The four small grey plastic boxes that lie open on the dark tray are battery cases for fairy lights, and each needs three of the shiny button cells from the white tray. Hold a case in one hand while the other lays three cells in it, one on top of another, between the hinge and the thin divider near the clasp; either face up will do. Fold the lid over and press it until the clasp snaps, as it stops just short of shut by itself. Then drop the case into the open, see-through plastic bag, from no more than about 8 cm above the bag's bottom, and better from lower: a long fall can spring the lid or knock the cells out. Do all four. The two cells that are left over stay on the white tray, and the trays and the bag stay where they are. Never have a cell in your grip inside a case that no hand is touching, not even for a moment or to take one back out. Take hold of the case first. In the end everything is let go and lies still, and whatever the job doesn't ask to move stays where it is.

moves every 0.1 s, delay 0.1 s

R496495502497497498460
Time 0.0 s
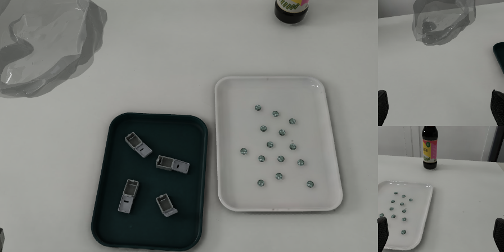C560 R571634298492525596600497509100 L428641295501537593599512495100

R491491504493495496460
R479481512486488491460
R470474519481482487472
R456473529477476484485
R448477536475472482500
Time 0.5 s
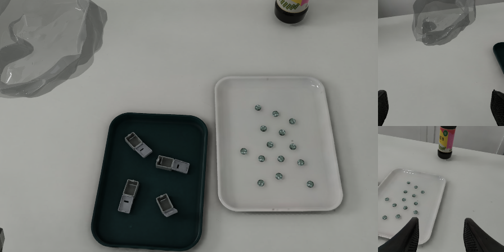C560 R564628302481543588596491525040 L428641295501537593599512495100

R441489541476470481500
R437499543477469481500
R433513540478469483500
R432522537479470485500
R433532530481471487500
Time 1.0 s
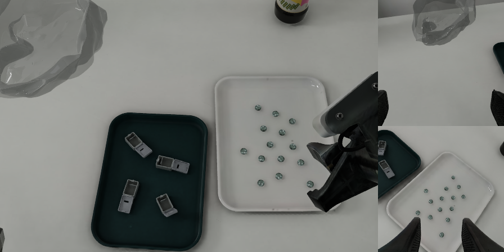C560 R538626319466576556573484566038 L428641295501537593599512495100

R434538525483471488500
R435544518484472489500
R437549513485473490500
R443553508486476492500
R449554506488479493500
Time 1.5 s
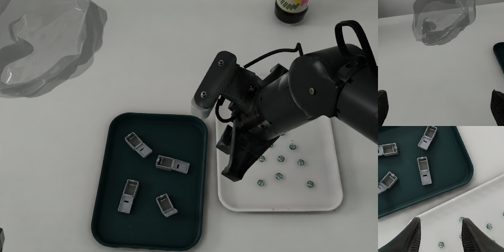C560 R511644329466591521540494591038 L428641295501537593599512495100

R461548506492485496500
R470542506494490497500
R480530506497494499500
R487520507
R492509504
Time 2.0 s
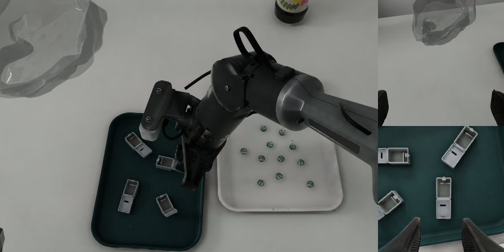C560 R498664331470595505524503597038 L428641295501537593599512495100

R495502503
R496499502
R496498502
R496498502
R496499501
R498499501
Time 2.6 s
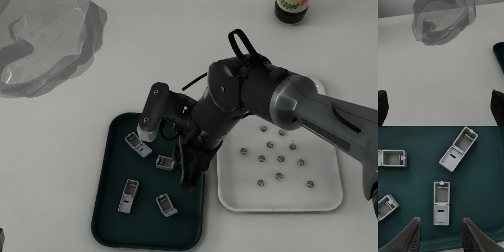C560 R497665332469595505523502597038 L428641295501537593599512495100

hold
hold
hold
R498507500
R497513500
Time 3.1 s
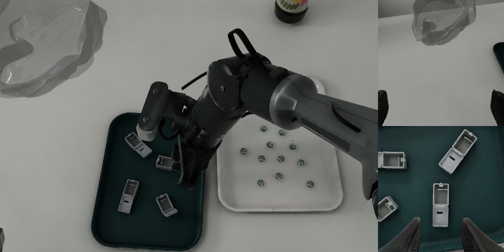C560 R497665332469595506523502597038 L428641295501537593599512495100

R496521500
R496527500500501500500
R499524498
R501519498
R502510498
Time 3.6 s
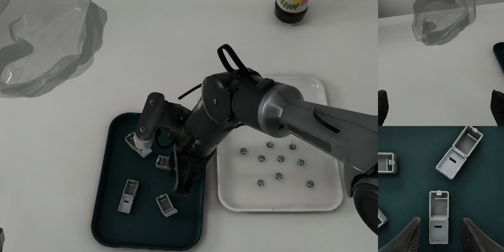C560 R495673333468595506524501597038 L428641295501537593599512495100

R502505498
R502503497
R502503497
R502504497499500499475 L504495506501503502460
R502504497499500499475 L508491511502505503460
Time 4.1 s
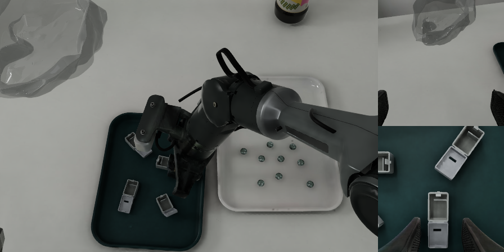C560 R495674333468594507524501597032 L428641295501538593599512495093

R502503497499500499487 L522482524505512507460
R501503497499500499495 L535473535508519509473
R501503498499500499495 L554471541511526509487
R501503498499500499495 L566473542513530508500
R502499497499500499505 L577482533512533505500
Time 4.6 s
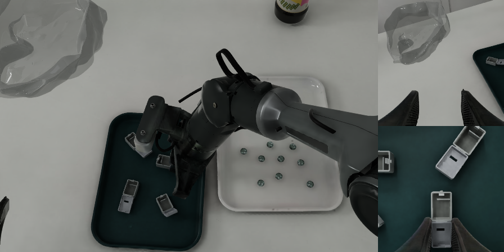C560 R495674333468594507524501597017 L440637305518536592594522473041

R502495497 L584490524510534501500
R504484495499498500500 L588501509507535496500
R506473492500496500500 L588507499504535493500
R511459487502487502500 L581511489502532491500
R514449484505478503500 L575513483500530490500
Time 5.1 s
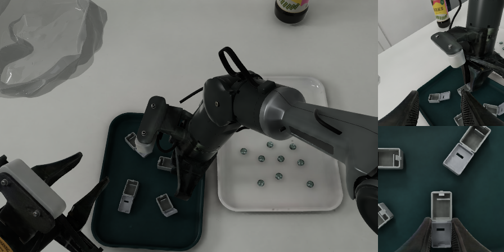C560 R496671330468595505521502598017 L472639313558530576570528435041

R518446477508465506500 L556510483499523491500
R519446472510457509500 L541506485499517492500
R517451470511455511500 L523502491499510495500
R515455471512456512500 L512499495500505496500
R510465478510466511500 L506498498500502497500
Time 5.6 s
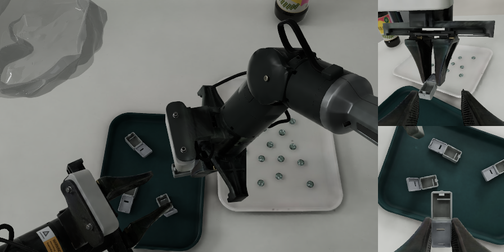C560 R503652321458591496472492596017 L491643308578526557552522418041

R507472484508475509500 L505498499
R504482491504486506500 L504498499
R502488496502494504500 L503498500
R501491499501498502500 L502498501
R501492500 L501499501
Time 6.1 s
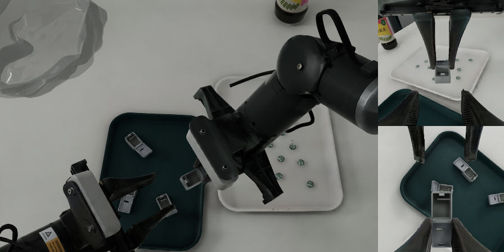C560 R505645316453587490448482584017 L492643308579525556552522417041

R501492500 L501499500
R501492500
R500493500
R500495501
R500497501
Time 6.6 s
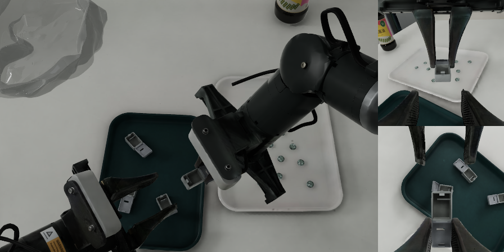C560 R505644315452587490448481583017 L492643308580524555551521417041

R499498501
R499498501
hold
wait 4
L504501502499500500500
L509502505
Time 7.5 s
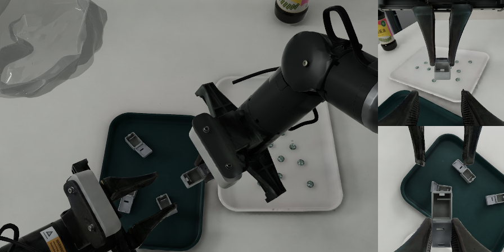C560 R505643315452587490448481583017 L492643308580524556552521417041

L516504509497499501489
L521508513496499502489
L519509512497498502494
L514509510498499502500
L507508505
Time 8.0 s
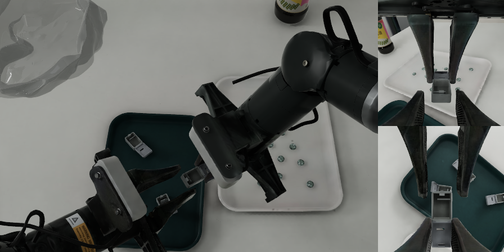C560 R505643315452587490448481583017 L500643312580524556552519417030

L502506503
L500506501
L499505500
L499505500
L499505500
L499504500
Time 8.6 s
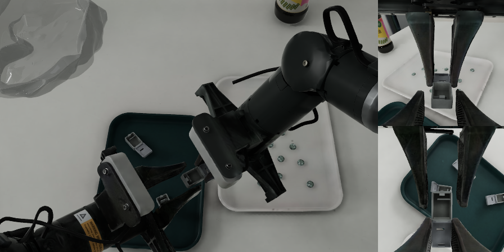C560 R505643315452587490448481583017 L501644313579525556553518417030

L499503500
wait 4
L501500500
L502500501
L503500502501500500500
L504500502
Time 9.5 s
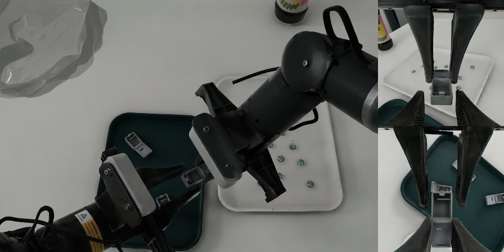C560 R505643315452587490448481583018 L501645313579526556552519417030

L503499501
L503498501
L502498501
L501498500
L501498500501500498479
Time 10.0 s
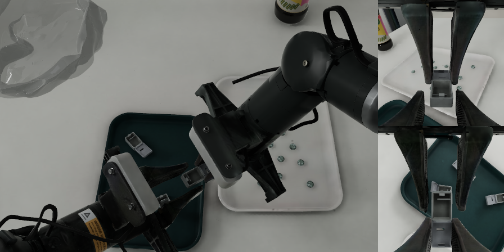C560 R505643315452587490448481583018 L501645314579526556552520417030

L502498501501500498479
L502498500501500498490
L501497500501500499492
L501497500500500499492
L501498500500500499492
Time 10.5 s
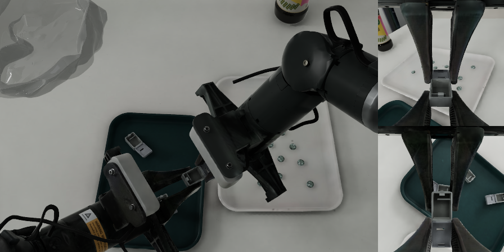C560 R505643316452587490448480583017 L502645314579526556552520417017

L501498500
L501498500
L501498500
L501498500
L501498500
L501498500
hold
L501498500
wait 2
R500500500500500500514
R501499500500500500511
R500499500500500500506
L498501500
R503497501499501500500 L498502500
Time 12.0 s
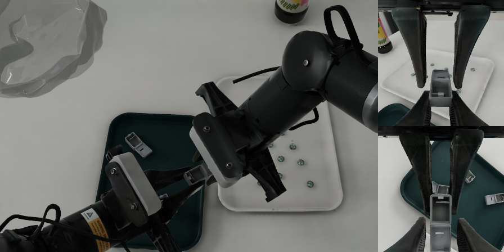C560 R505643316451587490448480583029 L502645314579525556552520417017

R505494502499503500500 L498502500
R514490506496510500500 L498501500
R523487512493517501500 L498501500
R530492517487528499492 L497503504500498501490
R531498520482537497492 L497504507500497501490
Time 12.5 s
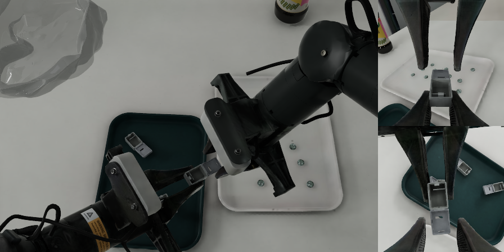C560 R510640318450586492459485590027 L502645314579525556552520417017

R523509519476547492495 L496507516501493502490
R516518518472553488500 L494511525502489504490
R512526516470558485500 L494513531503487505490
R510531515470560483500 L493513532503486505490
R508531516474562482500 L495512525502489504490
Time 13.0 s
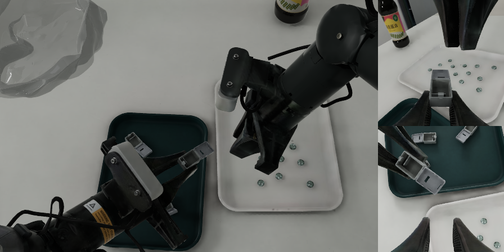C560 R517643325457590494528519594021 L500647322571525566562523425017

R508530517477564482500 L497511518501492504490
R508529518480565482500 L499508510500496503490
R508529518483566482500 L500505505
R508528519487567483500 L501506502
R508528519490567483500 L501506501
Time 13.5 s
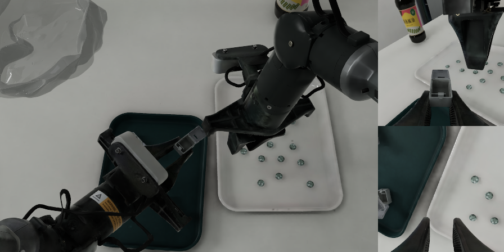C560 R519654331477597495594524525021 L498648327565525572567526431017

R508527519494566485500 L501506501
R507527519496564485500 L501506501
R506528516498552487500 L500506500
R505529514499540489500 L500504500
R504526509499522492500 L500502500
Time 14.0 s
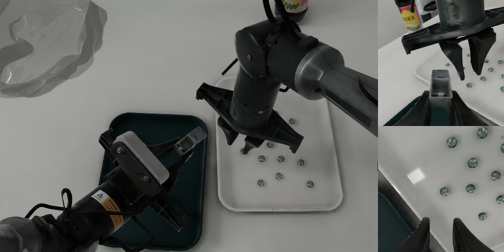C560 R520664337495600498581502441021 L498650328564527572567526431017

R504522506499510495500
R503514504500503497500
R503508504
R502505504
R502505504
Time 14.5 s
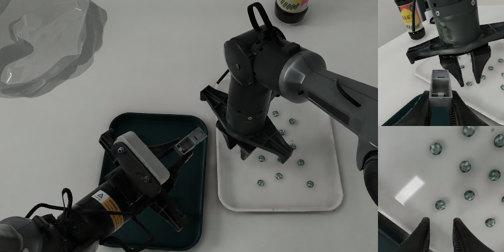C560 R520669337500600496571497430021 L498650328564527572567526430017

R503505504
R503505504
R502504503
R501503502
hold
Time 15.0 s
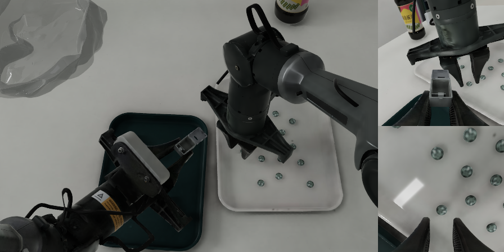C560 R521670338501600497572497430021 L498650328564527572567526430017

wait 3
R501502500
R502505501
R502505501
R503507500
R503509499
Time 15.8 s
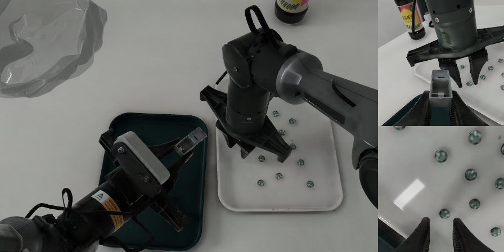C560 R521671339501600498572498431021 L498650328564527572567526430017

R503508499
R504508498
R504509498
R504510498
R504510498
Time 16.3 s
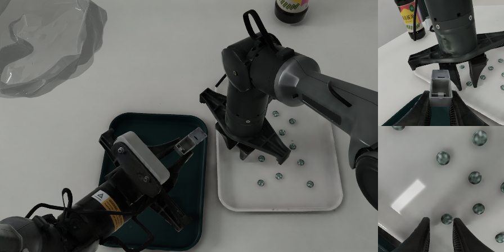C560 R521673339501600498572498430021 L498650328564527572567526430017

R504509498
R504509497
R504509497
R500500500500500500500
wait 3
R501502499
R501503499
R500503499500500500487
R500503499500500500487
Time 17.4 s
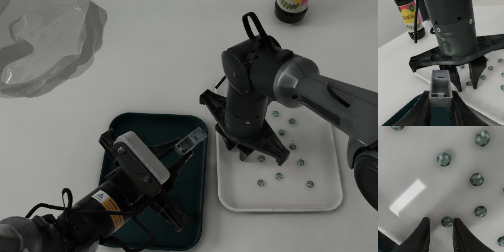C560 R521674339501600498572498430017 L498650328564527572567526430018

R501503499
R502502498
R502503498
R501502498
R501495498
R501488497
R498468493501500505500
R494448490502501510500
R488429483505501517500
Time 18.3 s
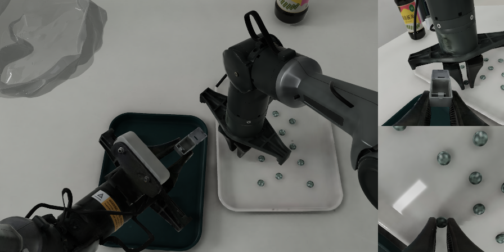C560 R520671339499600500572501431009 L498650328564527572567526430018

R483420478506501522500
R475433476505501520500
R468448476503501516500
R461470478501500509500
R456484477499500505500
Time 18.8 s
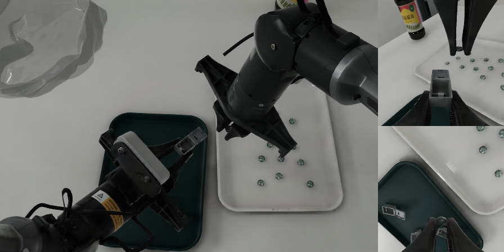C560 R512646332476597507568522430009 L498650328564527572567526430018

R462489483499501503500
R471492489
R484494495
R494495499
R498495500
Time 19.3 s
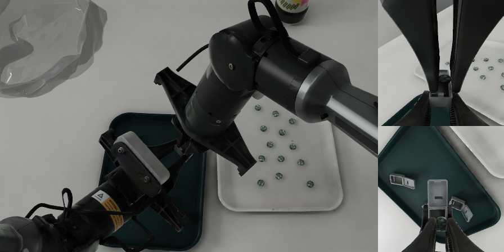C560 R499644326472596506567524430009 L498650328564527572567526430018

R499495500
R499495500
R500495501
R500495500
R500497500
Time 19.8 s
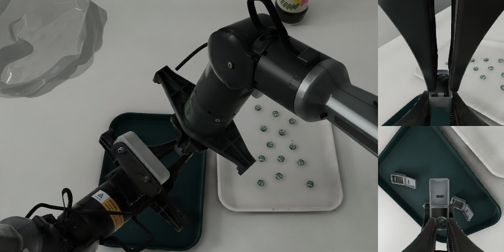C560 R499644326472596506567524430010 L498650328564527572567526430018

R500498500
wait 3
R499500501
R499502502
R498503503
R498505503
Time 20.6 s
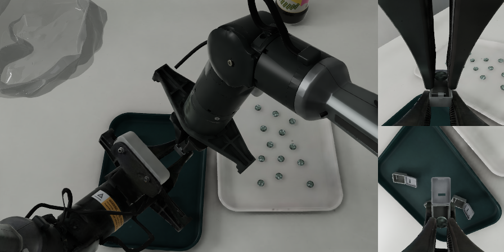C560 R499643326472596507567524430010 L498650328564527572567526430018

R499505503
R500503501
R500501501500500500506
R500501501500500500506
hold
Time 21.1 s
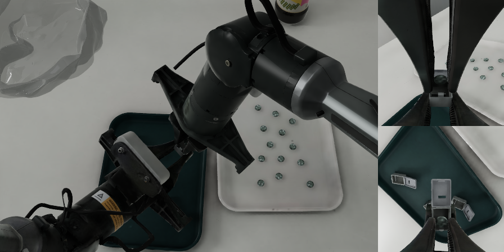C560 R498644326473596506567523430013 L498650328564527572567526430018

hold
R503499501
R506496501
R522495504
R536494506501499500500
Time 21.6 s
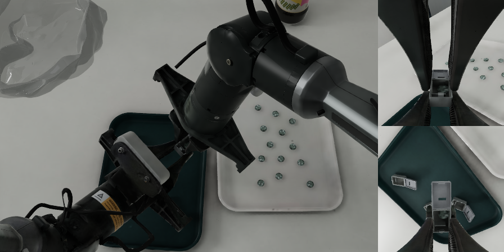C560 R500644327473596506567524429014 L498650328564527572567526430018

R550505505500498496506
R556517501499498493506
R551538493496497486500
R545553488494497480500
R533556489495497481500
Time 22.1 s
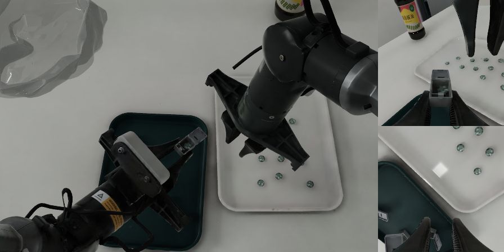C560 R519651328483599503569514429020 L498650328564527572567526430018

R524556490495498484500
R513541493498499490500
R506528496500499495500
R502514499
R500507499
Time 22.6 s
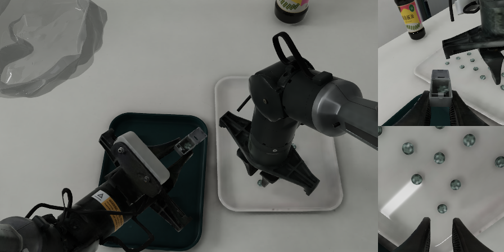C560 R528668325501600498572498431020 L498650328564527572567526430018

R500503499
R500503498
R500503498
R500503498
R500502498
R500502499
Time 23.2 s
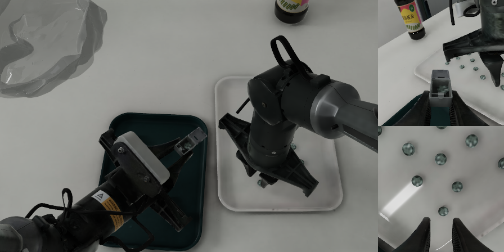C560 R528669325501600499572498431020 L498650328564527572567526430018

hold
hold
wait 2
R501505500
R503509501
R503514501
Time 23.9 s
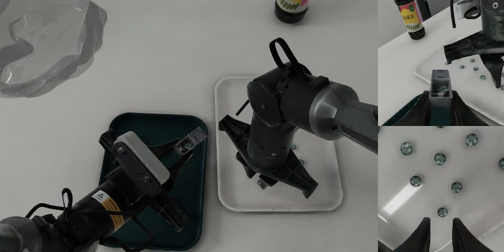C560 R528670325501600498572498431020 L498650328564527572567526430018

R502516501
R501512501
R501509501
R501504501
R500502501
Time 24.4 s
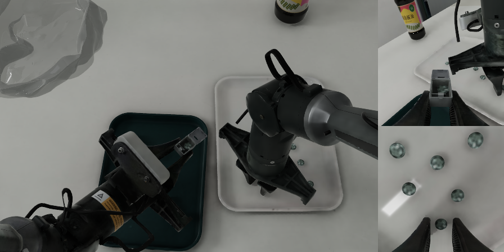C560 R528675324501600498572498431020 L498650328564527572567526430018

R500502501
R500502501
R501503501500500500488
R501503501500500500488
R501503500499500500495
R502503499
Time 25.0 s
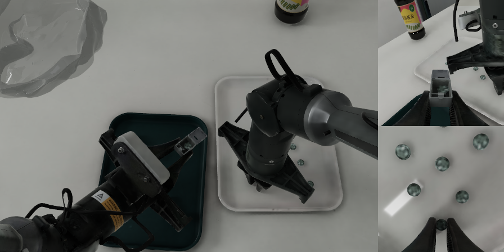C560 R528675325500600500572499431010 L498650328564527572567526430018

R502498498
R502492499
R497477501500501503500
R493461504501501506500
R482442509504501513500
R474428514506502518500
R468428513506502520500
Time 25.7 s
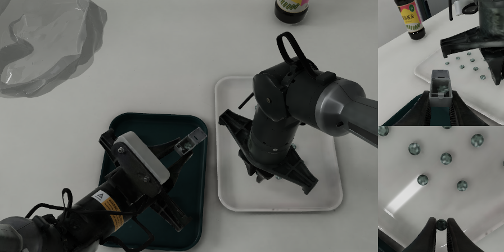C560 R526665326494600500572504430010 L498650328564527572567526430018

R465432511506501519500
R461449504505500515500
R458462499504500511500
R457477494502500507500
R456485492501501504500
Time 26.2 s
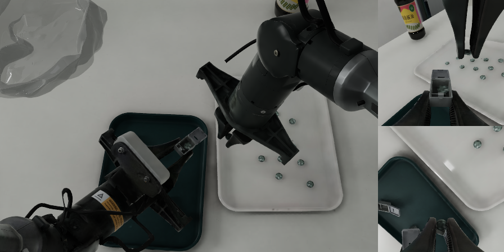C560 R512647330475597506568522430010 L498650328564527572567526430018

R465491493
R474493494
R485493496
R493492499
R496492500
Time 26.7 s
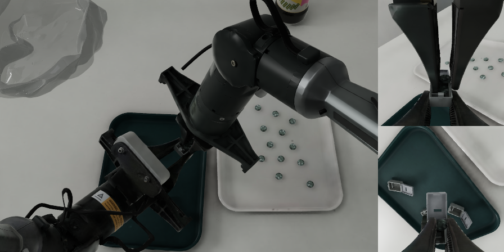C560 R501646327473596506567523429010 L498650328564527572567526430018

R497492500
R497492500
R498493500
R499494500
R499496499
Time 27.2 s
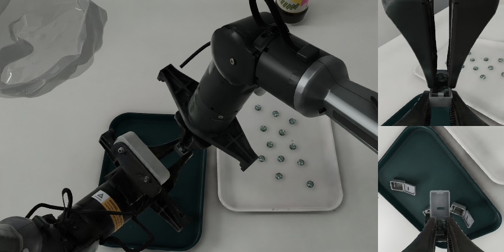C560 R500645328473596506567523429010 L498650328564527572567526430018

R500497500
R500497500
R500497500
R500497500
hold
hold
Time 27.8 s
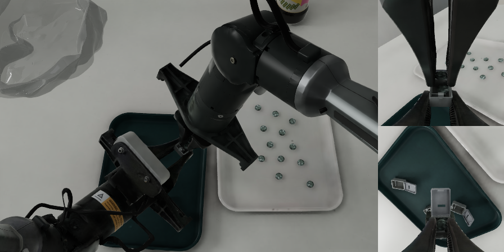C560 R500645328473596506567524429010 L498650328564527572567526430018

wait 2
R498500499
R496501498
R495501498
R494501498
R496502499
R498503499
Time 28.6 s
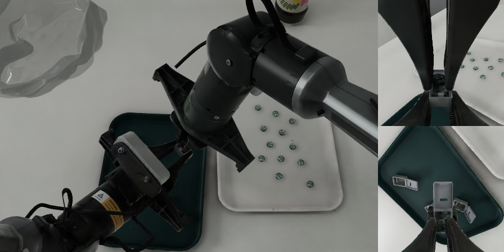C560 R499644327473596507567524430010 L498650328564527572567526430018

R500503499499500500506
R500502500499500500506
R500503500
R500503499
R503500500
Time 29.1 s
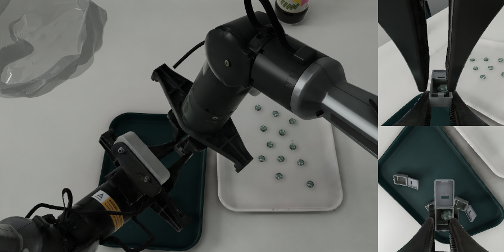C560 R498644327472596507567524430014 L498650328564527572567526430018

R506498500
R522498503
R537497506
R553510510499499496506
R559522513498499492506
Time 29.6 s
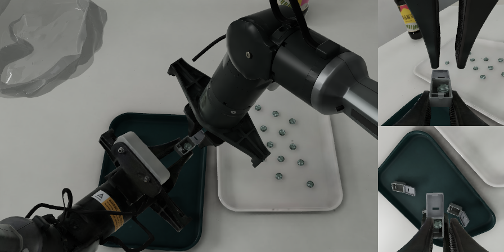C560 R506643329473596507567524429016 L498650328564527572567526430018

R555543514495498485500
R550558515493497480500
R539565512492497480500
R531564509492498482500
R519547505495499489500
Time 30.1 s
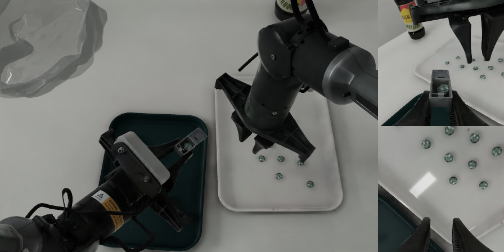C560 R525660334493600500571505430020 L498650328564527572567526430018

R510532503498500494500
R505518502
R503511501
R503508500
R503507499
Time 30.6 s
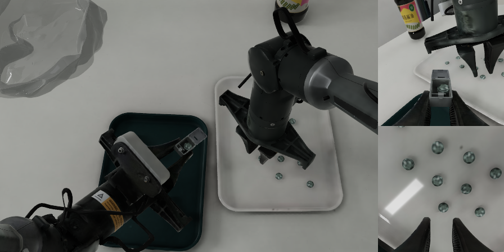C560 R528669335500600498572498431020 L498650328564527572567526430018

R503507499
R503507499
R502506499
R502504500
R501502500
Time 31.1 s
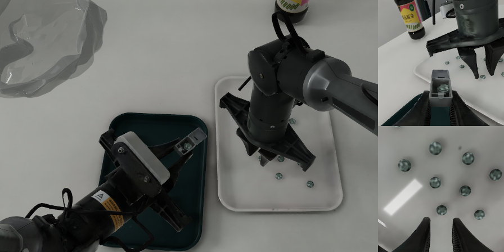C560 R528670335501600497572497431020 L498650328564527572567526430018

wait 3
R503503502
R505506505
R505510505
R504513504
R501511502
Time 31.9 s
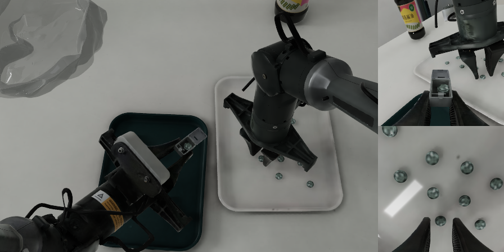C560 R530673336501600497570497429020 L498650328564527572567526430018

R500509501
R500504500
R499503500
R499503500
R500503500
R500504500500498500488
R499504500500498500488
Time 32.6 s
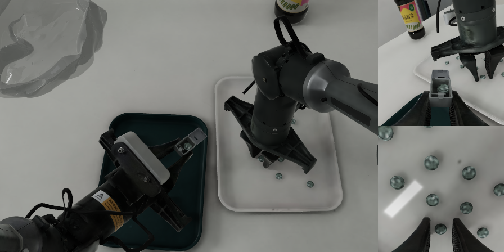C560 R530675336501600497571497429016 L498650328564527572567526430018

R500504498499499500495
R501504497
R501498497
R501493497
R495477494500500503500
R490461493501500506500
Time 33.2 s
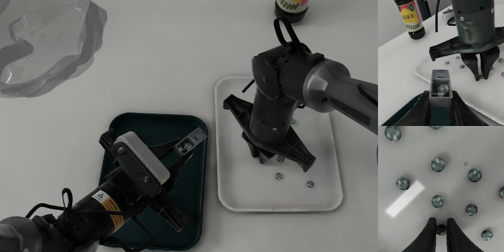C560 R530674337500600498571498430009 L498650328564527572567526430018

R479442489503500512500
R469430487505501517500
R461430485506501519500
R458434484506501519500
R454450484505500515500
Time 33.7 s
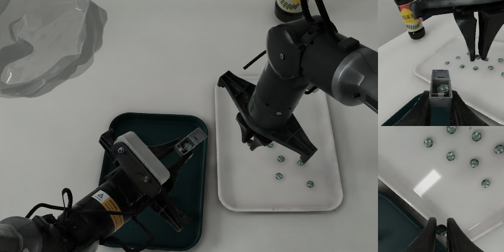C560 R522654333484599503569514429009 L498650328564527572567526430018

R452465485503500511500
R452479487501501507500
R454487488501501504500
R463492491
R473495493
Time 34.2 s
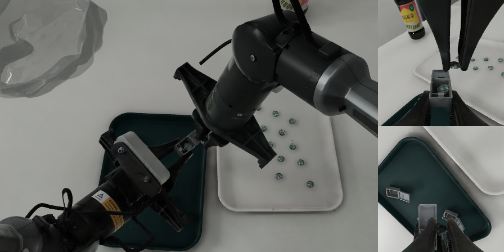C560 R504645328474596507568523430009 L498650328564527572567526430018

R485494496
R493493499
R496493500
R497493500
R497493499
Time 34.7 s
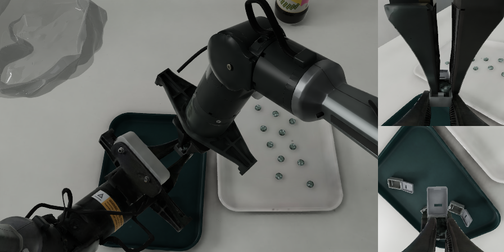C560 R500646327474596506567523430009 L498650328564527572567526430018

R497494499
R498496499
R499497499
R500498499
hold
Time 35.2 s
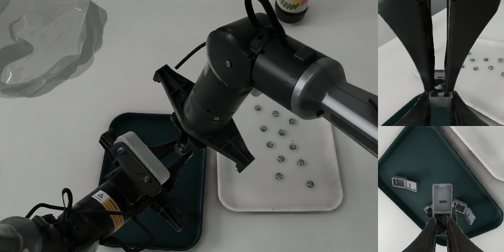C560 R499645327473596507567524430009 L498650328564527572567526430018

hold
R501499501
R501499502
R502499503
R502500504
R502501503
R502501503
R502500502500500500506
R502500502500500500506
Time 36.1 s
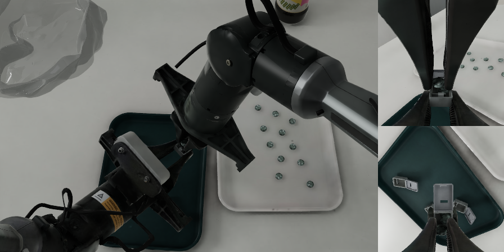C560 R499644327473596507567524430010 L498650328564527572567526430018

R502500502
R502500502
R502498502
R502495501
R502494500
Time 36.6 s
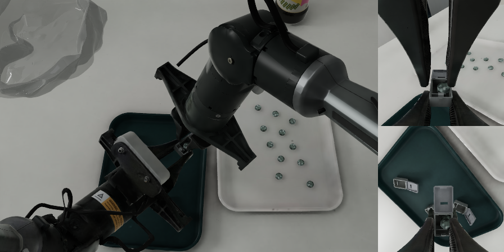C560 R499644328473596507567524429014 L498650328564527572567526430018

R502493499
R505495498502500503486
R508497497505500505486
R516502496511501511500 L500500499495498494490
R519506495517502517500 L500500500490496488490
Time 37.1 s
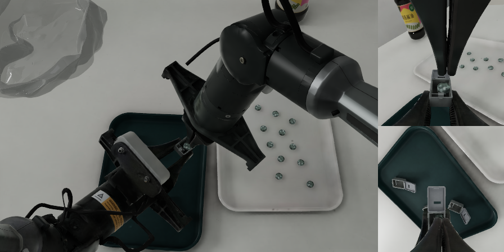C560 R502643326471595509567527430000 L498650328564527572567526430018

R518511499520502520500 L500500500485495484490
R514513503522502521500 L500501499483494482490
R507514508519502518500 L500502499487496488490
R503514511517503514500 L500502499493498494490
R500510511512503510500 L500502499497499498490
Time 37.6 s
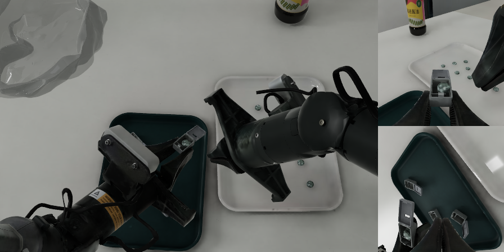C560 R509649325448580529555557439000 L499650328564526572574502433018

R501506509509503506500 L500502499
R502504506505502503500 L500502499
R503504503 L500502499
R503505502 L500502499
R503505501 L500502500
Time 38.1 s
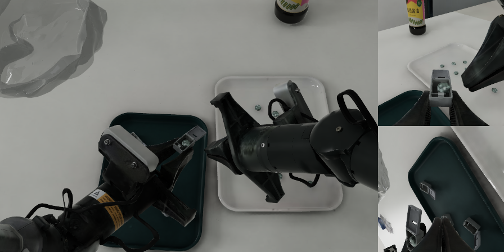C560 R508650327441572537549568445000 L499650328564526572574501433018

R504506501 L499502500
R503505500 L499502500
R502503500 L499502500
hold
hold
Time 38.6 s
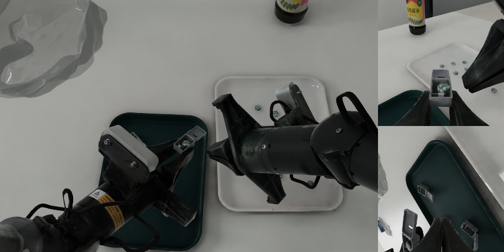C560 R508651327442573538548567444000 L499650328564527572574500433018

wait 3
R497501503
R495501505
R490500511
R485498515
R486493515
R488489511501500501500
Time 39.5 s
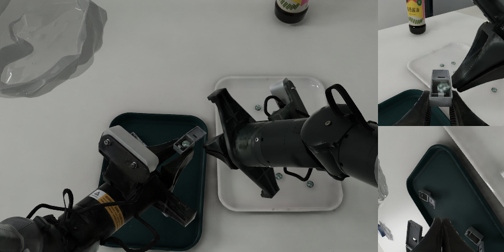C560 R507652331443573538548567443000 L499650328564527572574500433018

R492482506
R493477501
R490476494
R487474489
R482478484
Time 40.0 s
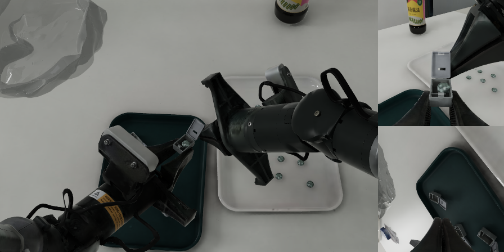C560 R505648333444574539547566441000 L499650328564527572575500433018

R479482483
R480487484
R480491485 L501499501
R486498490 L501497501
R491504495 L502496501
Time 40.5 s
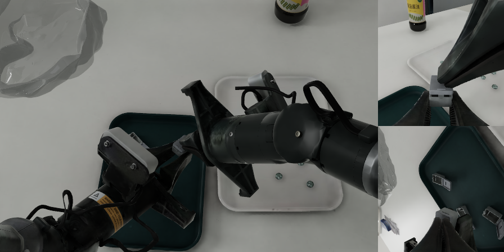C560 R498644327444574538547566442000 L498651327564528572575500433018

R495506497 L502496501
R496508497 L502497501
R497507496 L501496501
R497506496 L501496501
R498505496 L501496501
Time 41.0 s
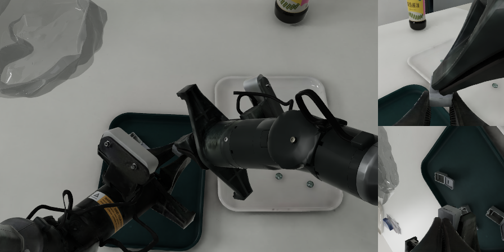C560 R497645327443572540546568443000 L498651327564529571575500433018

R498505496 L501496501
R499501496 L501496501
R501497496 L501496501
R508491494 L501497501
R516486492 L501497501
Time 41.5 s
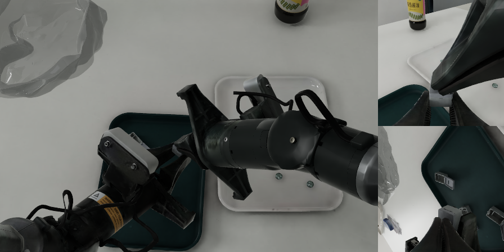C560 R497645327443572540546568443000 L498651327564529571575500433018

R519486491 L501498500
R520489492
R513491496 L499503498
R506493497 L498504499
R501493498 L498503499
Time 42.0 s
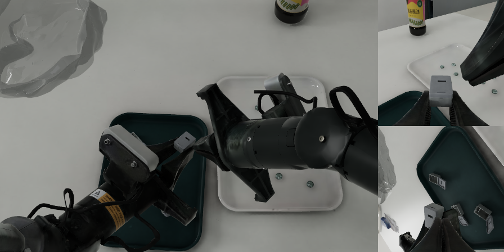C560 R504643325444573538548566442000 L499649328564526572574500433018

R500494498 L499503499
R500493498 L499503498
R500493499 L499504499
R500495499 L499503499
R500497500 L499503499
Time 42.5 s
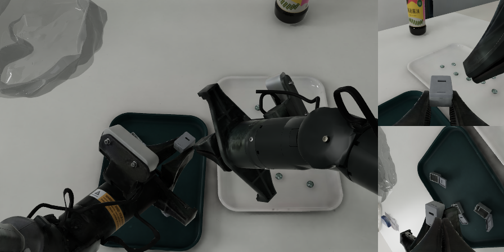C560 R504642325443573538548567443000 L499650328564526572574500433018

R500498500 L499502499
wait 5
R501500500
R502500501
R505500501 L500500509499498500490
R508501501 L499499517498497501490
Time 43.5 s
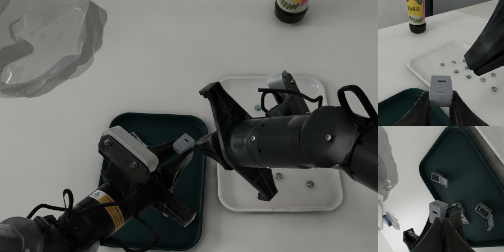C560 R504641325443573538548567444000 L499650328564527572575500433018

R511502501 L498496537496493502490
R512503502 L495494554495489503490
R512503502 L489490568493486504490
R512502501 L483489575491485505490
R506504499499497498500 L474488576489484505490
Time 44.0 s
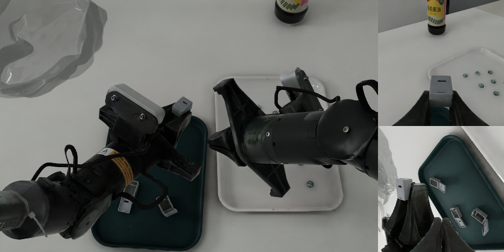C560 R509641326443572538547568443000 L497647345554534577582500442018

R500505496498495497500 L467486574488483505490
R483512488494487491537 L460483568487483504490
R468519482492481485537 L456481563487483504490
R454531474491476475526 L448485557484483504490
R447540469491473467506 L442489553482483504490
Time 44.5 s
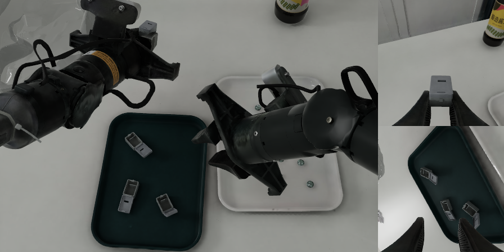C560 R503644323445580526562559449034 L482638373533548581593498463018

R451542474499478459500 L434498545479482504490
R458540481507483455500 L428505539477482503490
R465534494515491459500 L423508529475481502490
R469529503519496464500 L419508520473481501490
R475528509517499475500 L423506509474482500490
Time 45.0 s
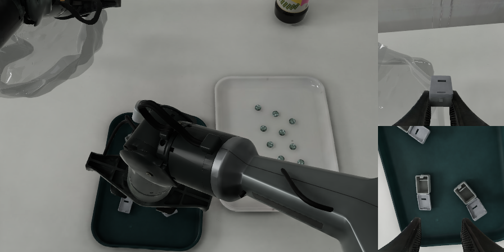C560 R482659313488597520595517474037 L455636390511571569599495489018

R480528512513501483500 L428504501476483499490
R488525511507502490500 L445504496482487499490
R492521509503502494500 L460504494486490499490
R497512505502501497500 L479504496492495499490
R499506503 L490504498496497499490
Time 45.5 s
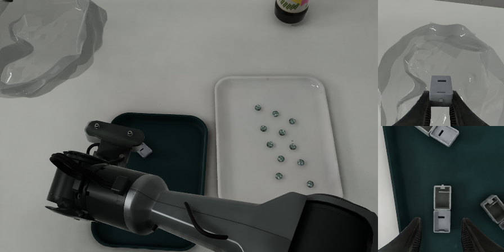C560 R475669316506595532597502477037 L431636390501587549599494509018

R500503502 L496503501
R500503502 L497502502
R500503501 L496502502
R500503501 L496502502
R499503501 L497502502
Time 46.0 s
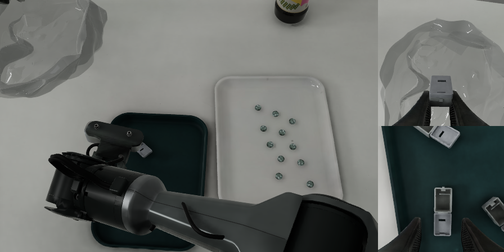C560 R475669316506594533597502477037 L430636390501588547599494511018

R499502500 L497501501
hold
hold
hold
hold
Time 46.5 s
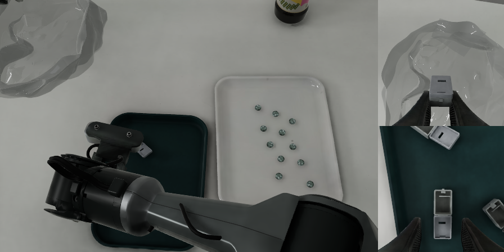C560 R475670317507594533597501476037 L429636390500588547599493512018

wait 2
R501503500499501498500
R502506500498501497500
R503511499498500497500 L501508504
R503514498498500497500 L503516508500501500490
R502513498 L506533518499503501490
R501510499 L509545526499504501490
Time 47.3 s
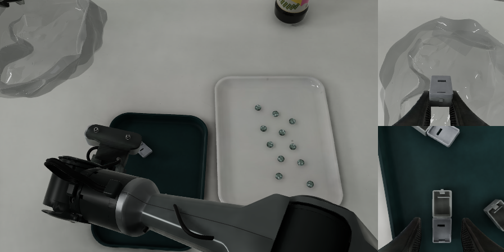C560 R475673317510594532597498476037 L429640391500589545599493512018

R501506499 L510553526498504502490
R500503500 L510558521497504502490
R500502500 L509552513496504502490
R499502499 L507545508496504502490
R499503499499500501475 L505529506498503501490
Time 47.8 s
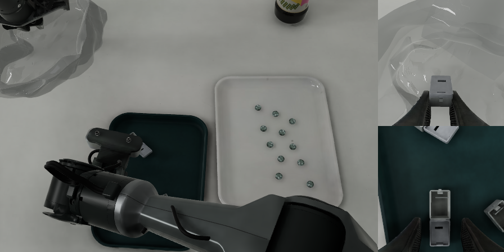C560 R476674317511594532597497475037 L430663398501592539599495511018

R500503500499499501475 L505517503499503501490
R500503500499500501488 L505506502
R500503498499500500495 L505500502
R500503498499500500495 L506499502501502501514
R500503498499500500495 L506500501500502501511
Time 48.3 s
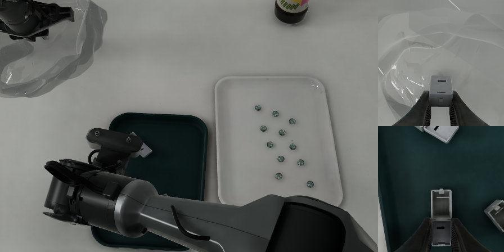C560 R476674317511594532597497476018 L430669399501593537599495510019

R501498498499500501505 L505500501500502501507
R501494498 L504501500
R504484497500498502500 L504501499
R507473496500495502500 L503501499
R513468497497485501500 L501492499501501500500
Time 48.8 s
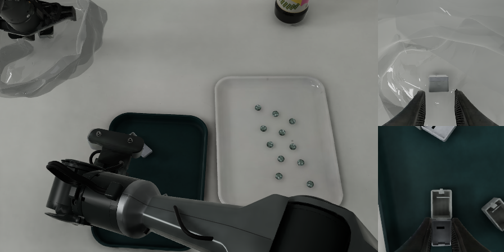C560 R477673316510594531597497477018 L431669399501593537599495509028

R518466499494476500500 L500482499502501500500
R525474501490464497500 L500461498506500500500
R527481502487455496500 L500441498510500500500
R527486501486448497500 L506428498514502500500
R525486500487445499500 L512423500518503500500
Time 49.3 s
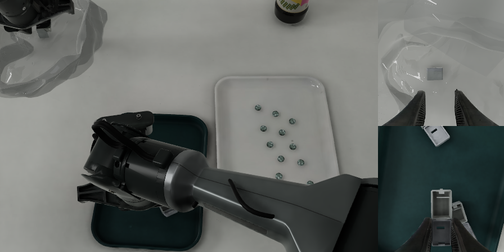C560 R486663315503598520598493519017 L432660397501592540600495508028

R522484498489444503500 L529437499521508501500
R520482498492443506500 L546452499524513502500
R518480497495443510500 L566471494526518503500
R517479498498444513500 L577483489527521503500
R514477498502445516500 L578487478528523503500
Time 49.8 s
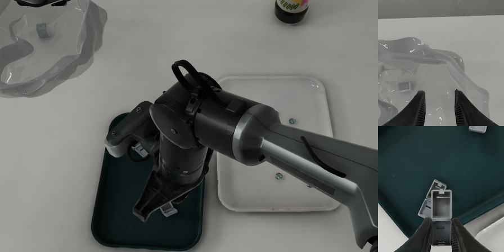C560 R496658314489599500556506583017 L448641395508577563600497491028

R513476499506445519500 L575487469529523503500
R511474500511446521500 L564488456529523502500
R510473501515447522500 L556489447528522501500
R508473502517452522500 L542493437525523501507
R507474502518457521500 L535496429522523500507
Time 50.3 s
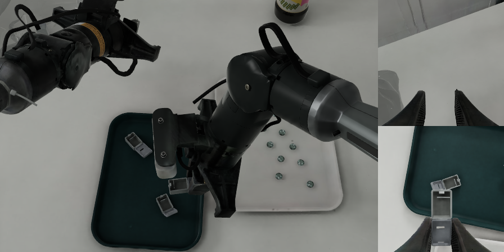C560 R502650314467594490482504598017 L477642378528555579590513459030

R505479502516468516500 L527498422518524498500
R503483501513477513500 L522499420516523496500
R501488501507488508500 L519498417513523495500
R500491501504495505500 L517497415511523493500
R499493501502499503500 L513494415509522492500
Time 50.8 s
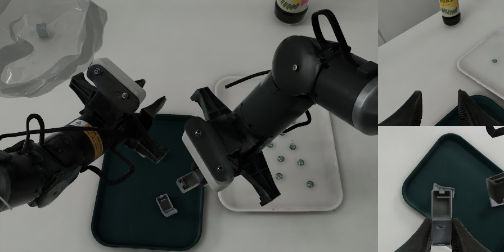C560 R504645315453588489448483584017 L487645345554539574573522435034

R499494501 L510493414508522491500
R499494501 L510493426506519491500
R500494501 L512493437504517491500
R500495500 L516493463503511492500
R500497500 L519494482503507494500
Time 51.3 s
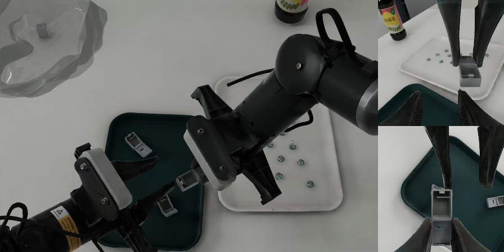C560 R504644315452587490448481583017 L493645314575529559555521419034

L517495496502503496500
L513498504
L507497506
L503498505
L501499503
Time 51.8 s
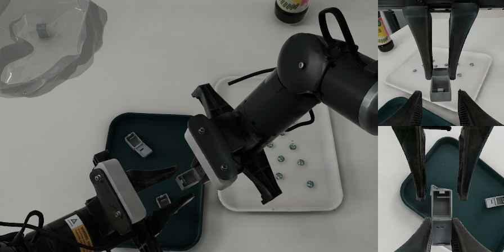C560 R504643315451587490448481583017 L498644312579525555551522417034

L501499503
L501499503
L501499502
L500498502
L500497501
L500498501
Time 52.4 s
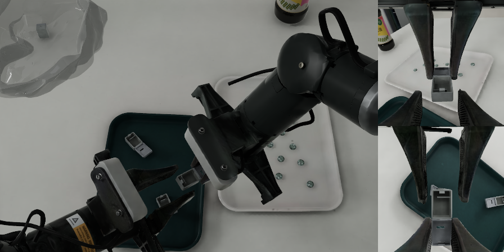C560 R504643315451587490448481583017 L498645312579525556552521417034

hold
hold
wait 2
L502501501499500500500
L504501501498500499500
L505502501496499499500
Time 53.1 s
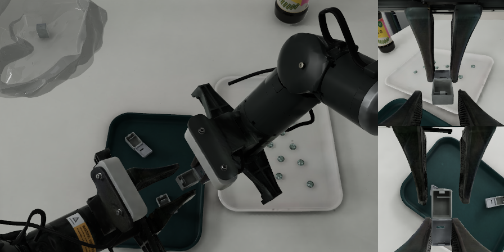C560 R504643315451587490448481583017 L499644312579524556552521417034

L505503501495499499500
L503504500496499500500
L501505499496500501500
L500505499497500501500
L500505499
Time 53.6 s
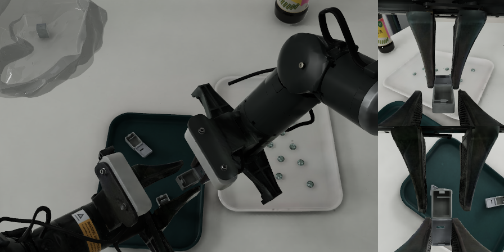C560 R504643315451587490448481583017 L500644313579524556553518417034

L500504499498500501474
L501504499498500501474
L501503499499500501487
L500503500499500501492
L500502500499500501492
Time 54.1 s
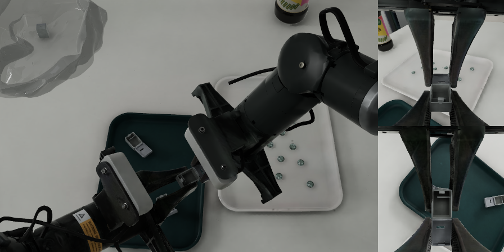C560 R504643315451587491449480584017 L500644313579525556553517417018

L500502500499500500492
L500502500
L499502499
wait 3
R500500500500499500514
R500499500500499500512
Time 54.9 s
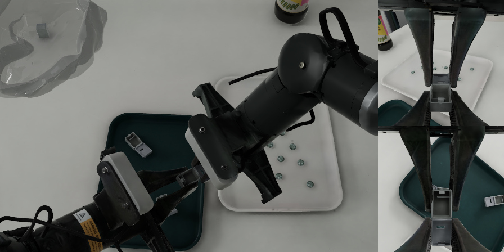C560 R504643315451587491449480584020 L501644313579525556553517417018

R500499500500500500506
L500498500
R502496500499501500500 L500497500
R504493501498503500500 L500497500
R514490506495510500500 L501498500
R524488511492517500500 L500498500
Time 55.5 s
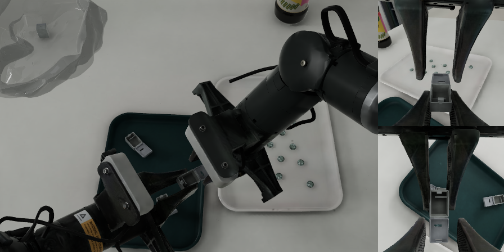C560 R505642316451587491450481584029 L500645313579526555553516417018

R532494515486529499492 L500499504502498501490
R534500516482538497492 L500501508502497501490
R530512512476548492495 L498504519503493503490
R526522507471554488500 L498508527504489504490
R524528504469559485500 L499509533505487504490
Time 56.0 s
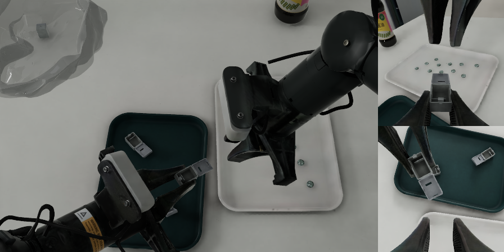C560 R515640322452587496494502600021 L500646316576527559556518419018

R523532505470562483500 L498510535505486504490
R523534504472564482500 L499507529504489503490
R523534504474565482500 L499504522503492502490
R523531505479566482500 L501501513502495501490
R523530506482567482500 L501499507501497500490
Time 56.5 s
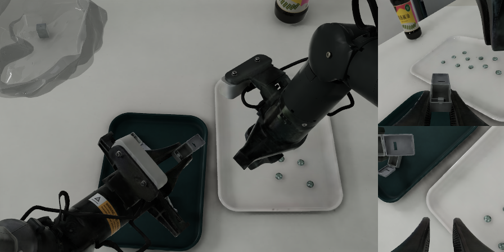C560 R523650323470595494575527560021 L498650326565528570566526429018

R523529507486567482500 L502499504
R523528507488568483500 L502499503
R522527507492567484500 L502499503
R522526507495566484500 L502499503
R518528506497553487500 L502500502
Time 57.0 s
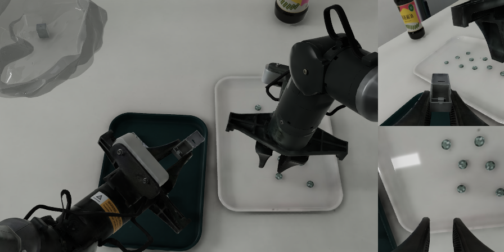C560 R531660326489599496595509469021 L498650327564527572567526430017

R516530505498541489500
R511527502499523493500
R507523500500512495500
R505515499500504497500
R504510500
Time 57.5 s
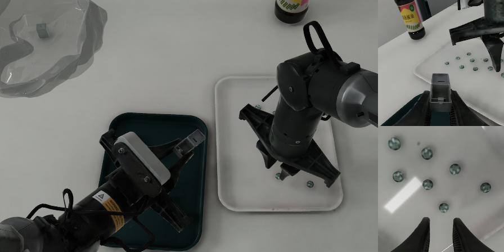C560 R535668328499600497572499430021 L499650328564527572567526431018

R504507499
R504507499
R504507499
R504507499
R504505499
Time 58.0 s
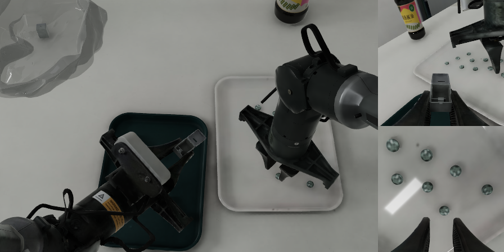C560 R535669328499600498571499430021 L499650328564527572567526431018

R503503499
hold
hold
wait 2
R500504500
R501508501
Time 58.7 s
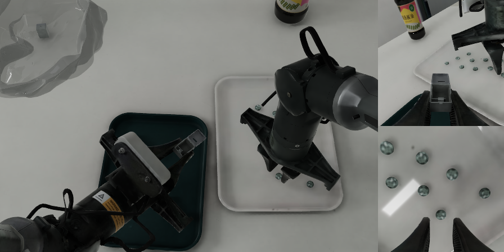C560 R536670327501600497571497430021 L499650328564527572567526431018

R501512501
R501514501
R500511501
R500508501
R500503501
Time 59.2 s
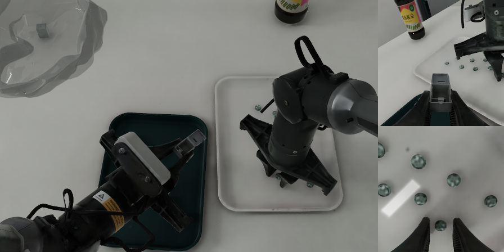C560 R536674327501600497571497430021 L499650328564527572567526431018

R500502501
R500502500
R500502500
R500503501500499500487
R500503500500499500487
R501503499
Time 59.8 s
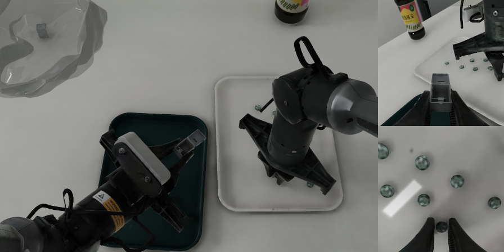C560 R536675328500600498571499430011 L499650328564527572567526431018

R501503498
R501497497
R501492498
R493476499500500503500
R485461500501500507500
R469444505504501514500
R456432508506501519500
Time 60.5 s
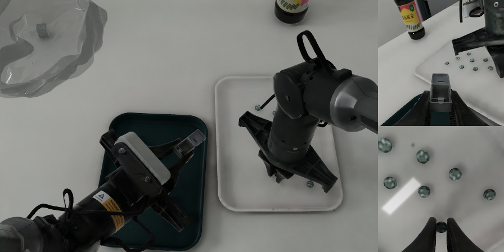C560 R534670328498600497572499430009 L499650328564527572567526431018

R449433507506501521500
R446436504506501521500
R446451499504500516500
R447463496503500512500
R450476493502501507500
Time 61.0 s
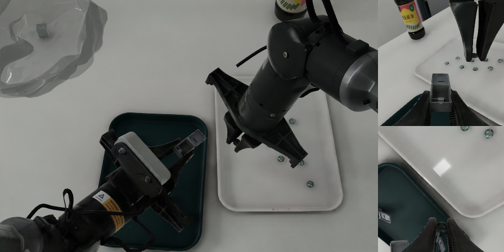C560 R515650330475597503569520430009 L499650328564527572567526431018

R453486492501502504500
R464492493500502502500
R473493496
R485492499
R493492500
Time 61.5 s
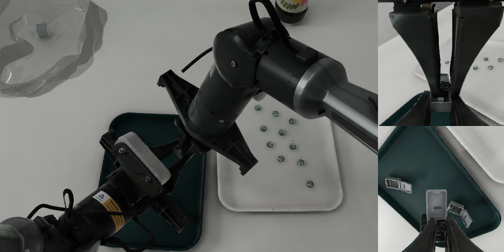C560 R499647327472596504567523430009 L499651328564528572567526431018

R496492500
R497492501 L500498500
R498492501
R497492501
R498493501
R498494500
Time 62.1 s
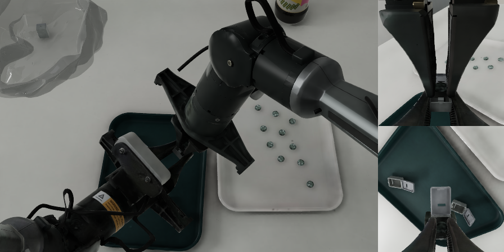C560 R499647327471596504567523429009 L498651328564528572567526431018

R499496500
R500497500
R500497500
hold
hold
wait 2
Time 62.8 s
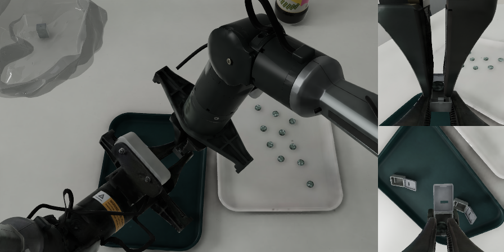C560 R498646327471596504567523429009 L498650328564528572567526431018

hold
hold
hold
R500500500500500500506
R500499500500500500506
hold
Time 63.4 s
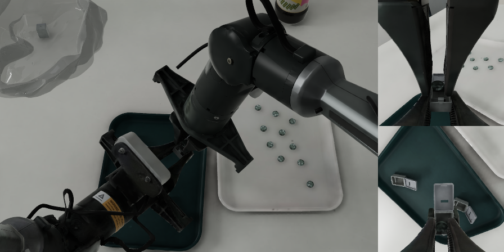C560 R498646327471596505567524429012 L499650328564528572567526431018

hold
R502498500
R504496501
R516496504
R527496507
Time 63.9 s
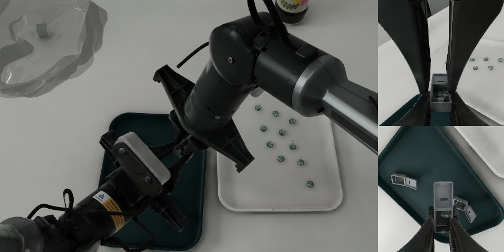C560 R499645327471596505567524429014 L499650328564528572567526431018

R543504513500499499500
R553512516499499497500
R555527518497498491506
R553537520495498486506
R548548521494497482500
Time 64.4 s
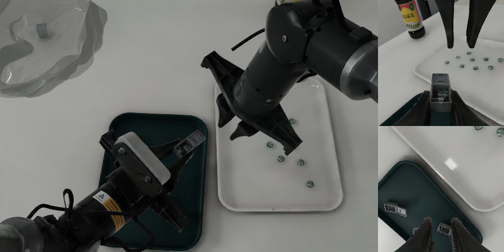C560 R516647334475597505567521429018 L499650328564528572567526431018

R546556521493497479500
R536553518494498482500
R527547513496498486500
R516534507497499493500
R508524505499500497500
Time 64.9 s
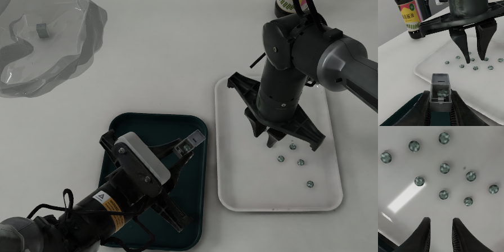C560 R531666340499600497573499431020 L499650328564528572567526431018

R504514504
R503510502
R503509500
R503509500
R503509499
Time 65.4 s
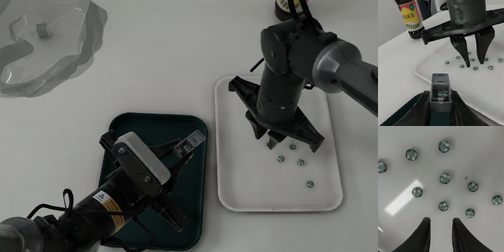C560 R532668342500600498573498431020 L499650328564528572567526431018

R503508499
R503507499
R502504500
R501502500
hold
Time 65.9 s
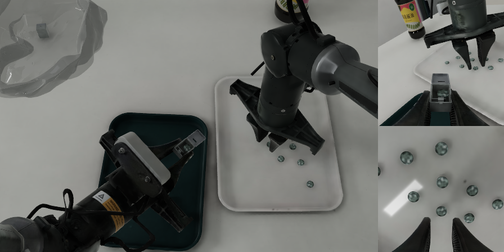C560 R532670341501600497572497431020 L499650328564528572567526431018

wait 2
R502503502
R505506503
R505510504
R503513503
R501511501
R500509500
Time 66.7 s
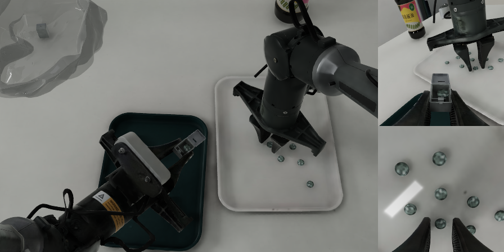C560 R534674342501600497571497430020 L499650328564528572567526431018

R500504500
R500503500
R500503500
R500503500
R500504500500499500488
R500504500500499500488
R500504499
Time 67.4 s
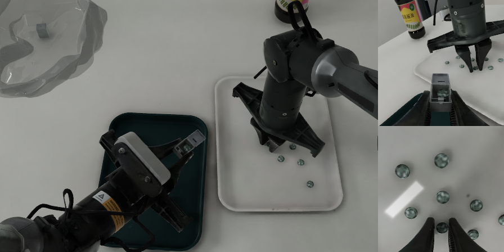C560 R534675343500600498572498430011 L499650328564528572567526431018

R501504498
R501498498
R500493497
R493477494500500503500
R486462491501500506500
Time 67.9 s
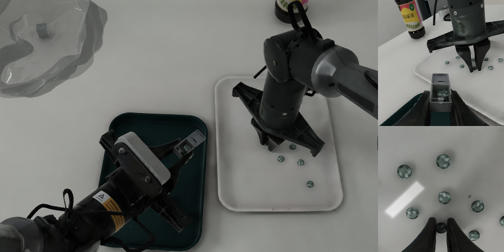C560 R534674343500600498572498431010 L499650328564528572567526431018

R471445484503501513500
R459434480505501518500
R451434476505501520500
R448438474505501520500
R448454474503501516500
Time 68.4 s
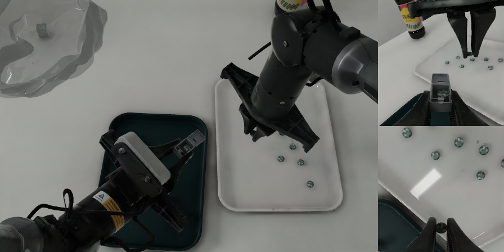C560 R523655337483599502570514430010 L499650328564528572567526431018

R449467476502502512500
R451480480501502507500
R453487483501502505500
R461488491502501504500
R470491495502501503500
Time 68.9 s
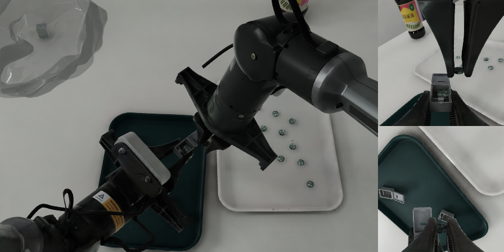C560 R505648327473596503568521430010 L499650328564528572567526431018

R482492499501501502500
R490492501502502502500
R494492502
R495492501
R495492501
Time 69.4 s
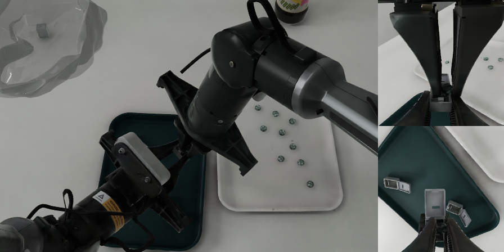C560 R500648326472596503568522430010 L498650328564528572567526431018

R495492501
R496493501
R497494501
R498495501
R498495501
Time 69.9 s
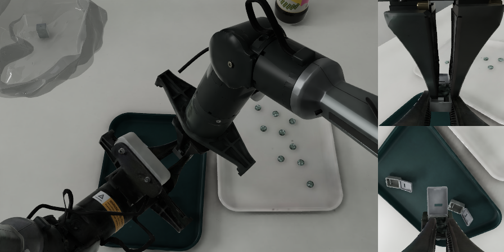C560 R499647326472596504567522429010 L498650328564528572567526431018

R499496501
R500497500
hold
hold
hold
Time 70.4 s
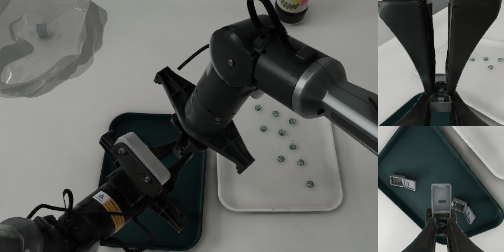C560 R499646327471596505567524429010 L498650328564528572567526431018

hold
R500502501
R500503503
R500503503
R500502502
R500503501499500500506
R500503501499500500506
R500503501
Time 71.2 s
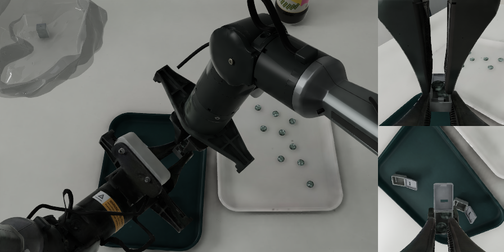C560 R498645327471595505567524429013 L498650328564528572567526431018

R501503501
R503501500
R505499500
R517498501
R529497502
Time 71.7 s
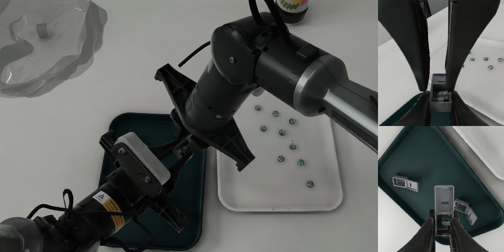C560 R499645328471595506566524429014 L498650328564528572567526431018

R546502504499499497506
R556508505498498496506
R559521507497498491500
R559532507496498486500
R555542507495497482500
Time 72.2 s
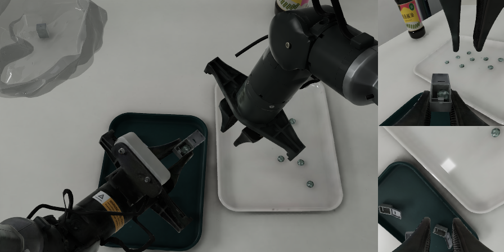C560 R518648332476597505567521429020 L498650328564528572567526431018

R554550507493497479500
R544549505494497482500
R534544503495498486500
R520532501497499492500
R510522500499499496500
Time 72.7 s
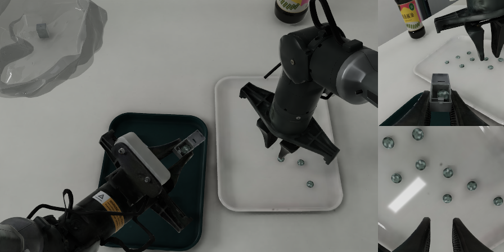C560 R535666335498600498572500430020 L498650328564528572567526431018

R505512499
R503507498
R503505498
R503504497
R503504497
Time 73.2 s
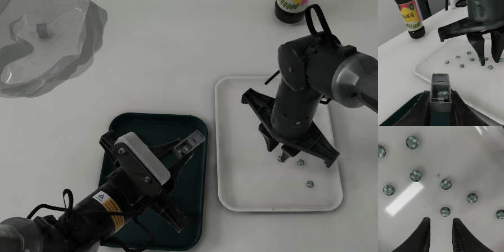C560 R536669336500600498572499431020 L498650328564528572567526431018

R503504497
R503503498
R502502499
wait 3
L501502502498500501490
L502503504496499503490
L504508506490498506490
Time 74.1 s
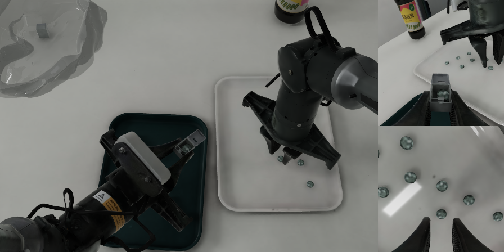C560 R537670335501600497572498431020 L499650328564528572567526431018

L504514508484497509490
L501516507479496511490
L498516505476494513490
L495512500475494513490
L492509496474493514490
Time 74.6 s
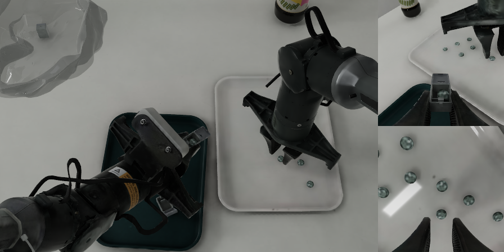C560 R537670335501600497572498431020 L501652331557549566567520428018

L488505493475493513490
L487502489477493512490
L487501489481494509490
L489501490486495507490
L492502493491497504490
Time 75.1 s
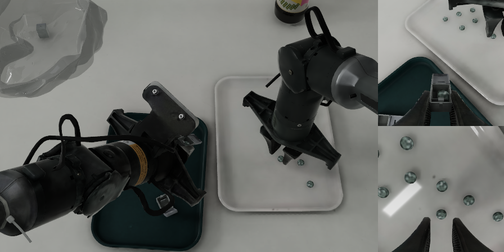C560 R537670335501600497572498431020 L498651329543573553570510429018

L494503496494497503490
L496503498497498502490
L496503499497498501490
L497503498
L497503498
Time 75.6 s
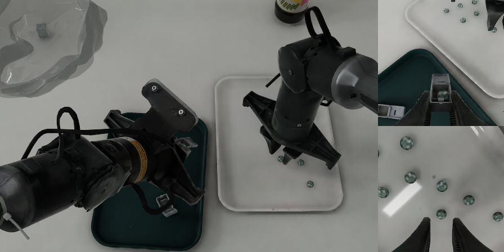C560 R537670335501600497572498431020 L497651328541576550571508430018

L497502499
L498501500
hold
hold
hold
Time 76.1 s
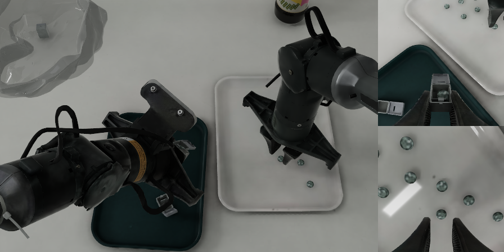C560 R537670335501600497572498431020 L496652328540577549572507431018

hold
L500501500499500501490
L501501500498500502490
L501502500495500505490
L500504500492500507490
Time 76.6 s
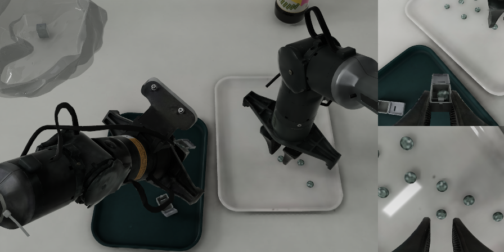C560 R537670335501600497572498431020 L496651328539578549572507431018

L500506499489500510490
L498508498488500512490
L497508497487499512490
L496508496488499511490
L496507496491500509490
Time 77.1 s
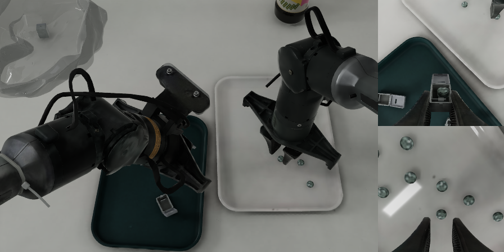C560 R537670335501600497572498431020 L497650328530588537571506430018

L496506496493500507490
L497506497495500505490
L498506498497500503490
L499507499
L499507500
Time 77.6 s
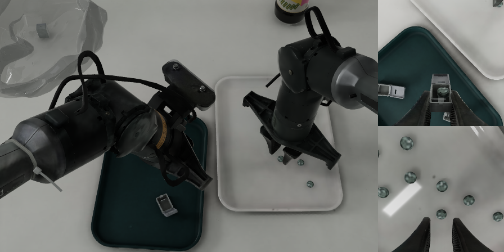C560 R537670335501600497572498431020 L496650327524592531571505430018

L499506500
L499505500
L499502500
hold
hold
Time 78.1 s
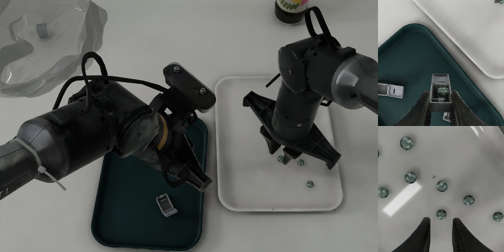C560 R537670335501600497572498431020 L496652327523592530571505430018

hold
L502503503503500499490
L505506506505501497490
L510512511512503492490
L514516514517504487490
L515514514522506484490
L516509513524506483490
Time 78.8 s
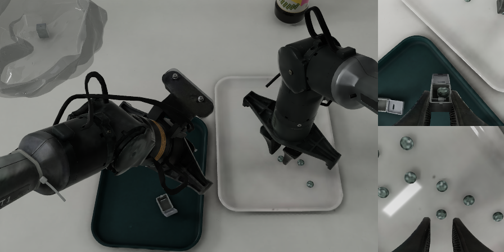C560 R537670335501600497572498431020 L498656330531586541570508429018

L513502509526506482490
L510496505526506482490
L504490498527506482490
L501486493526506482490
L497480488525505482490
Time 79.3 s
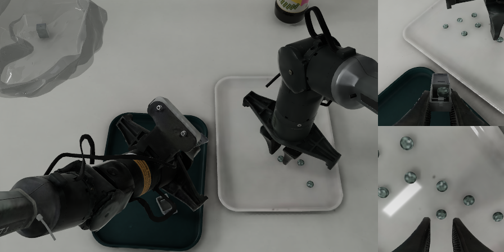C560 R537670335501600497572498431020 L501658333551559562567518428018

L495476485525505483490
L494477486520504486490
L495480488515503490490
L498487491509502494490
L499493494505501497490
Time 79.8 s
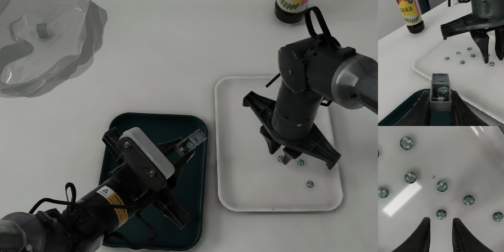C560 R537670335501600497572498431020 L499651329563530572567525430018

L500497496
L500498497
L499499497
L499499497
L500499497
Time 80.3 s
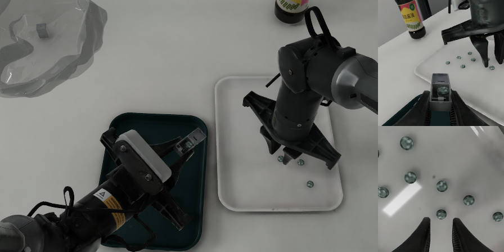C560 R537670335501600497572498431020 L499650328564528572567526431018

hold
hold
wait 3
R501504501
R503508502
R503512502
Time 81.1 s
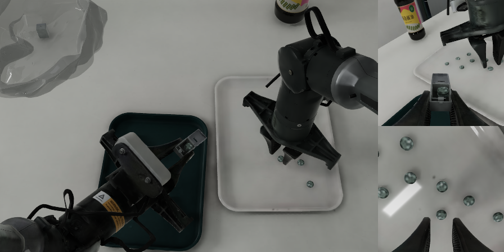C560 R537670336501600497572498431020 L499650328564527572567526431018

R503514501
R501512501
R500509501
R500505500
R500503500
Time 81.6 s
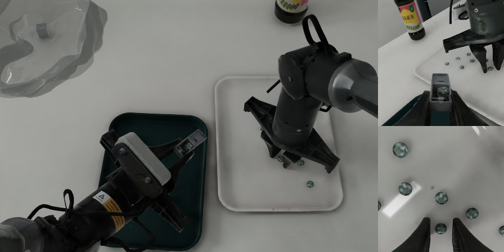C560 R538675336501600497572497431020 L499650328564527572567526431018

R500503500
R500503500
R500503500500500500488
R500504500500500500488
R501503499499500500495
R501503497
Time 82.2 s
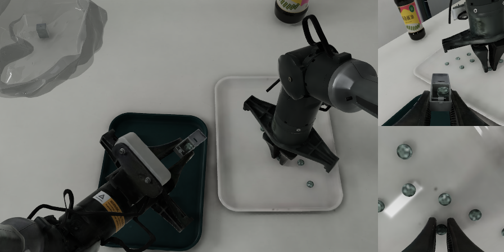C560 R538675337500600498572499431009 L499650328564527572567526431018

R501497498
R500492498
R492476496500501503500
R483461495501501507500
R466444493503501513500
R452434492505501518500
R443434489506501520500
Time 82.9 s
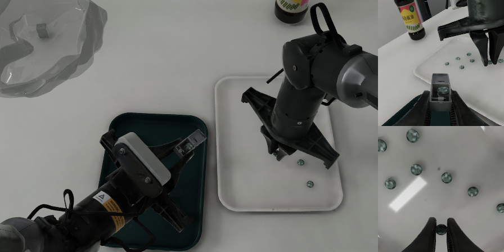C560 R533665335493600498571503430009 L499650328564527572567526431018

R440436487505501521500
R442450487504501516500
R444462488503501512500
R447476489502501508500
R450484489501501505500
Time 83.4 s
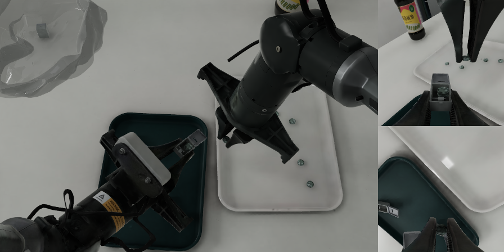C560 R512648331473596504568521430009 L499650328564527572567526431018

R461490492500501503500
R471493494
R483492497
R491492499
R495492499
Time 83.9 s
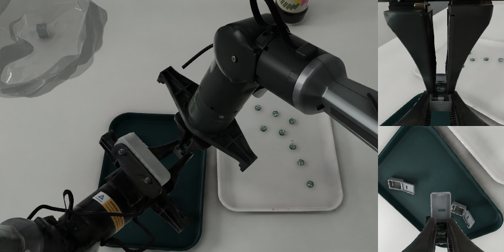C560 R500647328471596503567523429009 L498650328564527572567526431018

R496492499
R496492499
R496492499
R497493499
R498495499
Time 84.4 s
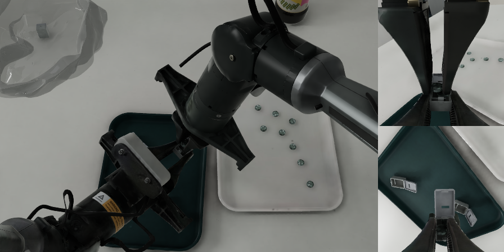C560 R499646328470595504567523430009 L498650328564527572567526431018

R499497499
R500498500
R500498500
R500498500
hold
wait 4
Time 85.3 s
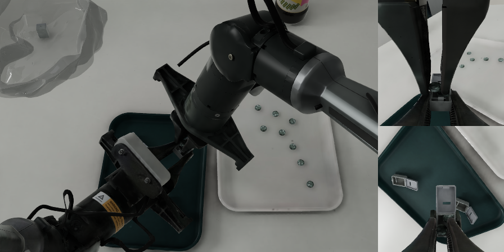C560 R498646328470595504567524430009 L498650328564527572567526431018

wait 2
R502501501
R503501502
R503501502
R504502502
R504502502
R504502501
R503502500
R502502500
R502502500
R503503500
R502502500
R501502500
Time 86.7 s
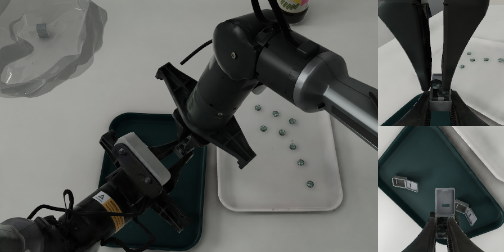C560 R499646328470595504567524430010 L499650328564527572567526431018

hold
hold
R500500500500500500506
R500500500500500500506
hold
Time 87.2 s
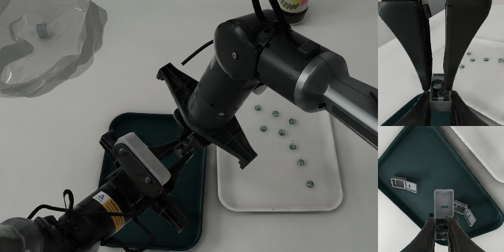C560 R499646328470595504567524430013 L499650328564527572567526431018

hold
R501497499
R502495499
R503493499
R503491500
R505494499503501503486
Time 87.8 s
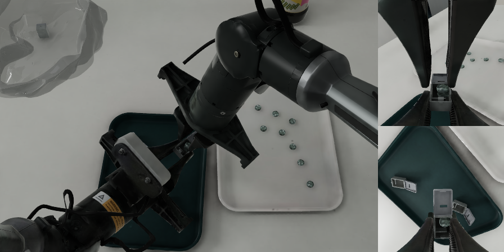C560 R500645328471596504567523430014 L499650328564527572567526431018

R507497498506501505486
R514502497512502512500 L500500500494498494490
R518506497517503517500 L500500501489496489490
R516511502520504520500 L500500501485495484490
R511513507521504521500 L499500500483494482490
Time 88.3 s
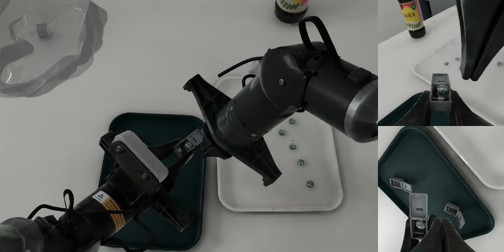C560 R507647324460591513562538432000 L499650328564527572570518431018

R503513512519504518500 L499501500488496488490
R499513515517504515500 L499501500493498493490
R497508514513503509500 L499501500497499497490
R499505512509503506500 L499501500
R500504508505502502500 L498501501
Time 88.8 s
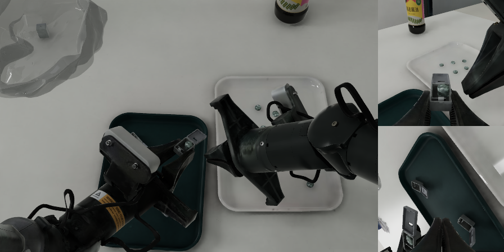C560 R508652327441574532548564440000 L499650327564527572574501433018

R501504505 L498501501
R501504504
R501504502
R501504502
R501504502
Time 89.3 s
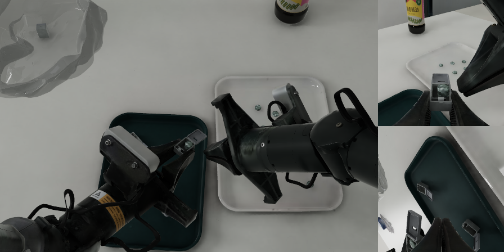C560 R507652328440572535547567443000 L499650327565527572574500433018

R501503502
R500502501
hold
hold
hold
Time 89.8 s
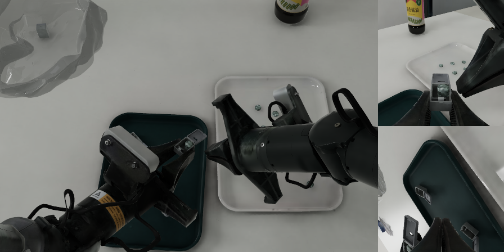C560 R508653328441572535547567442000 L499650327565527572574499433018

hold
R497500502
R494499504
R490497509
R487495512500501501500
R490489511
R494485508
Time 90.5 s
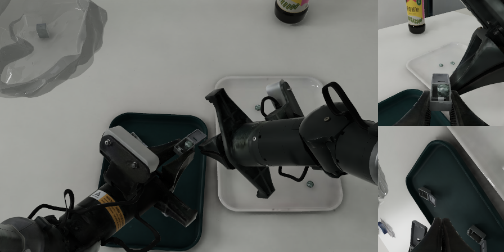C560 R505653331441572536546566441000 L499650327564527572574499433018

R497480504
R497477500
R492475494
R488476489
R484481485
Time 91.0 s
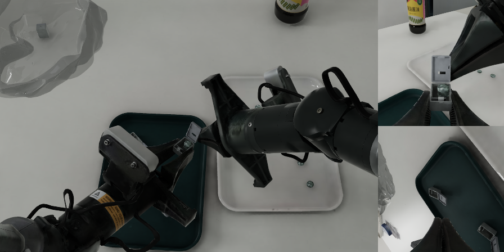C560 R504648332442573536546566440000 L499650328564527572575499433018

R482484484
R483490485
R486494489 L501498500
R491500494 L501498501
R495506496 L501498501
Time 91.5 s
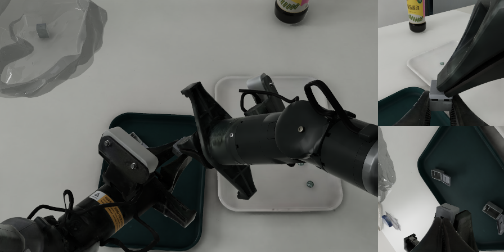C560 R498645326441573535546566441000 L499651327564527572575499433018

R497508497 L501498501
R498510497 L501498500
R499509497 L501498500
R500508497 L501497501
R500507496 L500497501
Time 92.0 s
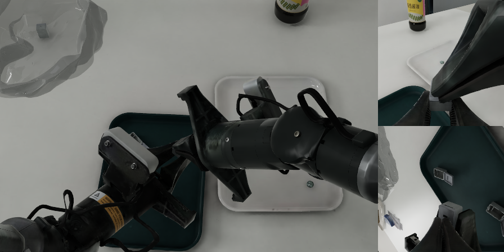C560 R496646326440571537545568442000 L498651327564528571575499433018

R500506496 L500497501
R502503496 L501497501
R503499496 L501497501
R511493495 L501497501
R518487494 L500497501
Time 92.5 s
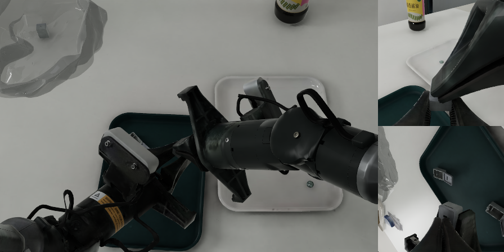C560 R497646326441572537545567441000 L499651327564528571574500433018

R522487494 L500498501
R521488494
R514491497
R507493498
R503494499
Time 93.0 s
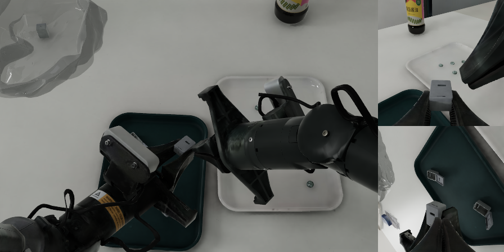C560 R503644324441573535546566440000 L499650327565527571574500433018

R502493499
R502493499
R502494499
R502495500
R501497500
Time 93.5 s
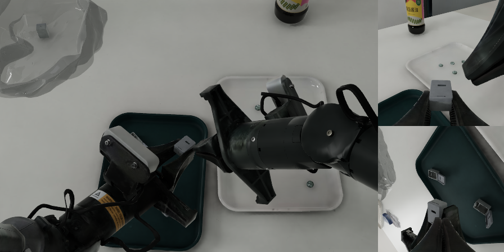C560 R504642324441572535546566441000 L499650327565527571574500433018

hold
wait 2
R501500501
R502500501
R506500501 L499500507499498501490
R508501502 L499500515498497502490
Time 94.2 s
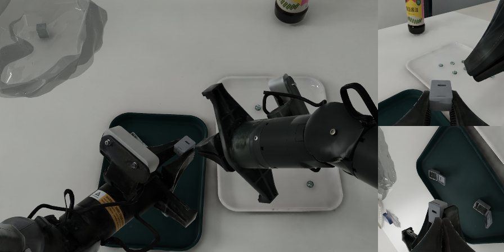C560 R505642324441572536546566441000 L499650328565527571574500433018

R510502502 L497497534496493503490
R511502502 L495494550495490504490
R511502501 L489490562493488505490
R511502501 L484488569492486506490
R506502502501496498500 L476486569490485506490
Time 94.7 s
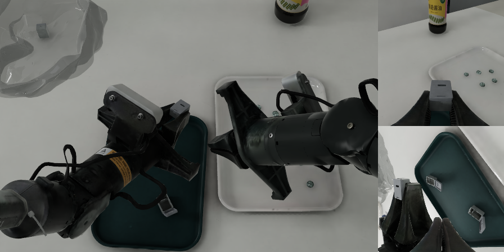C560 R509642325441573536547566442000 L496647345554534577582500442018

R501503503502492496500 L471485567489485506490
R486507504507479489537 L464485562487484506490
R474511507511467482537 L459484558486484505490
R462519509516454474526 L452488552484484505490
R455525509520446468506 L447492548482484505490
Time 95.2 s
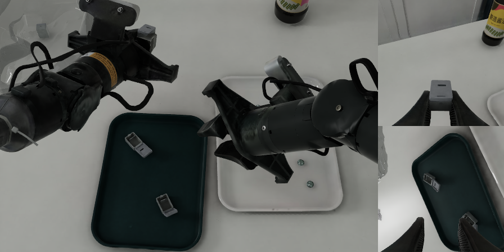C560 R506644328443577528567564462034 L482637372534548581593499462018

R455531512522442464500 L440501541479484504490
R458533514524443462500 L435508534476483504490
R463536518523449464500 L430510524474484503490
R467537520522454466500 L427510517472483503490
R473538520516467475500 L431508507474485501490
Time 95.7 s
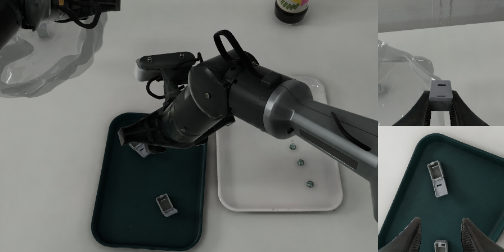C560 R488656333467593518588523542037 L455635388512571569599496488018

R478537519512478482500 L437507499476486500490
R485530514506489491500 L454507495481490499490
R489523510503495496500 L469506494485493499490
R493513505 L486506495491496499490
R494506502 L497506497495499499490
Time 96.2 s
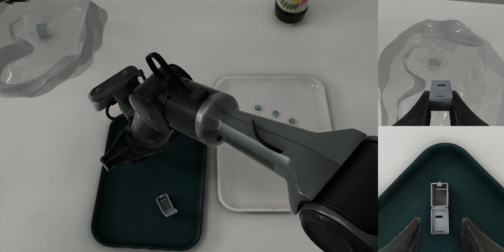C560 R481669339481595523576500565037 L432635388501587549600496506018

R494502501 L502505499
R494502501 L503504500
R494501502 L503504501
R494501502 L502504501
R495501501 L502503500
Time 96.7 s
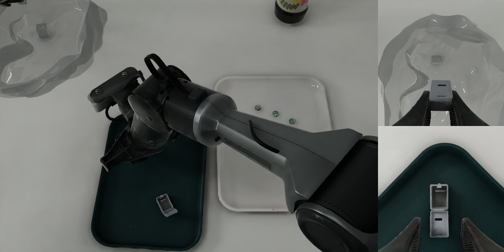C560 R481669339481595523576500565037 L431636388501588547600495507018

R497501500 L502502500
hold
hold
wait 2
R500506500 L501508503499500500490
R500511500500499500500 L502516506498500500490
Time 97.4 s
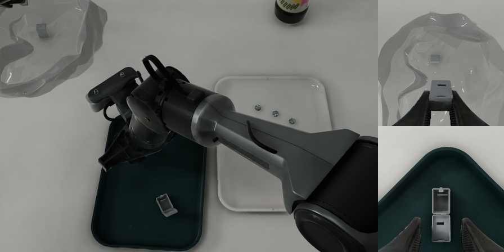C560 R480670339480595523576500565037 L432636388501588547600495507018

R500514499 L504534511495500500490
R502515498 L506548514493500500490
R502511498 L506557513492500500490
R502507498 L505560510492500500490
R502504498 L504553506494500500490
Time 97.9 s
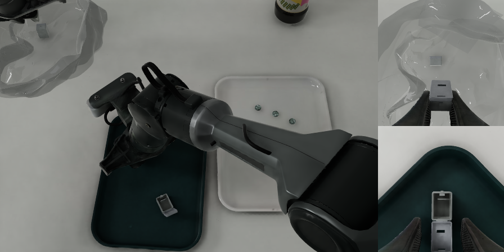C560 R480673340479595524575500566037 L431653393501592539600495508018

R502503498 L504545504496500500490
R502503498499500499476 L503528504
R502504498499500499476 L504517504500500500490
R502503498499500499488 L504508502
R502503498499500499495 L504503502
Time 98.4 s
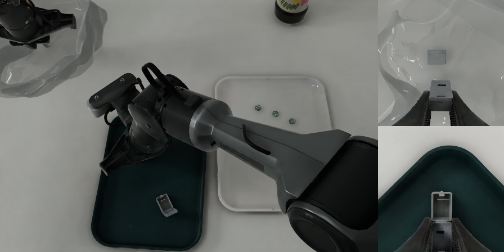C560 R480674340479595524575500566018 L432669393501594533600496508018

R502503498499500499495 L503500503502500500514
R502503498499500499495 L503500503502500500511
R502499498499500499505 L502499503502500500507
R502495498 L502500502
R505484495499498499500 L503493501
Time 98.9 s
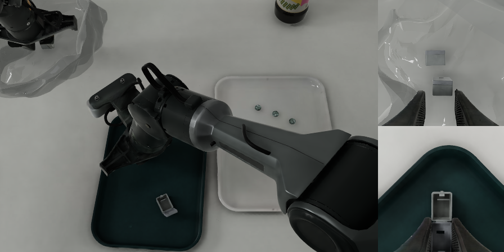C560 R480674340479595524575500566018 L432669393501594533600496508028

R509473493499496499500 L502486501503500500500
R515463488499487499500 L502468500505500499500
R519457486499479499500 L502450499507500499500
R526460482500467500500 L504434498510500499500
R531465478500458500500 L507427495511501500500
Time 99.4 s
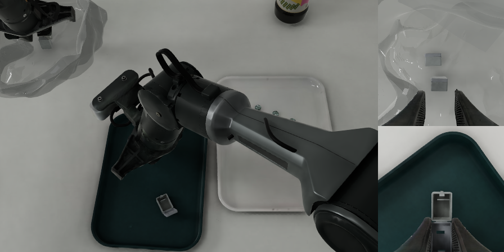C560 R485665335479596518562499579018 L432660394501593538600495507028

R531468474502451503500 L520437494514505500500
R529468472503448505500 L532450494516509501500
R526467470506447509500 L553470495521515503500
R523466469508447512500 L568482496525519504500
R518467470510452514500 L575488489527522504500
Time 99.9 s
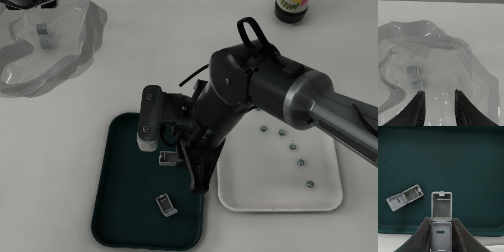C560 R498654324467594501497498600018 L444640392506583556600495497028

R515469473511457515500 L576488483529523504500
R510475479509468513500 L568487471529523503500
R506480485507476511500 L562487462530523503500
R502485491504488507500 L550491449528523503507
R500489495502495504500 L541495441525523502507
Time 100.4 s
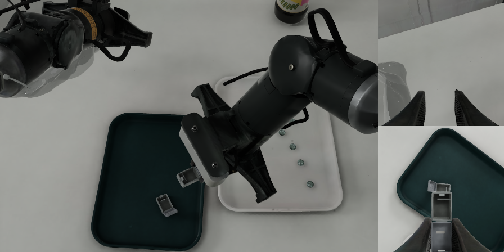C560 R504645316454588491450483585018 L473641381524560576593508465030

R499491498501499503500 L533499433521523501500
R499492499 L528501428519524500500
R499492499 L523501425516523498500
R499492500 L521500423514523497500
R499494500 L518498420512523495500
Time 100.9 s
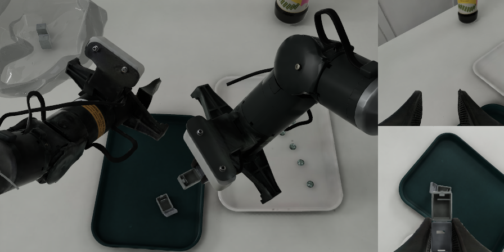C560 R504644315453588491448480583018 L485644352547543577578520441035

R499496499 L515496419511523494500
R499498500 L512494420509522492500
L510493421507521492500
L512493434505518492500
L514494448504515493500
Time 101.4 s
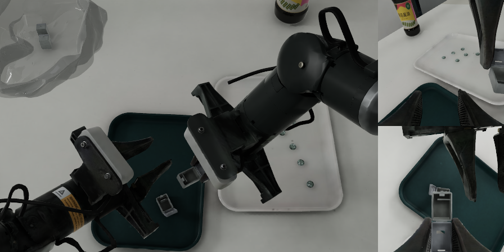C560 R504643315451587491449480583018 L490645321571531564560521423035

L517495472503510495500
L519496488503506496500
L517499498502503498500
L513500504
L508499504
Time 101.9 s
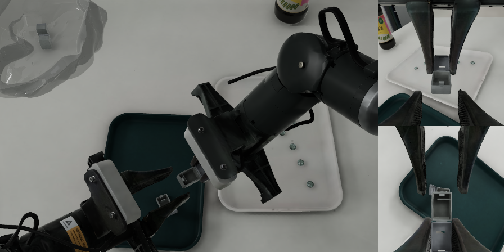C560 R504643315451587491449480583018 L497644312579526556552521417035

L504498502
L502499500
L502499499
L502499499
L502499499
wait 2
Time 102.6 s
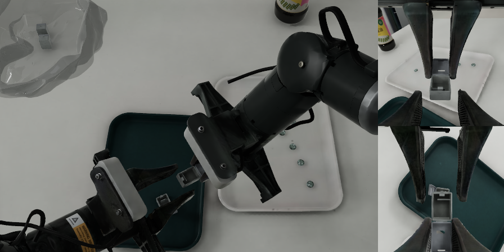C560 R504643315451587491449480583018 L498644312579525556552521417035

hold
hold
hold
hold
L502501502499501500500
L503503503
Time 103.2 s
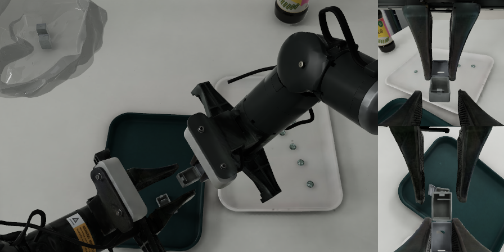C560 R504643315451587491449480583018 L499644312579524556552521417035

L504504504498501500500
L505505503
L504503502
L501502501
hold
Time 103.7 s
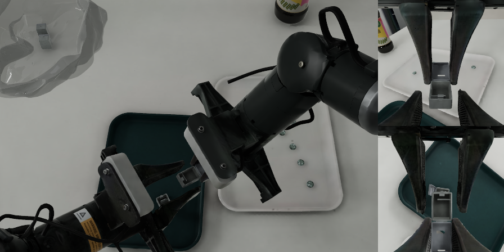C560 R504643315451587491449480583018 L500645314580525555551521417035

L499502500
L500502500498500501474
L501502500498500501474
L500502500498500501487
L499502500498500501492
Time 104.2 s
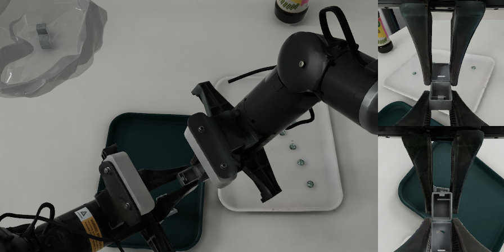C560 R504643315451587491449480583018 L501645314580525555551520417017

L499502500498500501492
L499503500498500501492
L499502499
L499502499
L499502499
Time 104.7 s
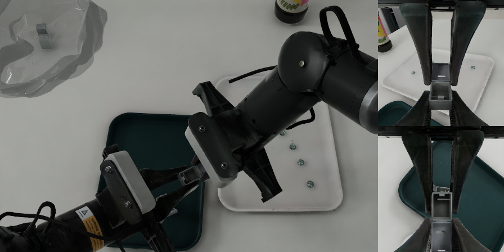C560 R504643316451587491449480584018 L501645314580525555551520416017

hold
hold
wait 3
R501499500500500500514
R501499500500500500511
R500499500500500500506
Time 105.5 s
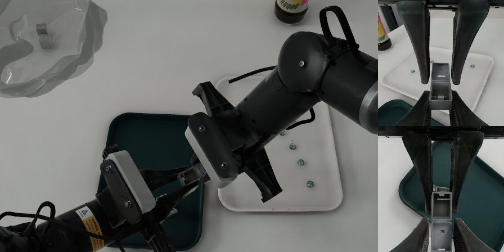C560 R504643315451587491449480584026 L501646314579527554551519416017

L501497500
R502495500 L501497501
R504492500499502500500 L501497500
R511486502497506500500 L501497501
R519482505495511501500 L501497501
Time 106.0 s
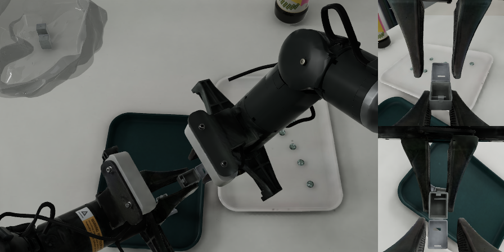C560 R504641316451587491449480584029 L501646314579528554551519416017

R529486513490523501492 L500499504502498499490
R535492519487532501492 L500500508502497500490
R532505522479544496496 L499504517503492501490
R527516522473551492500 L498508526503489503490
R522525523469558489500 L498509531503486503490
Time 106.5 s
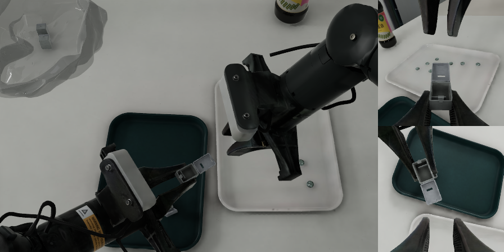C560 R514637323449586498487495599022 L500647317576527559555520419018

R520530526468562486500 L498509532503486503490
R519532527470565485500 L498508526503488503490
R519532527473567484500 L499506520502491502490
R519532526476568485500 L500504511501495501490
R519531526479568485500 L502502506
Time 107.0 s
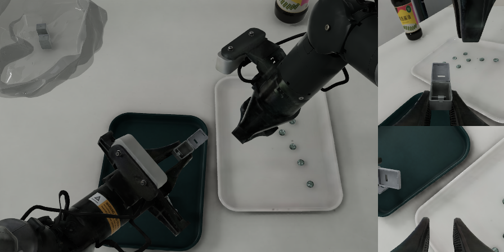C560 R521648334466594499570526567022 L498650327565527571566526429018

R519531526483569486500 L502500503
R520530526486570486500 L503500502
R520530526489569486500 L503500502
R520529526492569487500 L503499502
R517530520494556487500 L502500501
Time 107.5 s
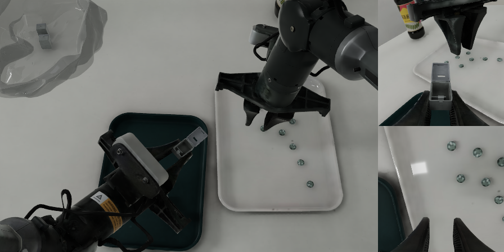C560 R527659345486599502595514473022 L498650327564527572567526430018

R514532515494545488500
R510527508494525491500
R508522502494513493500
R506513499496504495500
R505507499498501497500
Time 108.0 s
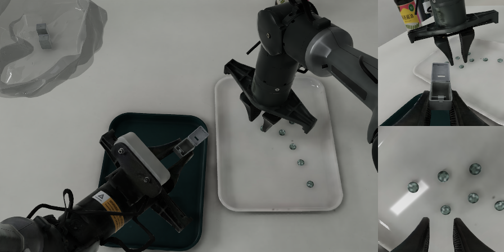C560 R530669350498600499573501431022 L499650328564527572567526430018

R505504499
R505504499
R504504499
R504504498
R504503499
R503503499
R502502498
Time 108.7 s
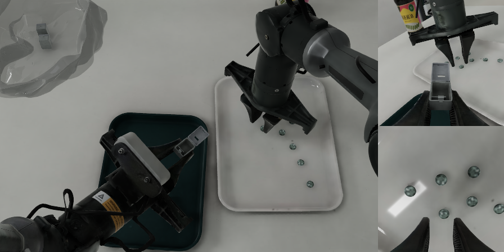C560 R531670350499600498573499431022 L499650328564527572567526430018

R501501498
R501501498
hold
hold
hold
hold
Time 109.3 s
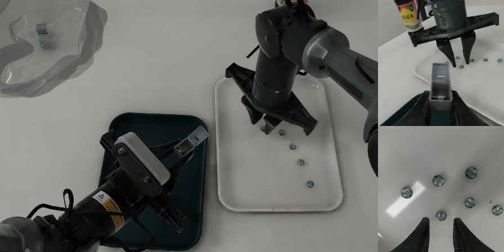C560 R531671350500600498573498431022 L499650328564527572567526430018

hold
R500503501
R501506502
R501510502
R500513502
R499512502
R499509503
R498505504
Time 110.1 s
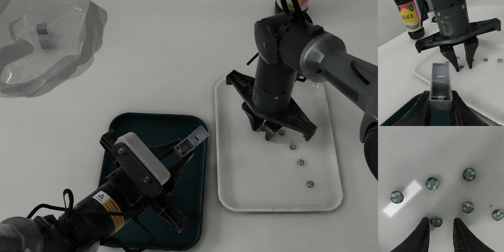C560 R532674349501600496573496431022 L499650328564527572567526430018

R498503504
R498503504
R499503504
R498504504501500500487
R498504504501500500487
R500504501500500500494
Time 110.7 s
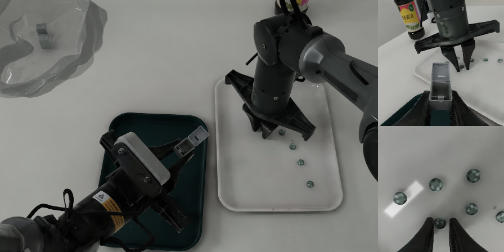C560 R531675350501600497573498431012 L499650328564527572567526430018

R501503500
R501497499500500500500
R501491499501500501500
R494474493503500505500
R488457487504501508500
R476438478506501514500
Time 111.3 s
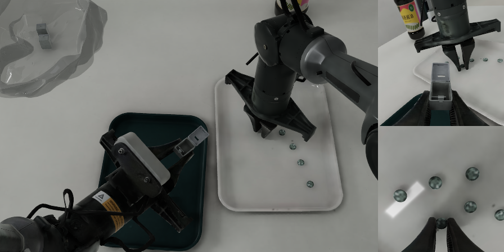C560 R531672349499600498573499431010 L499650328564527572567526430018

R466428471506501519500
R460430466506501521500
R457435464505501520500
R456454466503500515500
R455470470501500511500
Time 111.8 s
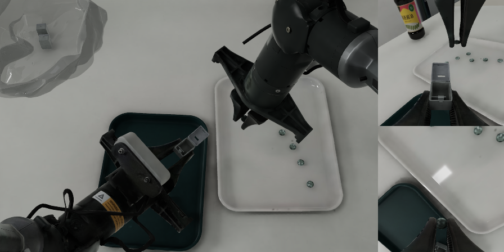C560 R518648338477597506569521431010 L499650328564527572567526430018

R456488474499501506500
R457498478498501503500
R465500484
R474500490
R485497496
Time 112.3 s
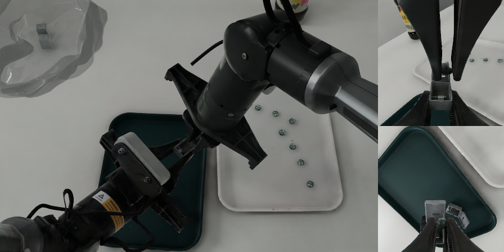C560 R501646327472596504568523430010 L499650328564527572567526430018

R494495500
R497494502
R498494502
R498494501
R498493501
R499494501
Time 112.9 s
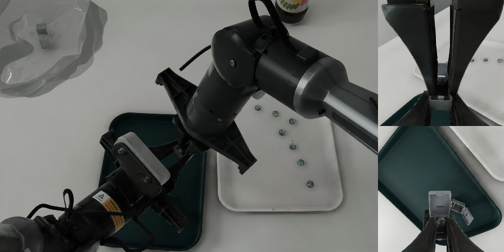C560 R499646327471596504567523430010 L499650328564527572567526430018

R499495501
R500497500
R500498499
R501498499
R501499499
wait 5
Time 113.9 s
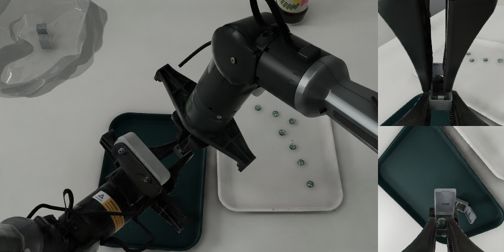C560 R499645327470595505567525430010 L499650328564527572567526430018

hold
R499501499
R498501498
R498501497
R498501497
R498501498
R499502499
R500502499499500499506
R501501499499500499506
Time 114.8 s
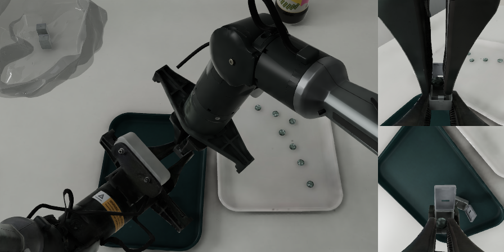C560 R498645327470595505567525430010 L499650328564527572567526430018

hold
hold
R502498501
R504495502
R519492506501500500500
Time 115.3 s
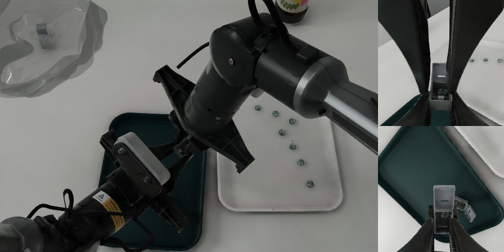C560 R498645326471596505567524430014 L499650328564527572567526430018

R533490510502500501500
R550496518502500499506
R560504522501500498506
R560522526499499492500
R557536528497498487500
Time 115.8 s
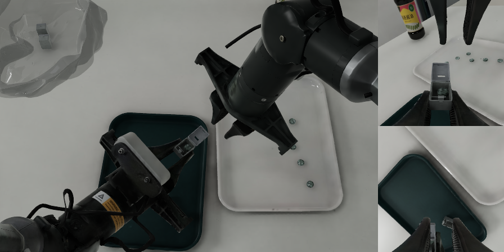C560 R514643334473596508566525429020 L499650328564527572567526430018

R553548530495498483500
R553555531494498480500
R544552527494498483500
R535547521494498486500
R521535512495498492500
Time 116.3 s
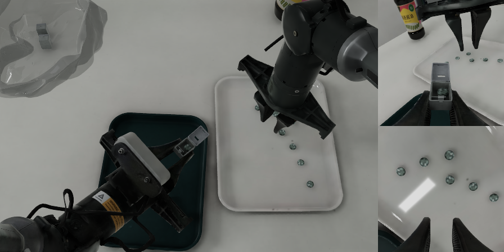C560 R534662345494600501571505429020 L499650328564527572567526430018

R511524505496499495500
R505513502498499498500
R503506502
R502503502
R502503502
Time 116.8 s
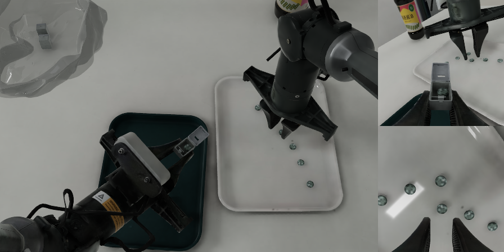C560 R538669347500600498571498430020 L499650328564527572567526430018

R502503501
R502502501
R502502501
hold
hold
hold
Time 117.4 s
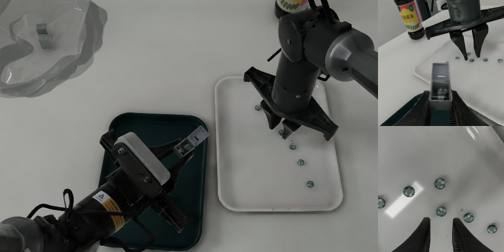C560 R538670347501600497572498430020 L499650328564527572567526430018

hold
R501504501
R503508502
R503512502
R503515501
R502513499
R501511498
R500506498
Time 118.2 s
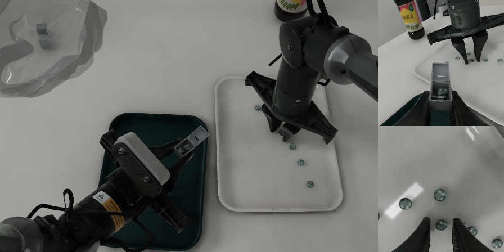C560 R539674348501600497572498430020 L499650328564527572567526430018

R500504499
R500504499
R500504498
R500504498499500500488
R500505499499500500488
R501504497499500500495
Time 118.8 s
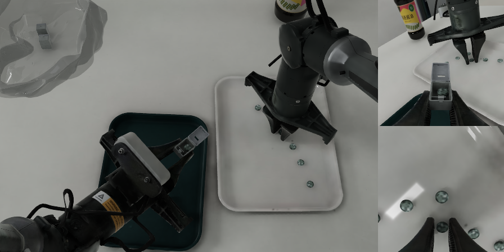C560 R539675349500600498572498431011 L499650328564527572567526430018

R501504497
R501499496
R500493496
R494480492499500502500
R487466490501500505500
R474450482503501510500
R462440478505501515500
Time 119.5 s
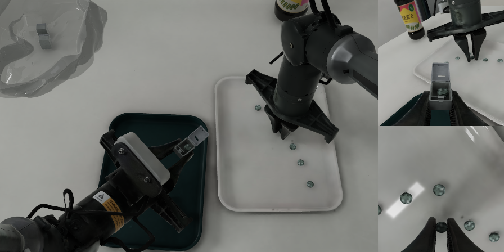C560 R538670347498600498572500430010 L499650328564527572567526430018

R453437472506501518500
R450437470506501519500
R449445470505501517500
R450452472504501515500
R451469475501501511500
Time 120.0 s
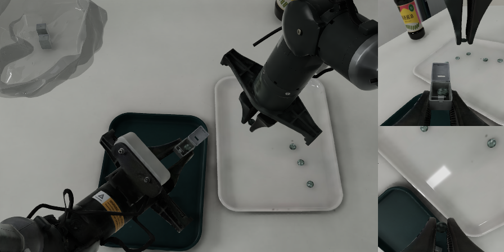C560 R521649337477597506569521431010 L499650328564527572567526430018

R453482477500501507500
R456493481499501504500
R457496485499502502500
R466498492
R474498495
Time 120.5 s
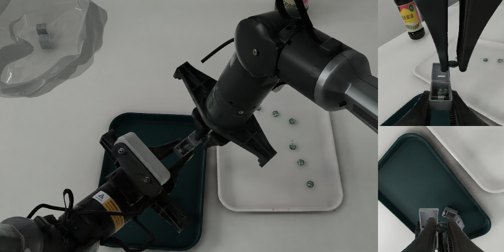C560 R504646328472596504568523430010 L499650328564527572567526430018

R485495498
R492493501
R495493502
R495493502
R495493502
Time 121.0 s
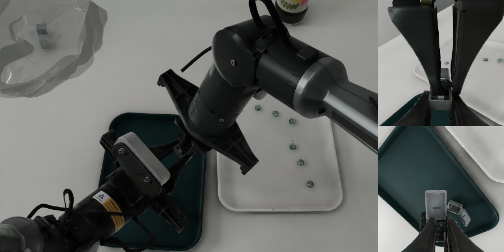C560 R500647326472596503568522430010 L499650328564527572567526430018

R495493502
R496494502
R498495501
R499497500
R499498500
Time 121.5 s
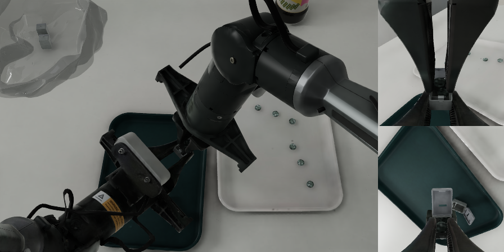C560 R499646327471596505567523429010 L499650328564527572567526430018

R500498500
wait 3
R500498500500500500506
R500498500500500500506
hold
hold
R504497499
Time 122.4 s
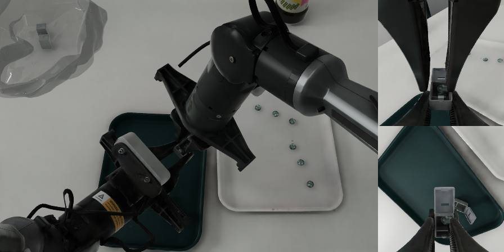C560 R499645327471596505567524429015 L499650328564527572567526430018

R506495499
R520493501
R535494504
R553503509498499497506
R563512511497499495506
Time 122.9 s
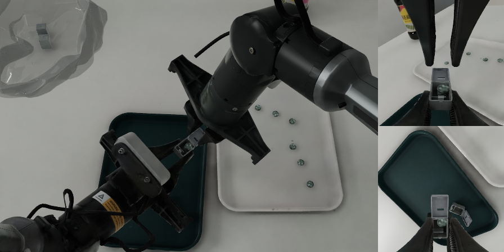C560 R505642329471595507566526429016 L499650328564527572567526430018

R565528514495498490500
R563539516494497486500
R561549517493497482500
R561557517492497480500
R550555513493497483500
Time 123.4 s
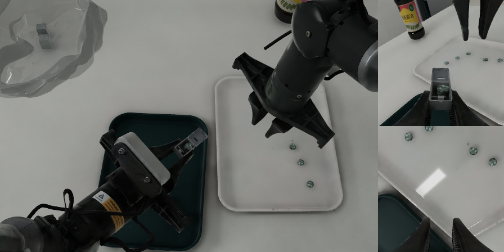C560 R530653338486599503570512429020 L499650328564527572567526430018

R540550509494498487500
R523538505496498492500
R512528502498499496500
R506517499
R504511498
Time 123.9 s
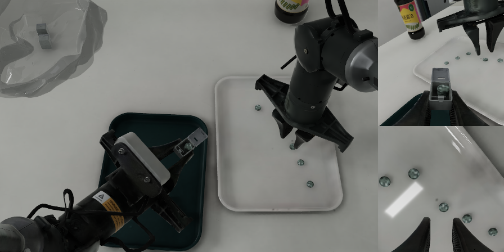C560 R542668341500600498572499430020 L499650328564527572567526430018

R503508498
R503508497
R504508497
R504508497
R503506498
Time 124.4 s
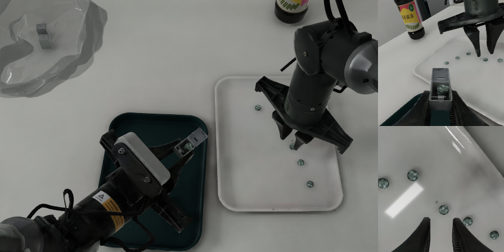C560 R542669341500600498572498430020 L499650328564527572567526430018

R502504499
R501502499
hold
hold
hold
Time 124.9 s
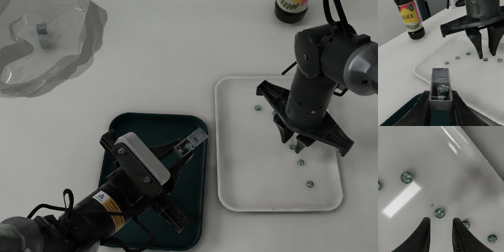C560 R543670341501600497572497431020 L499650328564527572567526430018

hold
R500503501
R501508502
R501512502
R501514501
R500511501
R500508501
R500504501
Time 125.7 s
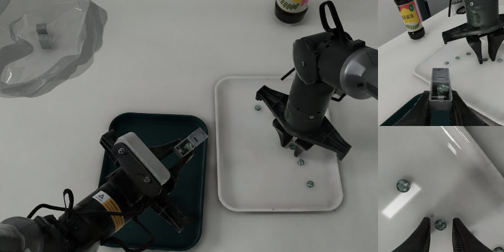C560 R543674341501600497572497431020 L499650328564527572567526430018

R500503500
R500503500
R500503500
R500503500500500500488
R500504500500500500488
R500503499499500500495
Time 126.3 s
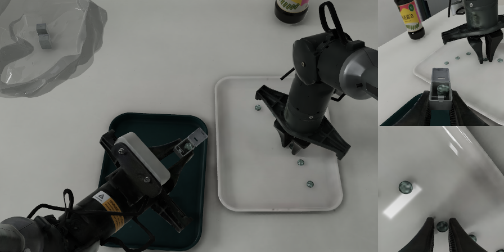C560 R543675342500600498572498431011 L499650328564527572567526430018

R501503498
R500497497
R500491497
R490476495500500503500
R480461492501501506500
R462446488504501512500
R447437485506501517500
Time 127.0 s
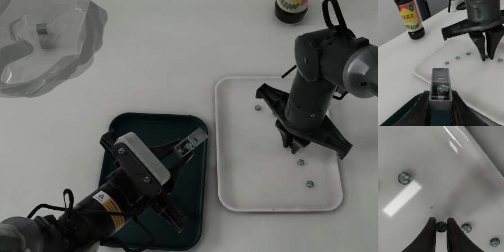C560 R541670340498600497572499431009 L499650328564527572567526430018

R437435482506502519500
R434435480506502520500
R432445480505502517500
R431453480504502514500
R436470482502502509500
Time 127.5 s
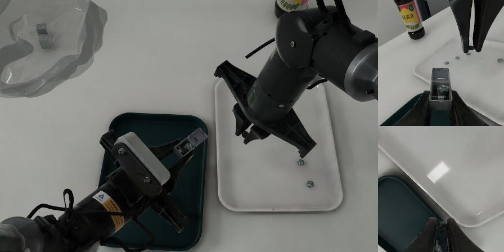C560 R518650333477597504569519430009 L499650328564527572567526430018

R442481484501502506500
R459490489501501504500
R473497493
R486496496
R491493500
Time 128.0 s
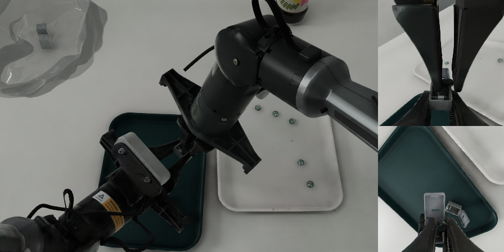C560 R501647326473596503568522430009 L499650328564527572567526430018

R492491502
R493491502
R493491502
R494492501
R495493501
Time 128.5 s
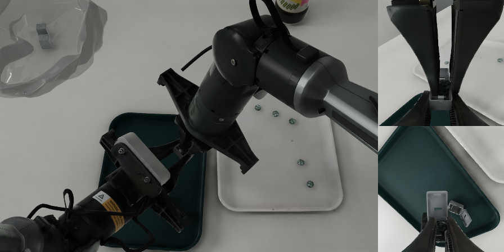C560 R500647327472596504567522430009 L499650328564527572567526430018

R497495501
R498495501
R499497500
R500498500
hold
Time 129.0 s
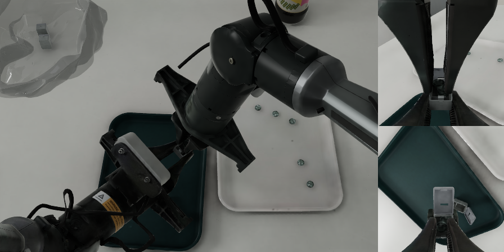C560 R499645327471596505567524430009 L499650328564527572567526430018

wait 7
R500500499500500500506
R500499499500500500506
hold
hold
R501498499
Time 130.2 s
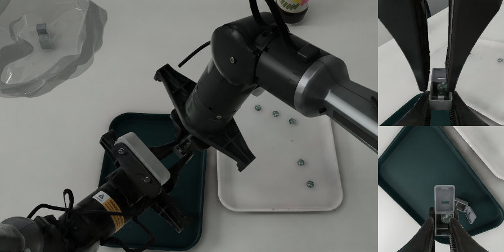C560 R499645327471595505567525430014 L499650328564527572567526430018

R502496499
R502494499
R503493498
R506496497501500502486
R510499496504501504486
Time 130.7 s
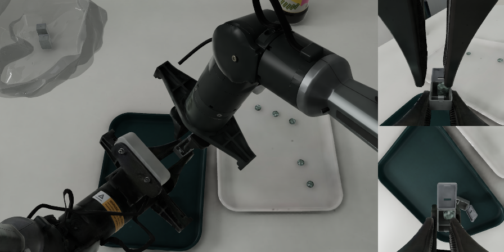C560 R499643327470595506567526430009 L499650328564527572567526430018

R519505495510502510500 L500500500495498495490
R525510497515502516500 L500500500490496489490
R522514502519502519500 L500500500485495484490
R517517506520503519500 L500500501483494482490
R507517510518503516500 L499500501488495488490
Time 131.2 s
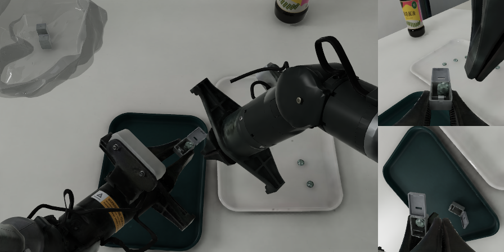C560 R507646324454586521558547434000 L499650328564527572572512431018

R502517513515503513500 L499500500493497493490
R500512512511502509500 L499501500497499497490
R501509510508501505500
R502508506504501502500
R502507503
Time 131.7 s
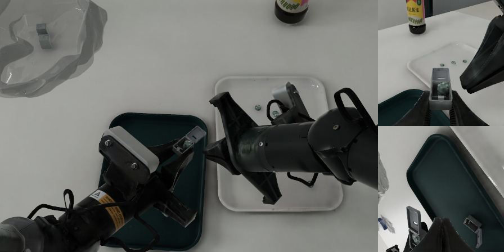C560 R507650327441572536546567442000 L499650328564527572574501433018

R502507502
R502507501
R503507500
R502507500
R502506500
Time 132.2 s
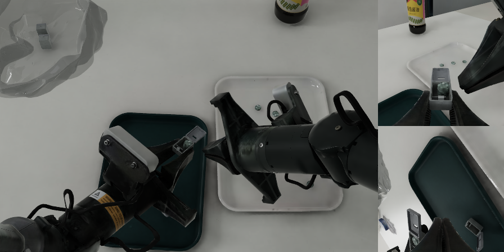C560 R507651328440571537546568443000 L499650328564527572575500433018

R501504501
R501502501
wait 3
R498500502
R495500505
R491499510
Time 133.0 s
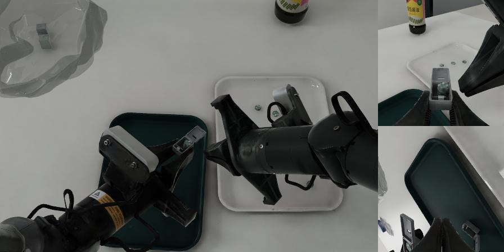C560 R507653328441572536547567442000 L499650328564527572575500433018

R486496514
R488490512
R491485508
R494480503
R494477499
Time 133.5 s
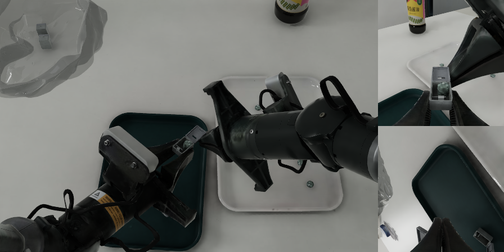C560 R505651333442572538546567441000 L499650328564527572575500433018

R490476493
R486476488
R482480484
R479483482
R481488484
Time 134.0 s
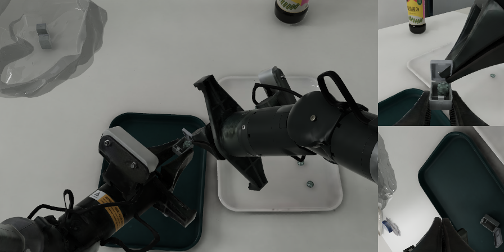C560 R501645330443573537546566441000 L499650327564527572575500433018

R483493487 L501498501
R489499493 L501498501
R492505495 L501498501
R496508497 L501498501
R497510497 L501498501
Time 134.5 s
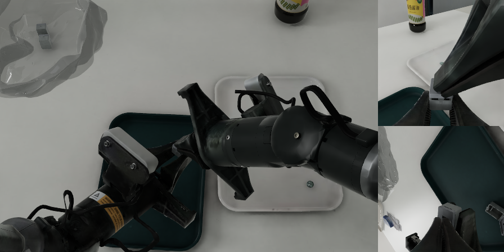C560 R497644327442572538546568442000 L499651327564527572575500433018

R497509496 L501498501
R498506496 L501498501
R498505496 L501496501
R498505496 L501496501
R500501496 L501497501
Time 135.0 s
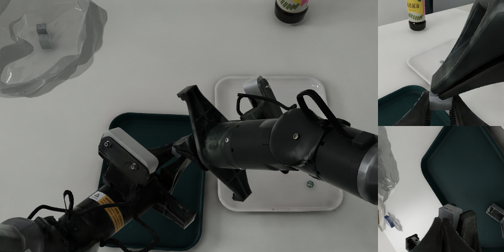C560 R497645327441571538545568443000 L498651327564528571575500433018

R501498496 L501497501
R509492494 L501497501
R516486493 L501497501
R520487492 L500498501
R520488493
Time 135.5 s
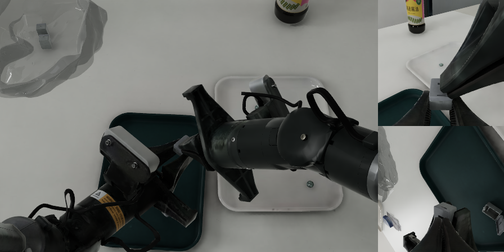C560 R499644325442572537546567442000 L499650328565527572574500433018

R513491496 L499502499
R506493497 L499503499
R502494498 L499502499
R501494498 L499502499
R501494498 L499502499
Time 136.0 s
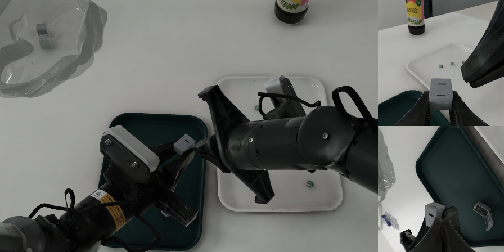C560 R503643324442573536547566441000 L499650328565526572574500433018

R500494498 L499502499
R500495499 L499502499
R500497500 L499503499
L499503499
L499502499
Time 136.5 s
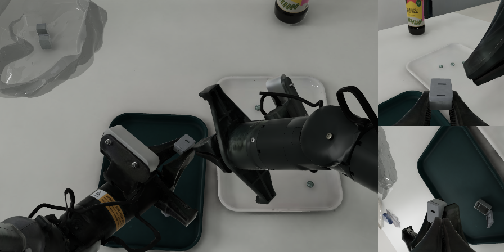C560 R504642324441572536546567442000 L499650328565526572574500433018

L499502499
L499502500
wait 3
R501499501
R502499501
R505500501 L499500508499498501490
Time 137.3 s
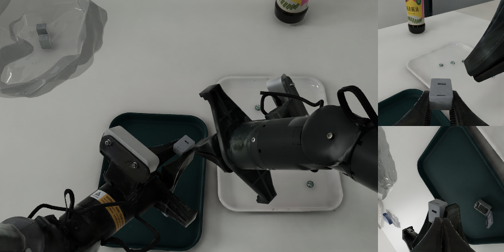C560 R504642324441572536547567442000 L499650328565527571574500433018

R507500502 L499499516498497502490
R510501501 L497496535497493503490
R511503501 L495492552496490504490
R512504500 L489488566494487504490
R512505500 L483487573492485505490
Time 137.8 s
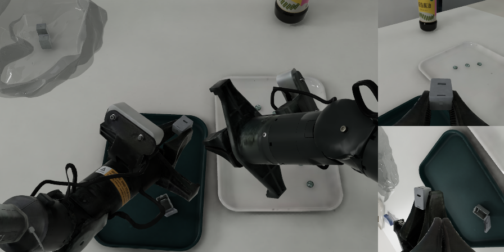C560 R507641326441572537547568443000 L498649339558532575579500439018

R509505497499498498500 L475484573490484505490
R506506495499496497500 L470484570489484505490
R496512485501485490537 L463482565487484505490
R487516477503475484537 L458480561487484505490
R478523467507462474526 L450483555485483505490
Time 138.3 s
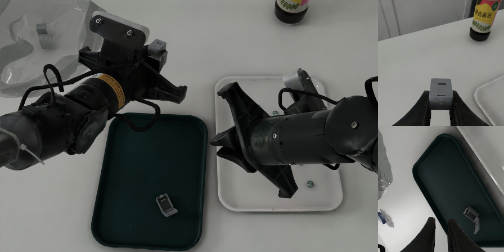C560 R509642324442575533555565448021 L486641367538545581591499458018

R471529460509453466506 L444488551483483505490
R474530464513450460500 L437497544480483505490
R480527471517451457500 L432503538477483504490
R484525484519458461500 L427506527474483503490
R485523494520465465500 L424506518473483502490
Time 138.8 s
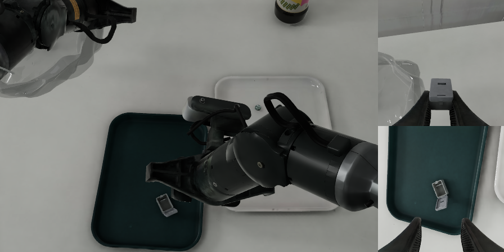C560 R499651310467593518594531511037 L462636387516566573598496482018

R485526502516476475500 L428504508475484501490
R486527507511485484500 L433503501477486501490
R489525507505493492500 L450502496482489500490
R491521506502497497500 L464502494486492499490
R492513503 L482502496492496499490
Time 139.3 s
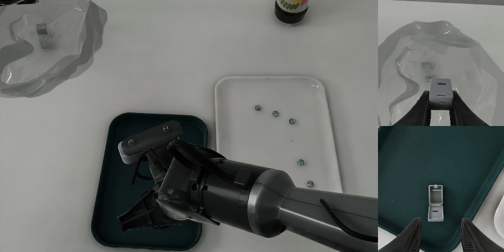C560 R494660311488595528590499543037 L434636389502586551600496504018

R494508501 L493502499496498499490
R495505500 L498501501
R496504500
R496504500
R496504500
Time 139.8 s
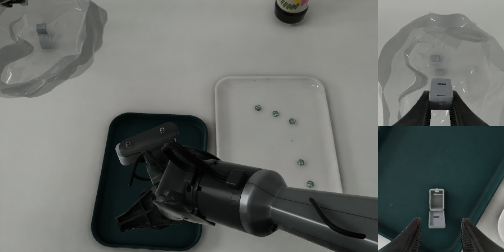C560 R493662311488595529590498543037 L432636388501588547600496506018

R497503499
R498502500
hold
hold
hold
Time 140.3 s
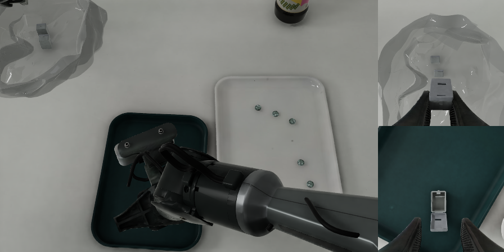C560 R493663312488595529590499543037 L431636388501589547600495507018

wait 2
R500505500 L501509499499500500490
R499510500 L502517499497500500490
R499519499 L505535498493500500490
R501525499500499499500 L507550498490500500490
R503523498 L508561498488501500490
R503517498 L507564498488501500490
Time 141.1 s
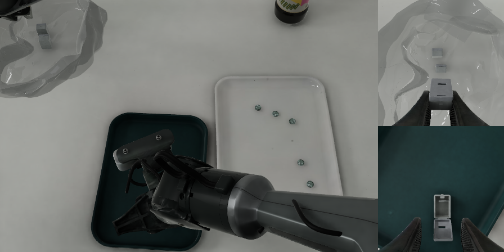C560 R492668312487595529590499543037 L431647388501592540600495509018

R503509498 L507556499491501501490
R503505498 L507546501493501501490
R503503498 L507528503497501500490
R503503498 L505516504
R503503498499500499476 L504506504
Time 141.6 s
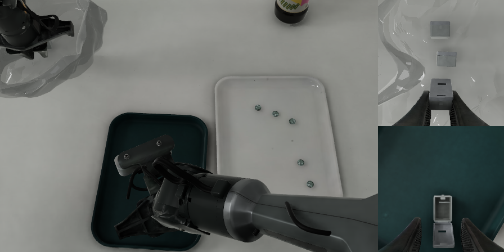C560 R492670312487595530590499544037 L432668386501597526599496510018

R503504499499500499476 L505500504
R503503499499500499488 L505500503501502501514
R503503498499500499495 L505501503501502501511
R502503498499500499495 L505501502501501500507
R502503498 L505501501
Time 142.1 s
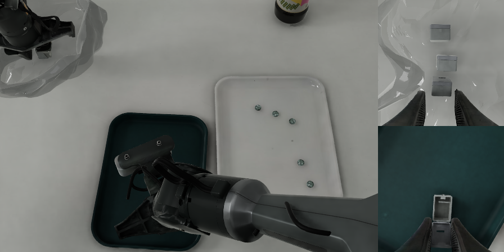C560 R492671312487595530590499544017 L432669387501596527599496510028

R503499498499500499506 L505493500502501500500
R503494498 L505485500503502500500
R506483497499498498500 L504466498505501500500
R509473496499496498500 L503447498508501500500
R512466497498487497500 L506432497512502500500
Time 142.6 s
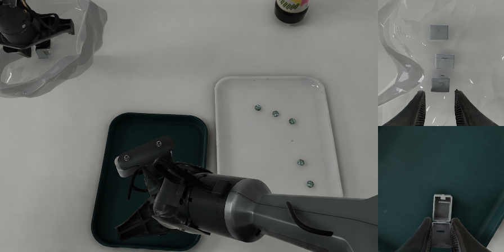C560 R493669311488595528589498545017 L432664387501596529599496509028

R515463500497479496500 L509427495514503500500
R516469502496467496500 L525440495518508501500
R516474503495459496500 L541453498523513502500
R513476503496452498500 L562472498528519503500
R511475502497449501500 L575484496531524504500
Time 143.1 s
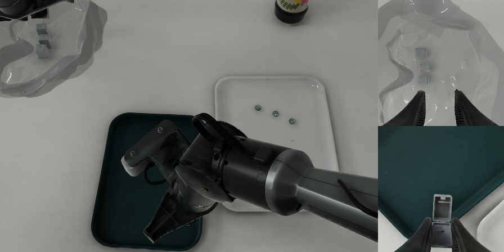C560 R500660311486598516565497576017 L440641386504587550600495501028

R507472501500448506500 L579489486532526504500
R504470501502447510500 L578488477533526504500
R501466502506446514500 L567488463532526503507
R499463503509446517500 L559489453531526503507
R498462503513450519500 L544495440528525503500
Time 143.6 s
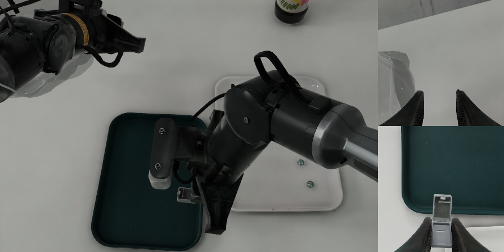C560 R503652312471596499498501600017 L471641377523563574594506466033

R497462503514454520500 L536500432525525501500
R497468502512464516500 L529502425521526500500
R497473501510474513500 L525501421518525498500
R497480500506486508500 L522498418516525497500
R497485500504493505500 L520497416514525495500
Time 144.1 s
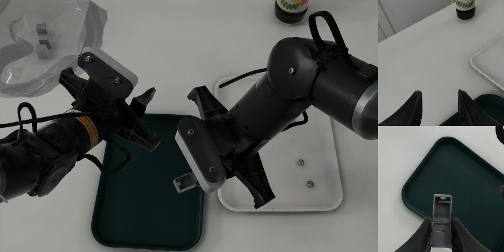C560 R503643314454588491450482585017 L483645348547543577578520441034

R498488500502497504500 L515495415511524493500
R498489500501499503500 L513494415510524492500
R499489500501499503500 L513493428508521492500
R499489500 L515493441506517493500
R499491500 L518494466505512495500
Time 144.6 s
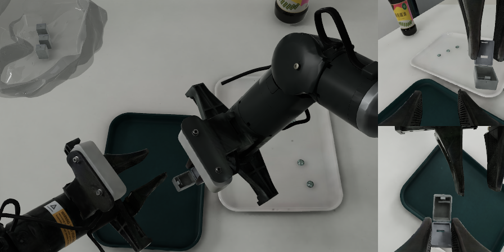C560 R502641314452587491447480582017 L489645317571530563559522422034

R499494500 L520496484504508496500
R499497500 L517497497503504497500
L514499502
L509498502
L505498501
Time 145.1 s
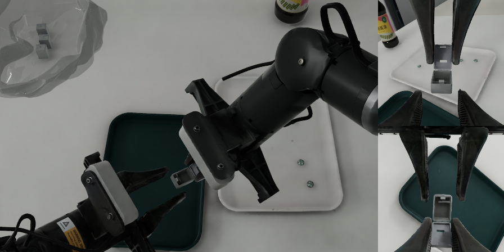C560 R502639314450586491447478582017 L496645312577526558553522418034

L503497499
L502497498
L502497498
L502497498
L502498499
hold
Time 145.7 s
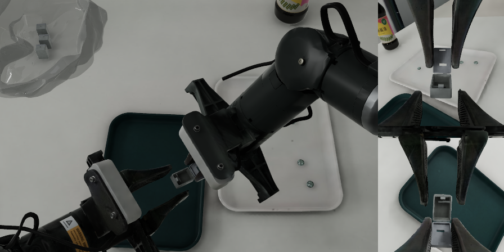C560 R502639314450586491447478582017 L496644312578525558553522418034

hold
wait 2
L501501501497501501500
L503501502495502502500
L504501502494503504500
L504501503493503504500
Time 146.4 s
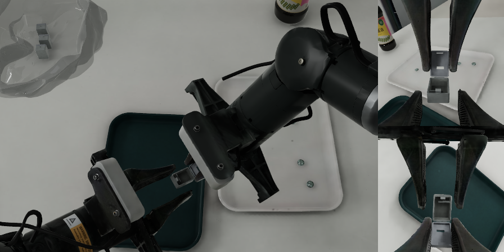C560 R502639314450586491447478582017 L498644312579526555551521417034

L501500503495501503500
L499500502497500502500
L497499501
L497498501
L498498502499499500474
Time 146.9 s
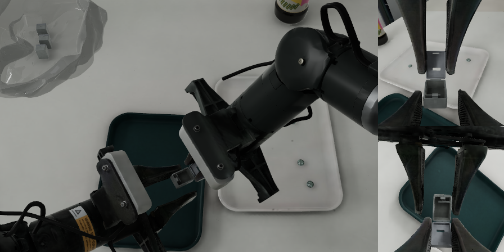C560 R502639314450586491447478582017 L499645312579531552549519415034

L498498502499499500474
L499499501499500500487
L500499500500500500492
L500499501500500500492
L500499500500500500492
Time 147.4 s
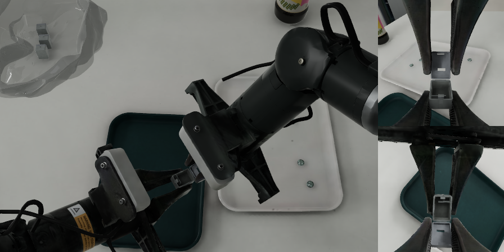C560 R502639313450586490447479582017 L499645313579532552549518415017

hold
hold
hold
R501500500500500500514
R501500500500500500513
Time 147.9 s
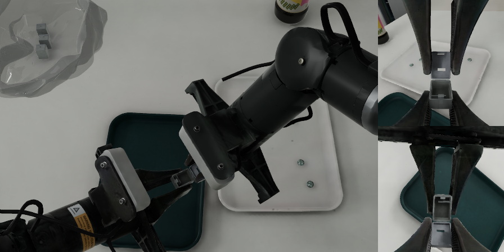C560 R502639313450586490447479582020 L498645313579532552549518415017

R501500500500500500507
hold
R504495500501500500500
R506490500502500501500
R511482502500504502500
R514477503499508502500
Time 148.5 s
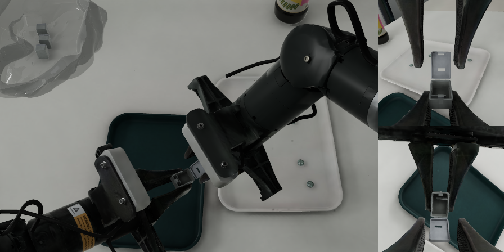C560 R503637314449586492448477582030 L499645313579532552549518415017

R511482503489523500500
R506488503480536497500
R501497504471550494500 L501502505501498500490
R499502505467558493500 L501504509502496500490
R496506506466562492471 L501507518503492500490
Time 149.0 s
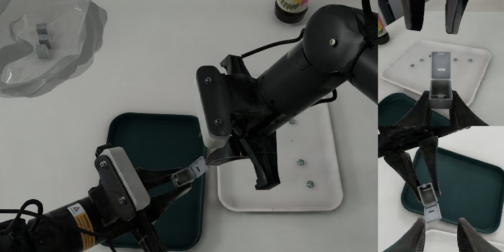C560 R506630317449586498488495599030 L498644313578532553550518415017

R495510506465564492471 L502511525504489501490
R495511506467565493486 L502513530506487501490
R496510506468566494500 L502514531506486501490
R495509507470567495500 L501512526505488500490
R495509508471567495500 L500509519504491500490
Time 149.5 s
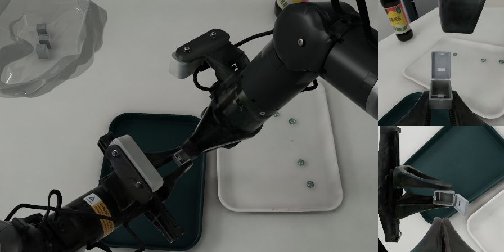C560 R504633320458591500570533563000 L499648324569529567562524425017

R495509508473568496500 L500506510503495500490
R495509507474568496500 L501504504502497501490
R495508506477566497500 L501503501
R494507506479564498500 L501503500
R496506505484551499500 L501504500
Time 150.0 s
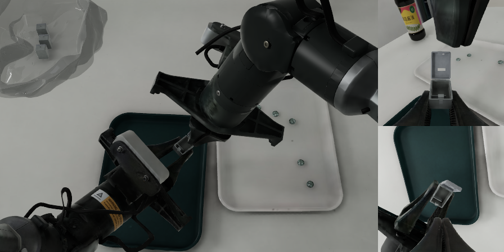C560 R501634323465594505588534467000 L498649328564527572567526430017

R497506504488538499500 L501504499
R499506502493521499500 L501502499
R499505501497510498500
R500504500499503498500
R500504500
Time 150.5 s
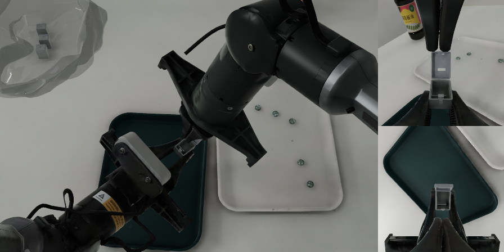C560 R500635325468595507566528431000 L499650328564527572567526431017

R500504500
R500504500
R500504500
R500502499
hold
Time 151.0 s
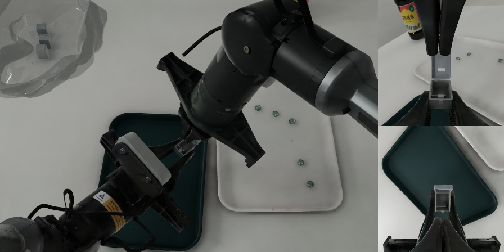C560 R500636325470595507567527431000 L499650328564527572567526431017

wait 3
R501505501
R501509503499500499500
R503516506498500498500
R504521509
R508518513
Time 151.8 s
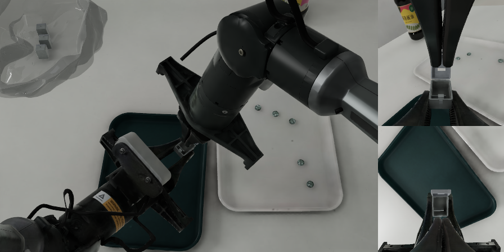C560 R500639325471596506567524430000 L499650328564527572567526431017

R512513516
R514509517
R513507516
R511507514
R510507513
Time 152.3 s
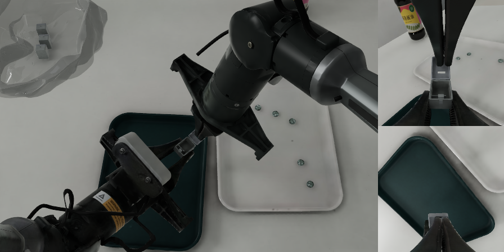C560 R505644331473596505568523430000 L499650328564527572567526431017

R506507511
R502508508
R499508505
R499507504
R499505502
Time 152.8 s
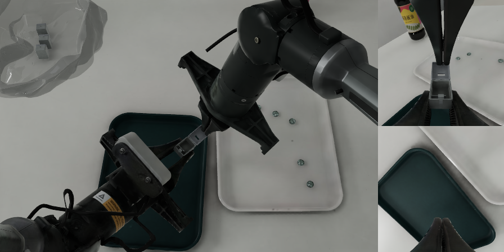C560 R507646334473596505568523430000 L499650328564527572567526431017

R500503502
R502499502
R504496503
R506493504
R507491504
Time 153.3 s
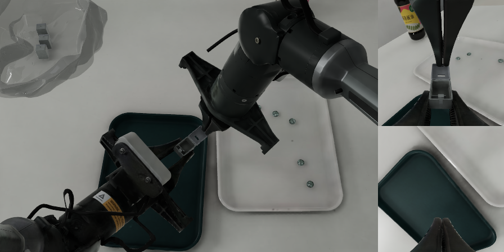C560 R507647334473596506568523430000 L499650328564527572567526431018

R505492503
R503494501
R501495500
R500495500
R500495500
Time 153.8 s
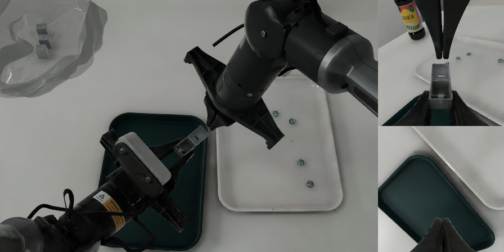C560 R509646335473596506567523430000 L499650328564527572567526431018

R500495500
R500496500
R500497500
hold
hold
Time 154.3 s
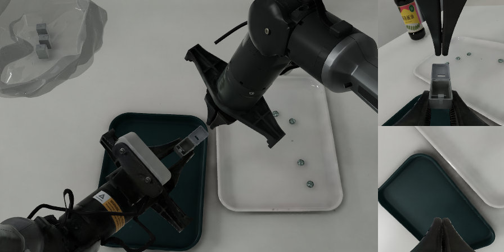C560 R509645335472596506567524430000 L499650328564527572567526431018

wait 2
R505501504
R510501508500501499500
R525509512499501496520
R537517513498500493520
R551532506497500488513
R562544497495499483500
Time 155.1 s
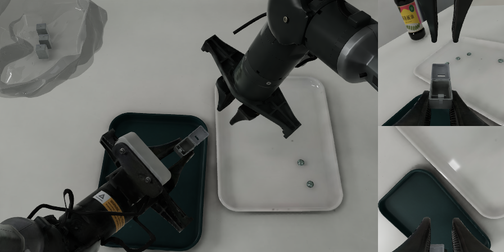C560 R516645339474596507567523429020 L499650328564527572567526431018

R566551488493499481500
R565549486494498481500
R552545488495498485500
R541542490497497488500
R524533494498498493500
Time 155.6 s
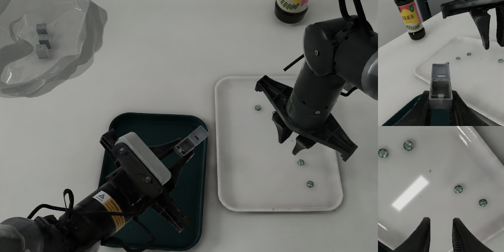C560 R541662335496600498571502429020 L499650328564527572567526431018

R512526497499498496500
R505517499
R503512499
R503509499
R504508499
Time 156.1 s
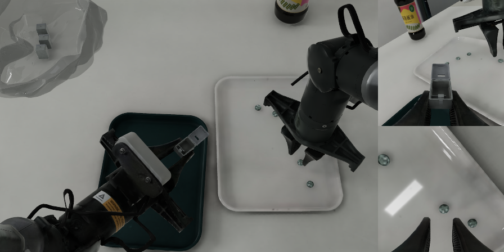C560 R544668334499600498571499430020 L499650328564527572567526431018

R504508498
R503508498
R503507498
R502504499
hold
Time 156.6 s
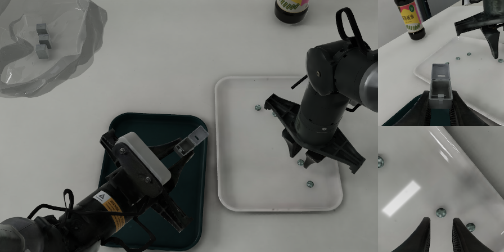C560 R545669334500600497572498431020 L499650328564527572567526431018

hold
hold
R500504500
R501509501
R501512501
R501514501
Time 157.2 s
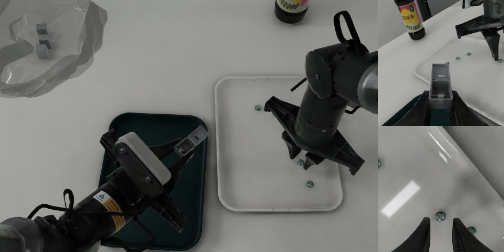C560 R545671334501600497572497431020 L499650328564527572567526431018

R501511501
R501508501
R501504501
R500502501
R500502501
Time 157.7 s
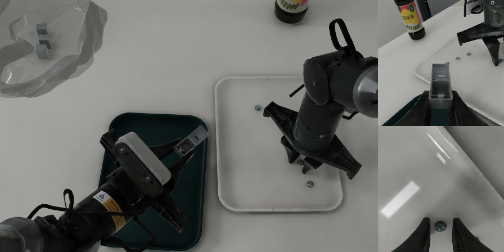C560 R546675334501600497572497431020 L499650328564527572567526431018

R501502500
R501503501500500500488
R500503501500500500488
R501503499500501500495
R501503498
R500496498
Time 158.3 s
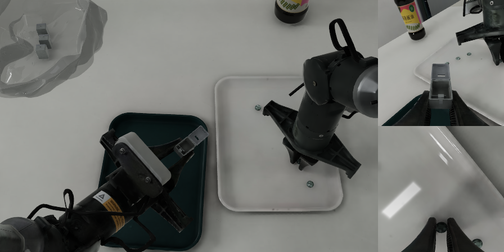C560 R545675334500600498572498431010 L499650328564527572567526431018

R500490498
R489474496500501503500
R478458496501501507500
R458442495503501512500
R443435493505501516500
R434435490505501518500
R431436489505502519500
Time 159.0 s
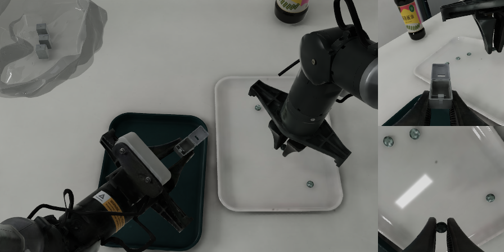C560 R534659333489599502572509431010 L499650328564527572567526431018

R430447487503502516500
R430457486502502512500
R437476486501502507500
R444490486499502504500
R462502490
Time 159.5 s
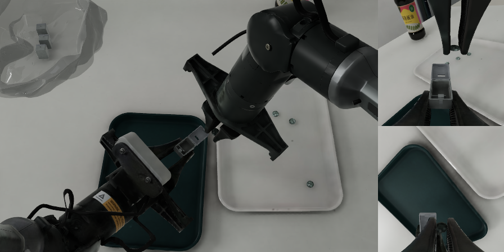C560 R507643329473596507568524431010 L499650328564527572567526431018

R477506493
R490502497
R494497500
R495495501
R496495501
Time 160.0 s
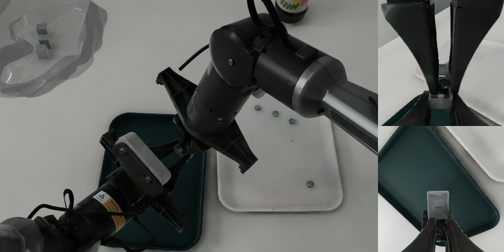C560 R500646327473596504567522430010 L499650328564527572567526431018

R496495500
R496495500
R497496500
R498496500
R499497500
R499498500
hold
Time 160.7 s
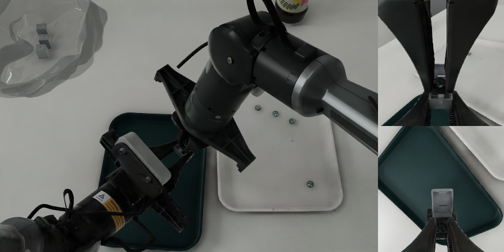C560 R499645327472596505567523429010 L499650328564527572567526431018

hold
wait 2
R500499500500500500506
R501499499500500500506
R501499499
hold
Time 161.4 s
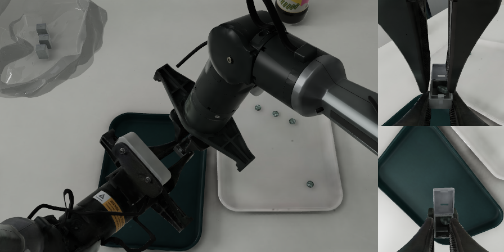C560 R499645327472596505567523429015 L499650328564527572567526431018

R504497500
R507495500
R522494501
R538494504
R557502506499499498500
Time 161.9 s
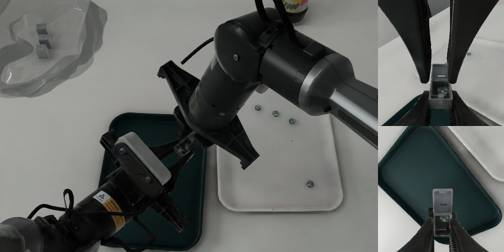C560 R502643328472596507566525429015 L499650328564527572567526431018

R568509505499498497500
R571523498497498492506
R569534493495497488506
R566544488494497484500
R566550487495497482500
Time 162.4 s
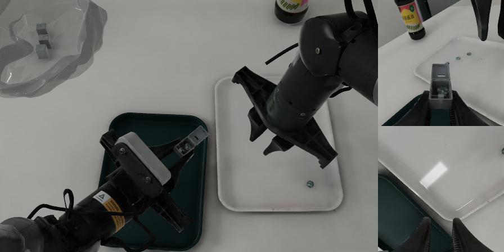C560 R529650328481598502569515429020 L499650328564527572567526431018

R555549489496498484500
R543548491497498487500
R526537495498498492500
R514528498499498496500
R507516500
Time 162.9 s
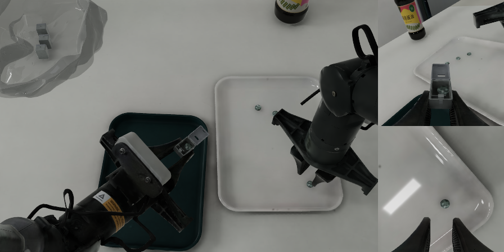C560 R547666324499600498572499430020 L499650328564527572567526431018

R504510500
R504507498
R504506498
R504506498
R504506498
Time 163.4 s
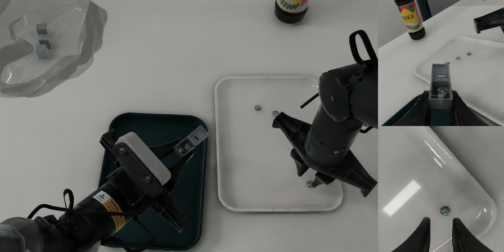C560 R547668325499600498572499430020 L499650328564527572567526431018

R503505498
R502503498
hold
hold
hold
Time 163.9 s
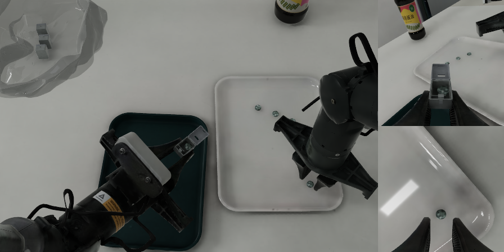C560 R548670324500600497572498431020 L499650328564527572567526431018

hold
R501504500
R501508501
R501512501
R501514500
R500512500
R500509500
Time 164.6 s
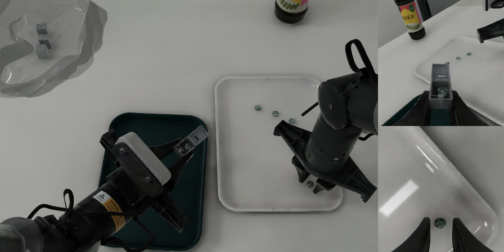C560 R549674324500600497572498431020 L499650328564527572567526431018

R500504501
R499502501
R499502501
R499502501
R499503501500501500488
R500503500500501500488
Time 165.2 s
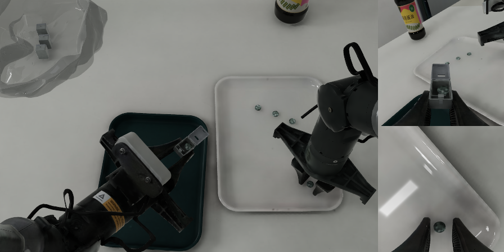C560 R549675324500600498572498431016 L499650328564527572567526431018

R500503499499501500495
R501503497
R500497497
R500492497
R492479499499501502500
R483466502500501504500
R466452506503501509500
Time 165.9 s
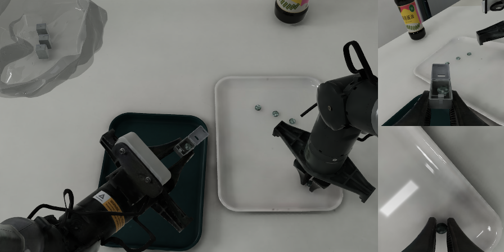C560 R548673325500600497572498431010 L499650328564527572567526431018

R453443508504501512500
R443440508505501515500
R439439507504502516500
R438443504504502516500
R437446502504502515500
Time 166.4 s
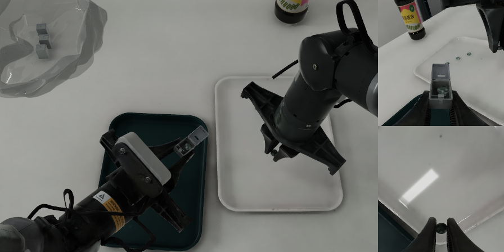C560 R529654330484599503571513430010 L499650328564527572567526431018

R437457497503501511500
R438467493502501508500
R446484490500501505500
R455496489499501503500
R470501491
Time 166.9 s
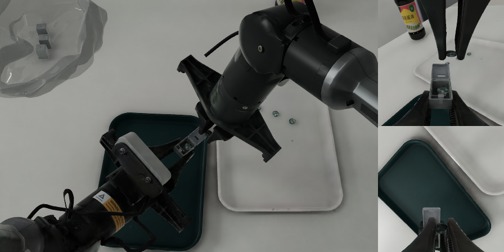C560 R505643329473596507568524430010 L499650328564527572567526431018

R482501495
R490497499
R494493501
R495492501
R495492501
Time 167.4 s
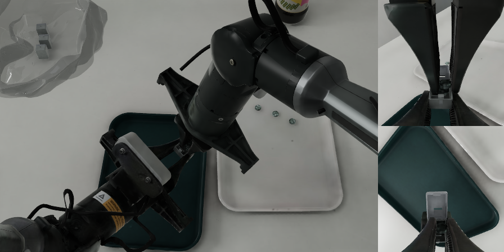C560 R500646327473596504567522430010 L499650328564527572567526431018

R496492500
R496492500
R497493500
R497494500
R498495500
R499496499
R500497499
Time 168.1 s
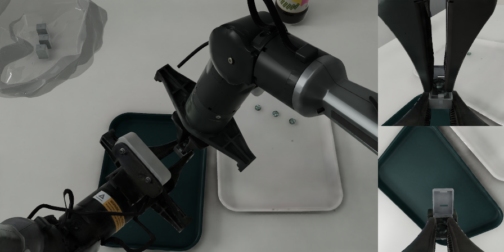C560 R499645327472596506567524430010 L499650328564527572567526431018

R501498499
hold
hold
hold
hold
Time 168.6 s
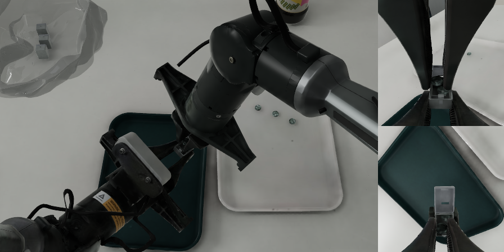C560 R499644327472596506567524430010 L499650328564527572567526431018

hold
R501502500
R501503501
R502504501
R502505502
R502504502
R501503502
R502503503500500499506
R502502503500500499506
R502502502
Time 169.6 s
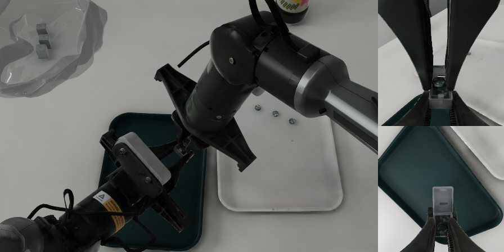C560 R499644327472596506567524430013 L499650328564527572567526431018

R501502502
R504499502
R506497503
R522495508
R536493512
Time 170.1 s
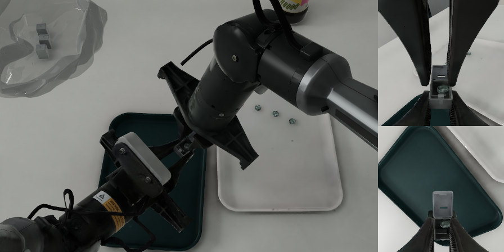C560 R501644328472596506566524429014 L499650328564527572567526431018

R553499519499499499506
R562506522499498497506
R563521527498498492500
R560532531498498488500
R557544534497498484500
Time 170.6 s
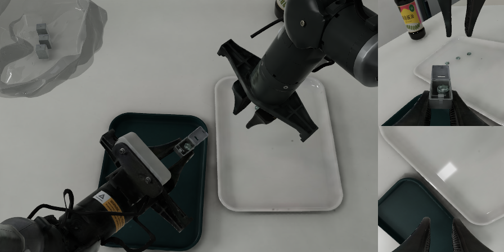C560 R523647340476597506567521429020 L499650328564527572567526431018

R556549537498497482500
R546547531496497484500
R537543525495498487500
R521532515495499491500
R511522507495499495500
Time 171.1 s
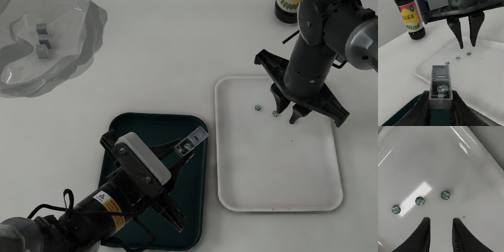C560 R542667352497600501571503430020 L499650328564527572567526431018

R504510501497499497500
R502503499
hold
hold
hold
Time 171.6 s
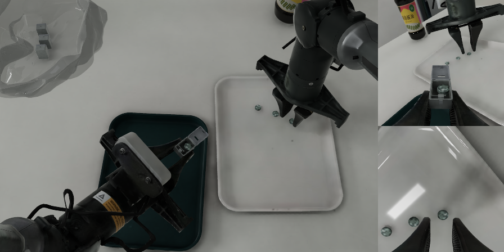C560 R543671354500600498572499430020 L499650328564527572567526431018

R502503499
R503506500
R503510500
R503513501
R503513501
R502511500
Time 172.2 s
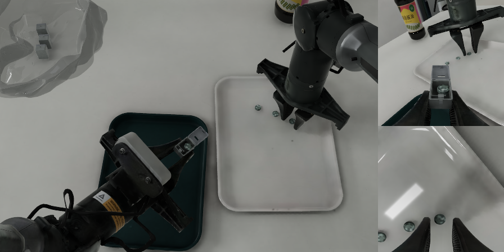C560 R544673353500600497572497430020 L499650328564527572567526431018

R501507500
R501505500
R501504500
R501504500
R501505500500500500488
R501505500500500500488
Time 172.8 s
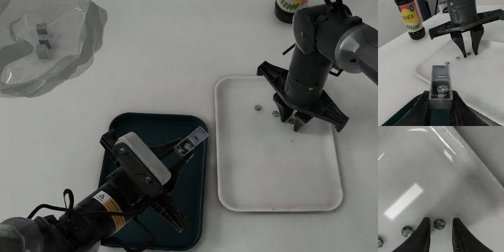C560 R544674353500600497572497430016 L499650328564527572567526431018

R501505500500500500495
R501505500
R500499500
R500494499501500501500
R492481495502500503500
R485468490504500505500
R469455481504500509500
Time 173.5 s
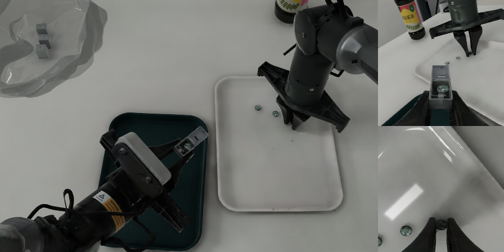C560 R544673353500600498572499431009 L499650328564527572567526431018

R456448475505501513500
R446446468503501515500
R443446464502502515500
R442449462501502515500
R442452462501502514500
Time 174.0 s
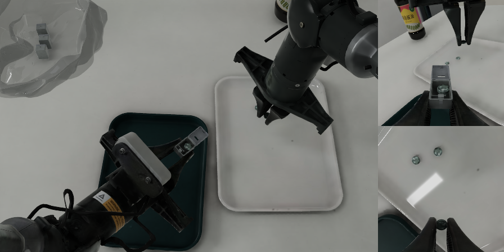C560 R528654343484599505571515431009 L499650328564527572567526431018

R442463463500502511500
R442472464499502508500
R449486470499502505500
R455493477499501504500
R468497486
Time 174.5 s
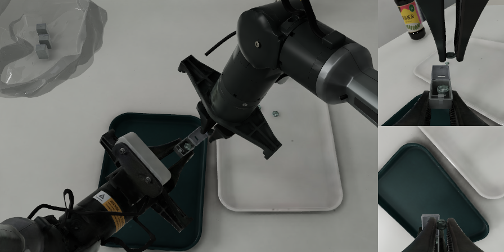C560 R506644329474597505569522431009 L499650328564527572567526431018

R479500494
R488500499
R492498500
R494496499
R495495499
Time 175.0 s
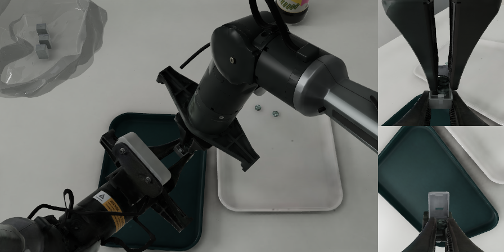C560 R500645327473596505568522431009 L499650328564527572567526431018

R495495499
R496495500
R497496499
R498498499
hold
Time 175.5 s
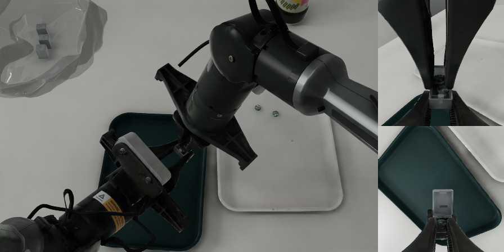C560 R499645327473596505568523430009 L499650328564527572567526431018

hold
hold
hold
R500499500500500500506
R501498500500500500506
hold
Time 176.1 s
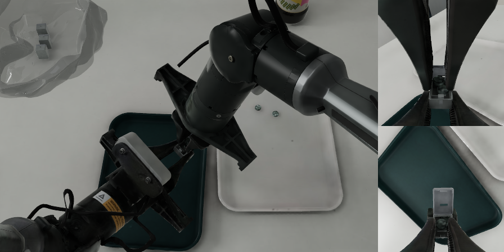C560 R499645327472596505567523430013 L499650328564527572567526431018

hold
R502497499
R502494499
R503492498
R503491498
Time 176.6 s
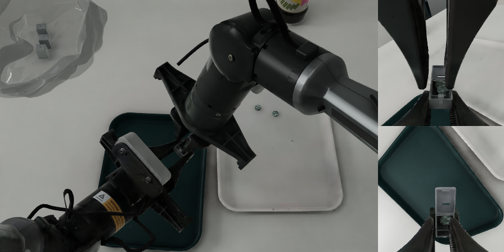C560 R499644327472596506567524430014 L499650328564527572567526431018

R507494497503501502486
R510498497505501504486
R518504497511502510500 L500500500494498494490
R524509498516502515500 L500501500489496488490
R523514503519502518500 L500500500485495484490
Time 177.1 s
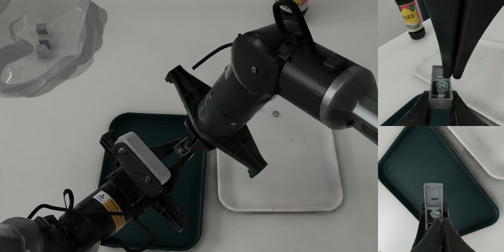C560 R503643325465593511564532431000 L499650328564527572568523431018

R518516507521502519500 L500500500483494482490
R510517511519502516500 L500501500488496488490
R505517513517502513500 L500501500493498493490
R502512512512502508500 L500501500497499497490
R502508510509502505500
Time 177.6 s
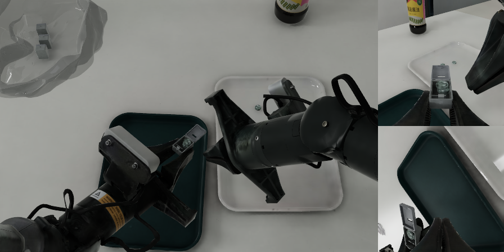C560 R507649326444577531551561439000 L499650328564527572575501433018

R503506506505501502500
R505507503
R505507502
R505507501
R505508501
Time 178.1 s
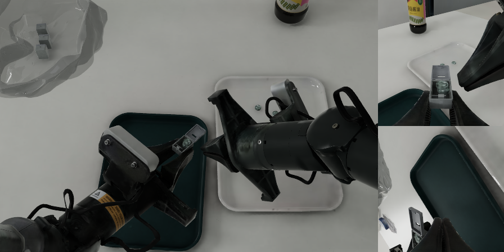C560 R506649328441572537547568443000 L499650328564527572575500434018

R505508501
R505506501
R503504500
R501502500
hold
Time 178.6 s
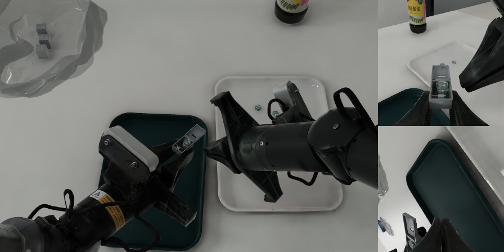C560 R508651328442573537547567443000 L499650328564527572575499434018

hold
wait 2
R497500502
R495500505
R490500509
R486497514
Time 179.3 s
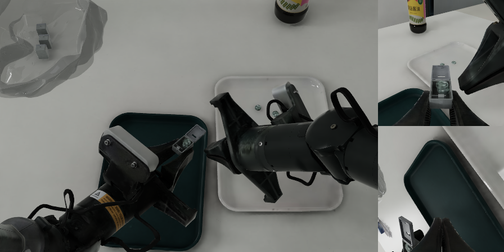C560 R507652329442573536548566442000 L499650328564527572575499434018

R488491513
R491486509
R494481504
R495478499
R491476494
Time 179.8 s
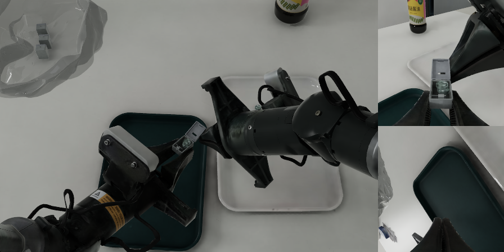C560 R505650333444573538547566441000 L499650328564527572575499434018

R486475489
R482479485
R480483483
R482489485
R482493485
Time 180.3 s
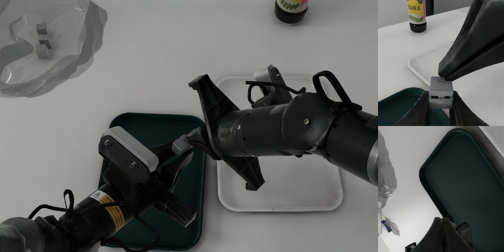C560 R500644329443574537547566441000 L499651328564527572575499434018

R489500491
R493506495
R496509496 L500498500
R497510496
R498508496
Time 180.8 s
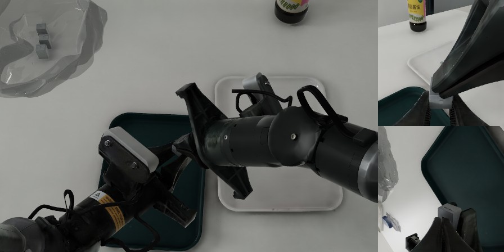C560 R497644327442572538547567443000 L498651328564528572575499434018

R499507496 L500497501
R499507496 L501497501
R499507496498499498500 L501497500
R500503496498499498500 L501497500
R502498496 L500498501
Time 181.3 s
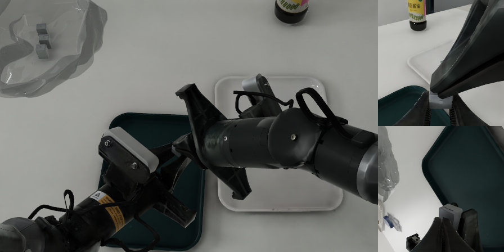C560 R496645327442572539546568443000 L498651327564528572575499434018

R509493495 L500497501
R516487493 L501498500
R520487493 L501498500
R521488494
R514490496
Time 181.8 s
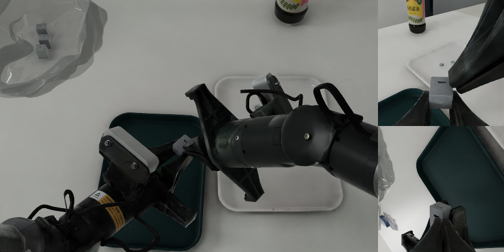C560 R501643325443574536548565441000 L499650328564527572575500433018

R507492498 L499502500
R502493499 L499502500
R501493499
R501493499
R500493499
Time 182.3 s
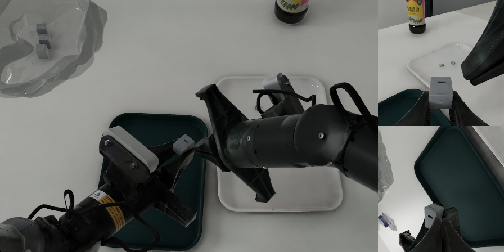C560 R503643324444574536549565442000 L499650328564527572575499433018

R500494500
R500497500
R500498500
hold
hold
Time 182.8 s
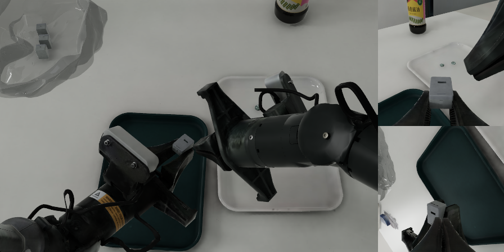C560 R504641324443574536548566442000 L499650328564527572575499434018

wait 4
R506500502
R513500503
R530500502504496495540 L499500508500499501490
R544500500508492490540 L499499516499497502490
R559497495514486480540 L498497534497494503490
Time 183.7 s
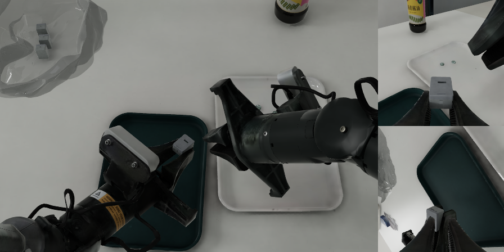C560 R510640325444574537550566445022 L499650328564528572575499434018

R569495491518481471538 L494496550495491505490
R577495487520478463524 L487492564493488506490
R581495485520478459509 L483491570491486506490
R577497484517481460500 L476489569489485506490
R571497485514484462500 L470488567488485506490
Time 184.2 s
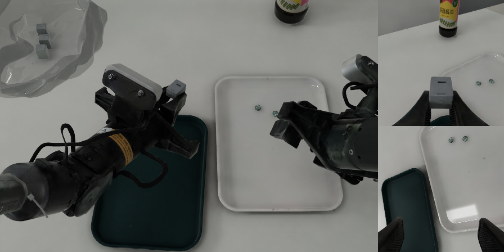C560 R539636322465581546584549478070 L495645351550536579584500446018

R554498489509489471500 L462486563487485506490
R540499492506493478500 L456484560486484506490
R522500496503496488500 L449488553484484506490
R511502498501498494500 L444493549483484506490
R505502499500499497500 L437502542479483505490
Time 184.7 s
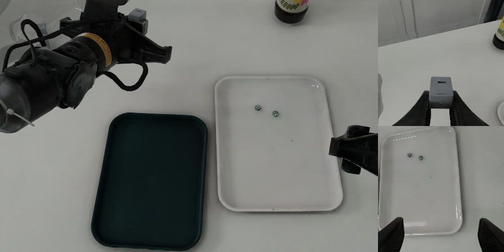C560 R557635319485583553598521495070 L478636377529552580594498467018

R502502500 L431508536476483505490
R502502500 L426511526474483504490
R502502500 L423511518473483503490
L427510507474484502490
L432508500475485501490
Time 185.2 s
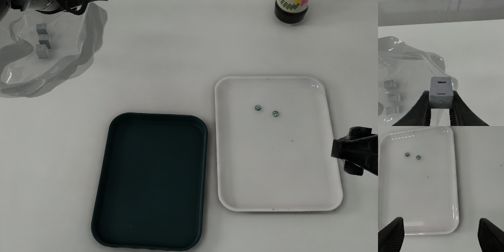C560 R557635319486583553598520495070 L449635390508576565600496492018

L448507495481489500490
L462506493485492499490
L480506495491496499490
L492506498495498499490
L497506499
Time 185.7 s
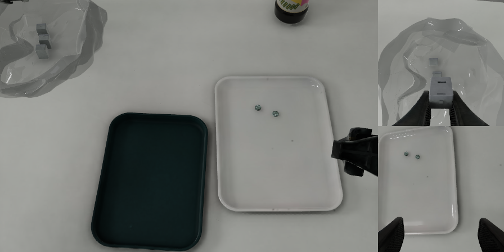C560 R558635319486584553598519495070 L432635388501588548600495506018

L498506500
L498506501
L498506500
L498504500
L498503500
L498501500
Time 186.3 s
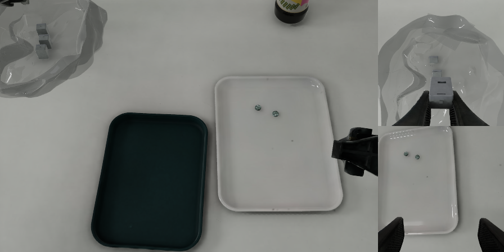C560 R558635319486584553598519495070 L432636388502588547600494507018

hold
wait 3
L500508497498500501490
L501516493496500501490
L502534485491500501490
L503548479487500501490
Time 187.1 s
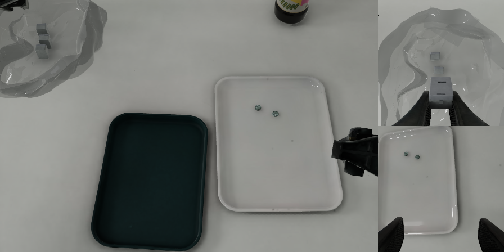C560 R558635319486584553598519495070 L431639387502590544600495508018

L504555483486501501490
L504559488486501501490
L504555494488501501490
L504550497490501501490
L505534498493501501490
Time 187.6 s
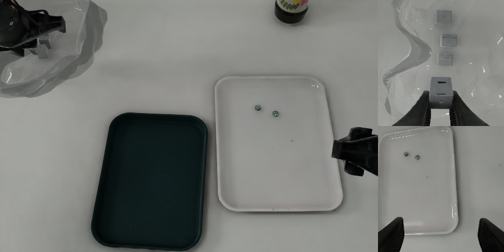C560 R558635319486584553598519495070 L431661381501597526599496510018

L505520500496501501490
L505507500
L504501500
L504499500500502501514
L504500500500502501511
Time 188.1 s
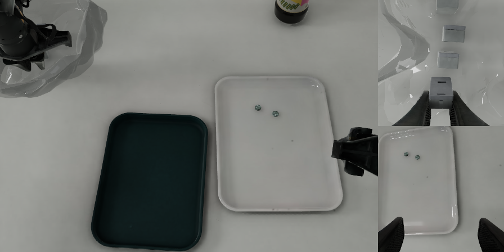C560 R558635319486584553598519495070 L431669380501598521599497510019

L504500500500502501507
L504501500
L503494499501501501500
L502487499503501500500
L500470498506501500500
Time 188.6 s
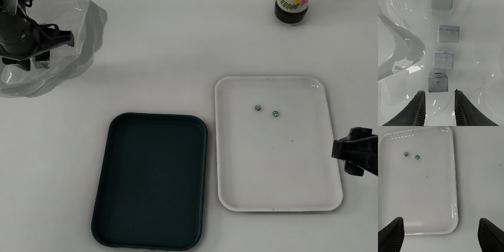C560 R558635319486584553598519495070 L432669380501598521600497509028

L500454498510500500500
L500436498515500499500
L499426498518500499500
L499427495519500499540
L499432492518501499540
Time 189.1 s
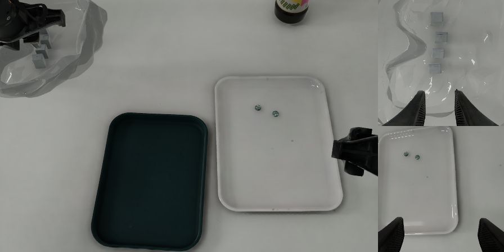C560 R558635319486584553598519495070 L433649378501594534600495509035

L498449491514500500527
L497464492510500500508
L497480496506500500500
L497490499504500500500
L497495501
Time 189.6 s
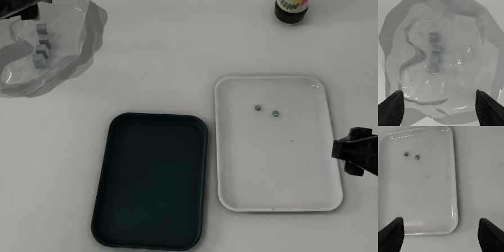C560 R558635319486584553598519495070 L433632375502589546600494508069

L497496502
L497494502
L497494502
L497495501
L497497501
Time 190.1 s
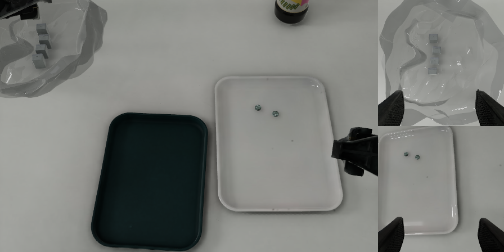C560 R558635319486584553598519495070 L433632375502588548600494507069

L498499501
hold
hold
hold
hold
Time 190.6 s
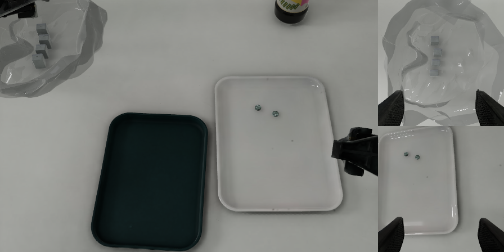C560 R558635319486584553598519495070 L432631376502587548600494507069

hold
hold
hold
hold
hold
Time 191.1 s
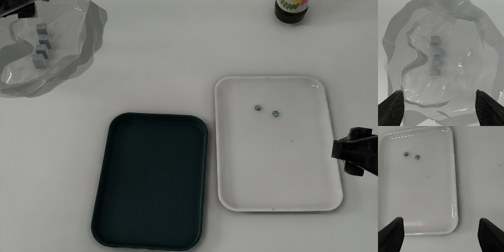C560 R558635319486584553598519495070 L432631376502587548600494507069

hold
hold
hold
hold
hold
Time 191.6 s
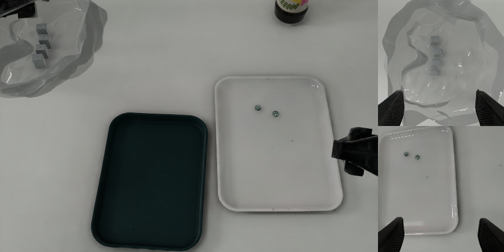C560 R558635319486584553598519495070 L432631376502587548600494507069

done
